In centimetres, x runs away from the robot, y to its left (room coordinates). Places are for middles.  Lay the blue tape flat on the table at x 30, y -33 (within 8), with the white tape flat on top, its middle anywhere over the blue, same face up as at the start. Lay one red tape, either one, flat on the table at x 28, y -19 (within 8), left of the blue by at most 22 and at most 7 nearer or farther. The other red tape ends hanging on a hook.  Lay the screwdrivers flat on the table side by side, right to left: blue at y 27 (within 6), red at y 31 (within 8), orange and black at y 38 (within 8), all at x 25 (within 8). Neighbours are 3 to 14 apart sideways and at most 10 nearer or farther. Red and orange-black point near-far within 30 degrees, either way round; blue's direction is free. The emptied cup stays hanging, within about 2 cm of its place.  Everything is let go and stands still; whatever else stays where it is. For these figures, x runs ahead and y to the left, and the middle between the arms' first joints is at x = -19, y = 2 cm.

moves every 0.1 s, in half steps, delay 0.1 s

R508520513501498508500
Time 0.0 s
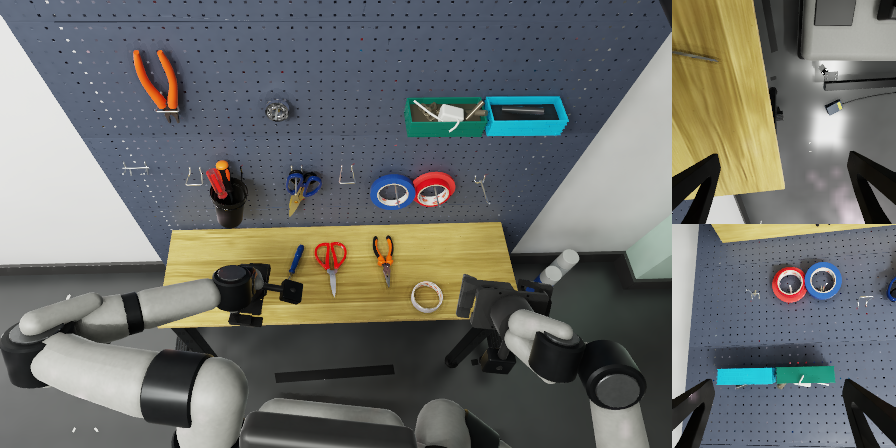C561 R574686327505564576400498508089e606703236 L465758340498600497493497400089e409669293

R513542527504496515500
R516558536505494521500
R516556536508494520500
R517556537506494522500e480560503
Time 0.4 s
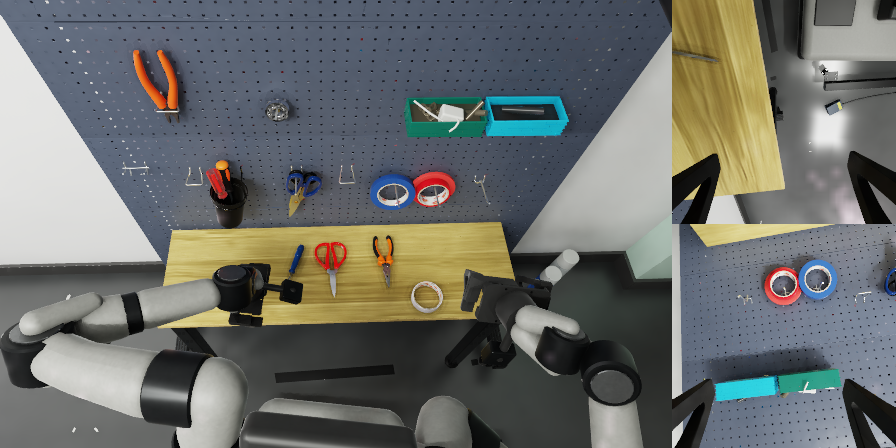C561 R577695333496562578401486505089e604708234 L465758340498600497493497400089e409669293

R509532521505496514500e486540505
R508528523506496512500
R511542533508494516500
R515562538505494524500
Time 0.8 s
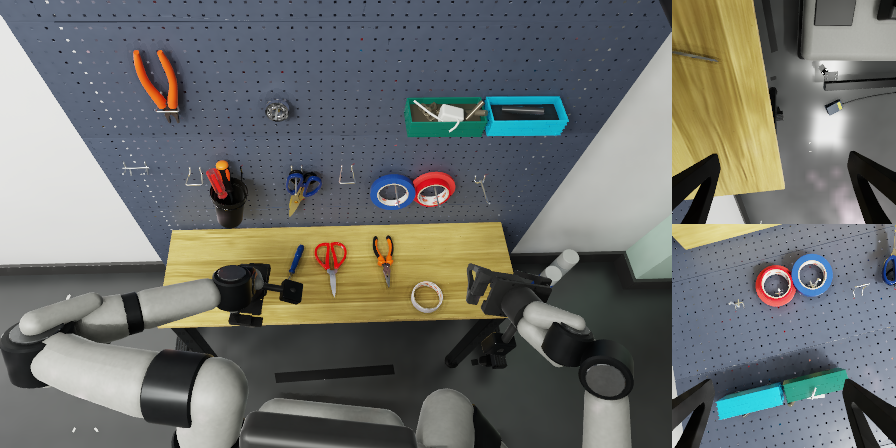C561 R580703339486558581403474502089e601717235 L465758340498600497493497400089e409669293

R508536523506496516500
R506530526507496515500
R509542536507496517500
R511560540506496522500
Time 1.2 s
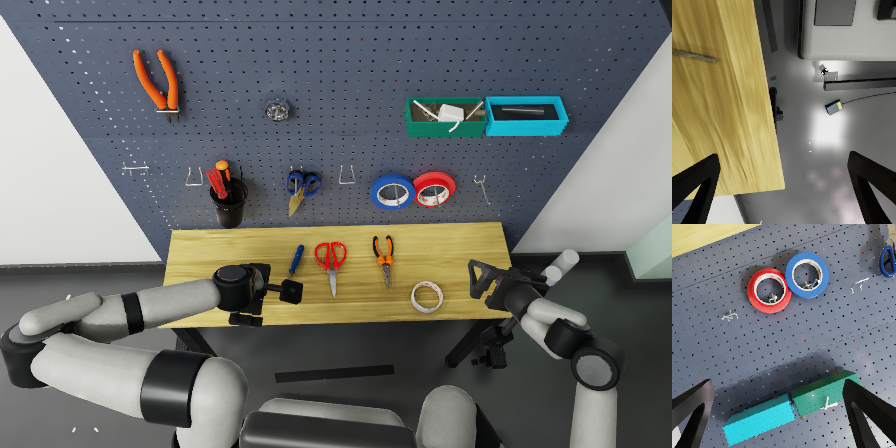C561 R583713346477552582408462498089e598724236 L465758340498600497493497400089e409669293

R508534526505498514500e499504494
R503532530507500515500e504498495
R497546538507500517500
R497568542504500522500
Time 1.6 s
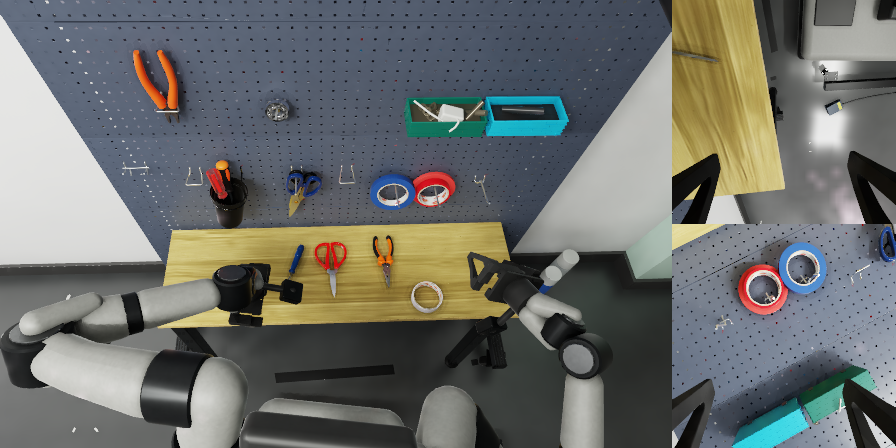C561 R584720353471544585413451495089e597726236 L465758340498600497493497400089e409669293

R500542524502500514500
R493538527503504512493
R484542540506506516493
R477560545503504520500
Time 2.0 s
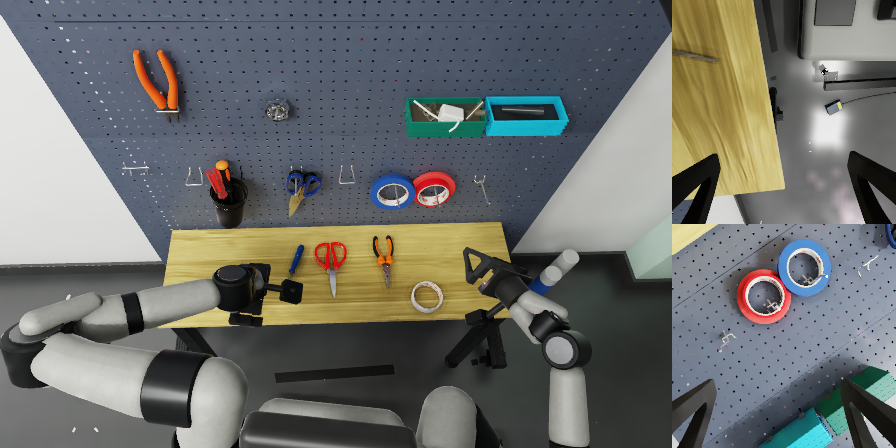C561 R584730360468538587420440496084e597728237 L465758340498600497493497400089e409669293

R491532530505504511500
R484522533506506509494
R472532542506510512494
R463548545504510515500e498510526
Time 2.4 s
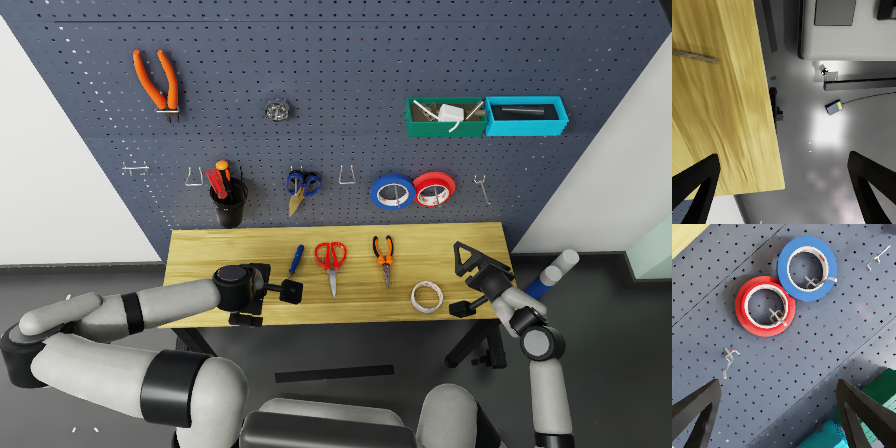C561 R580738368468532589426432498078e597730240 L465758340498600497493497400089e409669293

R485528531504510508500e500506517
R481520533504510505492
R468526541504516508492
R454540543502516514495
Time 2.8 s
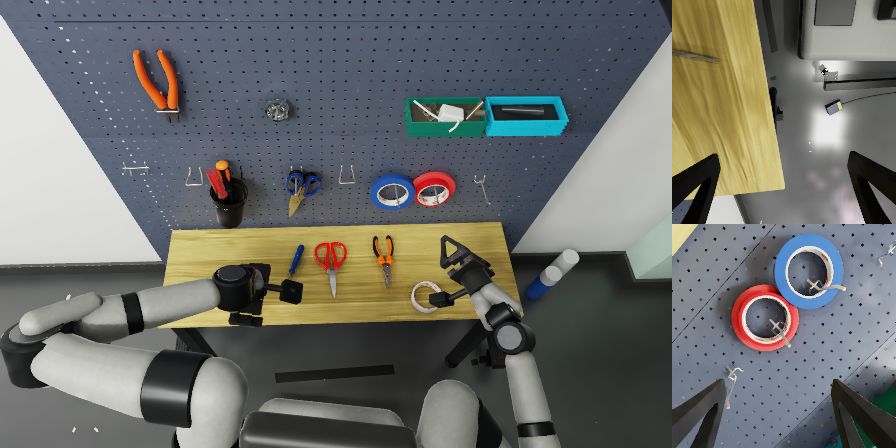C561 R574745375473527593432426501070e595732245 L465758340498600497493497400089e409669293

R478522531503512510500
R478518534503512507492
R470522542505518506492
R450536545502518511495
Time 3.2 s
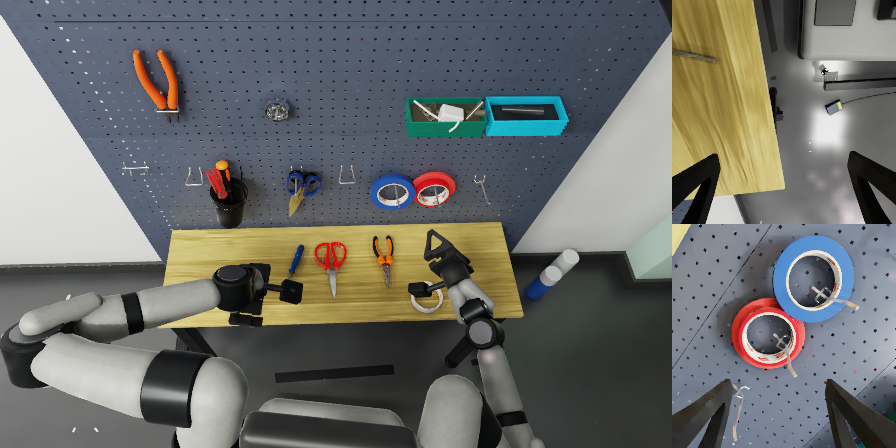C561 R568751383480523595438421506062e590738250 L465758340498600497493497400089e409669293

R473522530501512508500
R476518530503512507493
R477516535504514505493
R462524532500512510500
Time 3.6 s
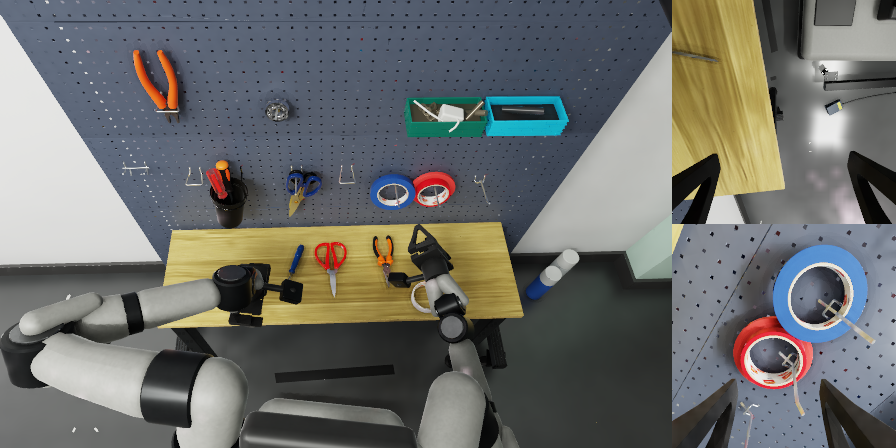C561 R561757389488521597444418511054e581744255 L465758340498600497493497400089e409669293

R477520525501510508500
R482512522502508504500
R483508517503506502500
R485506514502506504500
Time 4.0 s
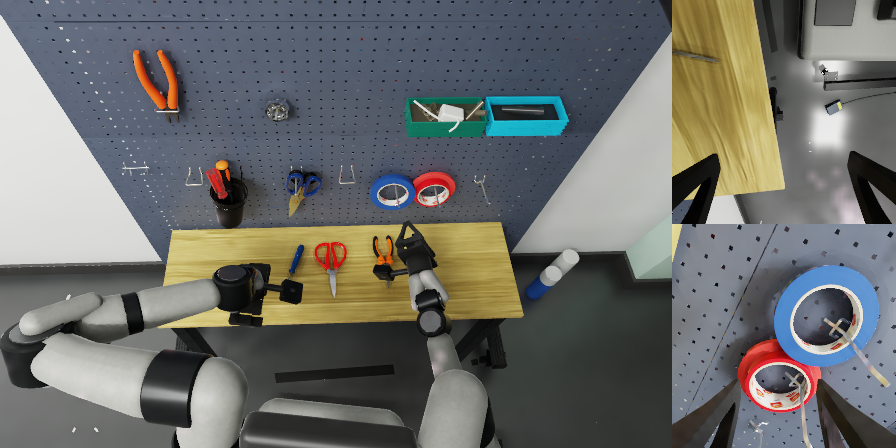C561 R556762394494520598450415514052e574747260 L465758340498600497493497400089e409669293

R489506512
R489504509
R490504507502502501500
R489504509502504501500
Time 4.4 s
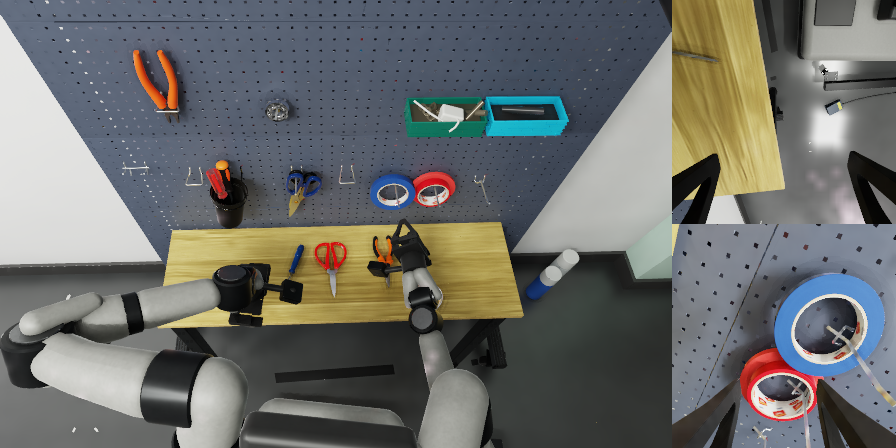C561 R555764396496520598452414516052e571748262 L465758340498600497493497400089e409669293

R487506508
R491502506
R498498503
R497496500
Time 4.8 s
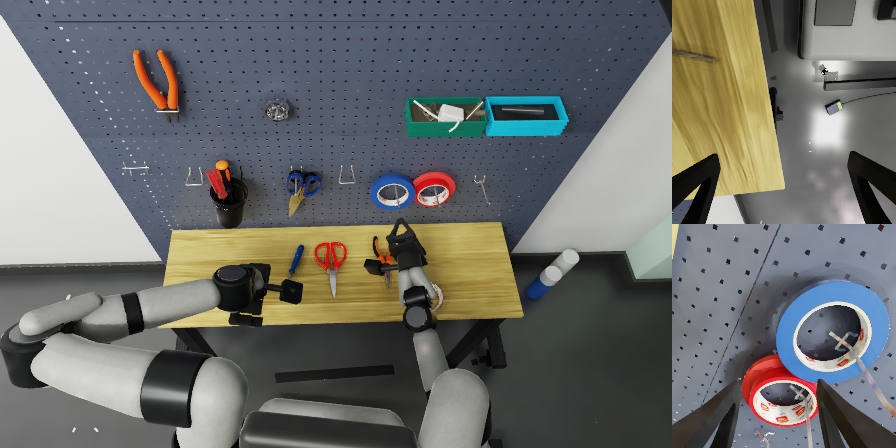C561 R553765397498520598453413516052e569749263 L465758340498600497493497400089e409669293

R496496499
R496498499
R496498499
hold
hold
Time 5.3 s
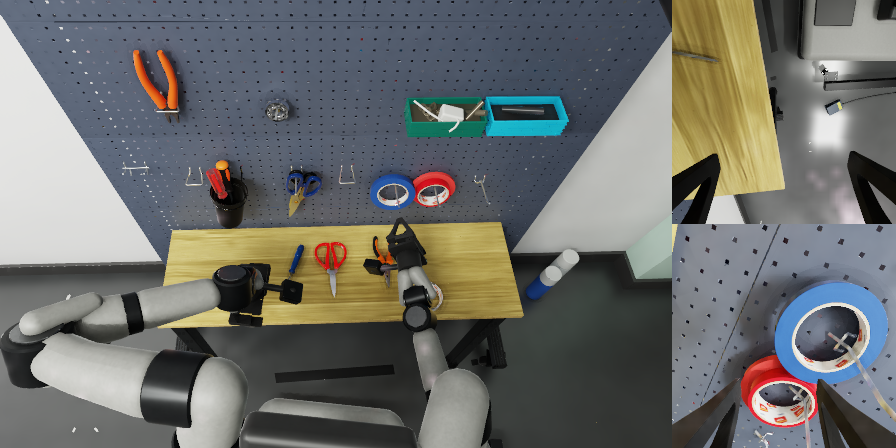C561 R553765397498519598453413516052e569749264 L465758340498600497493497400089e409669293

hold
R498502520502502501500
R497506542
R495506555
R494500553
R493500544
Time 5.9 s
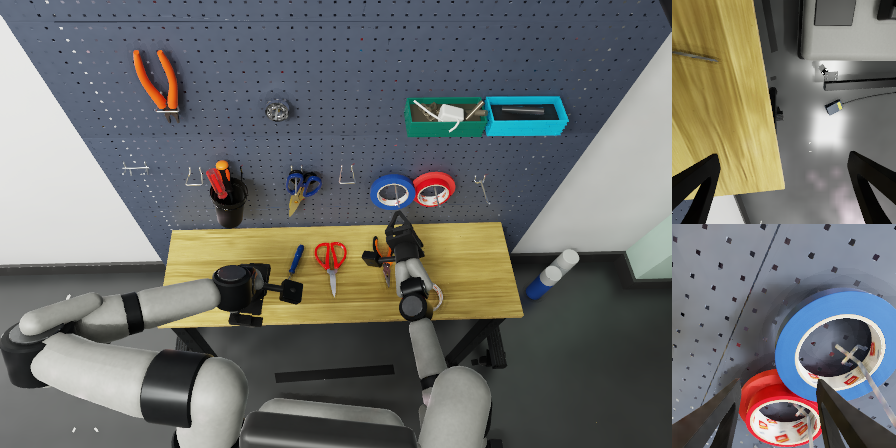C561 R552767405499519598453413516052e566748271 L465758340498600497493497400089e409669293

R493502534
R496502529
R495500524
R499500519
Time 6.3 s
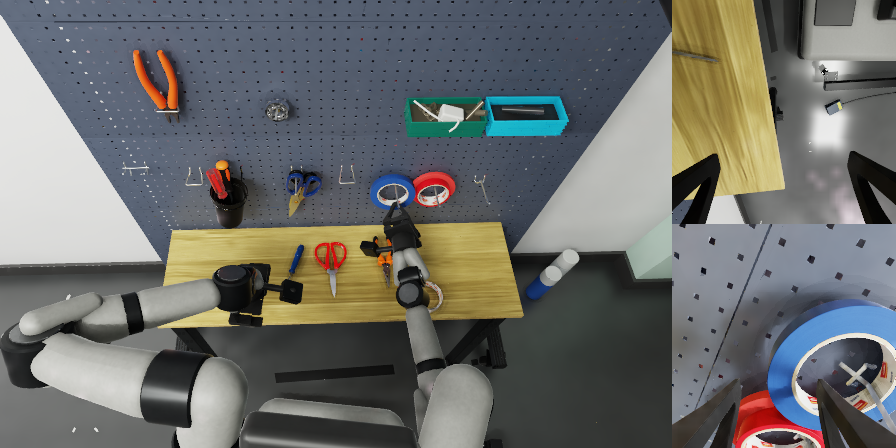C561 R551767411499519598453413516052e564747278 L465758340498600497493497400089e409669293

R498500516
R499504514
R499502514
R501500513
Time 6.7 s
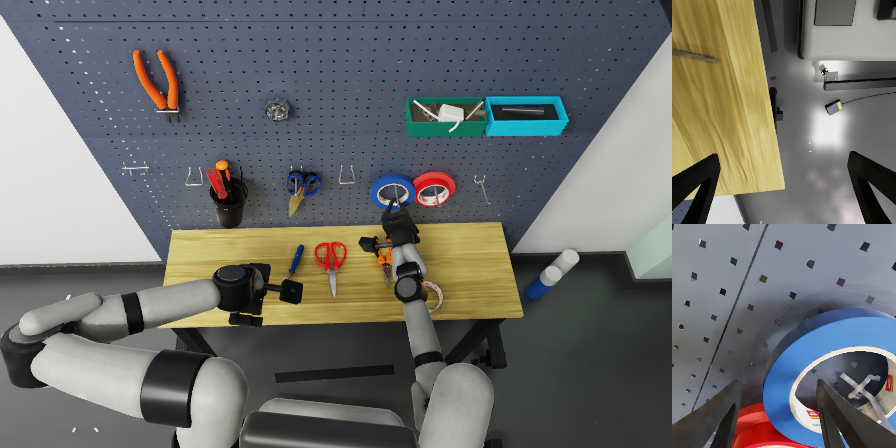C561 R551768414498519598453413516052e563746281 L465758340498600497493497400089e409669293

R501500513
R503500507499500502460
R503500502499500502460
R502500501499500502462
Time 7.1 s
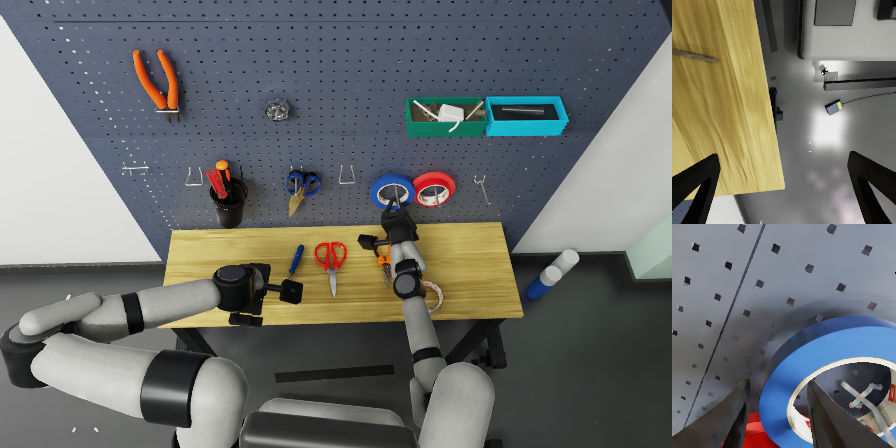C561 R550768416498519598453413516032e562745283 L465758340498600497493497400089e409669293

R502504501497500500476
R503506500497500500477
R503504500497500500477
hold
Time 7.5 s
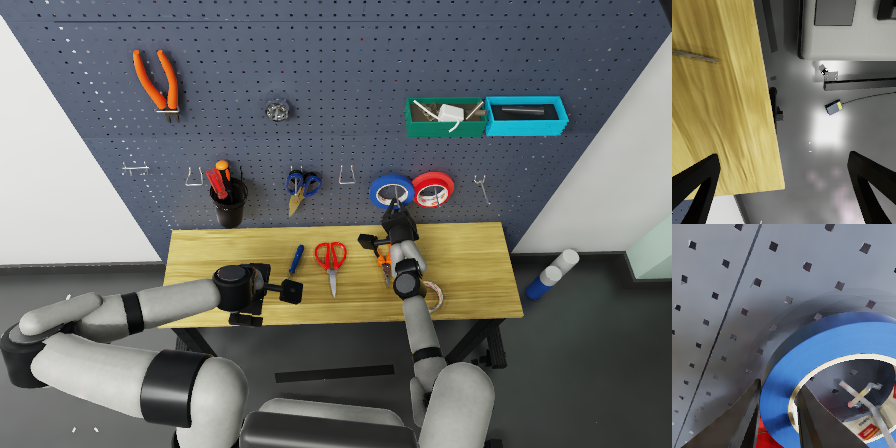C561 R550767416498518598453413515024e562745283 L465758340498600497493497400089e409669293

R501504498
hold
hold
hold
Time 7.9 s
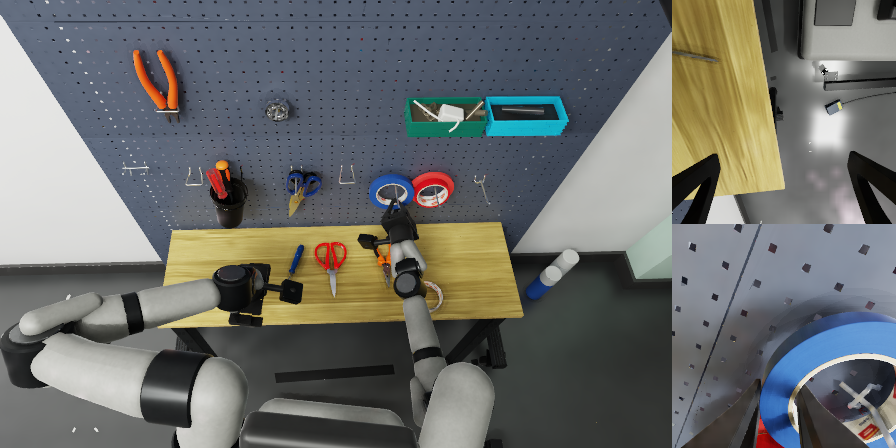C561 R550767416498519598453413516024e563745282 L465758340498600497493497400089e409669293

hold
R502490480
R504478461
R502472440
R501486427
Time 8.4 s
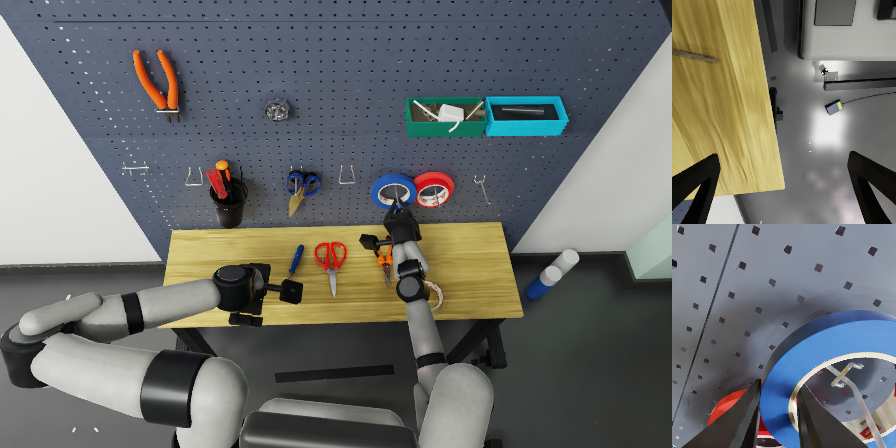C561 R551762412498518598453413515024e565746278 L465758340498600497493497400089e409669293

R501490427
R501494427
R501496424
R505500422
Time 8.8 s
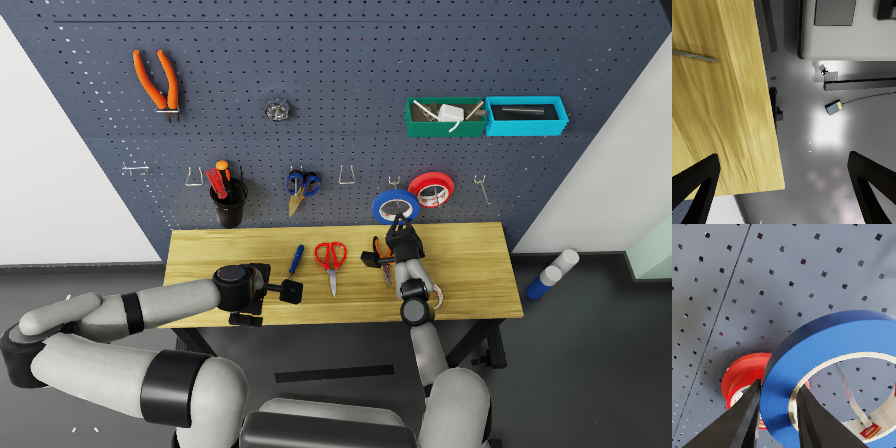C561 R551759398497519598453413515023e569749264 L465758340498600497493497400089e409669293

R519512425490502500490
R531518429483504500490
R529514447486502499490
R531522463477500501490
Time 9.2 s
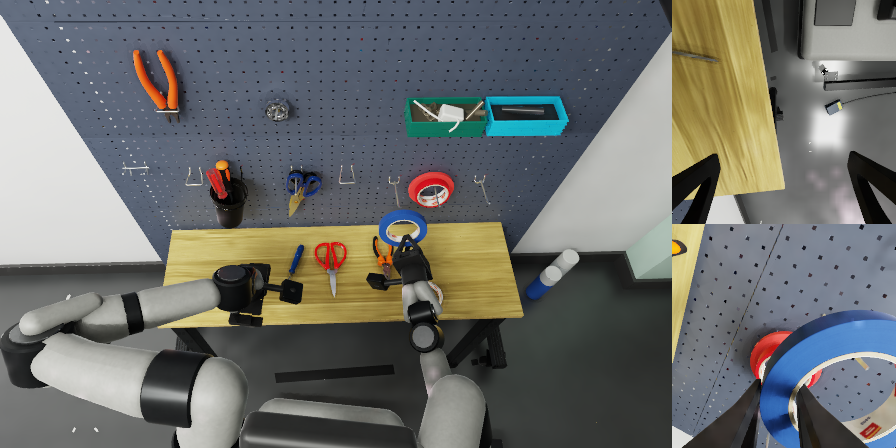C561 R555761384499526597454414522023e573748251 L465758340498600497493497400089e409669293

R545530476467502501490
R557528482464504501490
R553524484464502501490
R552524486466500500490
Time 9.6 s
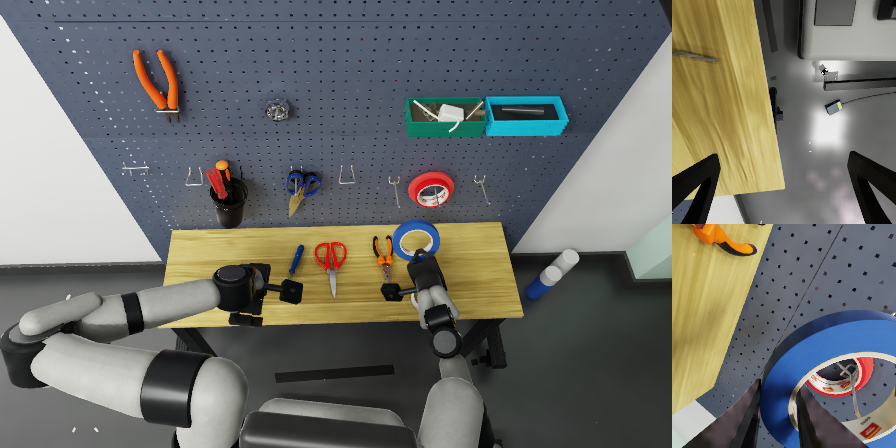C561 R564769378500549587456421544023e579745247 L465758340498600497493497400089e409669293

R554518490466500500490
R554520490466502500490
R560526489464504499490
R557526489464502501490
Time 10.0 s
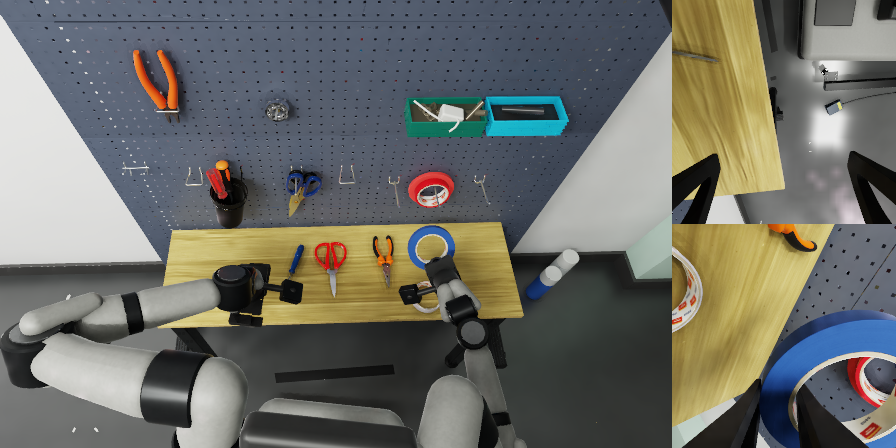C561 R574774375499570572457435563023e586741250 L465758340498600497493497400089e409669293

R559524491466502500490
R560520492466502500490
R560522492464502499490
R563520491464504499490
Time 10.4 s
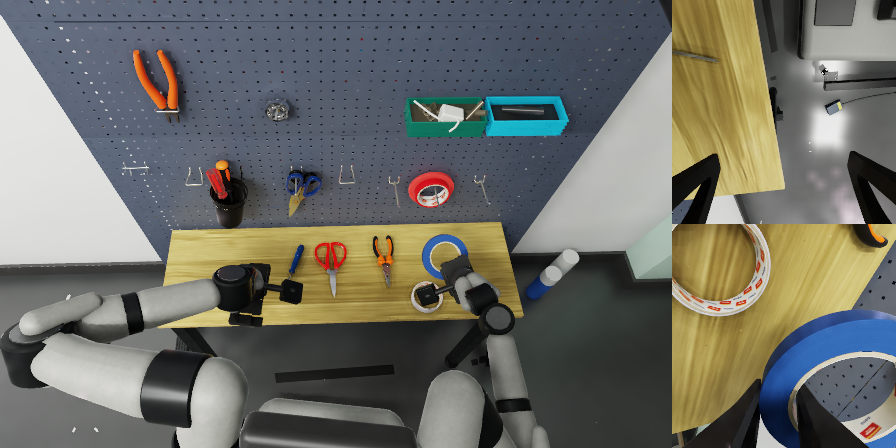C561 R585781371499587550459454579023e592736256 L465758340498600497493497400089e409669293

R560518492466504500490
R556520491464502501490
R556524491464502501490
R557524492466502500490
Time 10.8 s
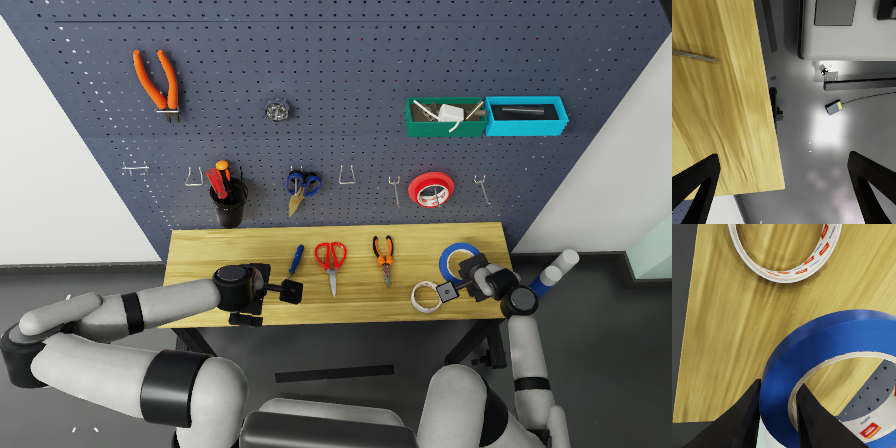C561 R597787367499597525461476589023e597730265 L465758340498600497493497400089e409669293

R556524494466502500490
R532512501480502500490
R514516508492502501490
R504528508494500501490
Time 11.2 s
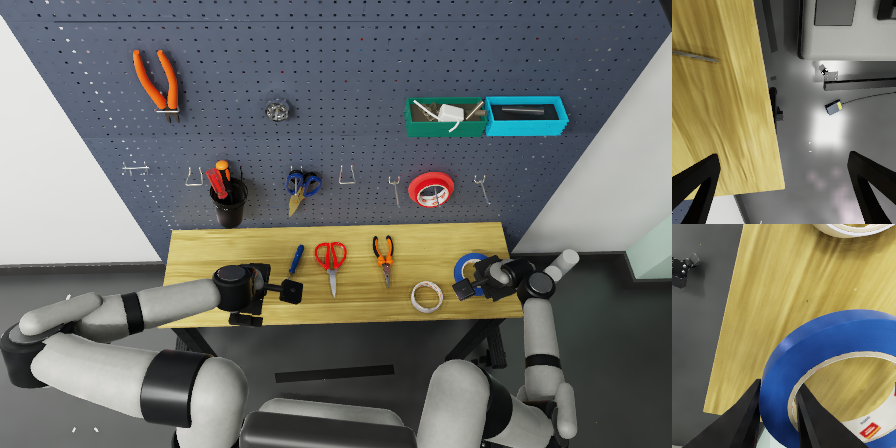C561 R606792365499600505462495592023e598725275 L465758340498600497493497400089e409669293

R512540501493502500490
R506528505497500500490
R499516512e499490519
R498512513e499490514
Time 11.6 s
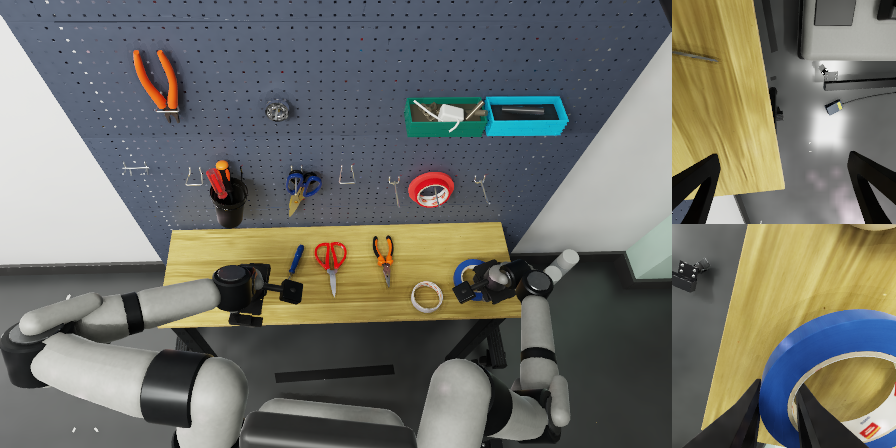C561 R608799364498600499462500592023e596724280 L465758340498600497493497400089e409669293

R500514510
R507514507
R500512510
R496512509
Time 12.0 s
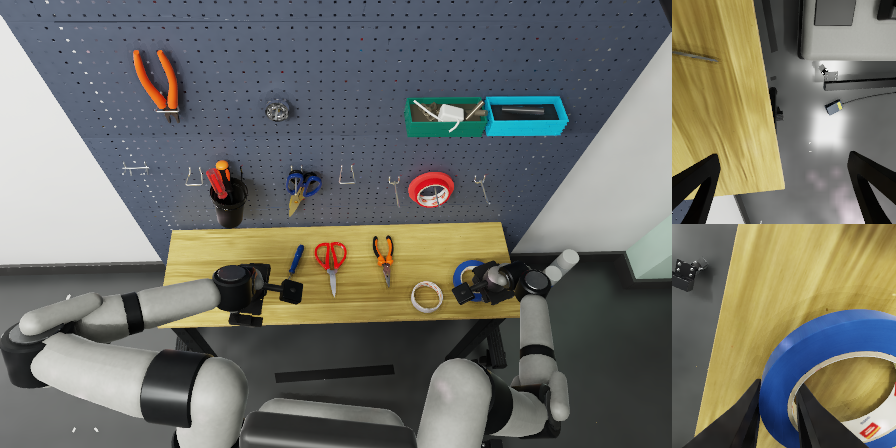C561 R608802364499600499462500593023e596723281 L465758340498600497493497400089e409669293

R497510508
R497510508
R496504509
R497500508
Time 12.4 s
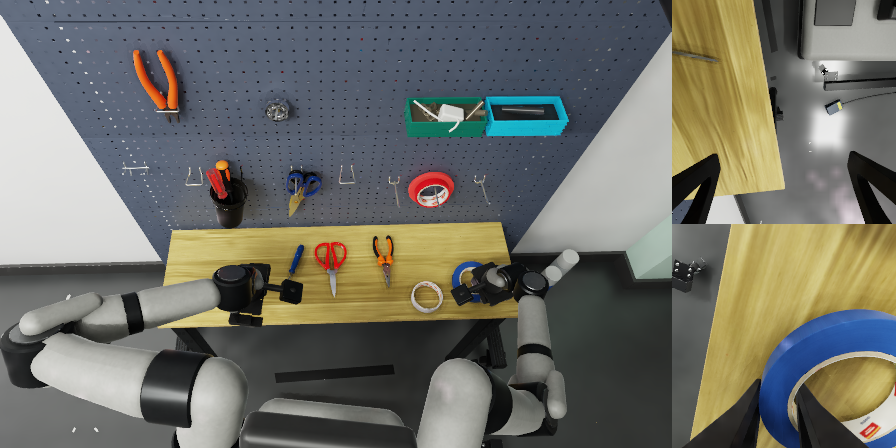C561 R608804364499600500462500593023e595724282 L465758340498600497493497400089e409669293

R499498509
R500500507
R499498509
R497500508
R498500506
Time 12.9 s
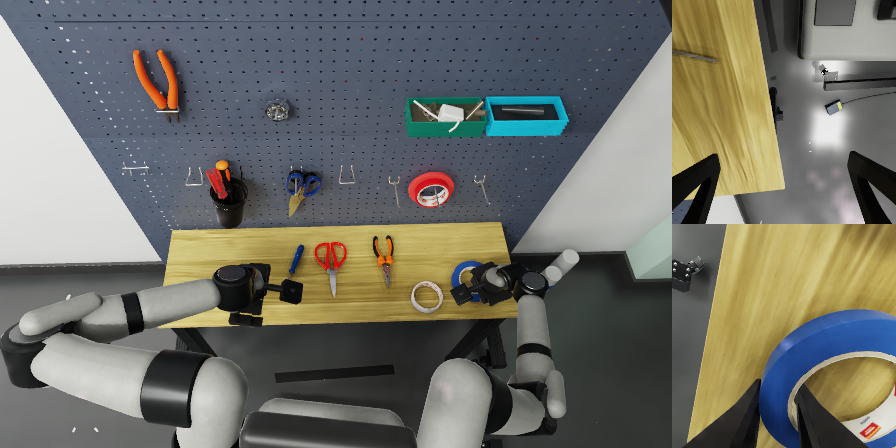C561 R608804365499600500462499592023e595724282 L465758340498600497493497400089e409669293

hold
hold
hold
hold
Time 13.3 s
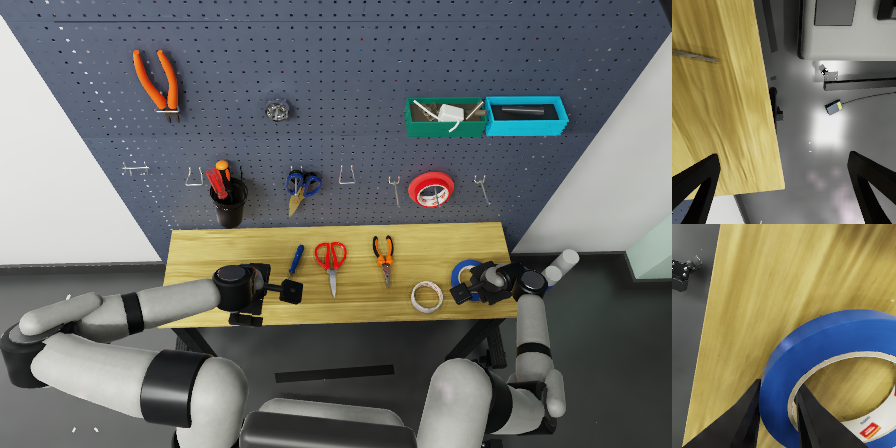C561 R608804365499600501462499592023e595724283 L465758340498600497493497400089e409669293

hold
R500500500500500500519
R500500500500500500519
R500500500500500500517
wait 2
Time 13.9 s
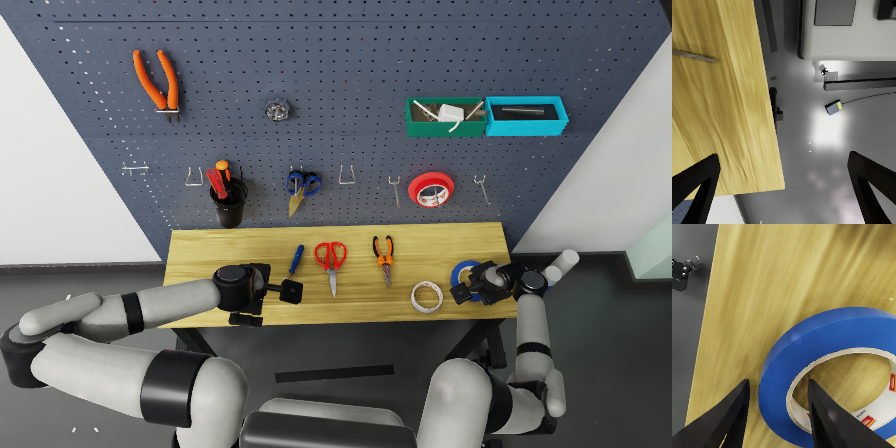C561 R608804365499600501462498592040e595724283 L465758340498600497493497400089e409669293

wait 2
R500482497
R500464497
R494436495
R493424490
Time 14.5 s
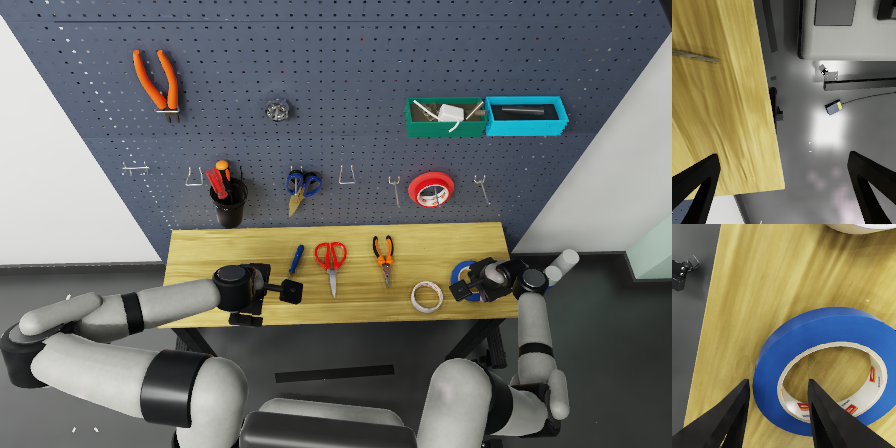C561 R606799367498600502461497592040e597723281 L465758340498600497493497400089e409669293

R468454477
R447492467
R439516461493502500500
R435520460492500501500e509498474
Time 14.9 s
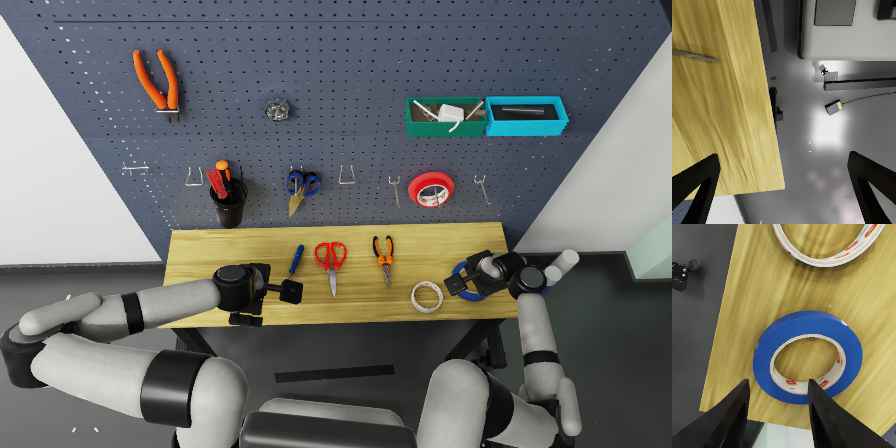C561 R599789365499600504462496592040e600723274 L465758340498600497493497400089e409669293

R436510466e514490478
R442502475
R451502479500502500495
R459510478497502498495
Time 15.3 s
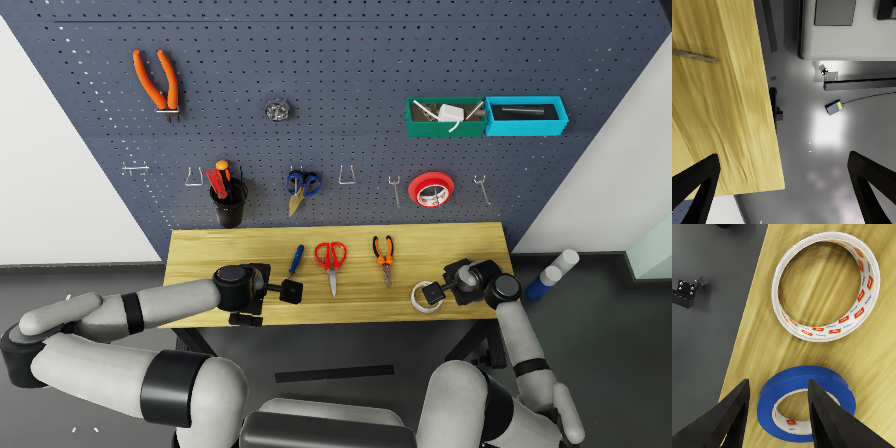C561 R587791360499600502462497592039e601723270 L465758340498600497493497400089e409669293

R463512476e506490495
R472508480e511484498
R479500488
R490488503
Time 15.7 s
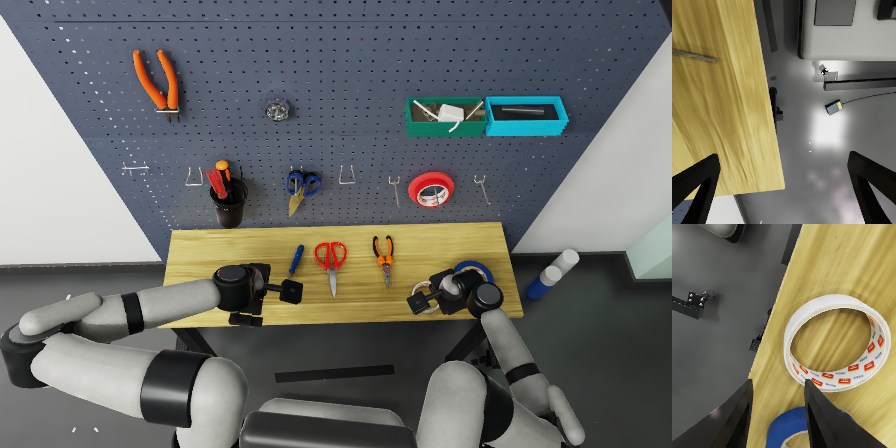C561 R579794355499600499462501592035e601723269 L465758340498600497493497400089e409669293

R490494500
R492498497e509482504
R487500493e511480505
R488496496
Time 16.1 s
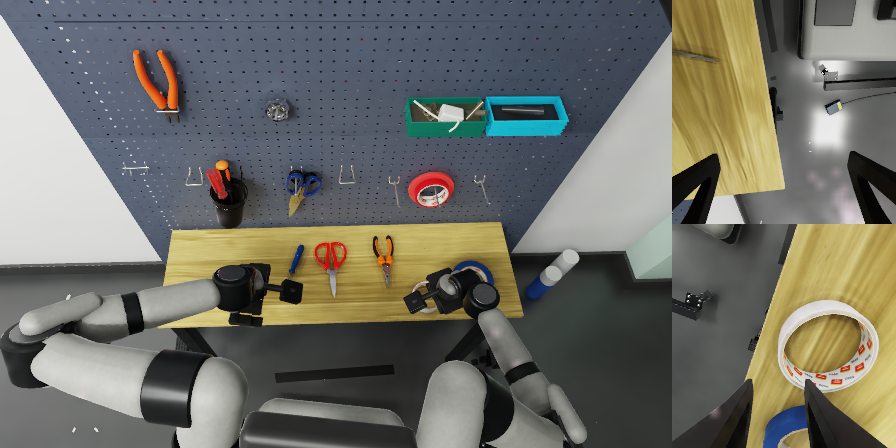C561 R577794355500600500463500593035e602722269 L465758340498600497493497400089e409669293

R488494499
R488494499
R494498498
Re506488505
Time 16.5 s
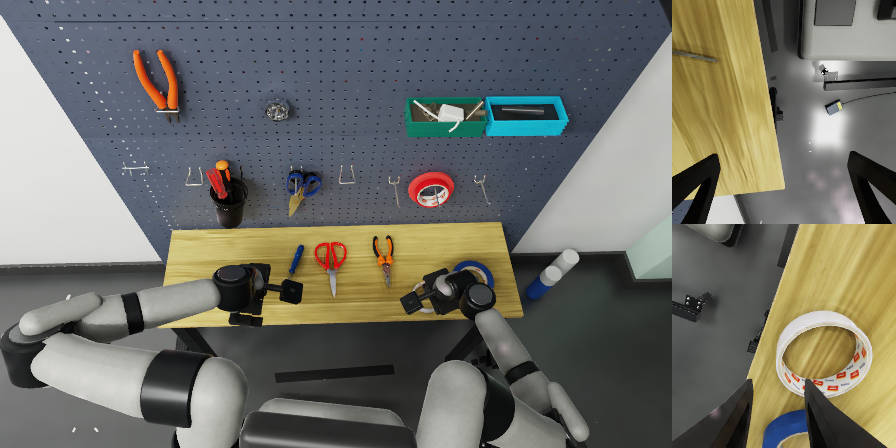C561 R575793355499600500462500593035e602721269 L465758340498600497493497400089e409669293

Re506488505
R503496500
R504498501
hold
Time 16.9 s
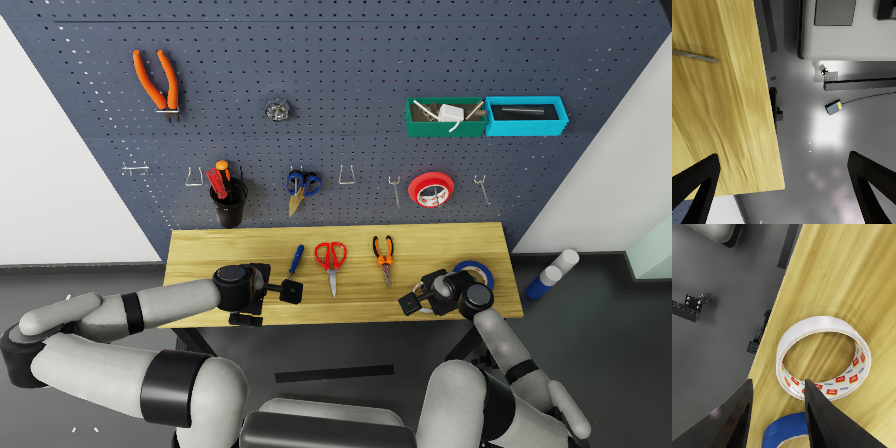C561 R574793354500600500462500592035e603720270 L465758340498600497493497400089e409669293

hold
hold
R501512498
R504522501
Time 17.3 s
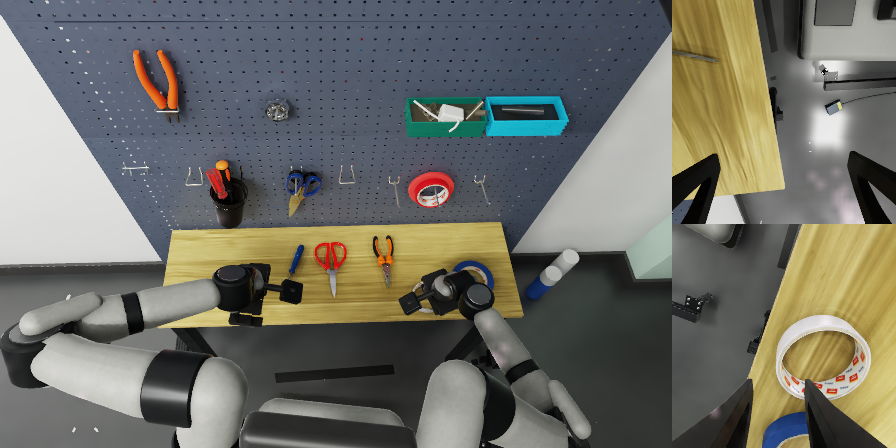C561 R574793354499600500462500593035e603720270 L465758340498600497493497400089e409669293

R505530504
R498530503
R496526502
R497520500
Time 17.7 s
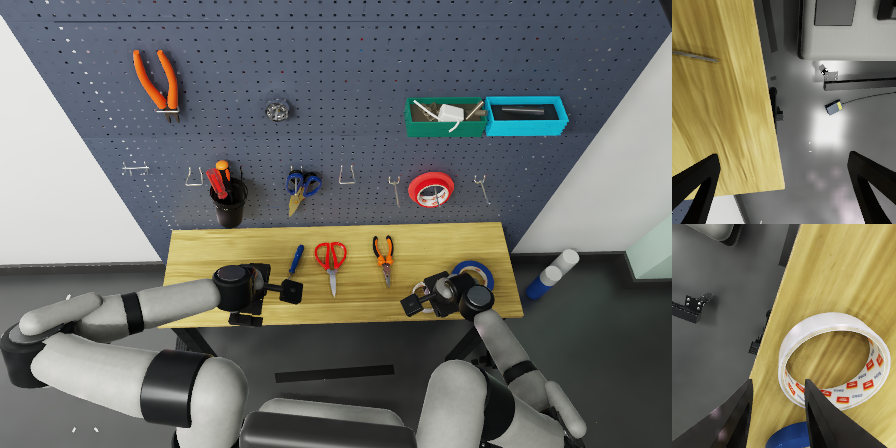C561 R576798355500600499463501593035e601722270 L465758340498600497493497400089e409669293

R496518499
R494518501e499498509
R497518500e497498510
R499510504
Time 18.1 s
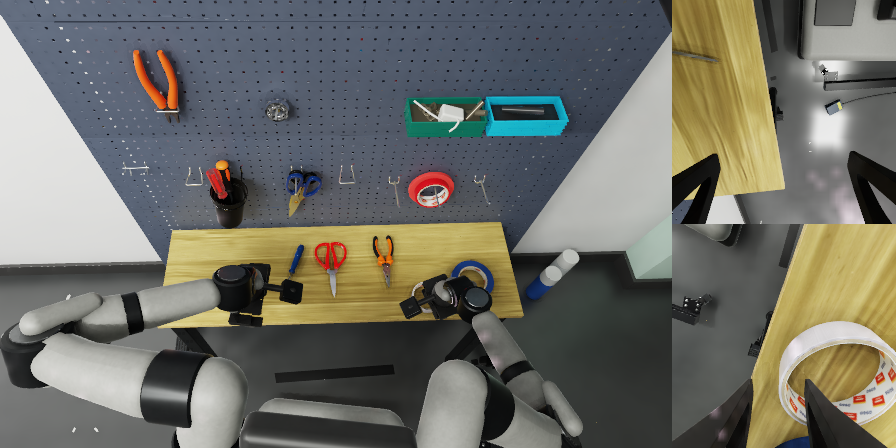C561 R576802354500600499463501593035e601722271 L465758340498600497493497400089e409669293

R500506507
R498506506
R499504504500496500465
R499502504500496500465
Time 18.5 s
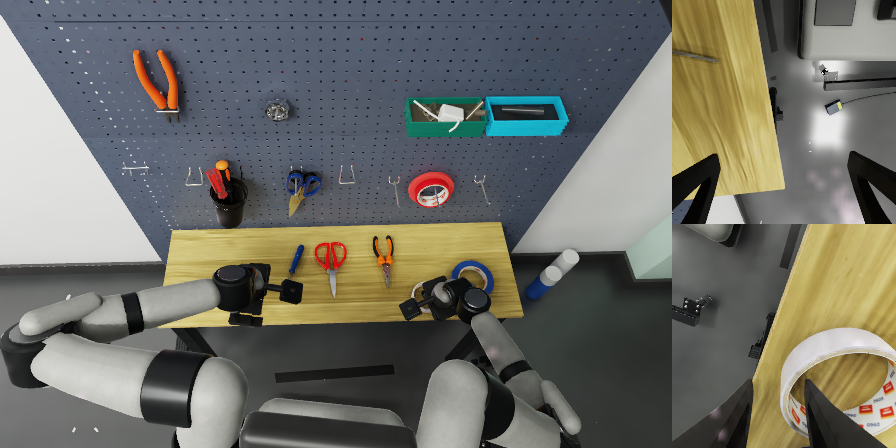C561 R576804354499600499463501593028e600723271 L465758340498600497493497400089e409669293

R498498506503498500479
R498498503503498500494
R496500502501498498494
R496500502500498500494
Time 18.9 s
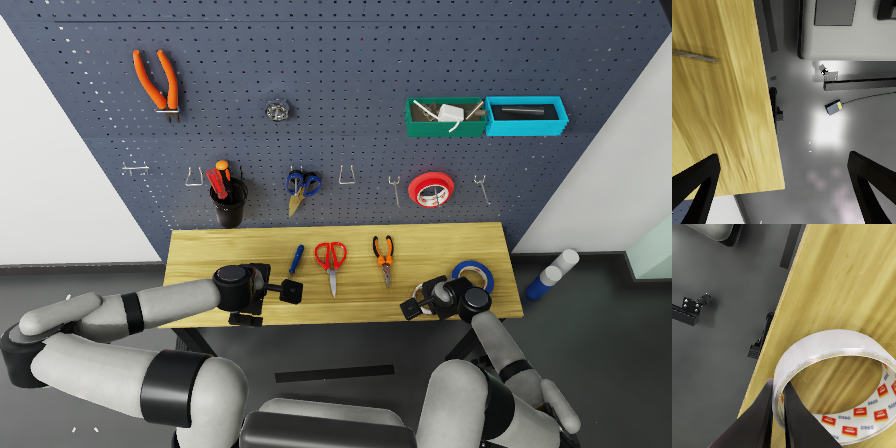C561 R577804354500600499462501593007e600723272 L465758340498600497493497400089e409669293

hold
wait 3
R499480502
R500462500
R515442503
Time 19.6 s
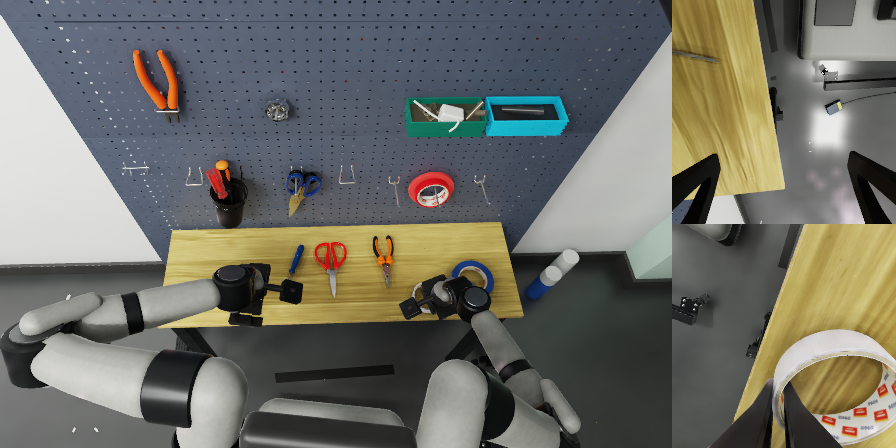C561 R575802355499600499461500592007e601722272 L465758340498600497493497400089e409669293

R536430511
R562452520
R570482526
R568504519
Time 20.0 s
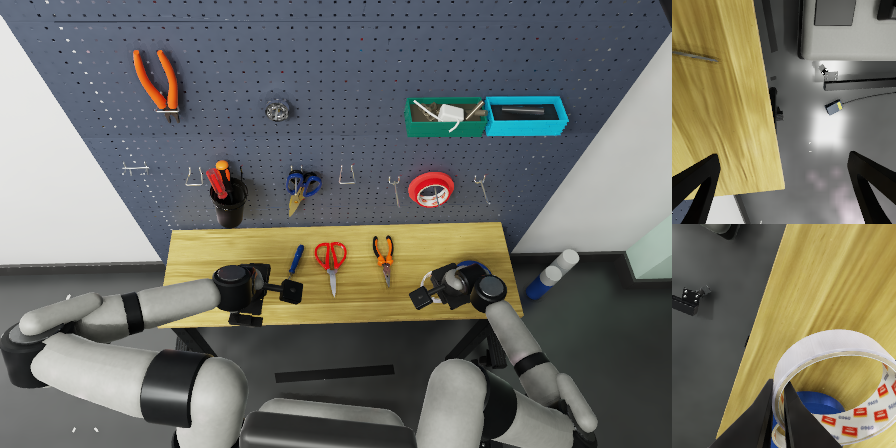C561 R582792358500600500461500592007e604716273 L465758340498600497493497400089e409669293

R562502523
R559500528
R564492534504502498494
R557494531
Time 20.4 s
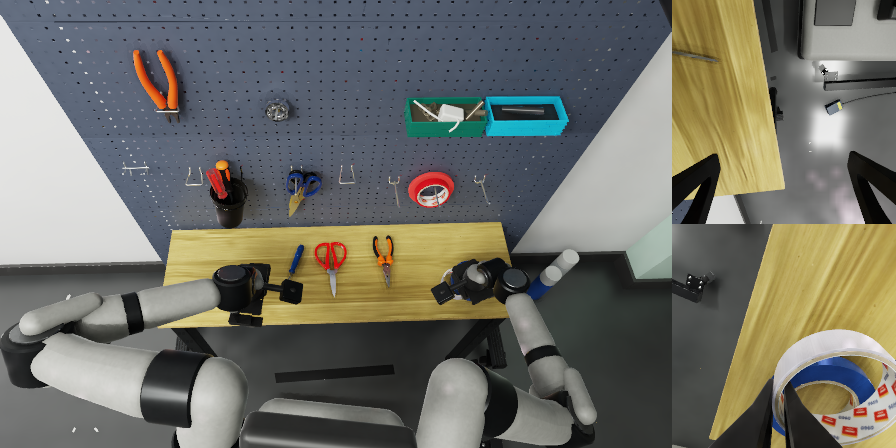C561 R596793361500600497461502592007e604715276 L465758340498600497493497400089e409669293

R547502524
R542504520
R534502517
R521498515
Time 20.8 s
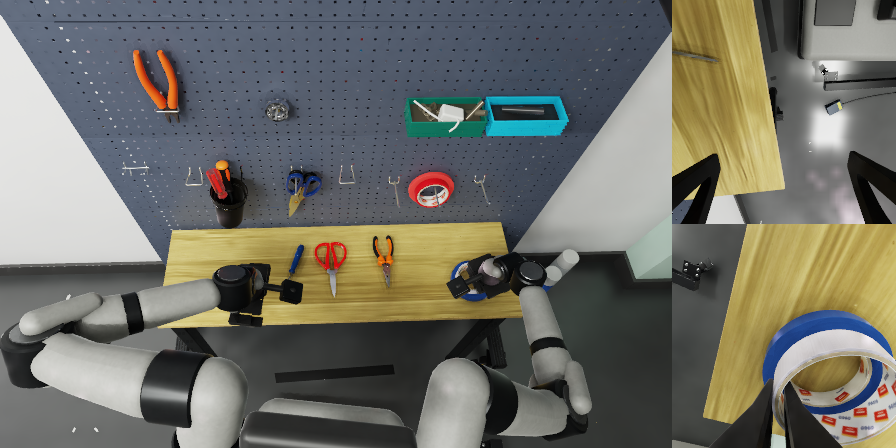C561 R605794365501600498461502592007e602714281 L465758340498600497493497400089e409669293

R512506511
R505514506
R503518502
R503514502
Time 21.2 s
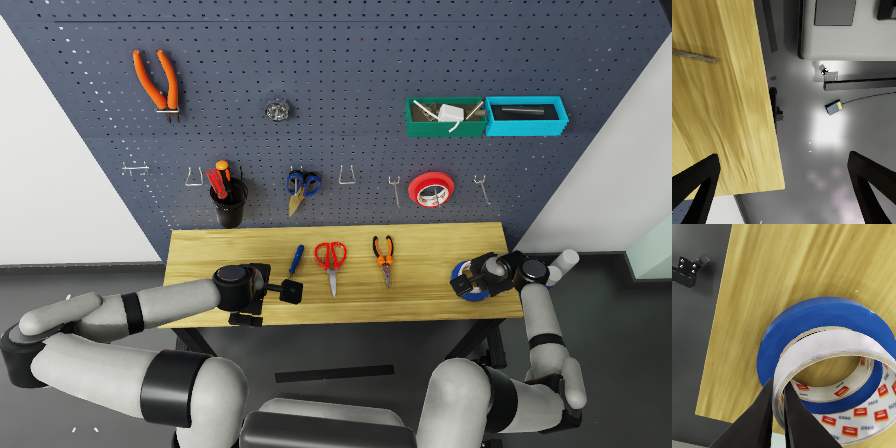C561 R606795367501600499461502592007e601715283 L465758340498600497493497400089e409669293

R503514502
R505508504
R503508502
R503508502
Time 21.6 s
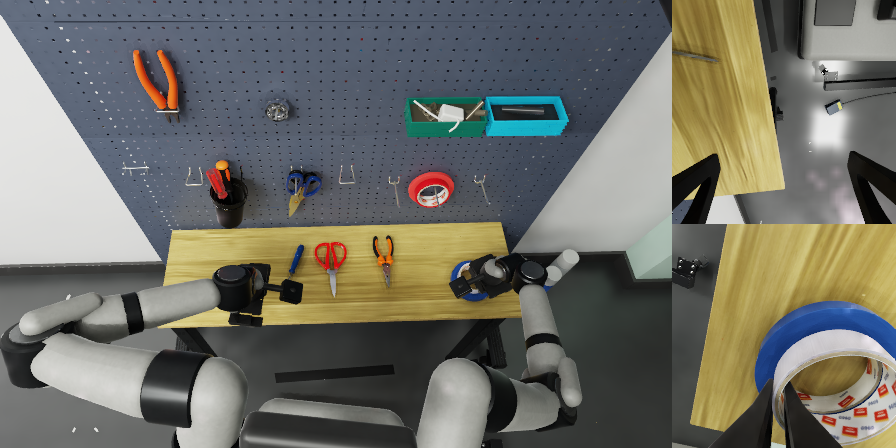C561 R607798367501600498461502592007e599716284 L465758340498600497493497400089e409669293

R503506502
R503502502
R503498502
R503498502
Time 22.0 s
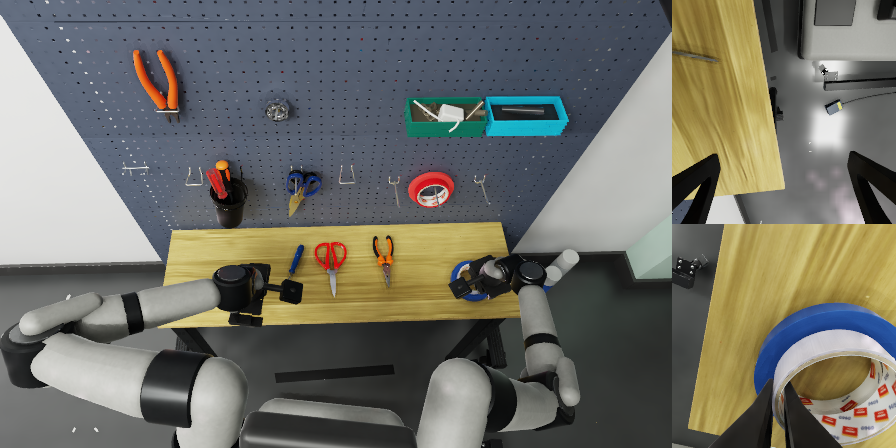C561 R607799367500600499461501592007e599716284 L465758340498600497493497400089e409669293

R503498502
R503498502
R503498502
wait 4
R501502498500500500518
R500500500500500500518
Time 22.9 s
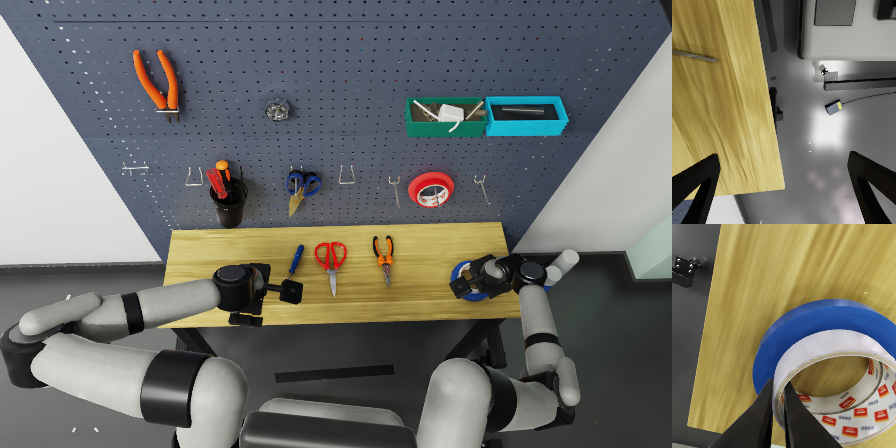C561 R607799367501600499461501592008e599716285 L465758340498600497493497400089e409669293

R500500500500500500516
hold
hold
hold
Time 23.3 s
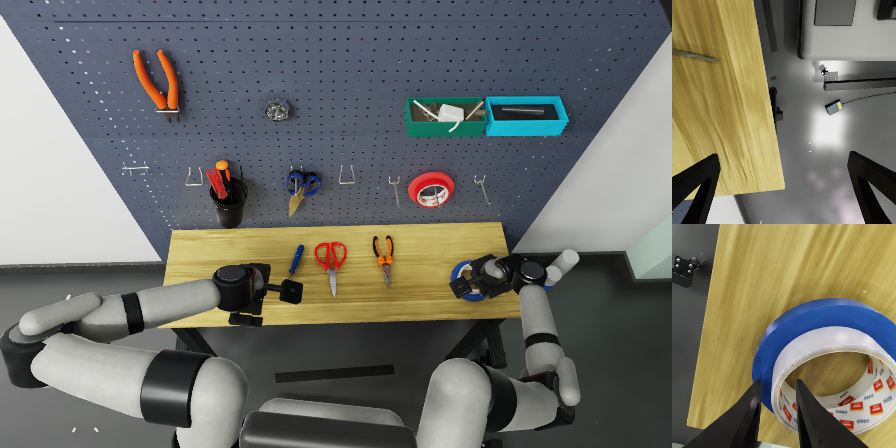C561 R607799367501600499461501592023e599716284 L465758340498600497493497400089e409669293

hold
R500478497
R501456498
R491440509510500500500
R486440517523500499500
R476454522533498499500
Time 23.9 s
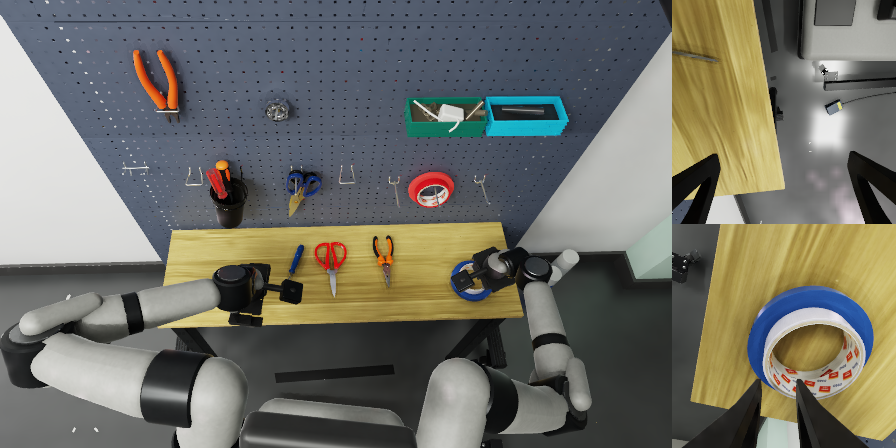C561 R606788370501600506461495592023e602713281 L465758340498600497493497400089e409669293

R472482515533498499500
R469496512532498501500
R470492518534496500500e499528460
R474486523536496499500e495532462
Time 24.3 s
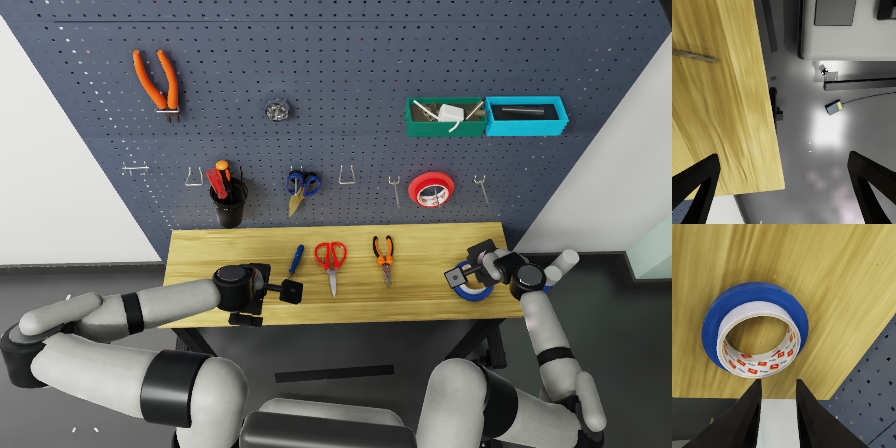C561 R601781376501595531459472587023e606714273 L465758340498600497493497400089e409669293

R468490521534498500500
R463492520535498503505
R466490523536498501505
R467484525537496500505
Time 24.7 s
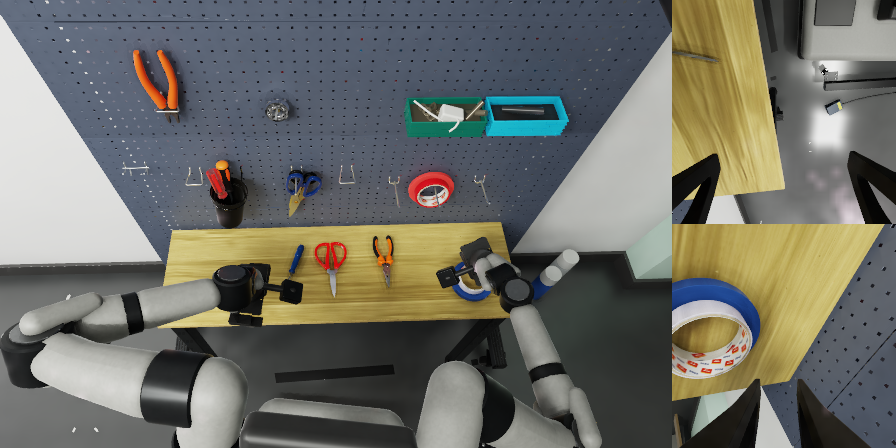C561 R596777382501584555457451576026e605719267 L465758340498600497493497400089e409669293

R464484526536496501500
R464484526536498501500
R466482527538498503500
R461482526538496503500
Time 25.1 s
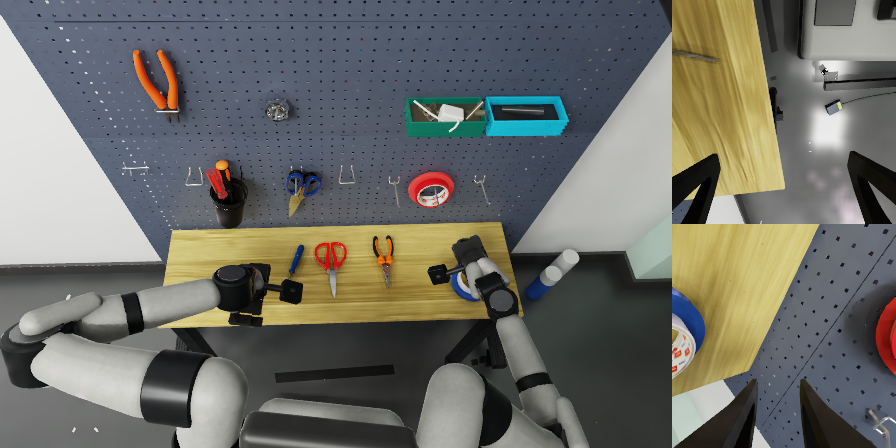C561 R591772389501566575455433559029e601725264 L465758340498600497493497400089e409669293

R461486524536496501500
R461488524535496503500e460544498
R469492522533498502500e459542502
R476498512520500502500
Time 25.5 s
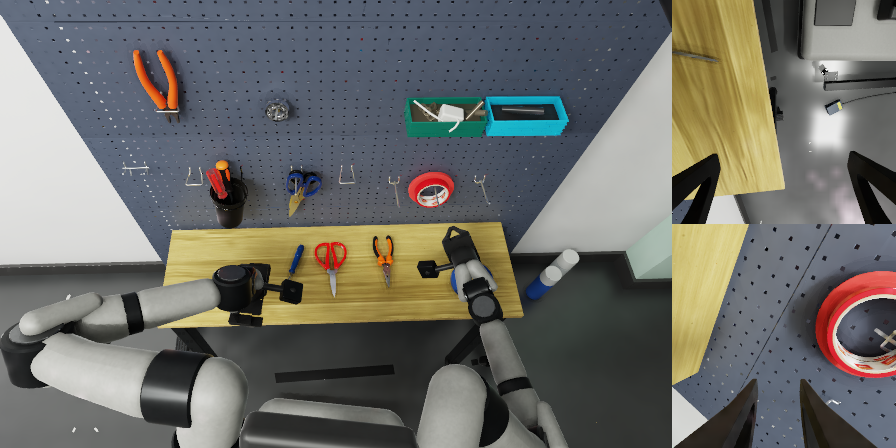C561 R584767395498543590453420537029e595732264 L465758340498600497493497400089e409669293

R480496510516500502505
R482492512519498501505
R480496510518498503500
R483496510513500502500
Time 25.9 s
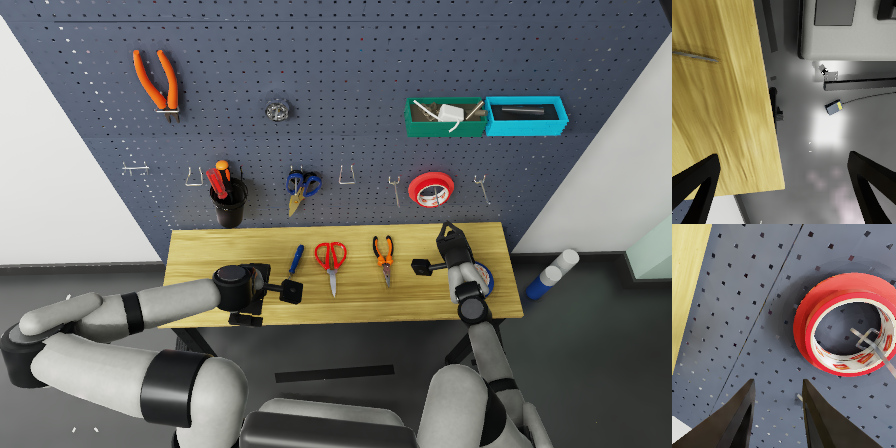C561 R581766397498531595453416526032e591736265 L465758340498600497493497400089e409669293

R487496508509500501500
R487494508510498500500
R489492509512498501500
R486494509512500501500
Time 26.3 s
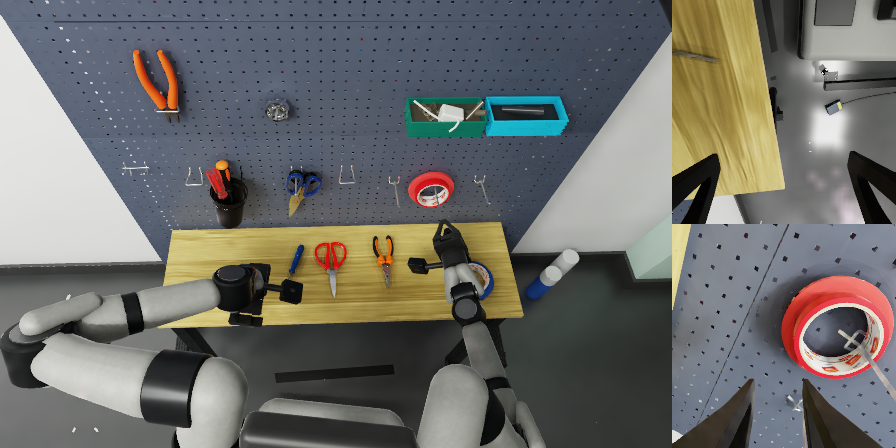C561 R579765398497524597453414520032e588737266 L465758340498600497493497400089e409669293

R486494509512500501500
R488496506507498500500
R494498501
hold
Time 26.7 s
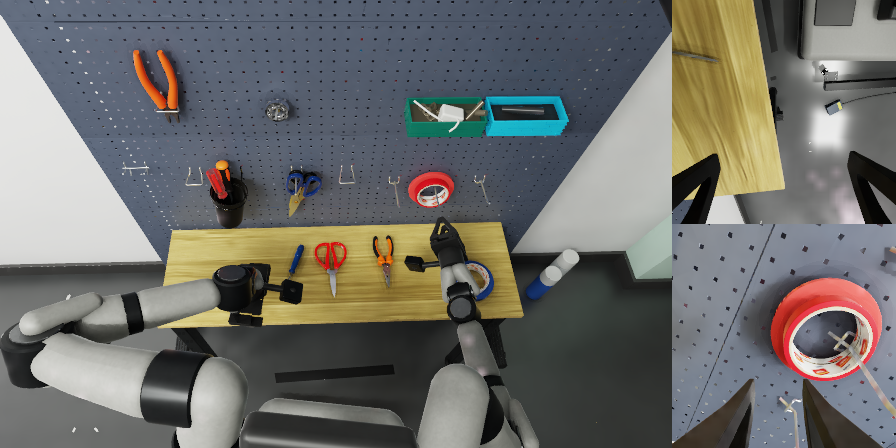C561 R578764400497518598453413515032e586739268 L465758340498600497493497400089e409669293

R496498499
R496500499
R496500499
R496500499
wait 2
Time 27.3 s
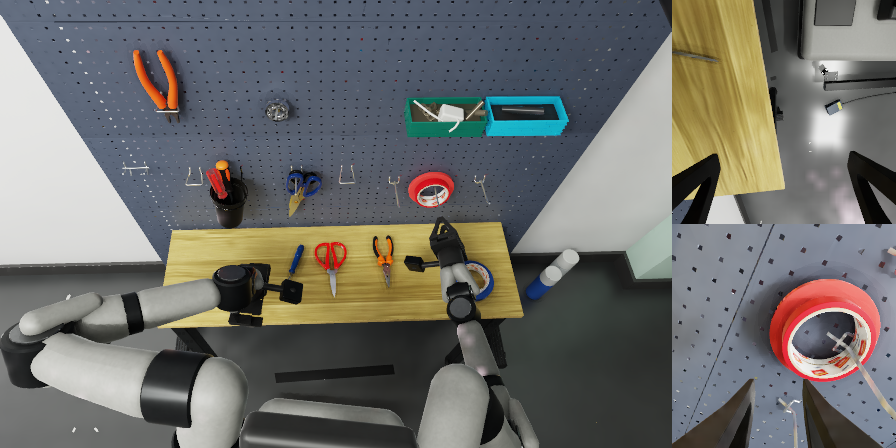C561 R578764400497518598453413514032e586738268 L465758340498600497493497400089e409669293

hold
R497502518
R496504536
R494502550499500502500
R492496549
R491498540
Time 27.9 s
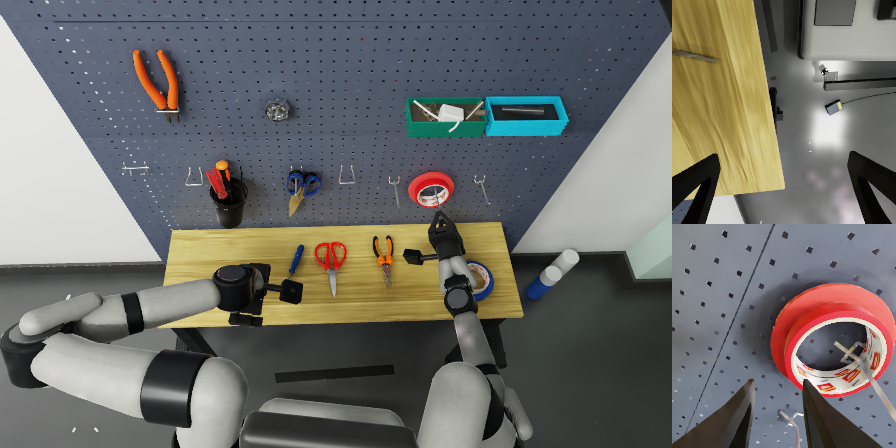C561 R577766406497518598453413515032e584738274 L465758340498600497493497400089e409669293

R494500533499498502500
R493502517
R494500515
R494502515
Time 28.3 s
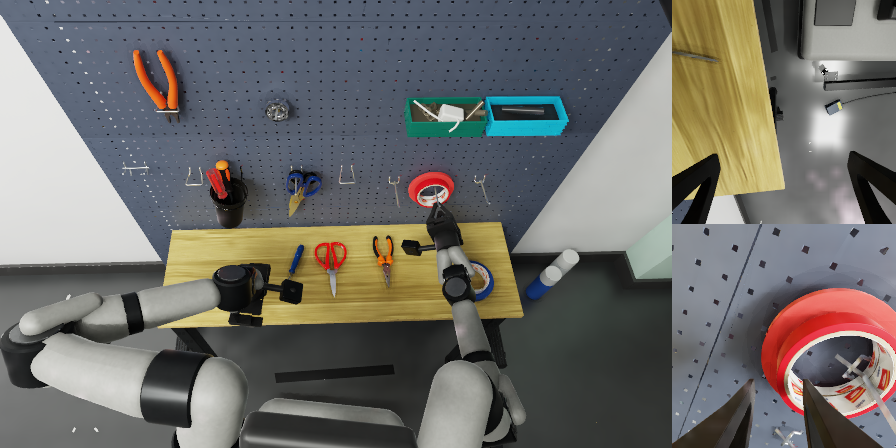C561 R577765411497519598453413515032e582737280 L465758340498600497493497400089e409669293

R493504517
R494500515
R494500515500496500500
R495502511
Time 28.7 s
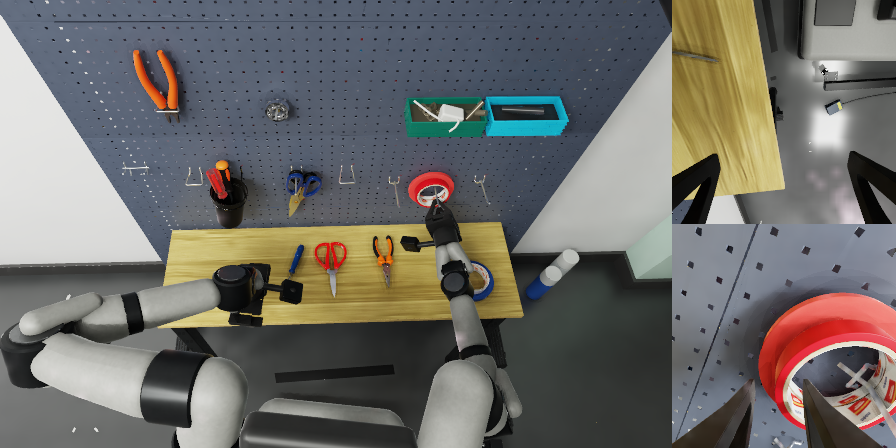C561 R576766414496519598453413515032e581736283 L465758340498600497493497400089e409669293

R496502509
R494502508
R495502506497500500468
R495500504497500500468
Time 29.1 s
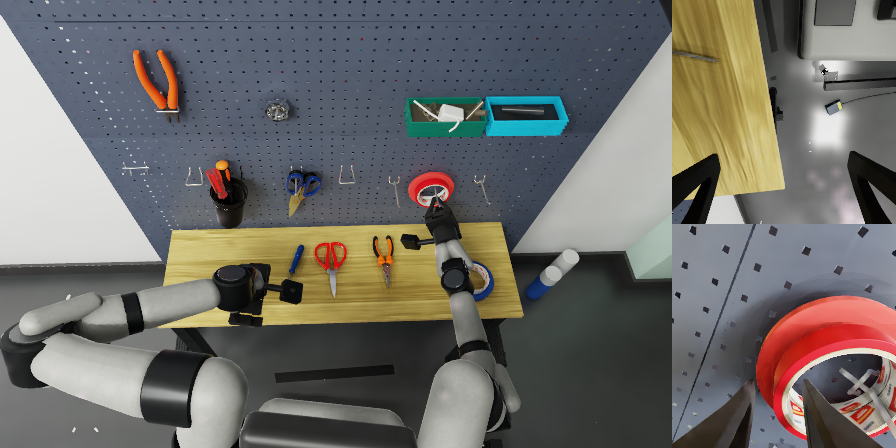C561 R576766416496518598453413514026e580736285 L465758340498600497493497400089e409669293

R496502502497500500481
R498508499497500500489
R498508499497500500489
R498508499497500500489
R498506499
R498506499
R500504500
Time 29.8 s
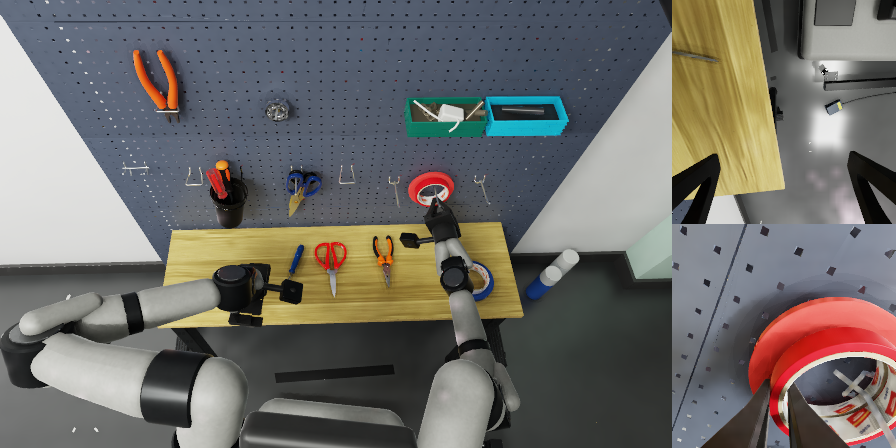C561 R576765416495518598453413514012e580736285 L465758340498600497493497400089e409669293

hold
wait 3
R502488477
R503476455
R504470436
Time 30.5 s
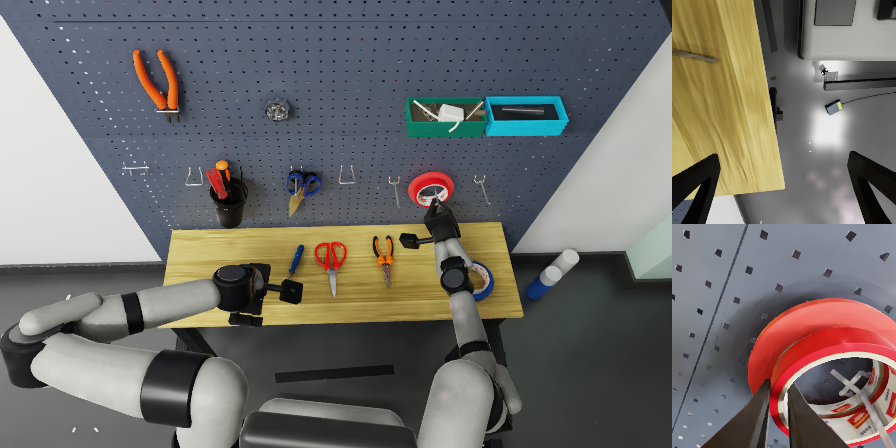C561 R574763415495519598453413515011e581736282 L465758340498600497493497400089e409669293

R514484426
R516482423
R512488452
R511494451
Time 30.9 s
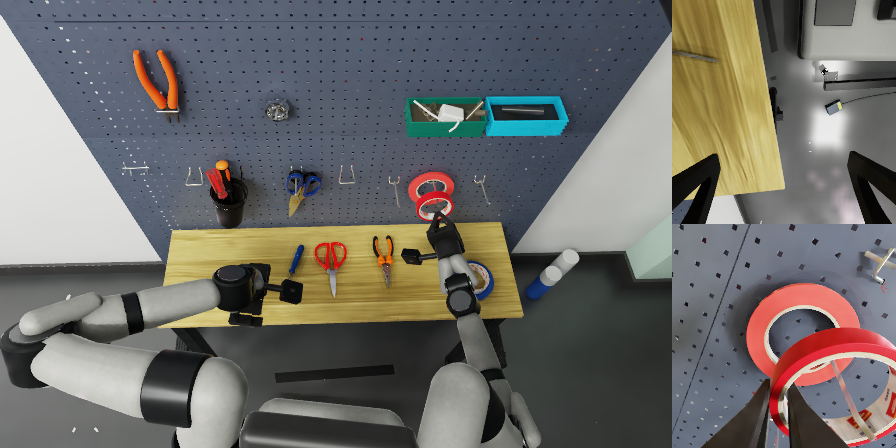C561 R575760401494520598453413515011e588737268 L465758340498600497493497400089e409669293

R511494437
R510492421
R504504446e504502446
R502516452484502501490e508496454
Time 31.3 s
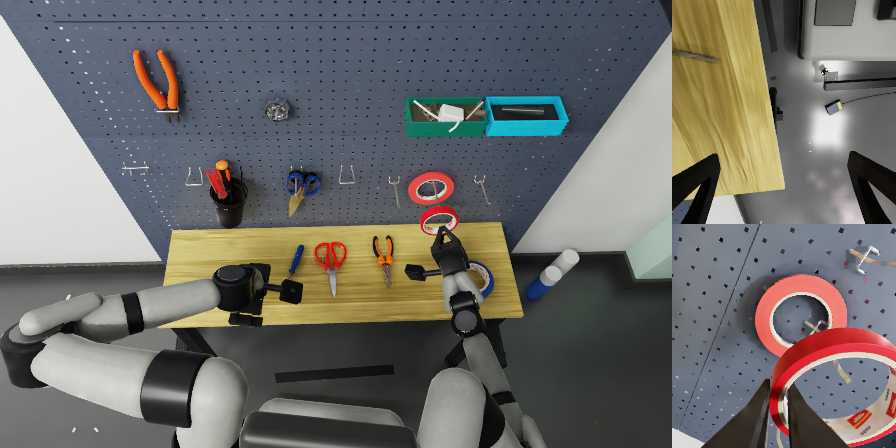C561 R576759390495520598453413515011e591736258 L465758340498600497493497400089e409669293

R501520447472504502490
R496518455466502500490
R495530469462502497490
R495534479461502499490
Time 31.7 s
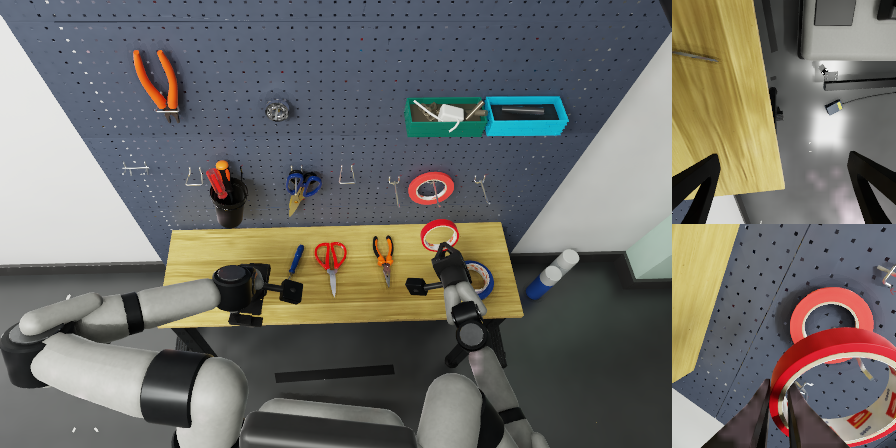C561 R576764382497540592454418534011e594734251 L465758340498600497493497400089e409669293

R498524486463504500490
R497522488464504499490
R493512493466502500490
R491516491464502501490
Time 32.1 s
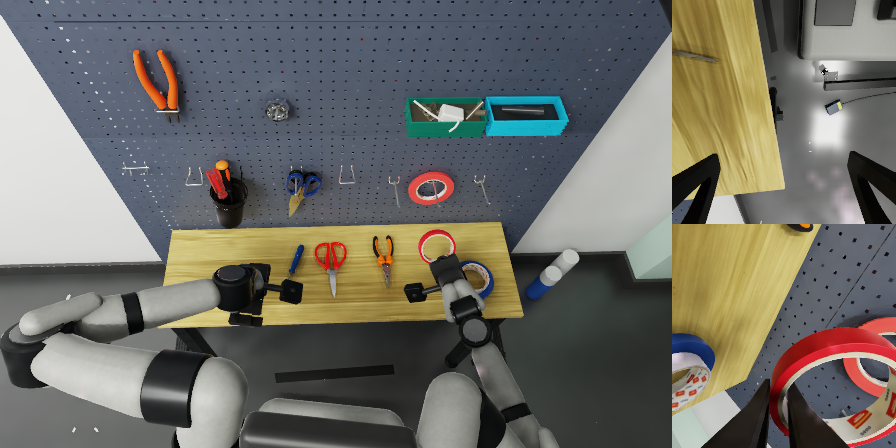C561 R576773377501565576456432559011e597731252 L465758340498600497493497400089e409669293

R494520491466502500490
R496522492466502500490
R497524490463504500490
R495520494464504501490
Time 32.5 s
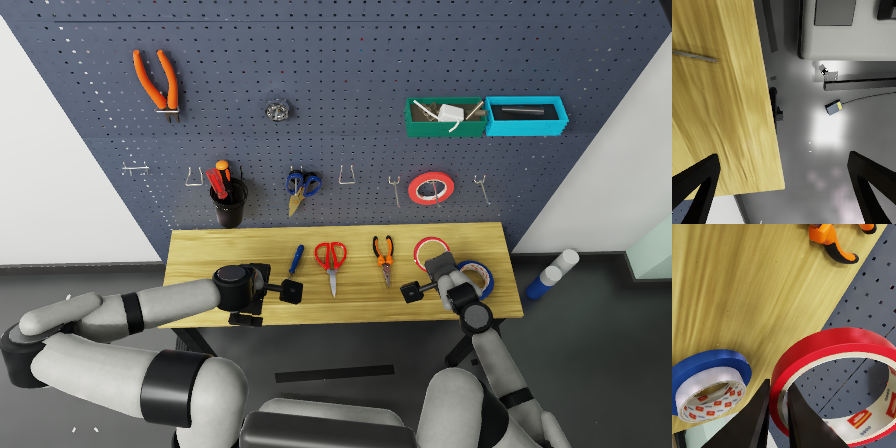C561 R575779373502584555457451576011e599729259 L465758340498600497493497400089e409669293

R495518496464504501490
R496518495464504501490
R496518495464504501490e483504547
R494522495466504500490e481502550
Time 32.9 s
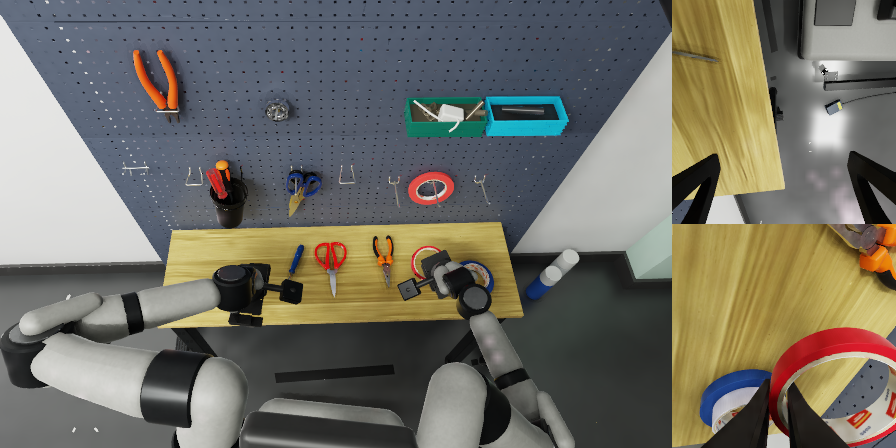C561 R574786370503596529459475588011e597728267 L465758340498600497493497400089e409669293

R491530496464504501490
R491536499473502503490
R498532506484502501490
R495532504490502500490
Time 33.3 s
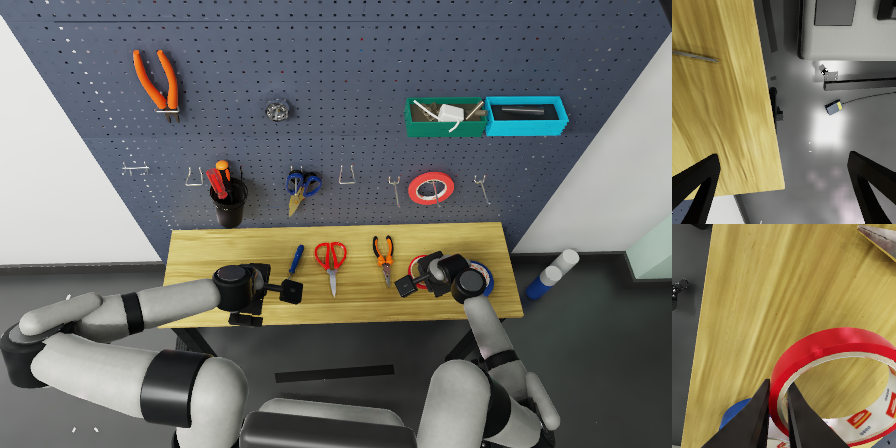C561 R573794367503600506461496592011e594729276 L465758340498600497493497400089e409669293

R496522502493502500490e499486522
R500514507e507482517
R504508515
R507508515506502502490
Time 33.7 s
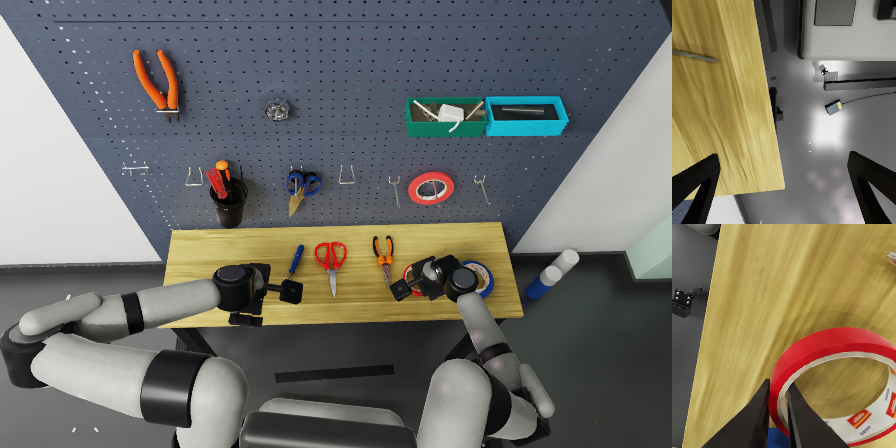C561 R572800366503600498461503592011e592728280 L465758340498600497493497400089e409669293

R503510512506502502490
R500508510
R500510510e503492507
R500506510e506488509
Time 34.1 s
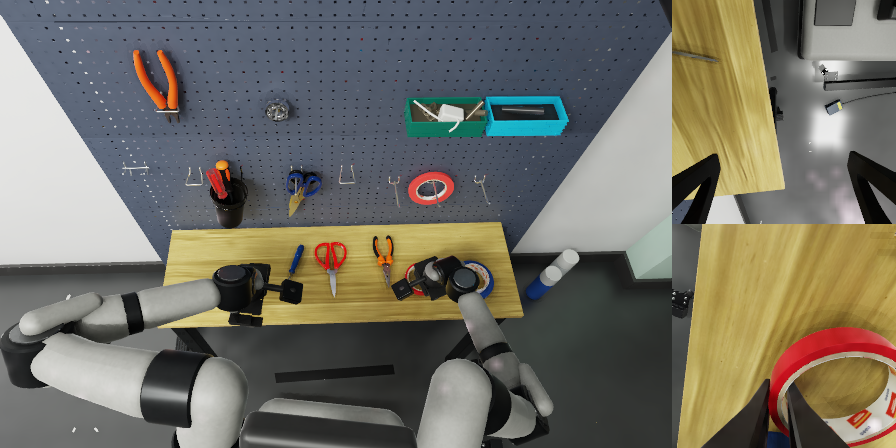C561 R573802367503600499462502592011e592728280 L465758340498600497493497400089e409669293

R501504508
R507498515
R505498514
R503496510
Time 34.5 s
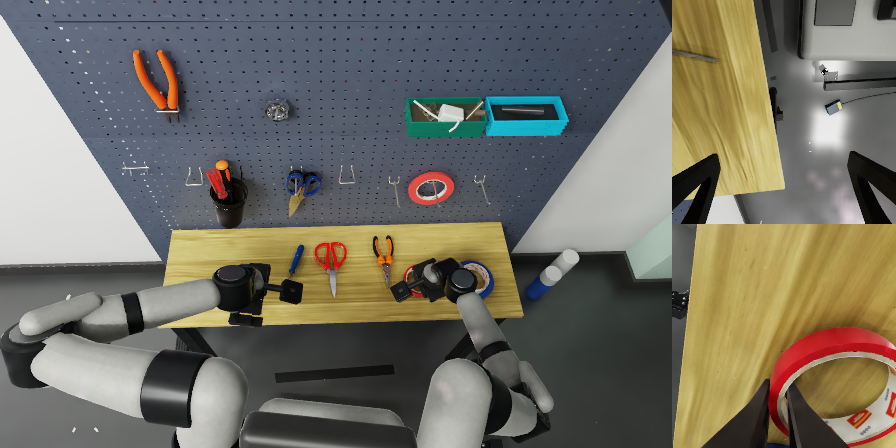C561 R572804366503600499461502592011e592727281 L465758340498600497493497400089e409669293

R500494510
R500496510
R501496508
R501496506
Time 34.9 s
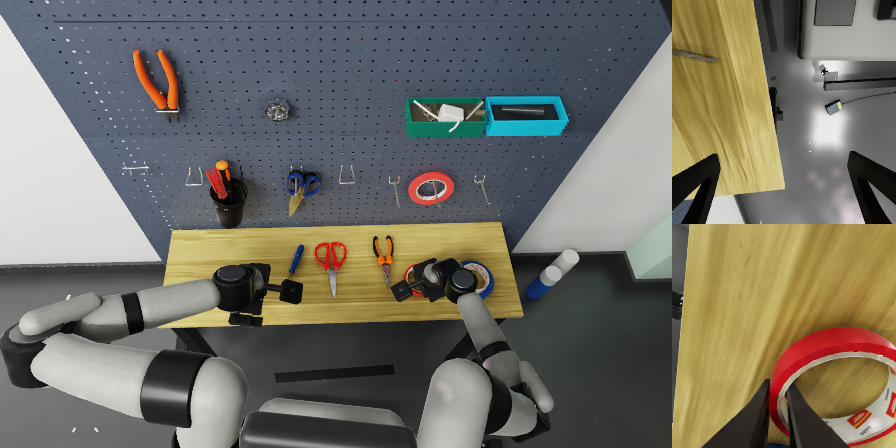C561 R572804367502600500462501592011e592727281 L465758340498600497493497400089e409669293

R502496504
hold
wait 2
R499500502500500500520
R499500502500500500520
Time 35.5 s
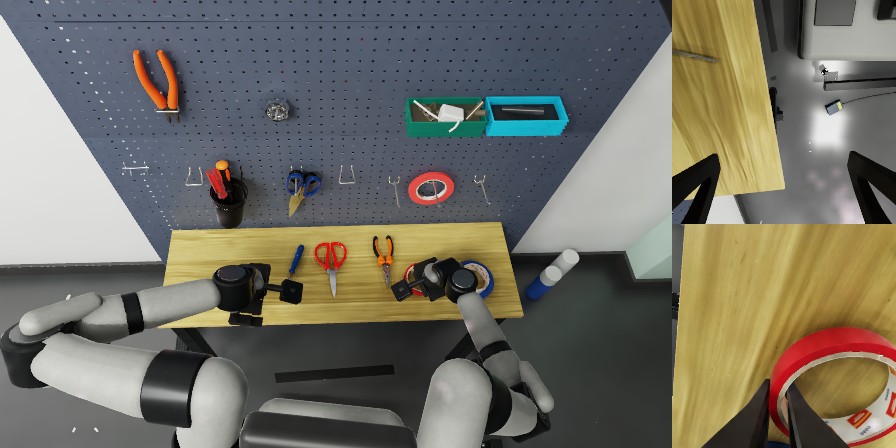C561 R573804367502600501462500592012e592727281 L465758340498600497493497400089e409669293

R500500500500500500517
hold
hold
hold
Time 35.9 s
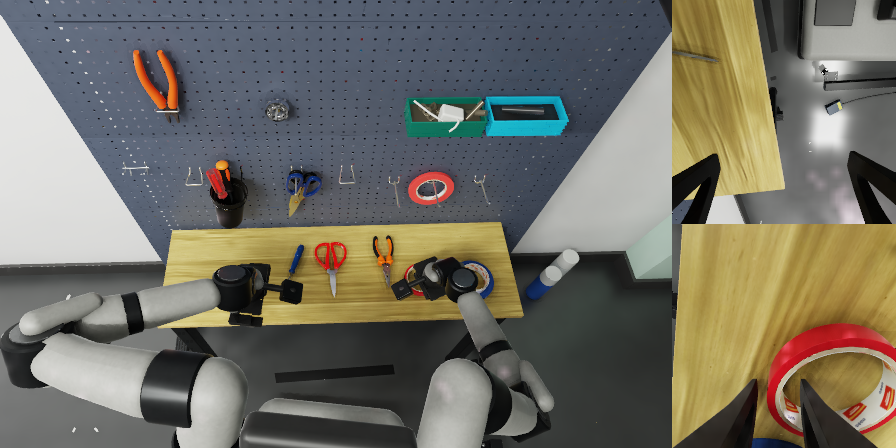C561 R573804368502600501462500592029e592726281 L465758340498600497493497400089e409669293

hold
R498484499
R500464500
R500436490
R506420482
R508412469
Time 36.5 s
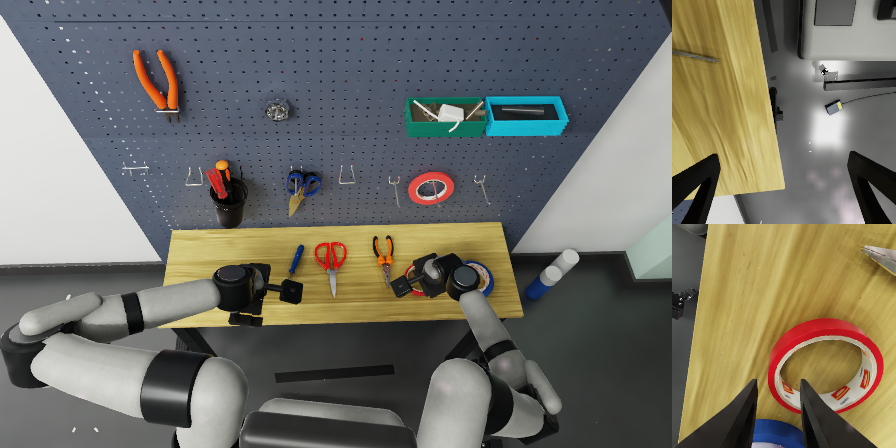C561 R571795367501600502461498592029e596724280 L465758340498600497493497400089e409669293

R505418452e554438470
R503426445e553428471
R508434444495500496500
R506446460
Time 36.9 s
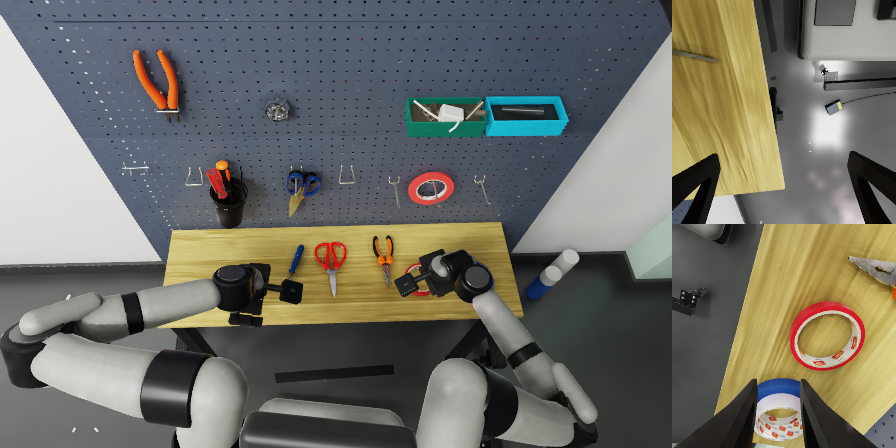C561 R571778360501600503462498592029e605713275 L465758340498600497493497400089e409669293

R507462470
R506488477494500498500e514464498
R503500485e508474503
R504502495
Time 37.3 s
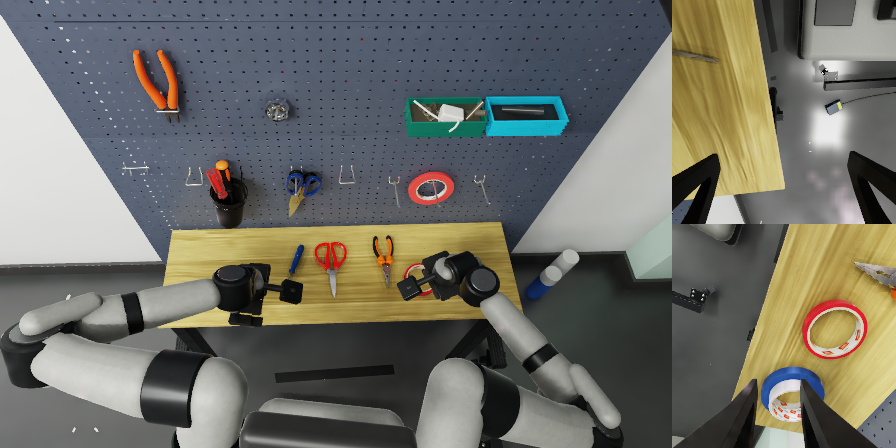C561 R571771355502600501461499592029e609706272 L465758340498600497493497400089e409669293

R506498502
R504498501
hold
hold
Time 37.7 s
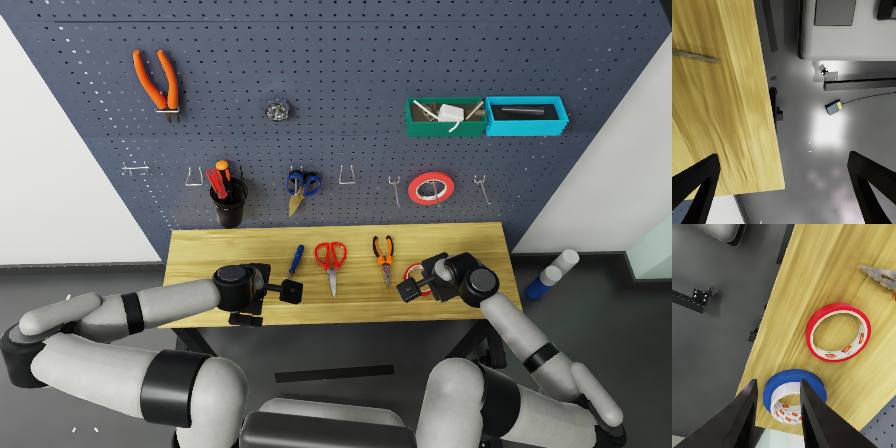C561 R571772355502600501461500592029e609705273 L465758340498600497493497400089e409669293

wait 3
L503506510502510501500
L507512517503520502500
L511522525505530504500
L515524528506536505500
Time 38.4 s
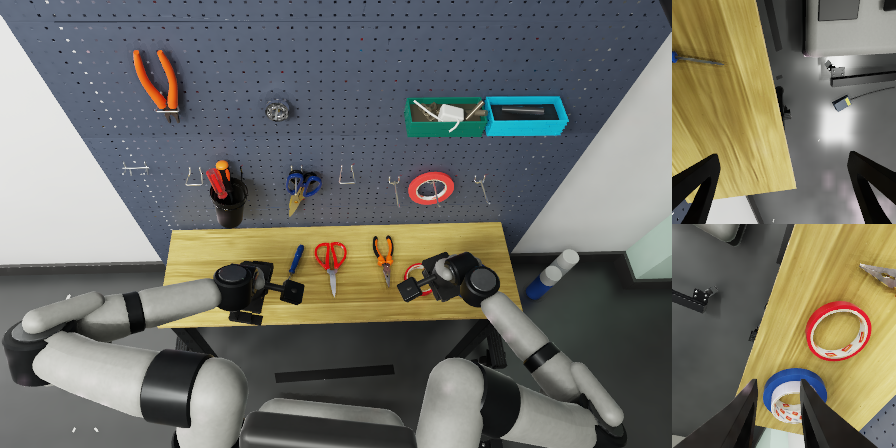C561 R571771355502600501461500592029e609704273 L466760343497600500484499401089e409669294

L515524533508538506492e516498522
L517524532506538505492e518498523
L516520539509540504492
L517520542510540503500
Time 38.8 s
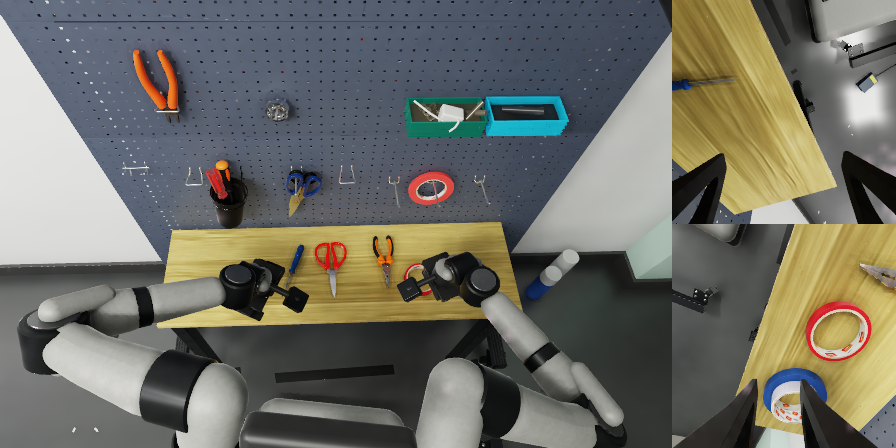C561 R571771355502600501461500592029e609704273 L468765349494600505459502409080e412670297

L515524533509538504495
L515528531506538505500
L518528530506538505494
L517526534508538506500
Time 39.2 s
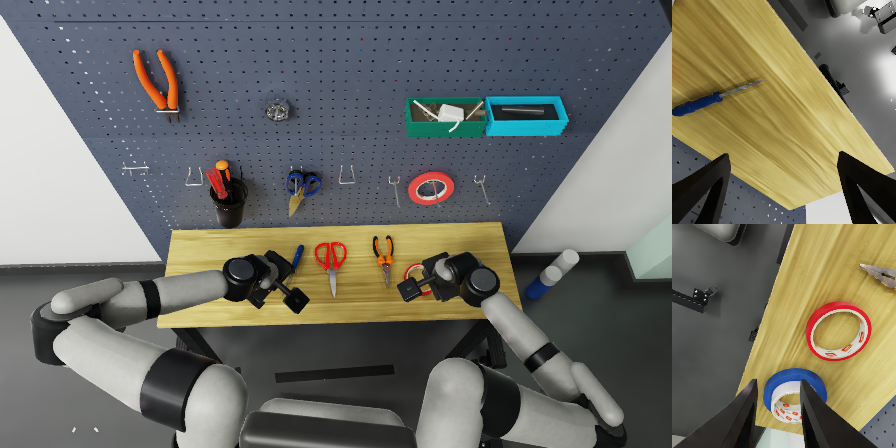C561 R571771355502600501461500592029e609704273 L471769357494599513436506423074e414673301

L518526533508538503495
L519528531508540503500
L518528530506538505494
L518526533506538505500
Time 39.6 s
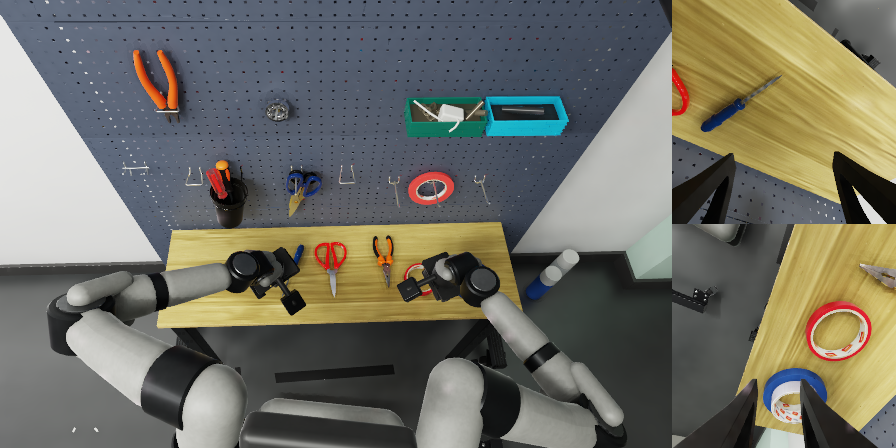C561 R571771355502600501461500592029e609704273 L473774364494598520418507443067e417676305

L521524532508540503494
L520522537510538503500
L520522537508538503495
L520524537508538503500
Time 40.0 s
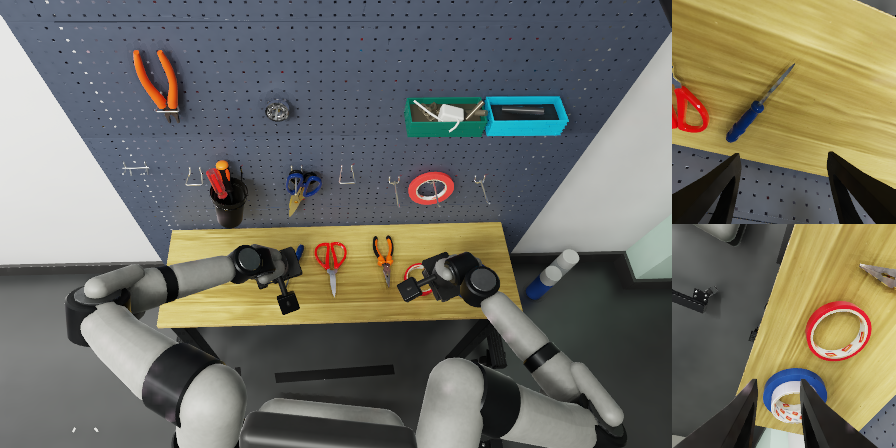C561 R571771355502600501461500592029e609704273 L476779370497596527405506468059e421679309

L522522538508538503495
L523524534508538503500
L523524534508538503494
L521522532508536503500
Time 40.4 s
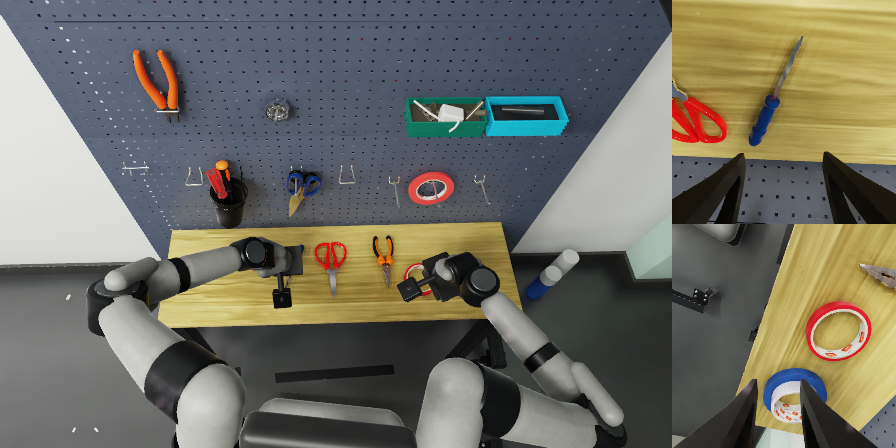C561 R571771355502600501461500592029e609704273 L478784377502595532400504495053e425683314

L516514522504524501500
L515510516504518501500
L513510517503518502500
L511512515503518502500
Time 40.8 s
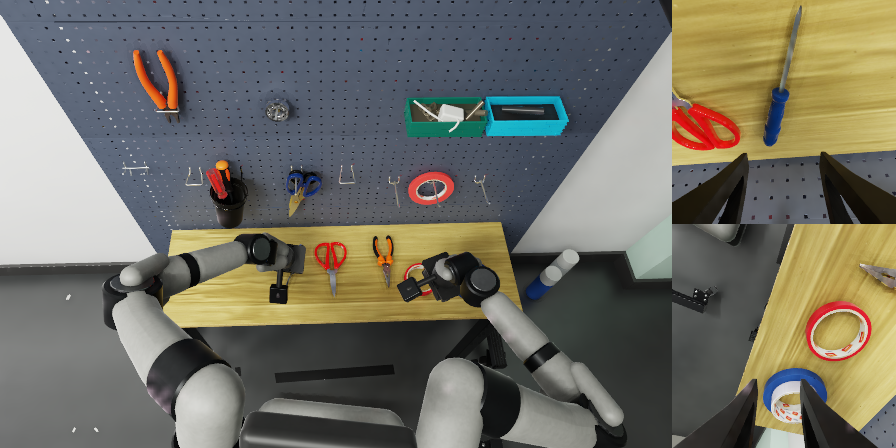C561 R571771355502600501461500592029e609704273 L481787382506594535401502512050e429685316

L512508514503516500500
L510506510503512500500
L509506509502510501495
L509506509500510500495
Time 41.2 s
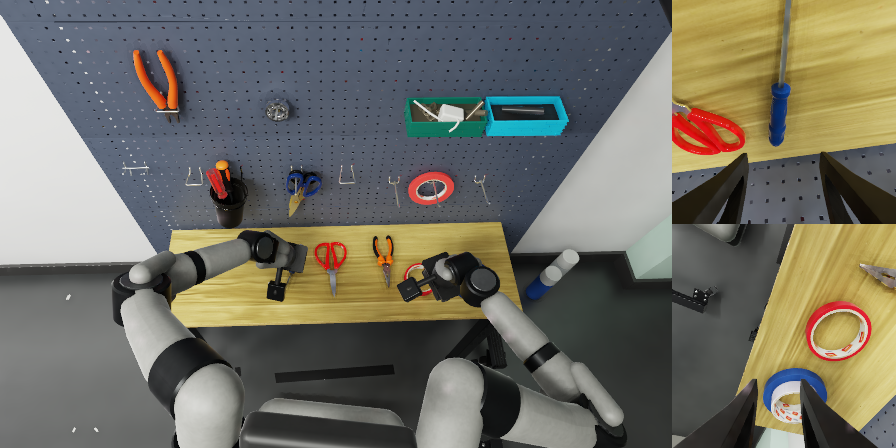C561 R571771355502600501461500592029e609704273 L482789384508593536402500521049e432687318

L509506509500510500500
L507504510503508500500
L508504506503508500500
L508502503
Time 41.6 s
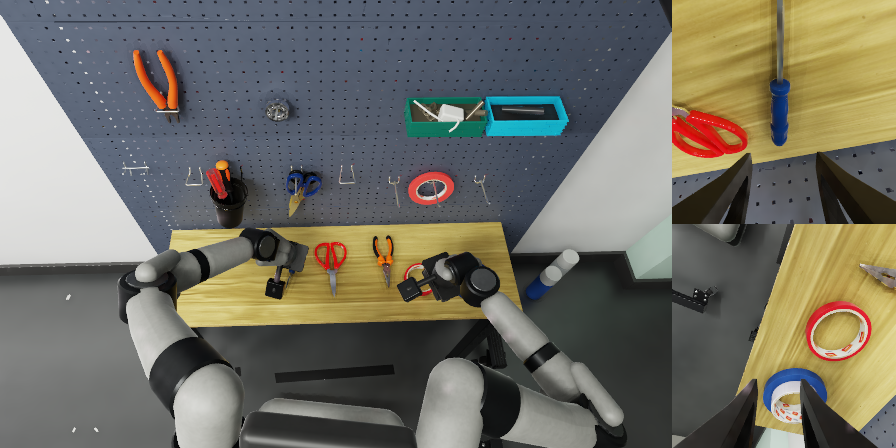C561 R571771355502600501461500592029e609704273 L483790386510593536404499527045e434687319

hold
hold
hold
L504516505
L504530508
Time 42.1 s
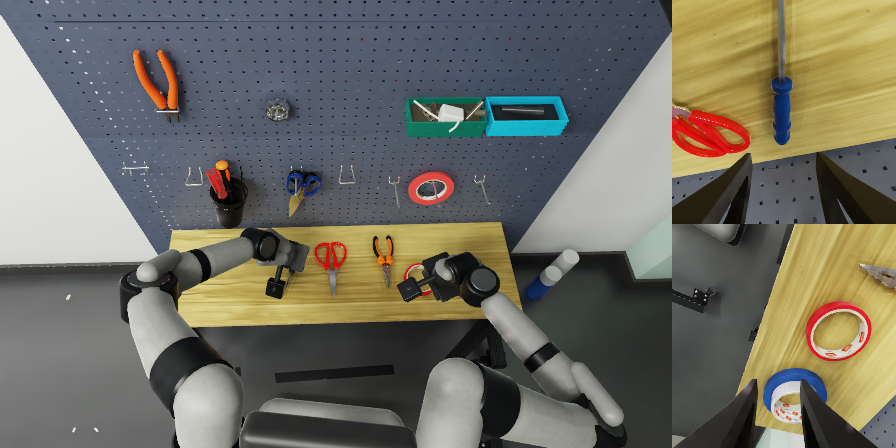C561 R571771355502600501461500592029e609704273 L483790387510592537404499529045e434688319

L507540507
L510538507
L511532508498502499500
L510524507
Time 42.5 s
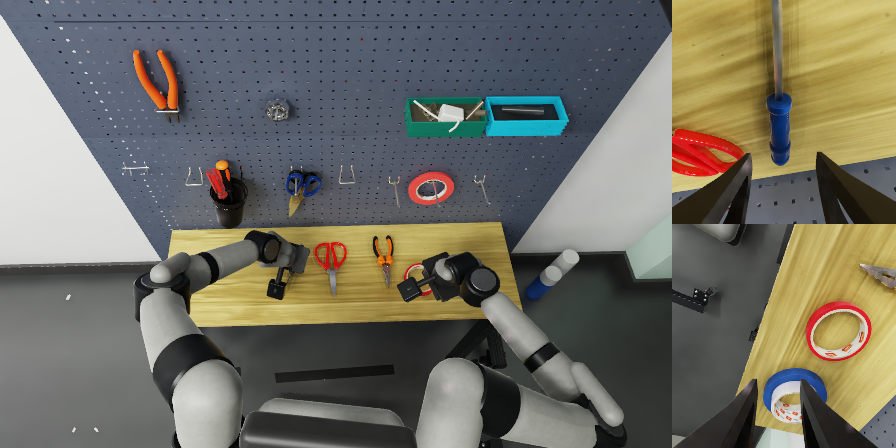C561 R571771355502600501461500592029e609704273 L483797388510593536404499529045e438693321

L509512504
L506510502
L505512504
L502512504
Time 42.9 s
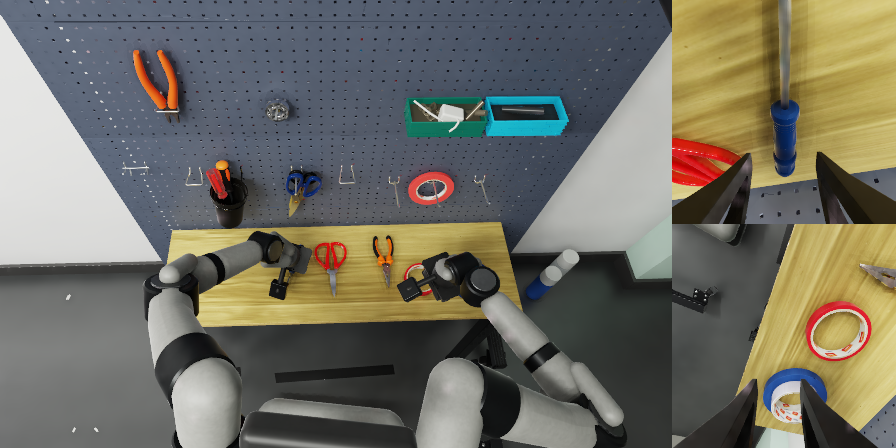C561 R571771355502600501461500592029e609704273 L484800389511593536404499530045e441696321

L506512502
L505510504
L503506502
L503506502
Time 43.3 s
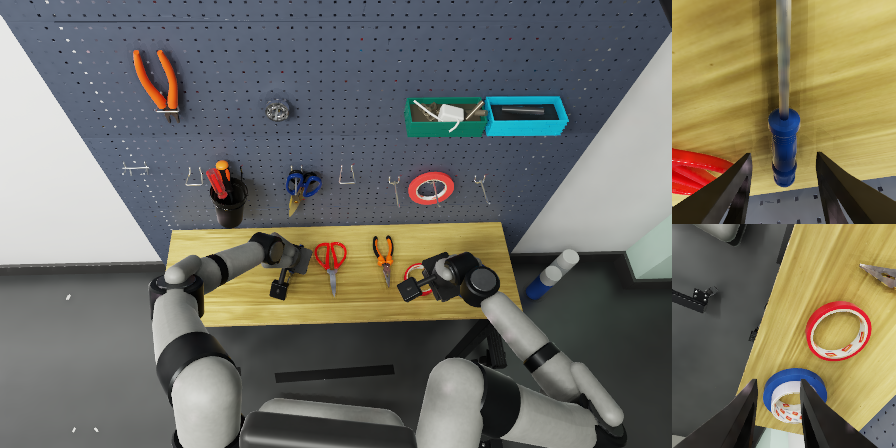C561 R571771355502600501461500592029e609704273 L484803390511593536404499530045e442697322

L504506505
L505504504500500500460
L504502501500502500460
L502500501500502500470
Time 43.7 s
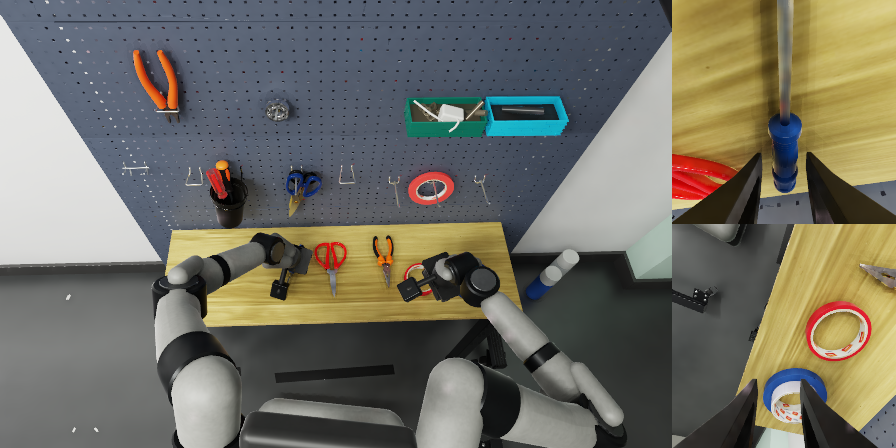C561 R571771355502600501461500592029e609704273 L485804390510593536404499530031e443698322

L500500500500500500484
L500500500500500500485
L500500500500500500485
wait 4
L498480499
L498460499
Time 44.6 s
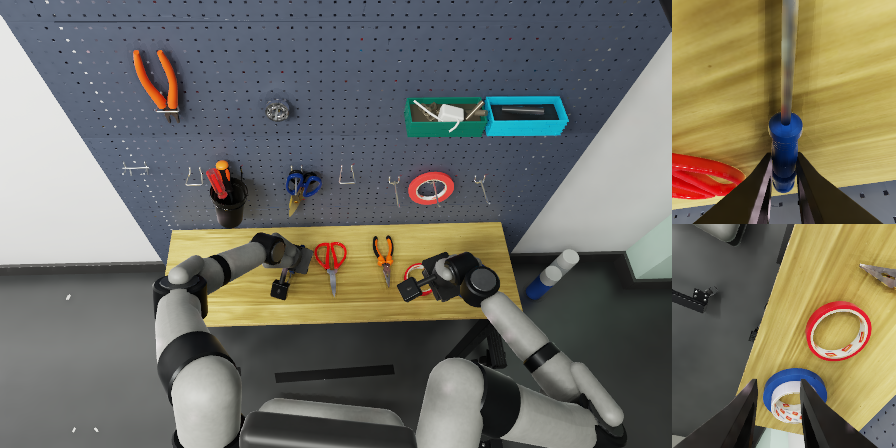C561 R571771355502600501461500592029e609704273 L485804390511593536405500530017e442698322

L465462490500490500490
L433470486502480501490
L427490482500480503490
L429500476499480504490
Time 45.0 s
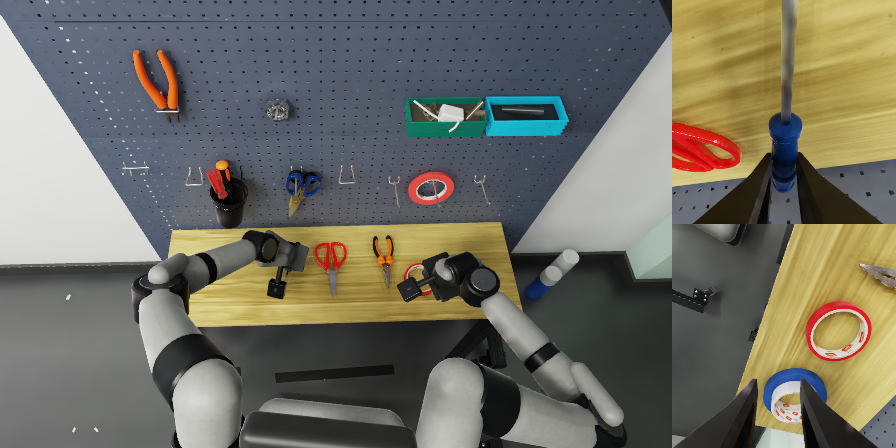C561 R571771355502600501461500592029e609704273 L480797388510593536403501524017e436693320

L430500474500478503490
L434500472500478500490
L430504477499480502490
L440508481499482502490
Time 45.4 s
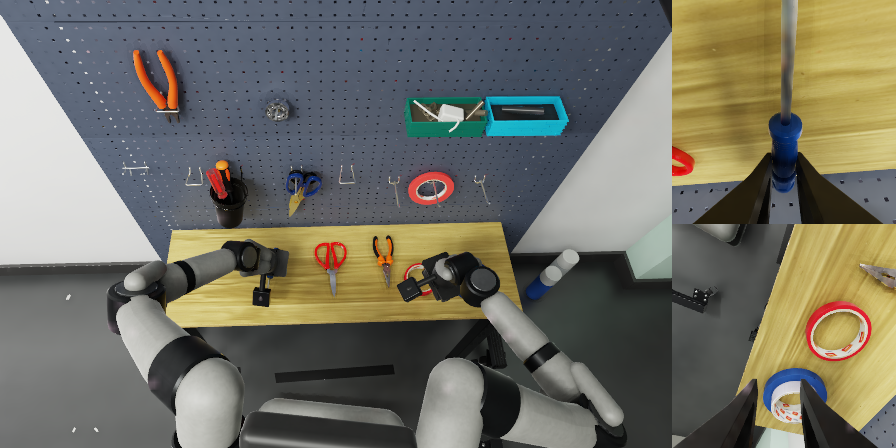C561 R571771355502600501461500592029e609704273 L468797384504593537401500510017e428690315

L454510479500486500490
L464510479500488500490
L475508484499492502490
L485512494
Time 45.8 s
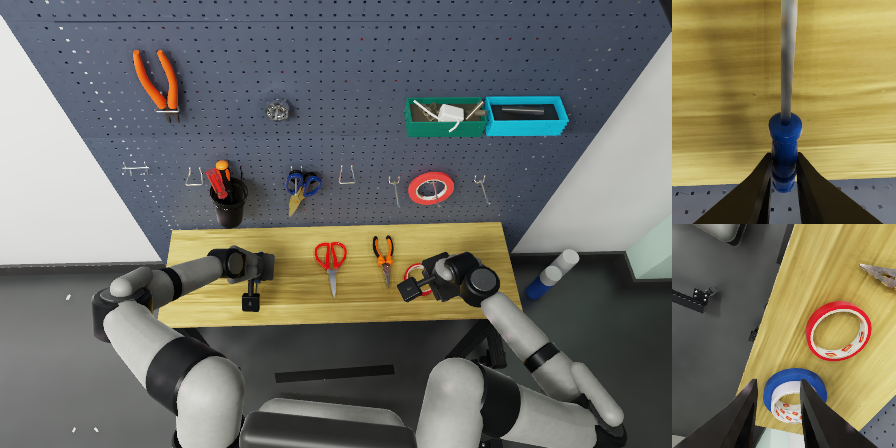C561 R571771355502600501461500592029e609704273 L460798381501593538400500502017e425689312

L495516496
L498520496
L498516499
L502512501
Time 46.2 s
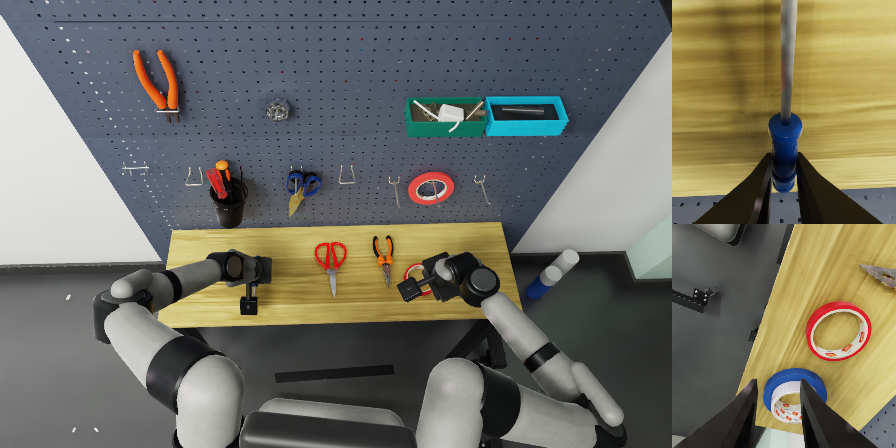C561 R571771355502600501461500592029e609704273 L458801379499593536400499500017e424690312

L502510501501498498490
L502506501
L502506501
L502508504
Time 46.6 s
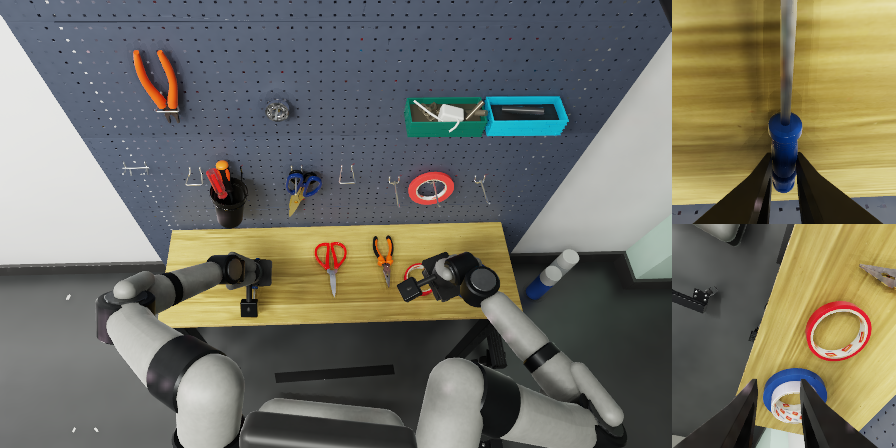C561 R571771355502600501461500592029e609704273 L458803379499593536400499500017e425691312

L501506506
L504500505
L504498505
L502498504
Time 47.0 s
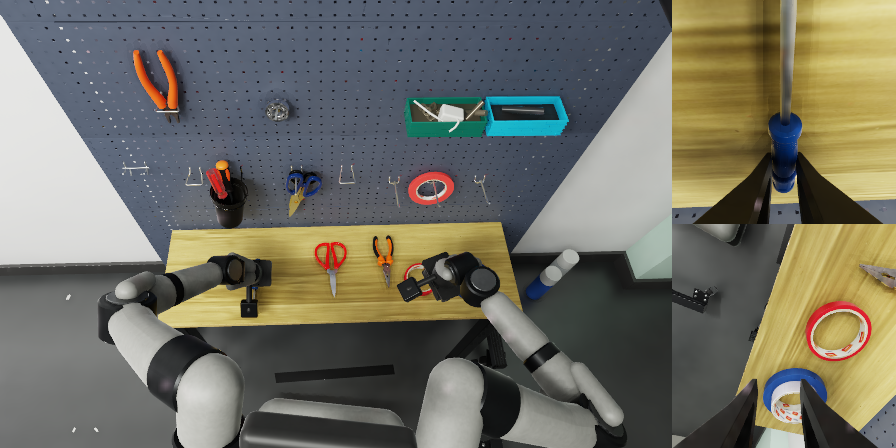C561 R571771355502600501461500592029e609704273 L458804379499593536400499500017e425692312

L502498504
L502498504
L502498504
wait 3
L500500500502500501520
L500500500502500501520
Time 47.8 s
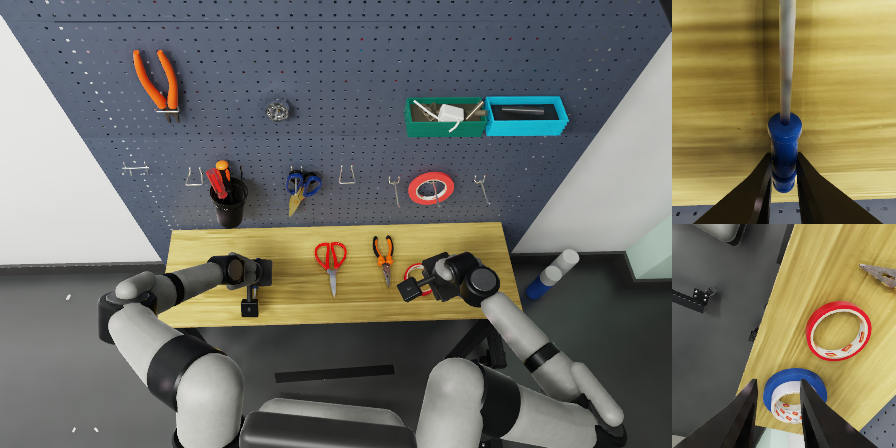C561 R571771355502600501461500592029e609704273 L458803379500593537400500500017e425692312

L498502499500500500518
L498502496
L501502496
L500502497
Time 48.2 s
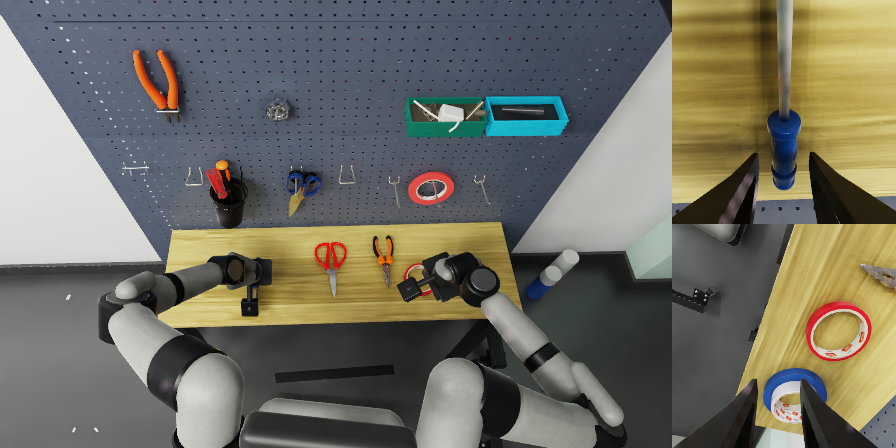C561 R571771355502600501461500592029e609704273 L458803380500593538400500499035e425691312

hold
L499480492
L497460483
L487430481507500497500
L473406490517500497500
L461406499526500494500
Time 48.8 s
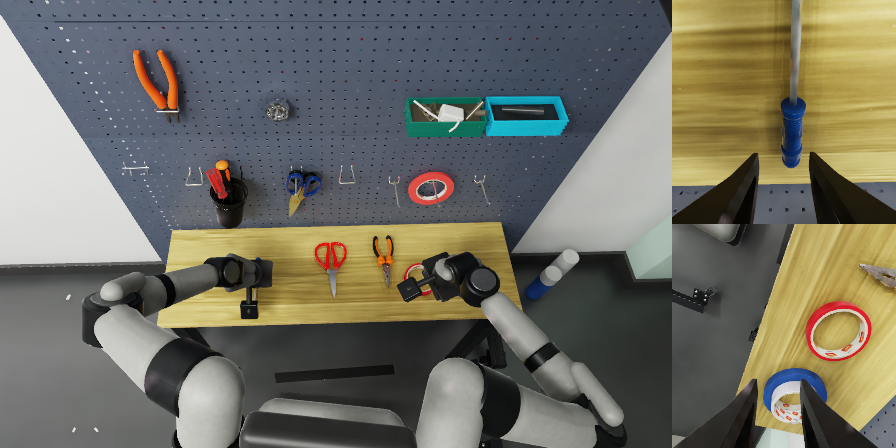C561 R571771355502600501461500592029e609704273 L459795376503592540400502501035e421685309

L456414506533500492500
L458422504535502489500
L458428500535502489500
L460426504535502489500
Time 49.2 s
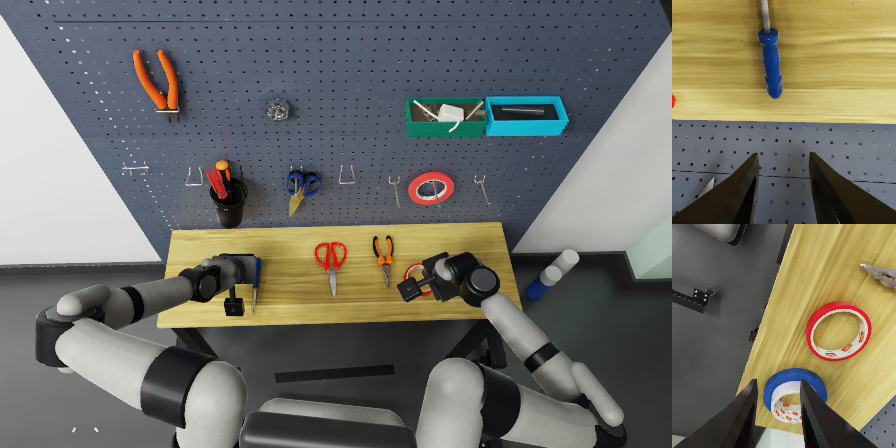C561 R571771355502600501461500592029e609704273 L453778377509580559400509504035e413674299

L462424505535502489500
L463424503534502490500
L463426500534502490500
L466426503535504489500
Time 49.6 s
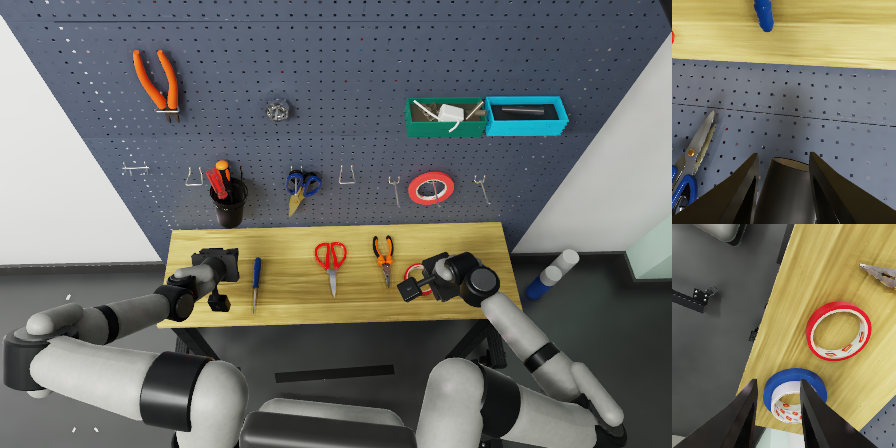C561 R571771355502600501461500592029e609704273 L446763378516562577402515509035e409669290

L466426503535504489500
L469428505535502489500
L473434503533502489500
L479432512533504489505
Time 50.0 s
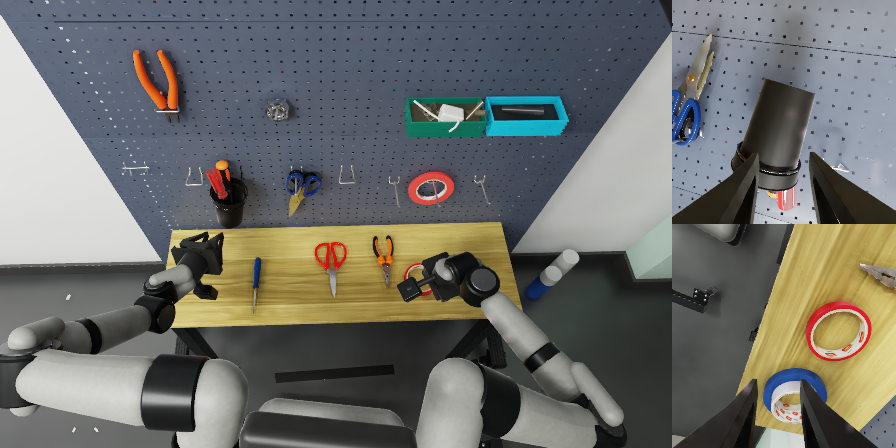C561 R571771355502600501461500592029e609704273 L441747380523538590403520516035e407666285

L479428522534504487505
L484424535535502489509
L487422542535502489507
L497438538529502491507
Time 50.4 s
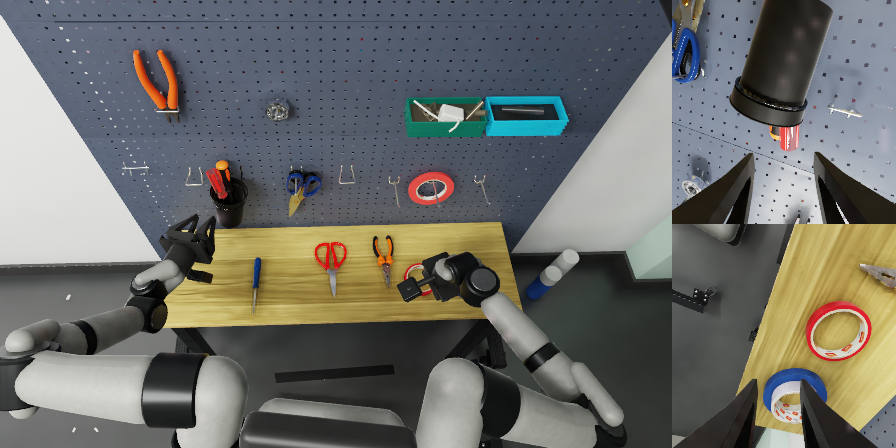C561 R571771355502600501461500592029e609704273 L438732384528513595406524524043e406666284

L504452532521502491500
L503478517512502494500
L498492506
hold
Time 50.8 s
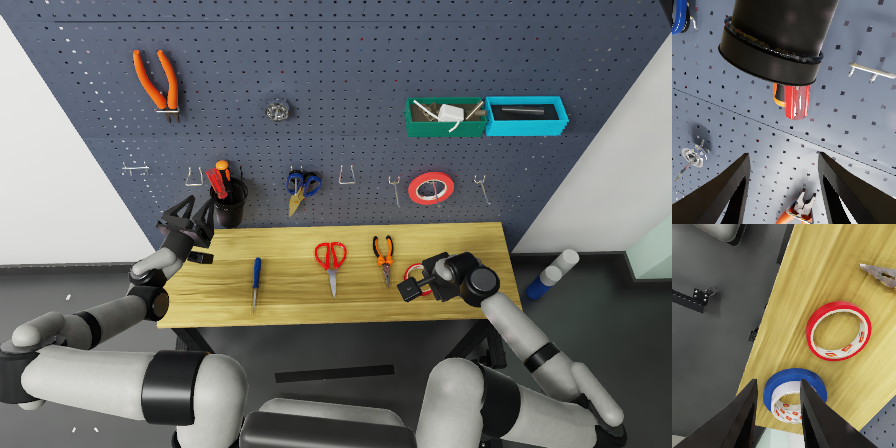C561 R571771355502600501461500592029e609704273 L438724389529500596407524529047e407669287

hold
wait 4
L498508523498502499500
L498514543498504499500
L506516556
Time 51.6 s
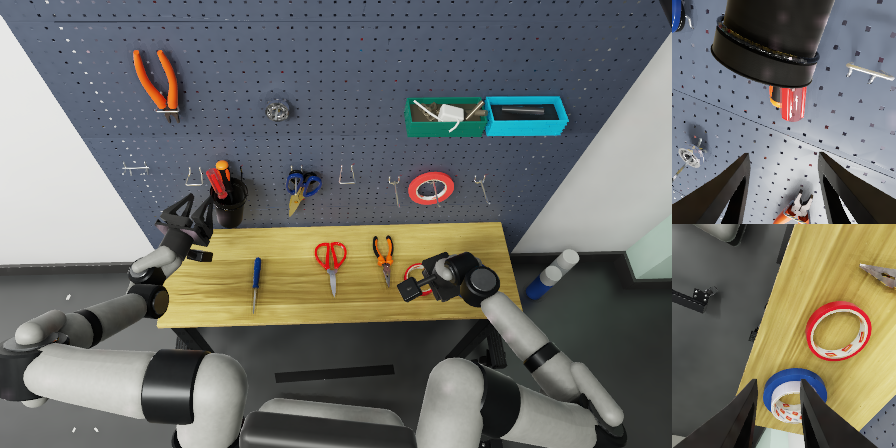C561 R571771355502600501461500592029e609704273 L437724392530499595408525529047e407670288

L514518549497504498500
L515514541497504498500
L510510534
L510508527
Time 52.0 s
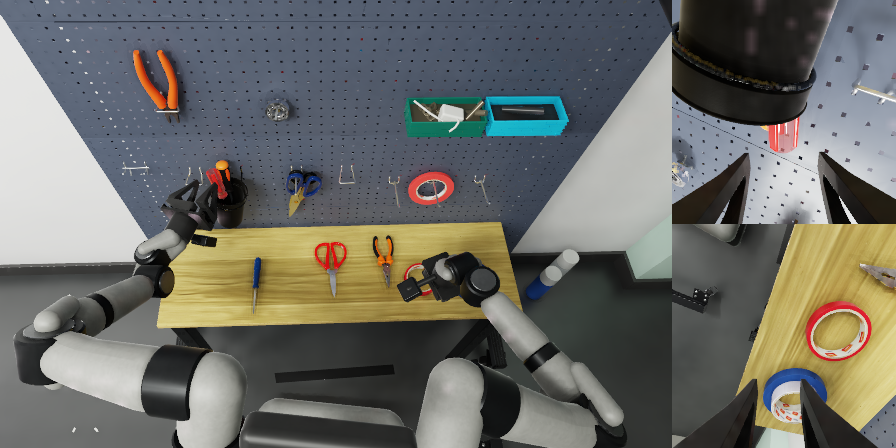C561 R571771355502600501461500592029e609704273 L438726402532499595408525531047e409675294

L511506523e498520506
L510504517e496518502
L506508509
L504512505
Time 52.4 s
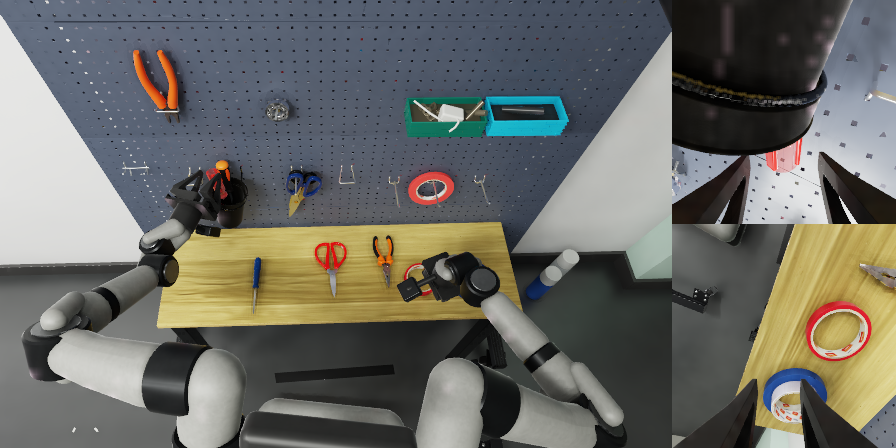C561 R571771355502600501461500592029e609704273 L440726407532498595409526531047e409678296

L504508508
L505502511
L505500511
L505502511
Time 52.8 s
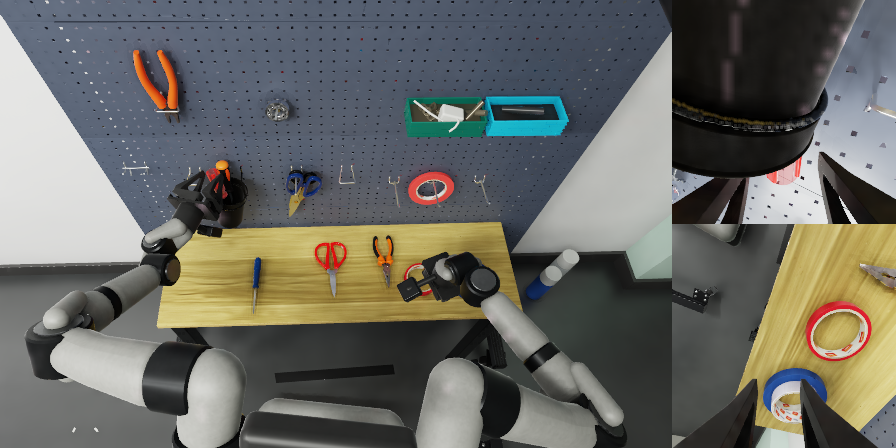C561 R571771355502600501461500592029e609704273 L440727408532499595409526531047e410679297

L504502508499502502460
L502500504500500500460e495508496
L502502501500500500467e495506494
L500506497497500500476
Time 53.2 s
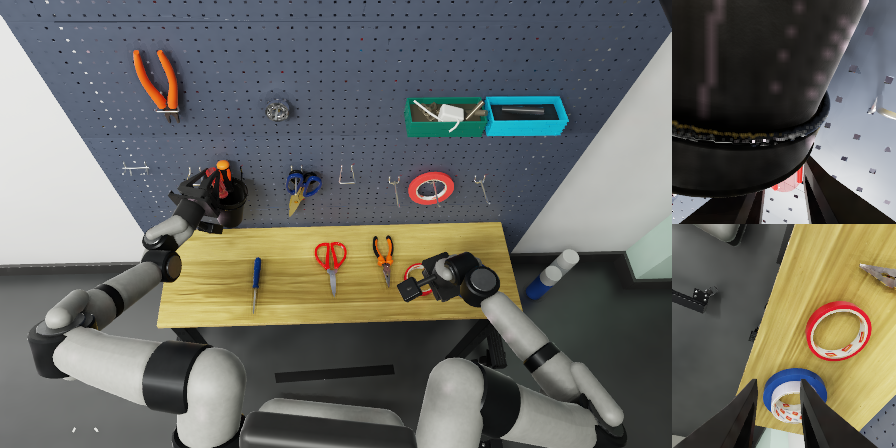C561 R571771355502600501461500592029e609704273 L441727409532498595409526531025e410680298

L500506497498500503476
L498502499499500502476
L498504499
hold
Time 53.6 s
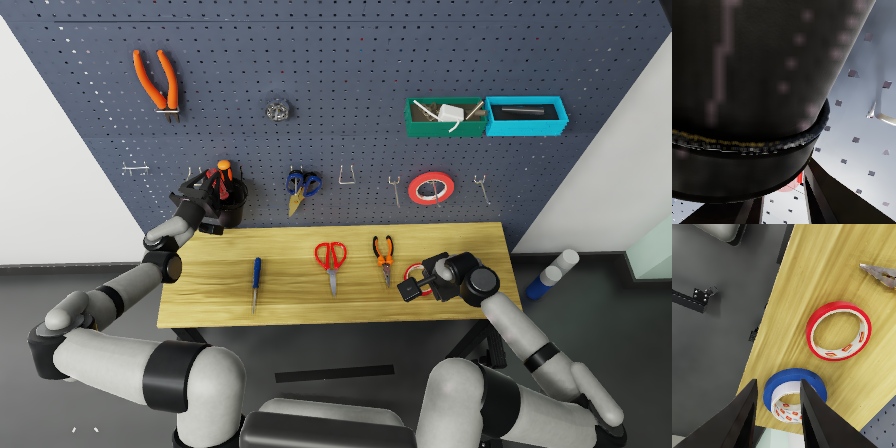C561 R571771355502600501461500592029e609704273 L441727409532499595409526531025e410681297

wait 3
L500478497
L501454496
L501414496
L498384496
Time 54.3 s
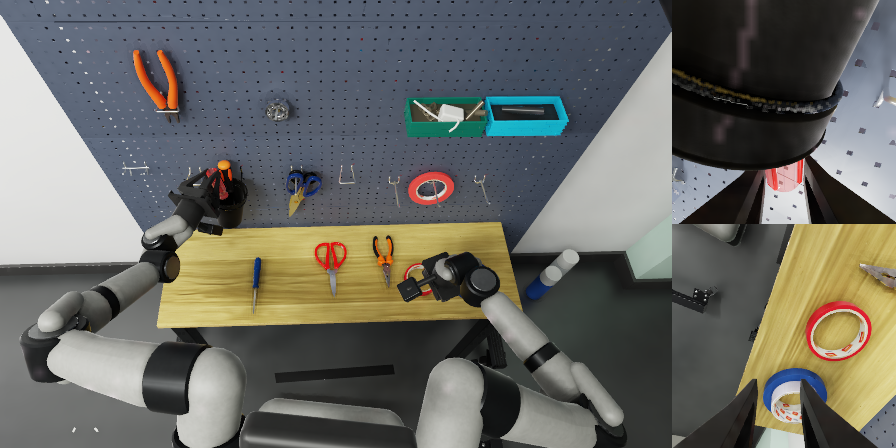C561 R571771355502600501461500592029e609704273 L441723408532501595409527531025e409677295

L500370493
L499370492
L497394466492498504490
L493412441483498507490
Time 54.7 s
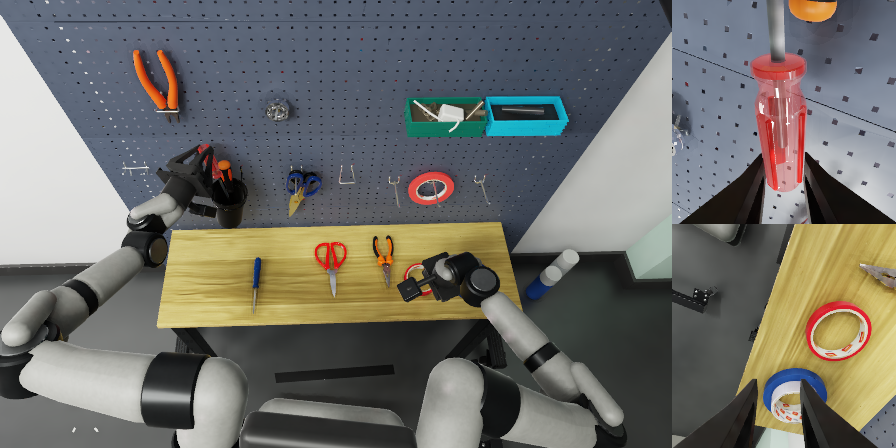C561 R571771355502600501461500592029e609704273 L442700406532502595409527531025e407663287

L487452426477498508490
L481478427476496510490
L488500432477496508490
L490516436474496508490
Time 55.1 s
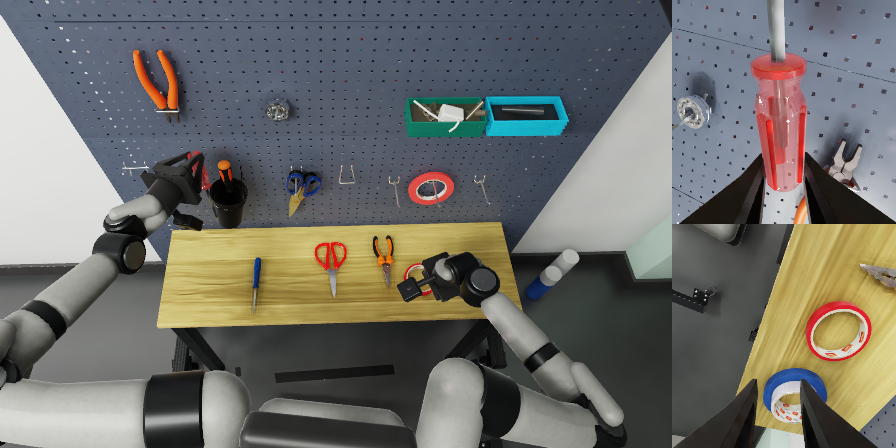C561 R571771355502600501461500592029e609704273 L441693392531520593407526526025e407650271

L490526439470496511490
L493518458480498508490
L495534479482498504490
L498558489478498506490
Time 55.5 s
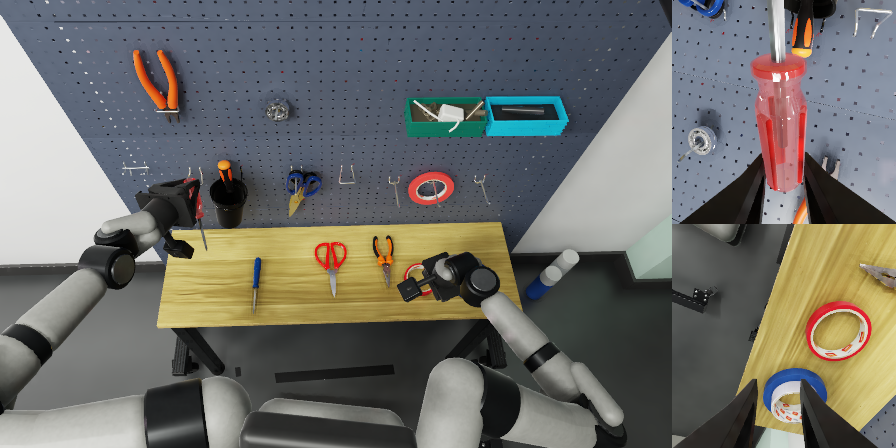C561 R571771355502600501461500592029e609704273 L439699382528538588405523520025e408647262

L501566491475498507490
L508570496476498505490
L504574501478498506490
L506578502475500507490
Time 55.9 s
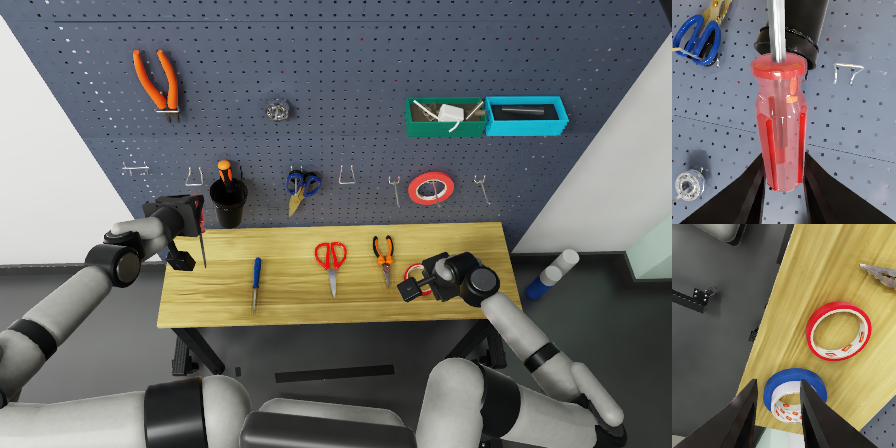C561 R571771355502600501461500592029e609704273 L439711380523553581403521514025e408648265

L505552504485500504490
L507546507486500502490
L505558506482498504490
L507570507478498506490
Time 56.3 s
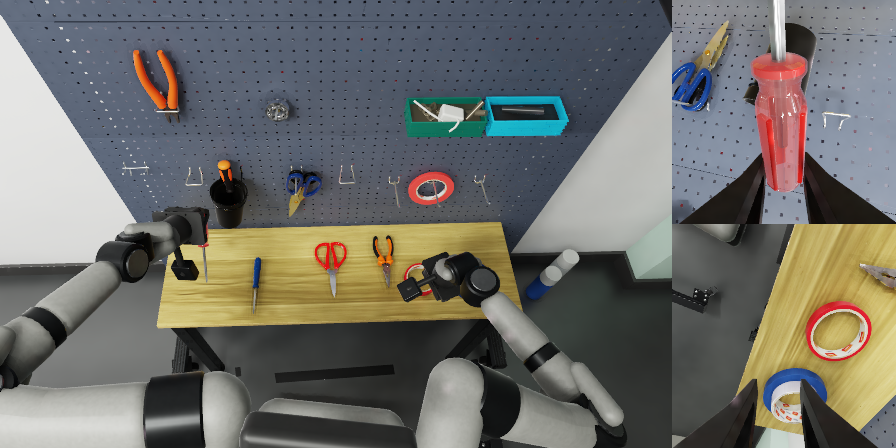C561 R571771355502600501461500592029e609704273 L439723379521564574402519511025e407650270

L510552503483500503490
L510548507485500504490
L507556507482500504490
L509568509479500505490
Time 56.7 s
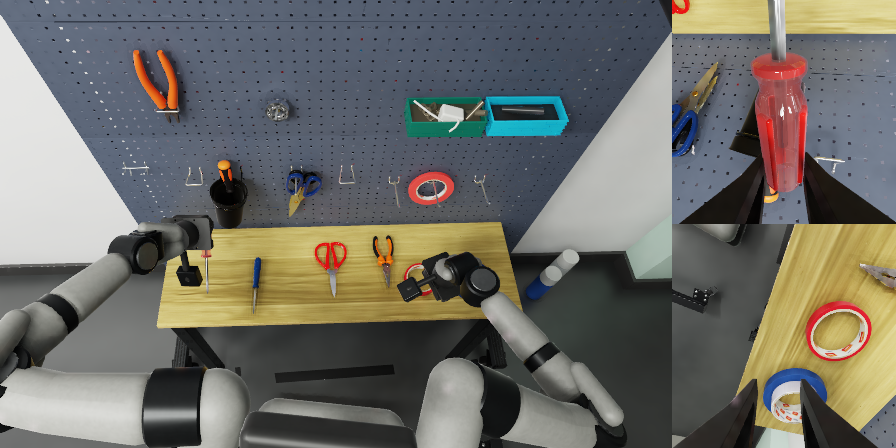C561 R571771355502600501461500592029e609704273 L439736379516576564401515507025e407655278

L512554501483500503490
L509550504485500504490
L507558507482498504490
L507568510479498505490
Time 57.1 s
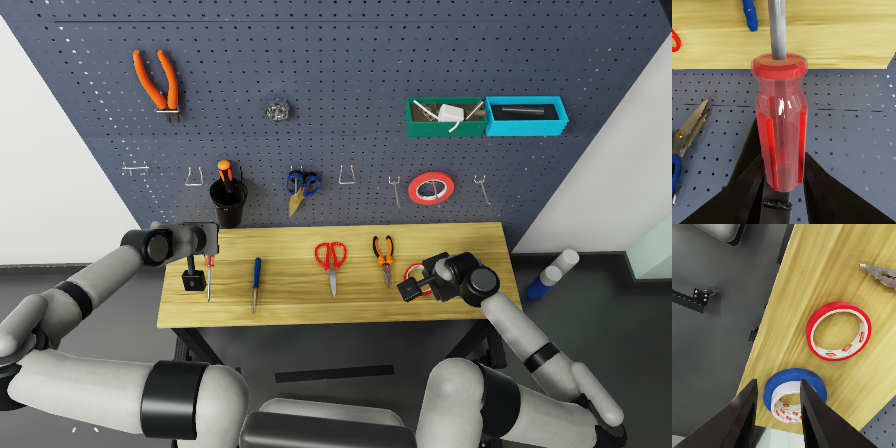C561 R571771355502600501461500592029e609704273 L439748379512584553401511505025e408660285

L514554501483500503490
L515552503486500502490
L508560506482498504490e508548540
L510570510478498506490
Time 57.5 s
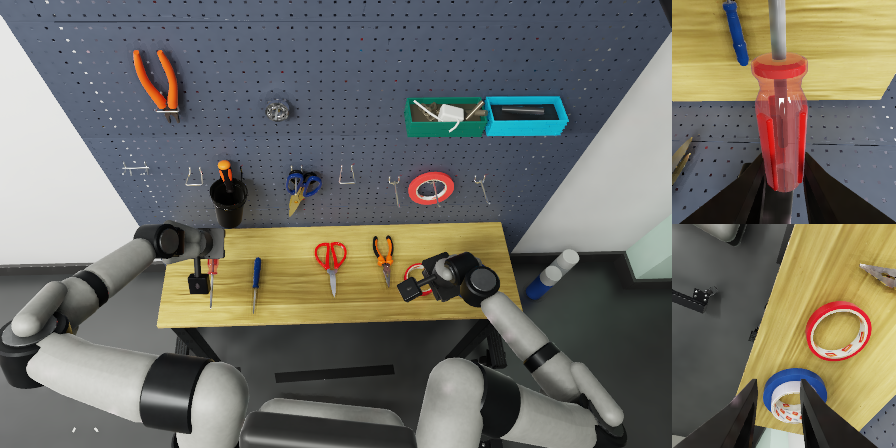C561 R571771355502600501461500592029e609704273 L439760379507591542400507502025e409666293

L514558498482500502490
L514558498484500501490
L509562504483498503490
L512570514482498504490
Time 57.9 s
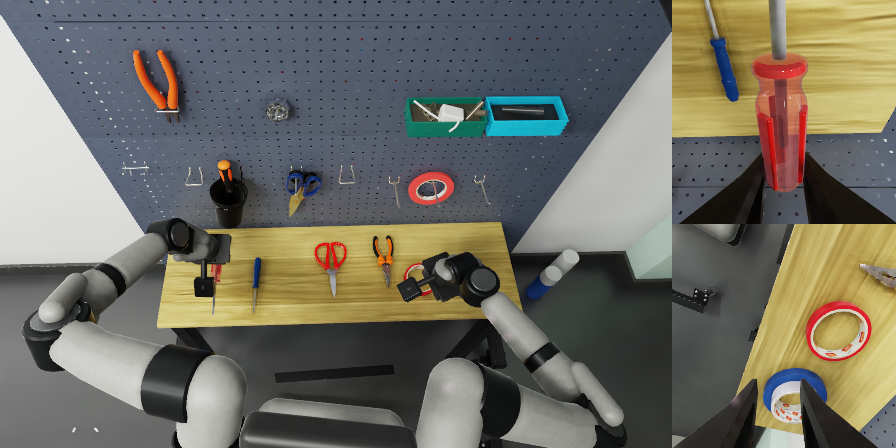C561 R571771355502600501461500592029e609704273 L438772379503596529400503501025e412675300

L518546506487500501490
L517550510492502501490
L508560516492500501490
L512558524494500501490
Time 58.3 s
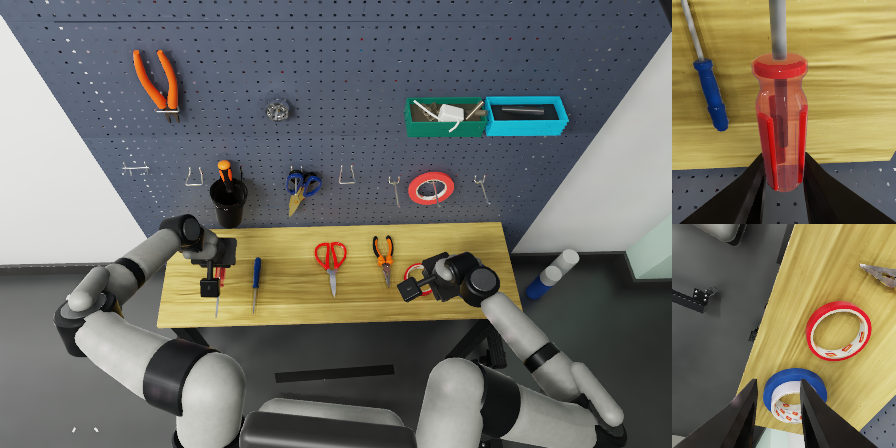C561 R571771355502600501461500592029e609704273 L438783380499598520400499500025e417684307

L522558514494502498490
L519552518
L515542523
L515534516
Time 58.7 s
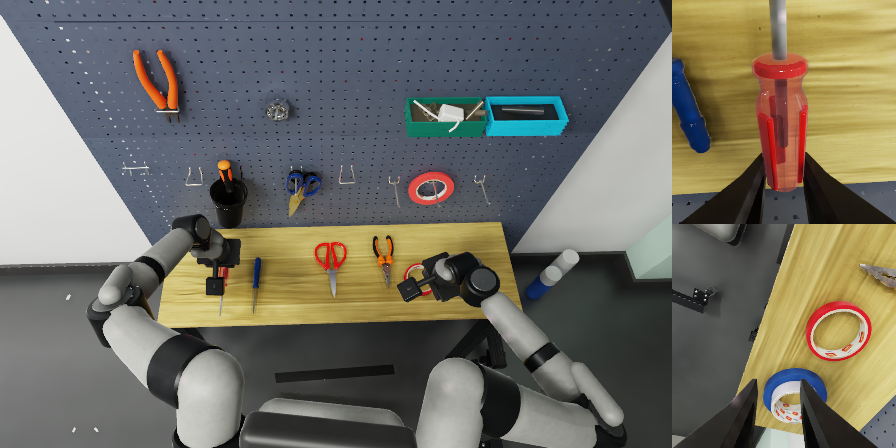C561 R571771355502600501461500592029e609704273 L439794384498598517400498500025e423692313

L516518509
L514516508
L509516509
L511518508
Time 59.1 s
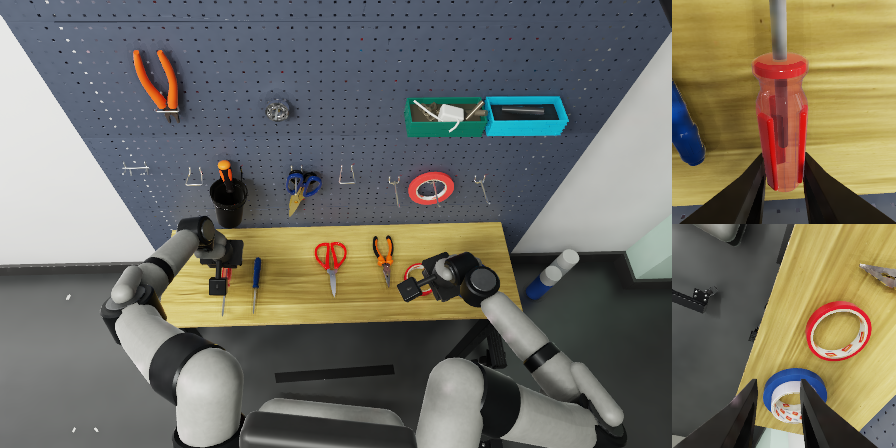C561 R571771355502600501461500592029e609704273 L439798385498598517400498500025e426696314

L512516504
L513512507
L510508510
L510508510
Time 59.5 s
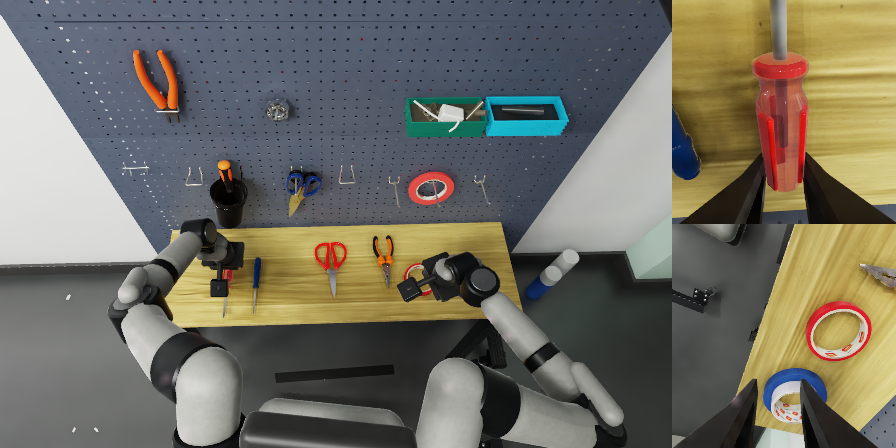C561 R571771355502600501461500592029e609704273 L440801385498599517400498500025e428698315

L509508509
L510510507
L508506506
L510502507
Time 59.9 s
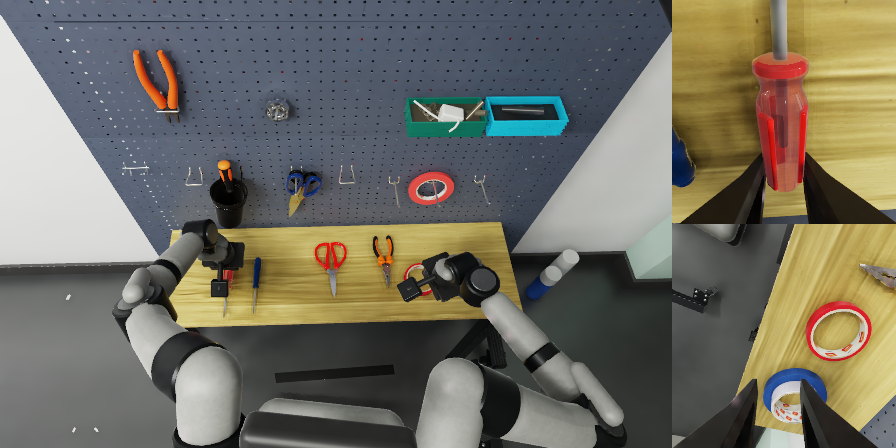C561 R571771355502600501461500592029e609704273 L439803385498599516400498500025e429699316

L510498507
L510498507
L508498506
L505498506
L506498505
L506498505
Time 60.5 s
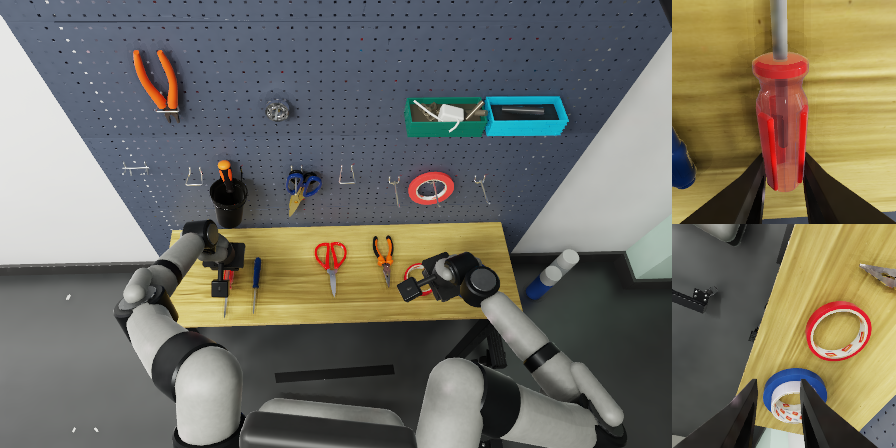C561 R571771355502600501461500592029e609704273 L440803385499599517400498500025e430700316

L502500504
hold
hold
hold
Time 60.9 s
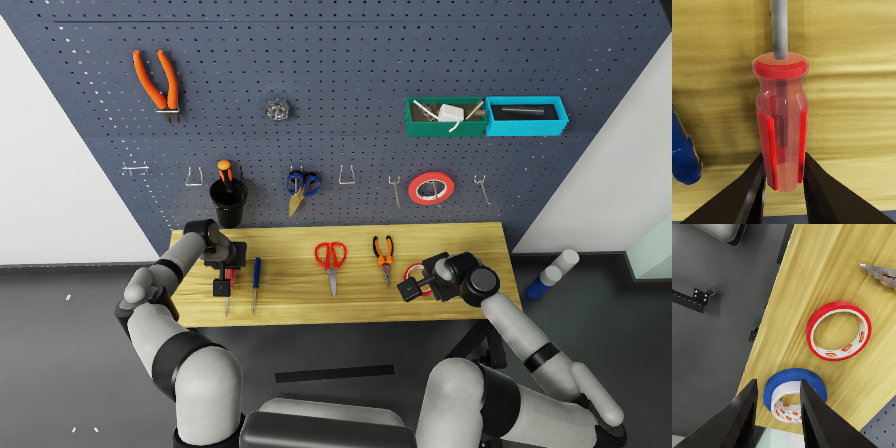C561 R571771355502600501461500592029e609704273 L441803386499599517400499500025e430700316

hold
L498500499500500500520
L500500500500500500520
L498500499500500500518
hold
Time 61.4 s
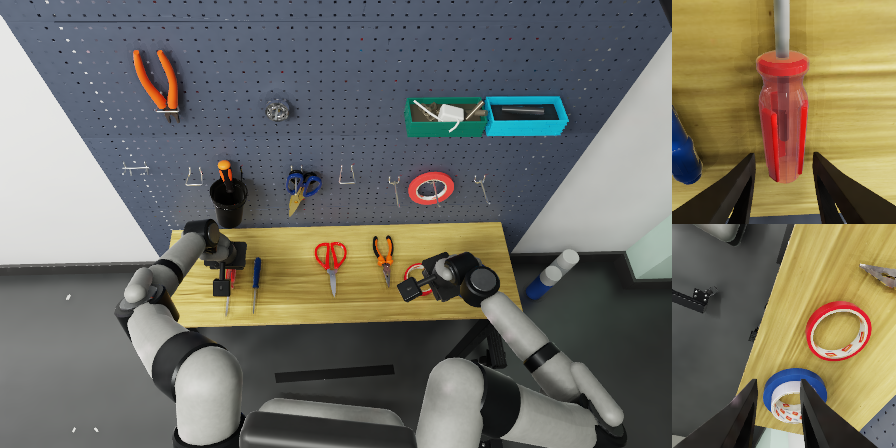C561 R571771355502600501461500592029e609704273 L441803386499599517400499500041e430700316

hold
hold
hold
L499480492
L498460486
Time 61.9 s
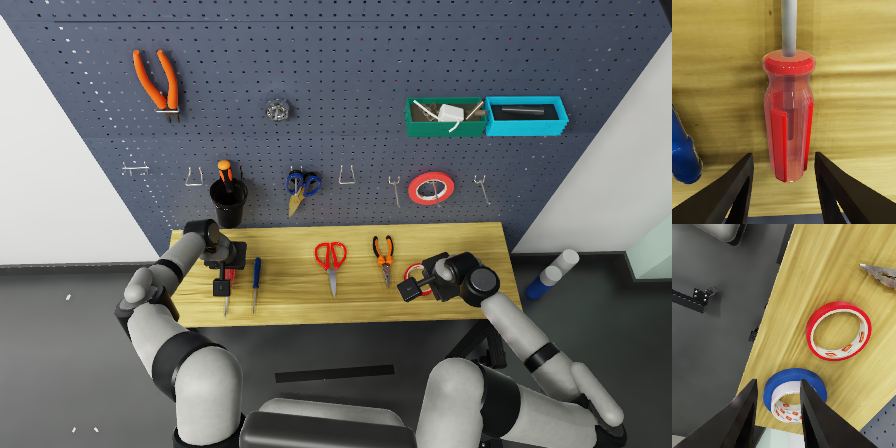C561 R571771355502600501461500592029e609704273 L441803386500599517400500500043e429699315

L491432479507500500500
L485406484518500498500
L479406485527502497500
L473418490532502496500
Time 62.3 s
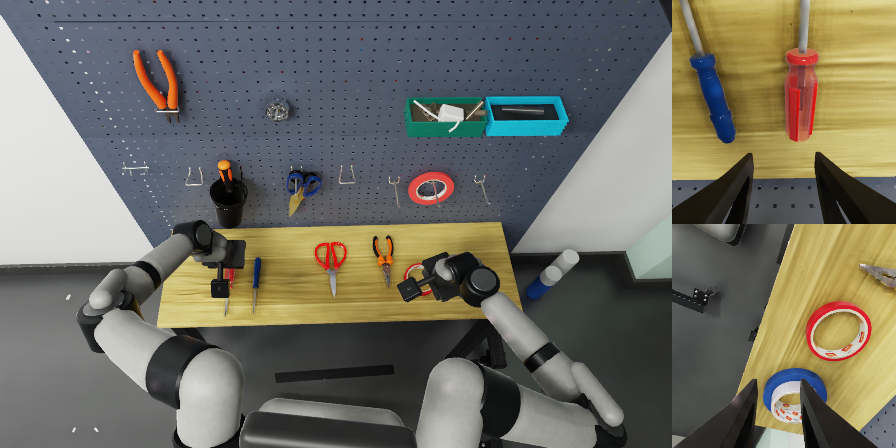C561 R571771355502600501461500592029e609704273 L443789383504597526400503502043e419689308

L481426489534502495500
L488428486534504495500
L488430489534504495500
L487426493535504493500
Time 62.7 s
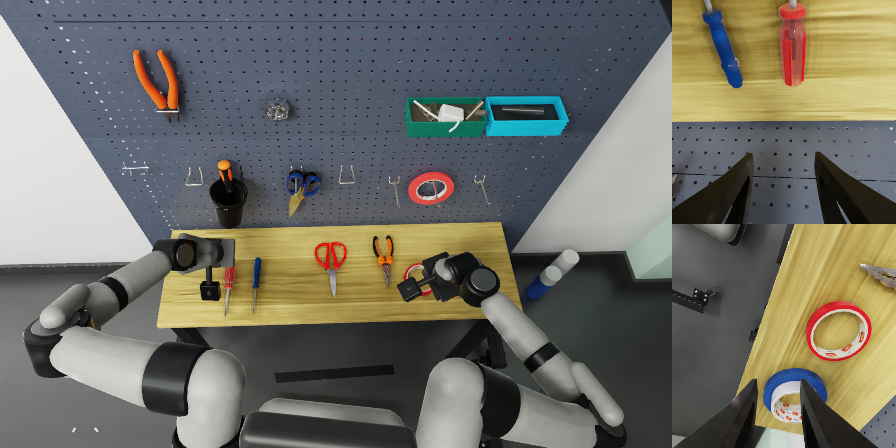C561 R571771355502600501461500592029e609704273 L441774382509587548400508505043e409677296

L489428492535504493500
L489430487534504495500
L491430491535504493500
L492426494535504493500
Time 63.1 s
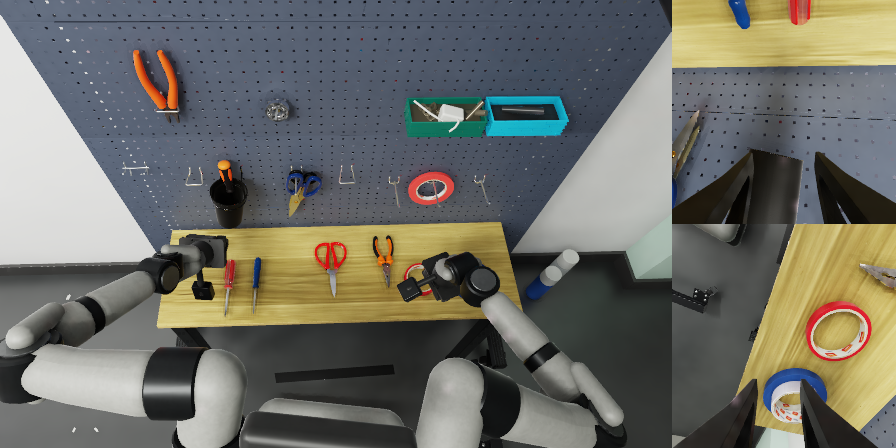C561 R571771355502600501461500592029e609704273 L440759382516571569401512511043e406668287

L493426500535502493500
L494426501535504493500
L497420510535504493505
L496418516533504492505
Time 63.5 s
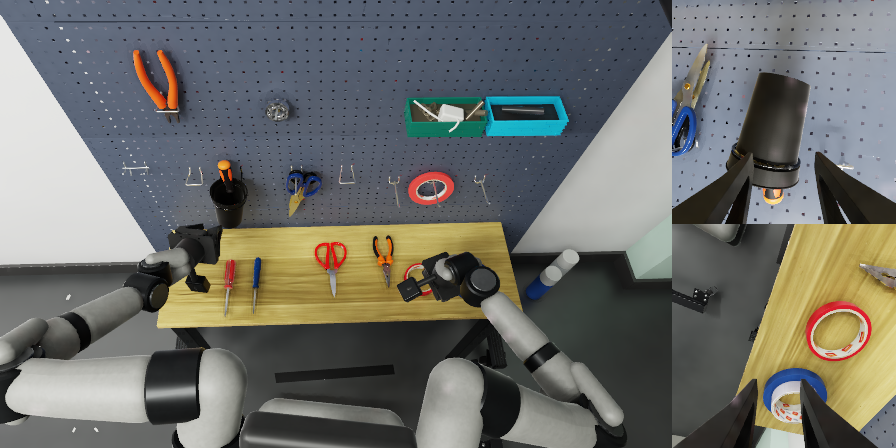C561 R571771355502600501461500592029e609704273 L439742383521550584402514516043e405663280

L499414529532504493507
L499412539532504493505
L500424537526504494500
L499440532520502497500
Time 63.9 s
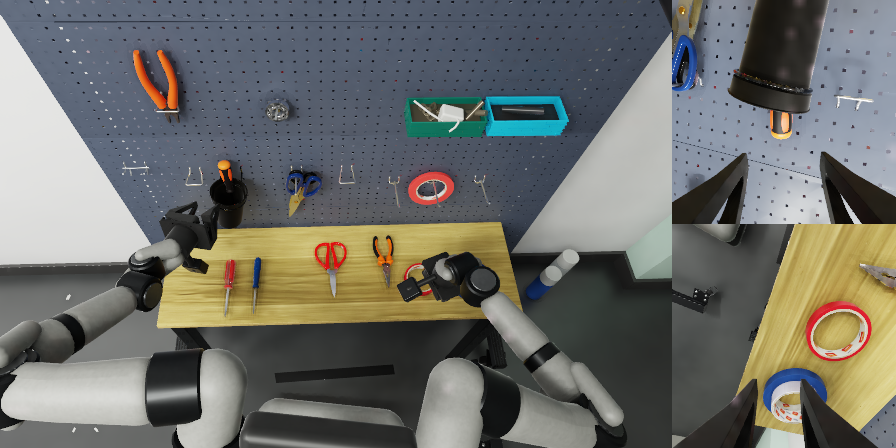C561 R571771355502600501461500592029e609704273 L440726388526529592404515523050e405661279

L502476514508502499500
L503492507
hold
hold
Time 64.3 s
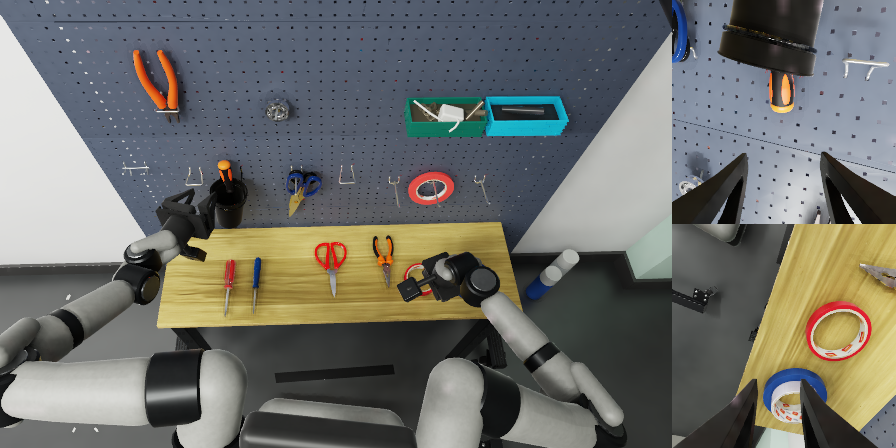C561 R571771355502600501461500592029e609704273 L439721391527523593404514524050e405661279

L503498502
L503498502
hold
hold
hold
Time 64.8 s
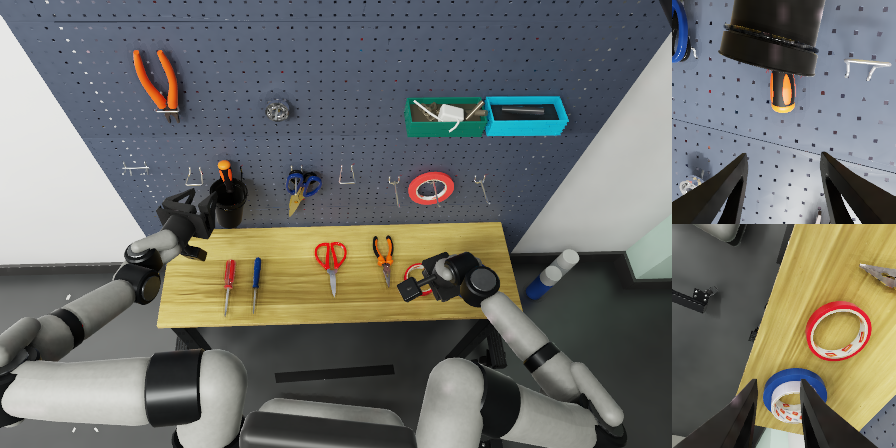C561 R571771355502600501461500592029e609704273 L440721391527523593404514525050e405662280

hold
L506506519
L511512535
L520518554
L523528556
L517526537
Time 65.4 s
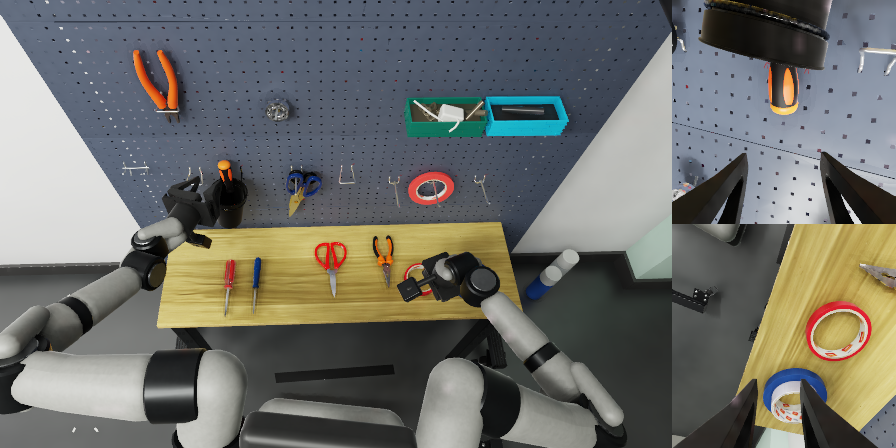C561 R571771355502600501461500592029e609704273 L442720400528521594404514525050e405665285

L518522530497500500500
L511520533
L511516535
L514518525
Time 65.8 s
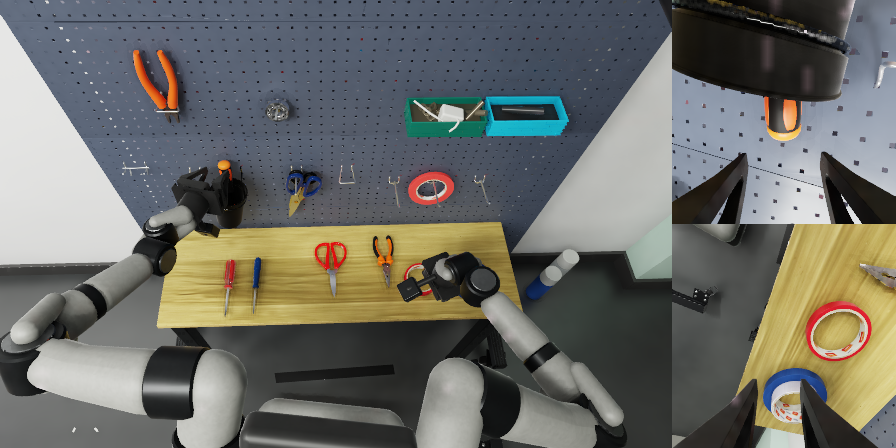C561 R571771355502600501461500592029e609704273 L444723407527521594404514525050e407671291

L509518519
L507516515
L506512512
L505512511
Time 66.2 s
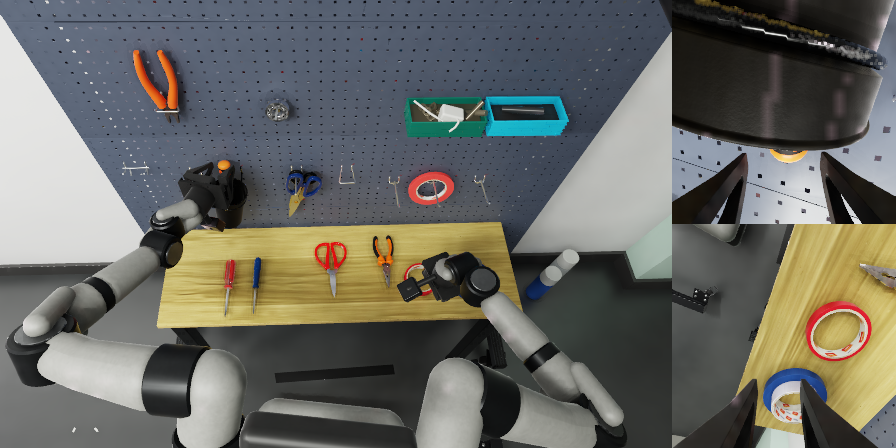C561 R571771355502600501461500592029e609704273 L446724411528521594404514525050e408674294

L503512510
L504512508500500503500
L503510502
L502510504
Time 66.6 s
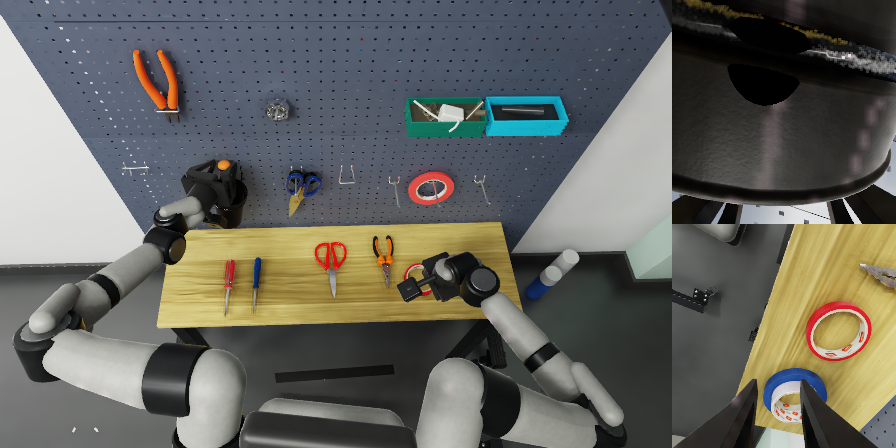C561 R571771355502600501461500592029e609704273 L447725414528521594404514525050e409675296

L500508507
L501506506499498502460
L501508498499500502460
L500508497499500502463
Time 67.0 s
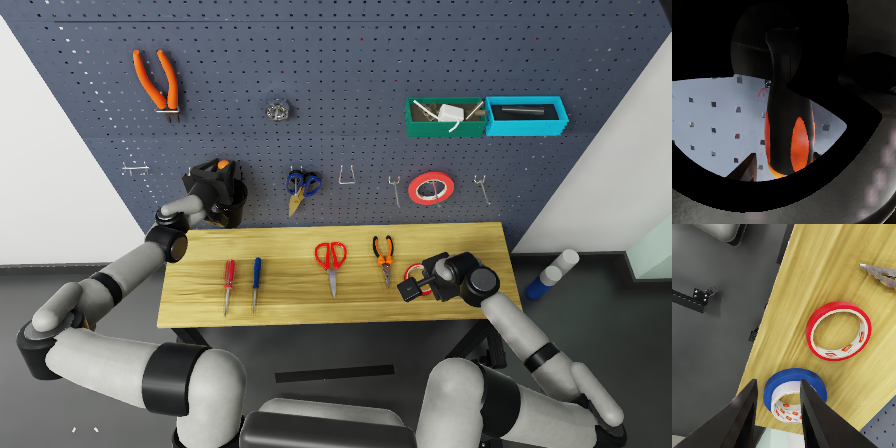C561 R571771355502600501461500592029e609704273 L447725415527521594404514525033e409676297

L500508497499500502474
L502508497499500502474
L502508497499500502474
L500508497
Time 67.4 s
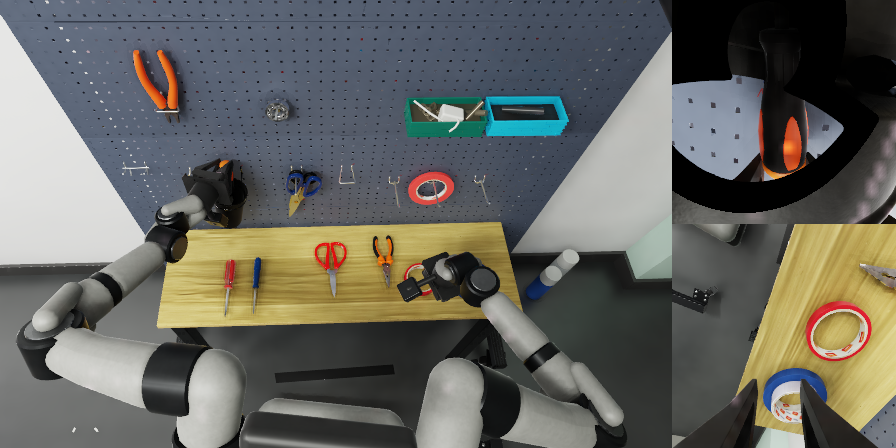C561 R571771355502600501461500592029e609704273 L447725415527521594404513525028e409676297

L498506499
L498504499
L498504499
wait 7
L500480497
L501456496
L496414495
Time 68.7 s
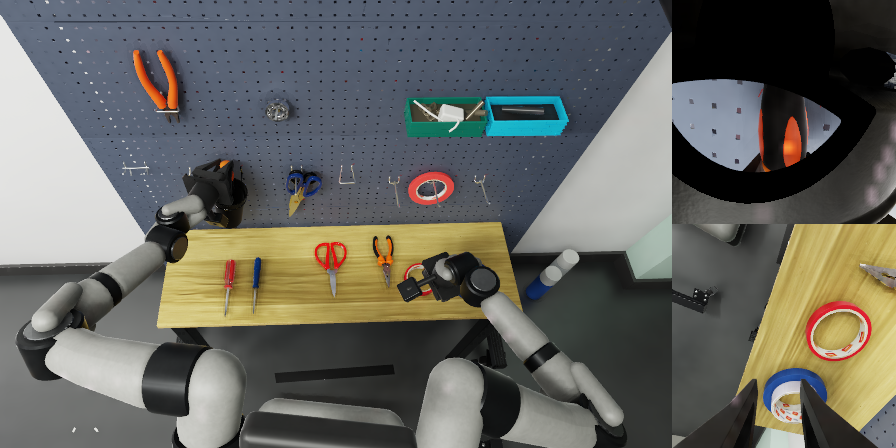C561 R571771355502600501461500592029e609704273 L447725414527522594404513524028e409675296

L495376496
L494350498507500500490
L493346500507500500490
L488370469499498502490
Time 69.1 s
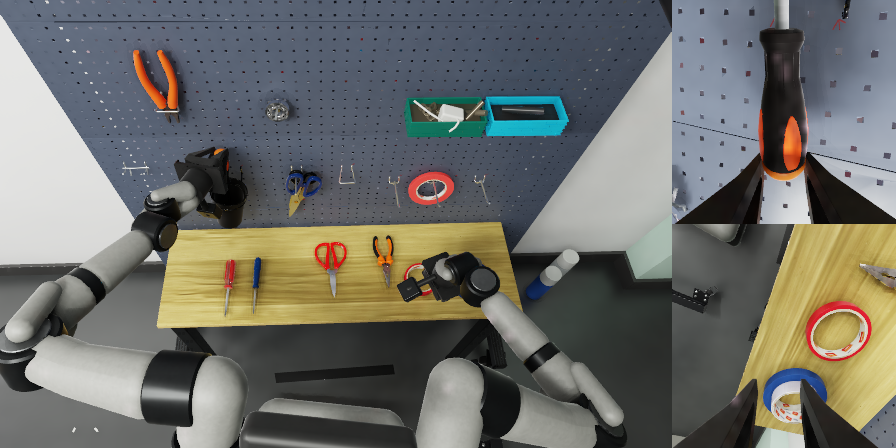C561 R571771355502600501461500592029e609704273 L447708412527525593404513524028e407665290

L486392441492498501490
L478434428488496503490
L474472427485496504490
L479488426483496503490
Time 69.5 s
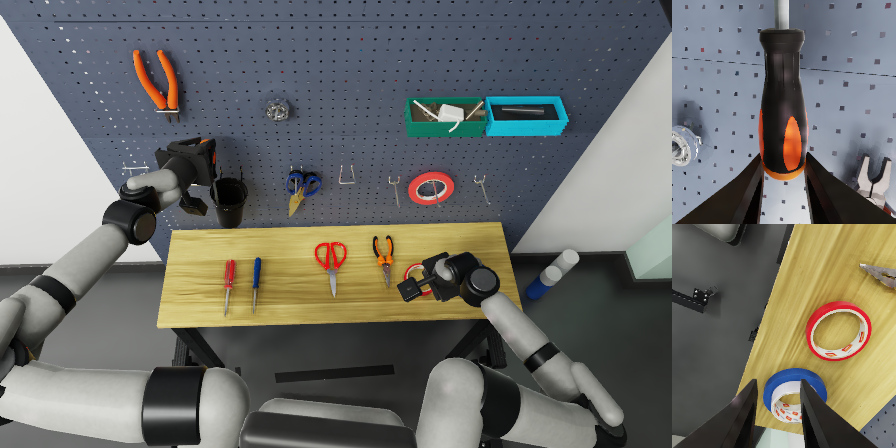C561 R571771355502600501461500592029e609704273 L445693401525533591403513522028e407652278

L486488451492498501490
L484486457490498503490
L485500445485498504490
L482508433480496503490
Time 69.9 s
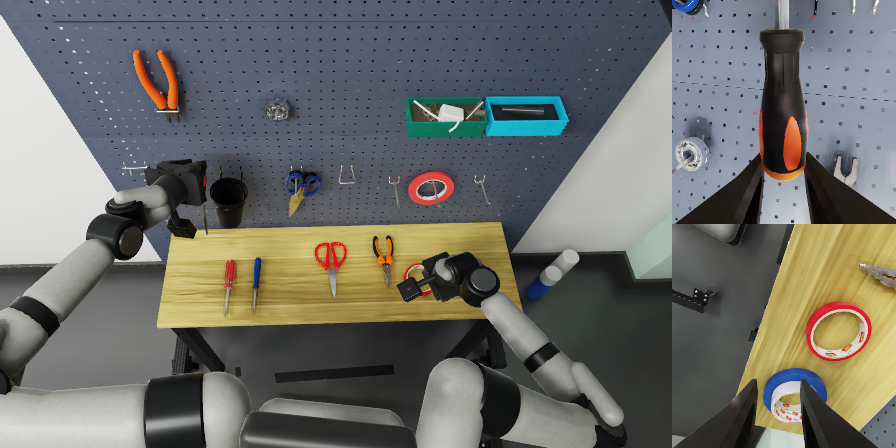C561 R571771355502600501461500592029e609704273 L441696389523545586403513519028e408648269

L482528457480496503490
L480544480480496503490
L485560489480496503490
L494538495487498501490
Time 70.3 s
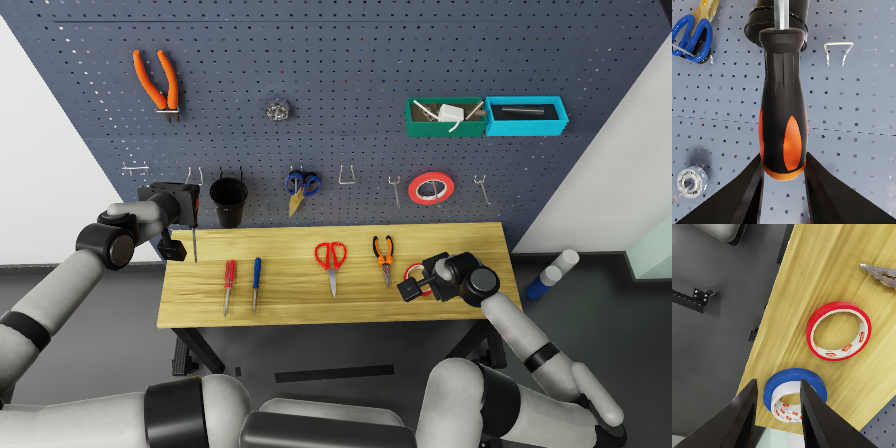C561 R571771355502600501461500592029e609704273 L438703381519558579402511515028e408646264

L499540502487498501490
L494550505486498502490
L493562507483498503490
L498542506489500502490
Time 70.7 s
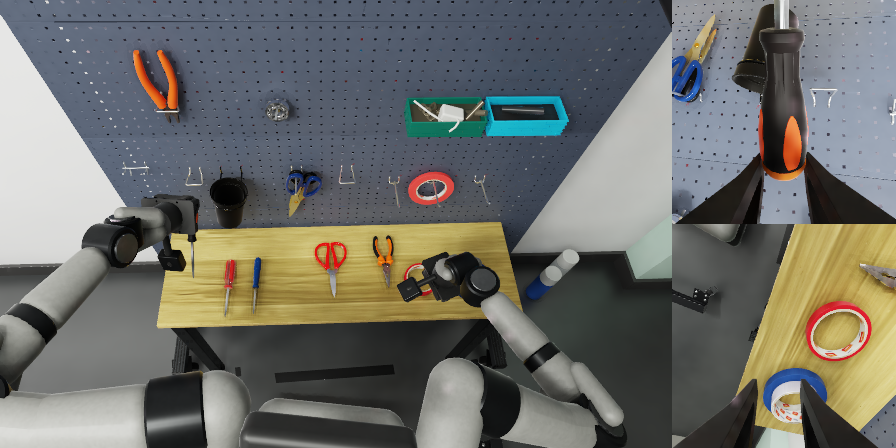C561 R571771355502600501461500592029e609704273 L435716380516568571401511511028e407648269

L499538509489500502490
L493548510486498502490
L489556515485498504490
L500540507490500500490
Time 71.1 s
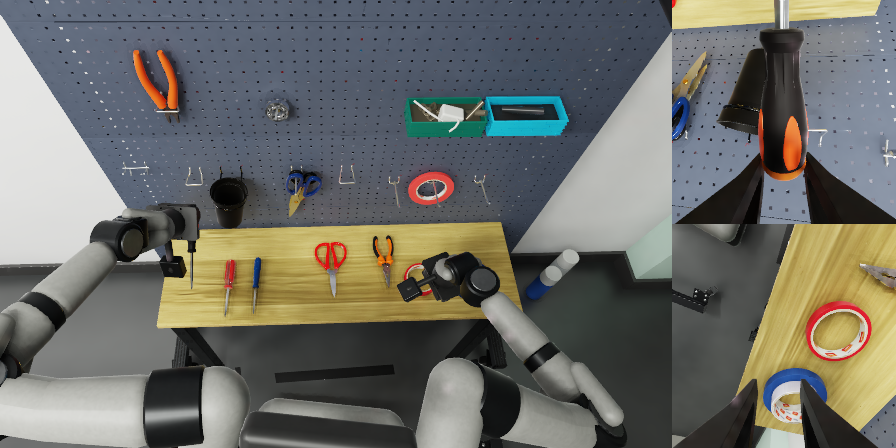C561 R571771355502600501461500592029e609704273 L433728380513577562401509509028e407652275

L500536510492500501490
L492546514488498503490
L491558516485496504490
L500540510489498502490
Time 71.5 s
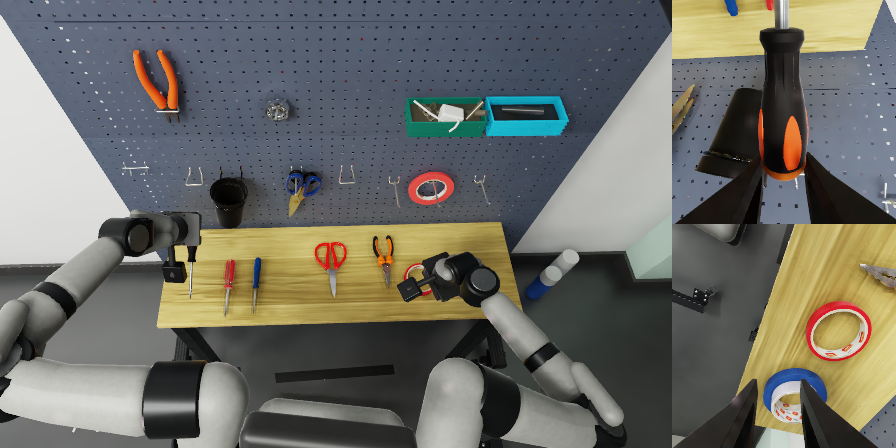C561 R571771355502600501461500592029e609704273 L431740380510584554400508506028e406657281

L500538510490500500490
L494544515487498501490
L492556519486498502490
L503544510489500502490
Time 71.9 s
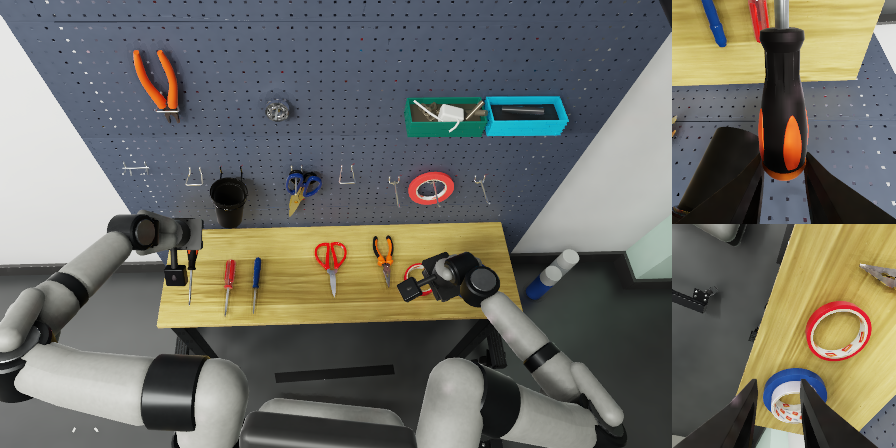C561 R571771355502600501461500592029e609704273 L428751380507590544400506504028e407663288

L502542511489500502490
L494546515486498502490
L492556521486496502490
L503542510490498500490
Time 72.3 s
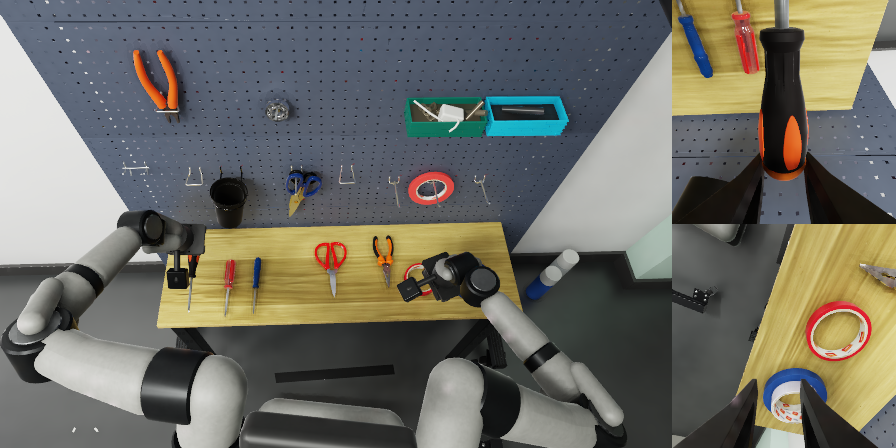C561 R571771355502600501461500592029e609704273 L426763380504594533400504502028e409670296

L505544511490500500490
L496550516488500503490
L495558524488498503490
L511538513491500499490
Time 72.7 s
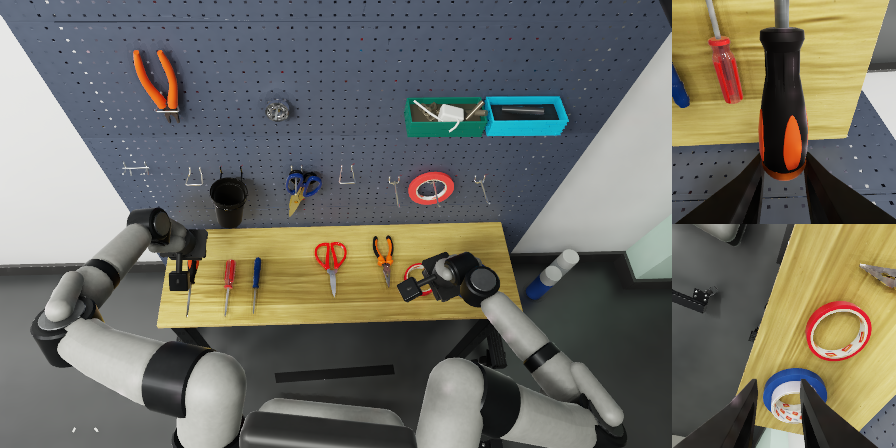C561 R571771355502600501461500592029e609704273 L423775380500597522400500500028e413679302

L514540515495500496490
L505548524497498498490
L505548531497498498490
L516552522
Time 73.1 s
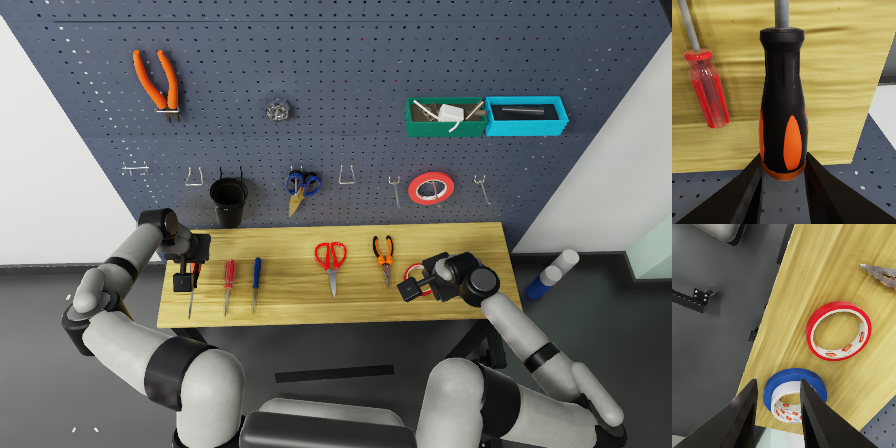C561 R571771355502600501461500592029e609704273 L422786382498599516400498499028e418688309

L518546526
L516534529
L513524527
L515508521
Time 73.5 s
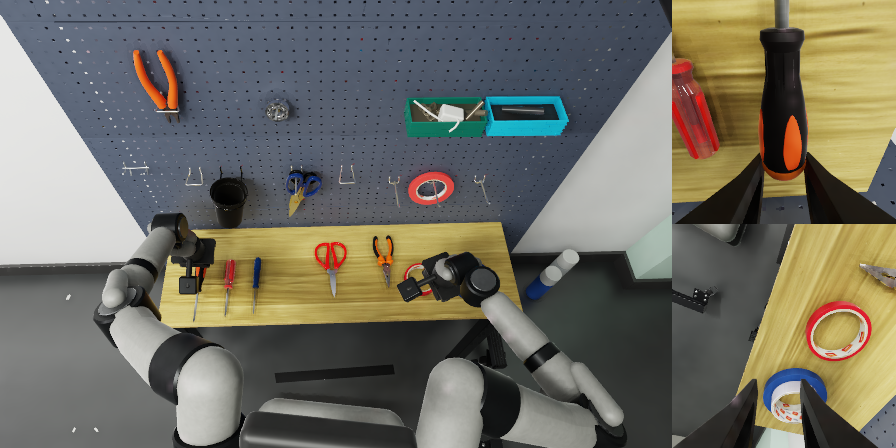C561 R571771355502600501461500592029e609704273 L423796383499599513400499500028e424696313

L512504518
L508506520
L508506523506498499490
L510506520
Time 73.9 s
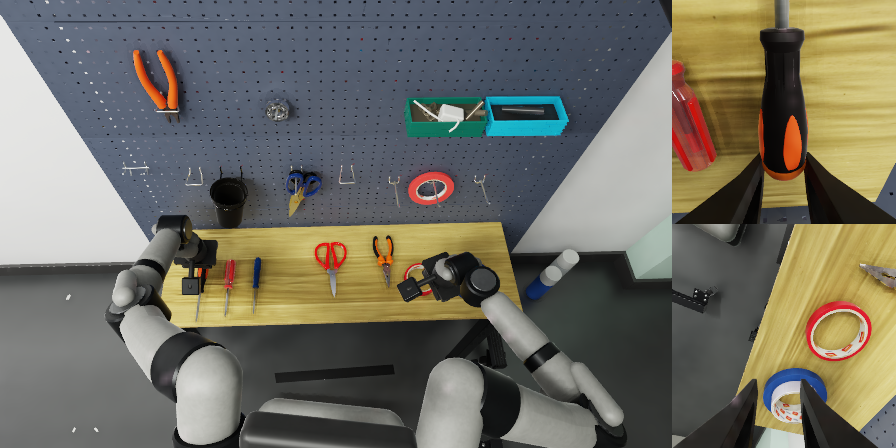C561 R571771355502600501461500592029e609704273 L423799384499599513400499500028e427699315

L508502520505500496490
L505500521505500496490
L506498519507500497490
L512498518507500497490
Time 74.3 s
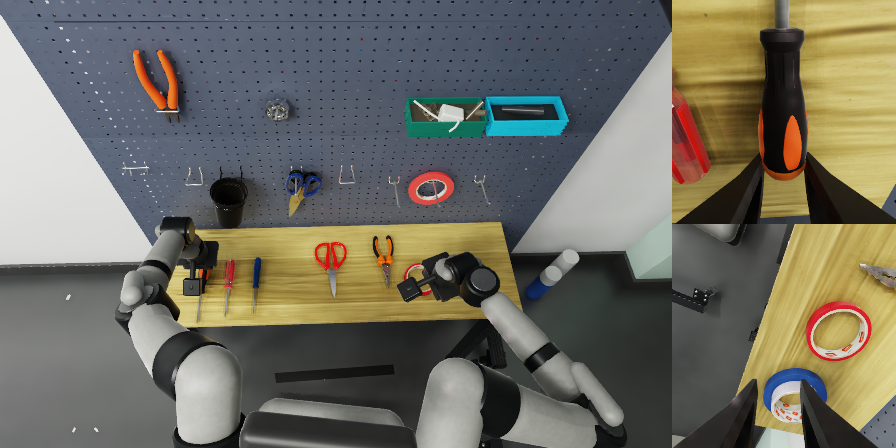C561 R571771355502600501461500592029e609704273 L423802384498599513400498500028e430701316

L506500516
L506496516
L509492519
L507490517
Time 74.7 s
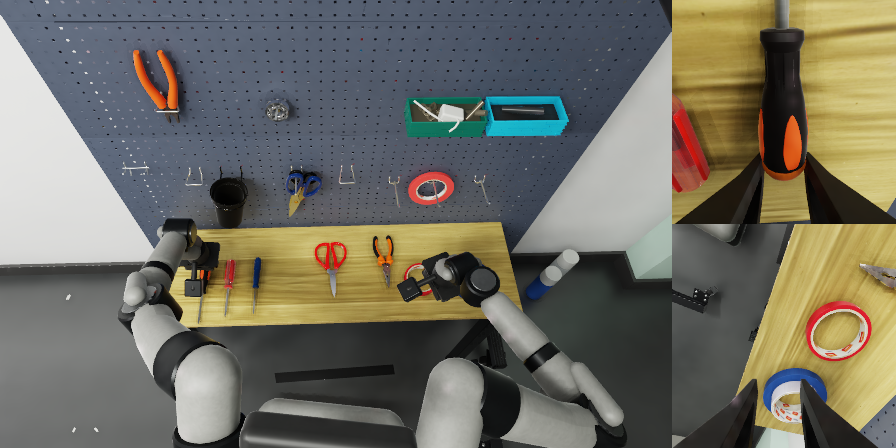C561 R571771355502600501461500592029e609704273 L424803384498599513400498500028e431702317

L507490517
L507490517
L507490517
L505492514
L501494506
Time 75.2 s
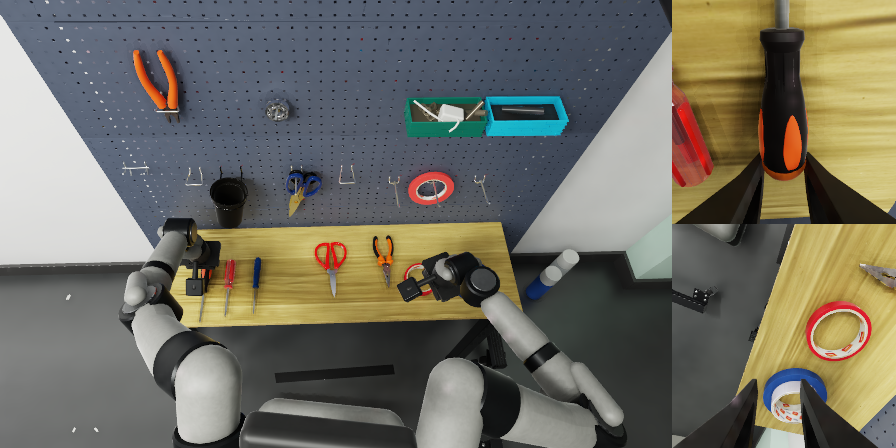C561 R571771355502600501461500592029e609704273 L424803386499599514400499500028e431702317

L499496504
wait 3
L499498502500500500522
L499498502500500500522
L500500500500500500520
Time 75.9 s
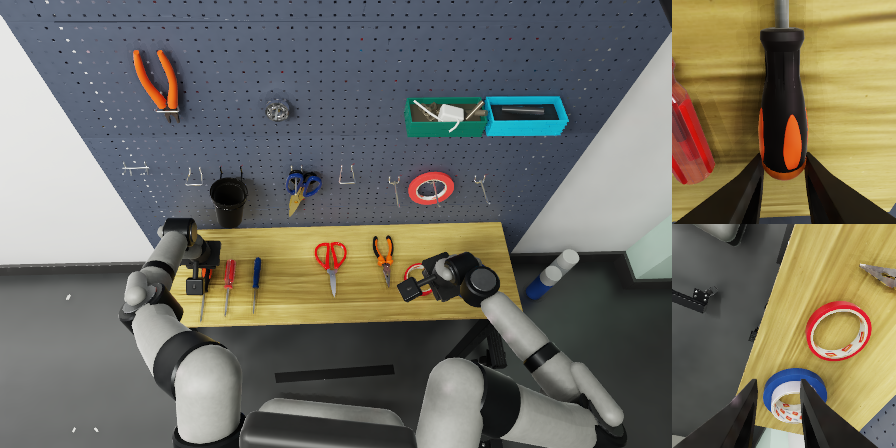C561 R571771355502600501461500592029e609704273 L424803386500599515400500500036e431702317

hold
hold
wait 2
L501484496
L500464493
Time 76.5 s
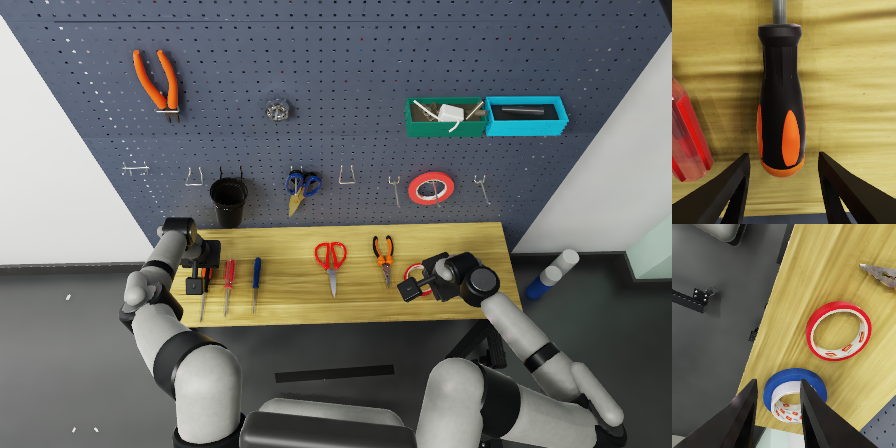C561 R571771355502600501461500592029e609704273 L425802386500599515400500499047e430701316

L491434486
L481416479
L476408468
L476408461
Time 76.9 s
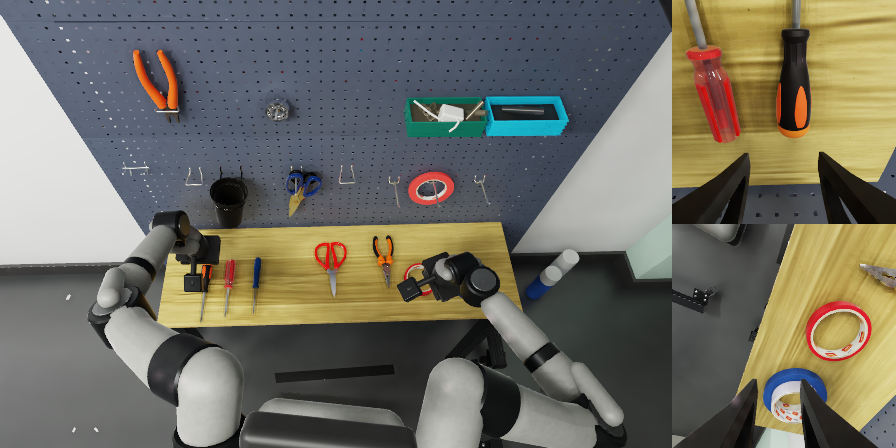C561 R571771355502600501461500592029e609704273 L426790384501599516400501500047e421692311

L480414456
L480420459
L483440468
L488456476
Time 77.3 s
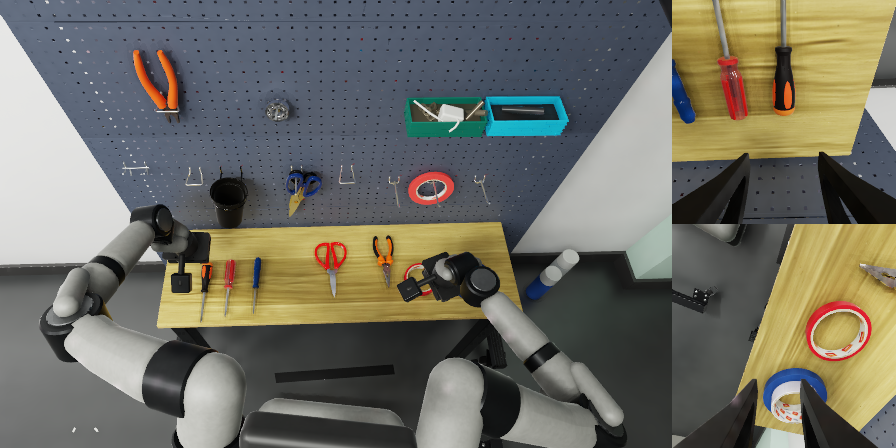C561 R571771355502600501461500592029e609704273 L425774377501599516400501499047e413679304

L492480484
L495496486
L497504490
L499504492
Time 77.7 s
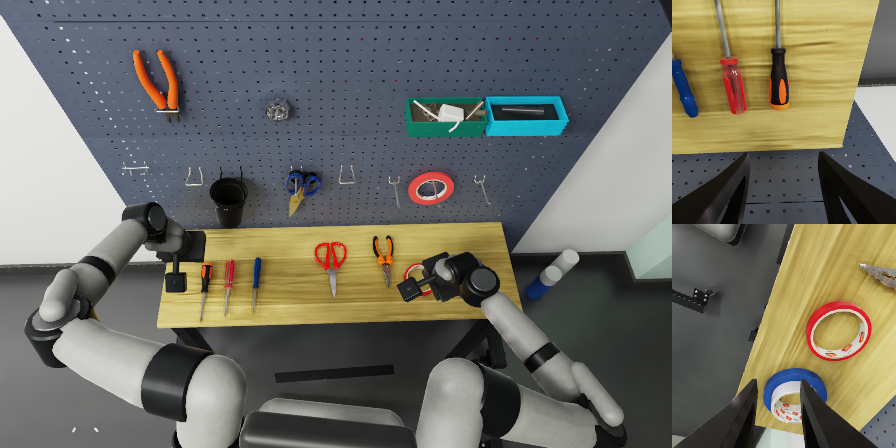C561 R571771355502600501461500592029e609704273 L423770375500599516400500499047e412675301

L497502493
L497502493
L497502493
hold
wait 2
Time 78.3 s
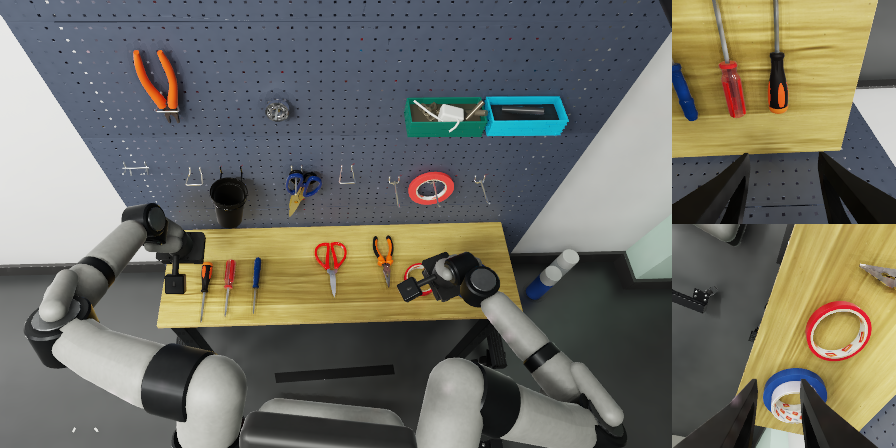C561 R571771355502600501461500592029e609704273 L423770374500599516400500499047e412674301

hold
hold
hold
hold
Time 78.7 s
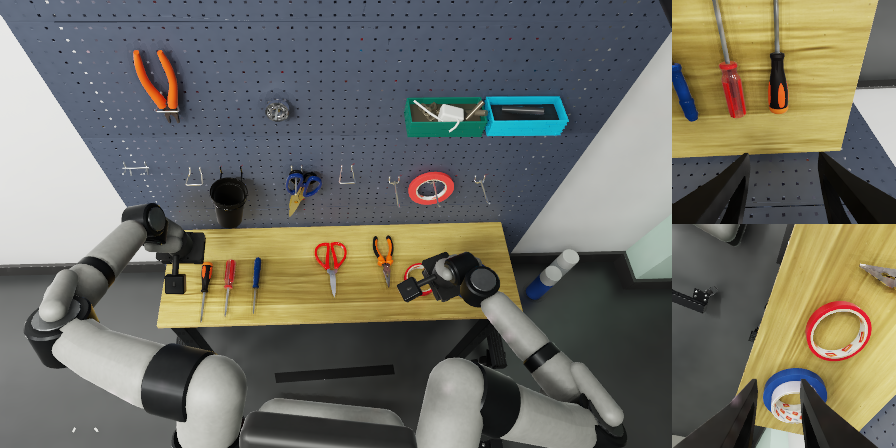C561 R571771355502600501461500592029e609704273 L423770374500599515400500499047e412674301

hold
hold
hold
hold
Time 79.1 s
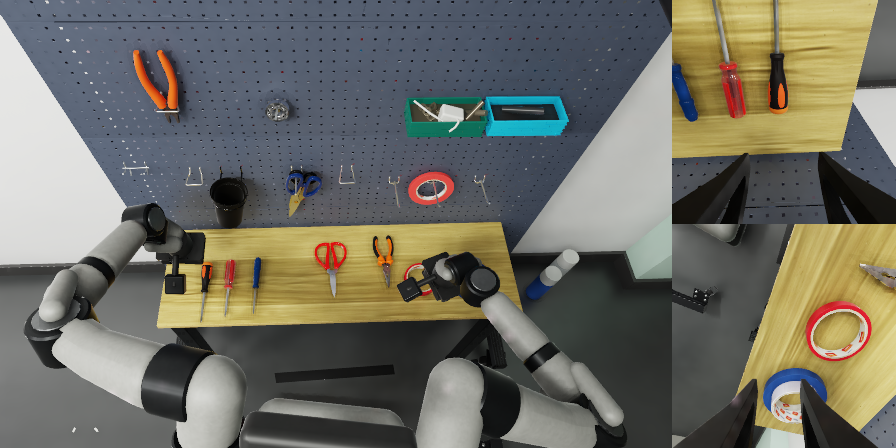C561 R571771355502600501461500592029e609704273 L423770374500599515400500499047e412674301

hold
hold
hold
hold
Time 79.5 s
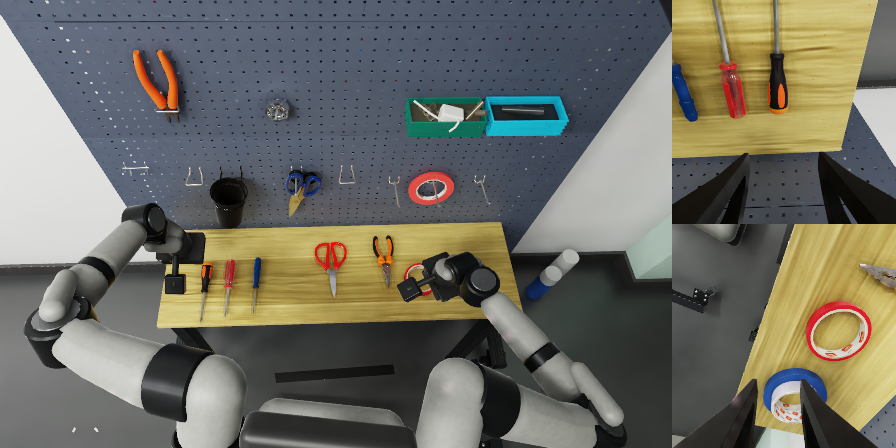C561 R571771355502600501461500592029e609704273 L423770374500599515400500499047e412674301

done
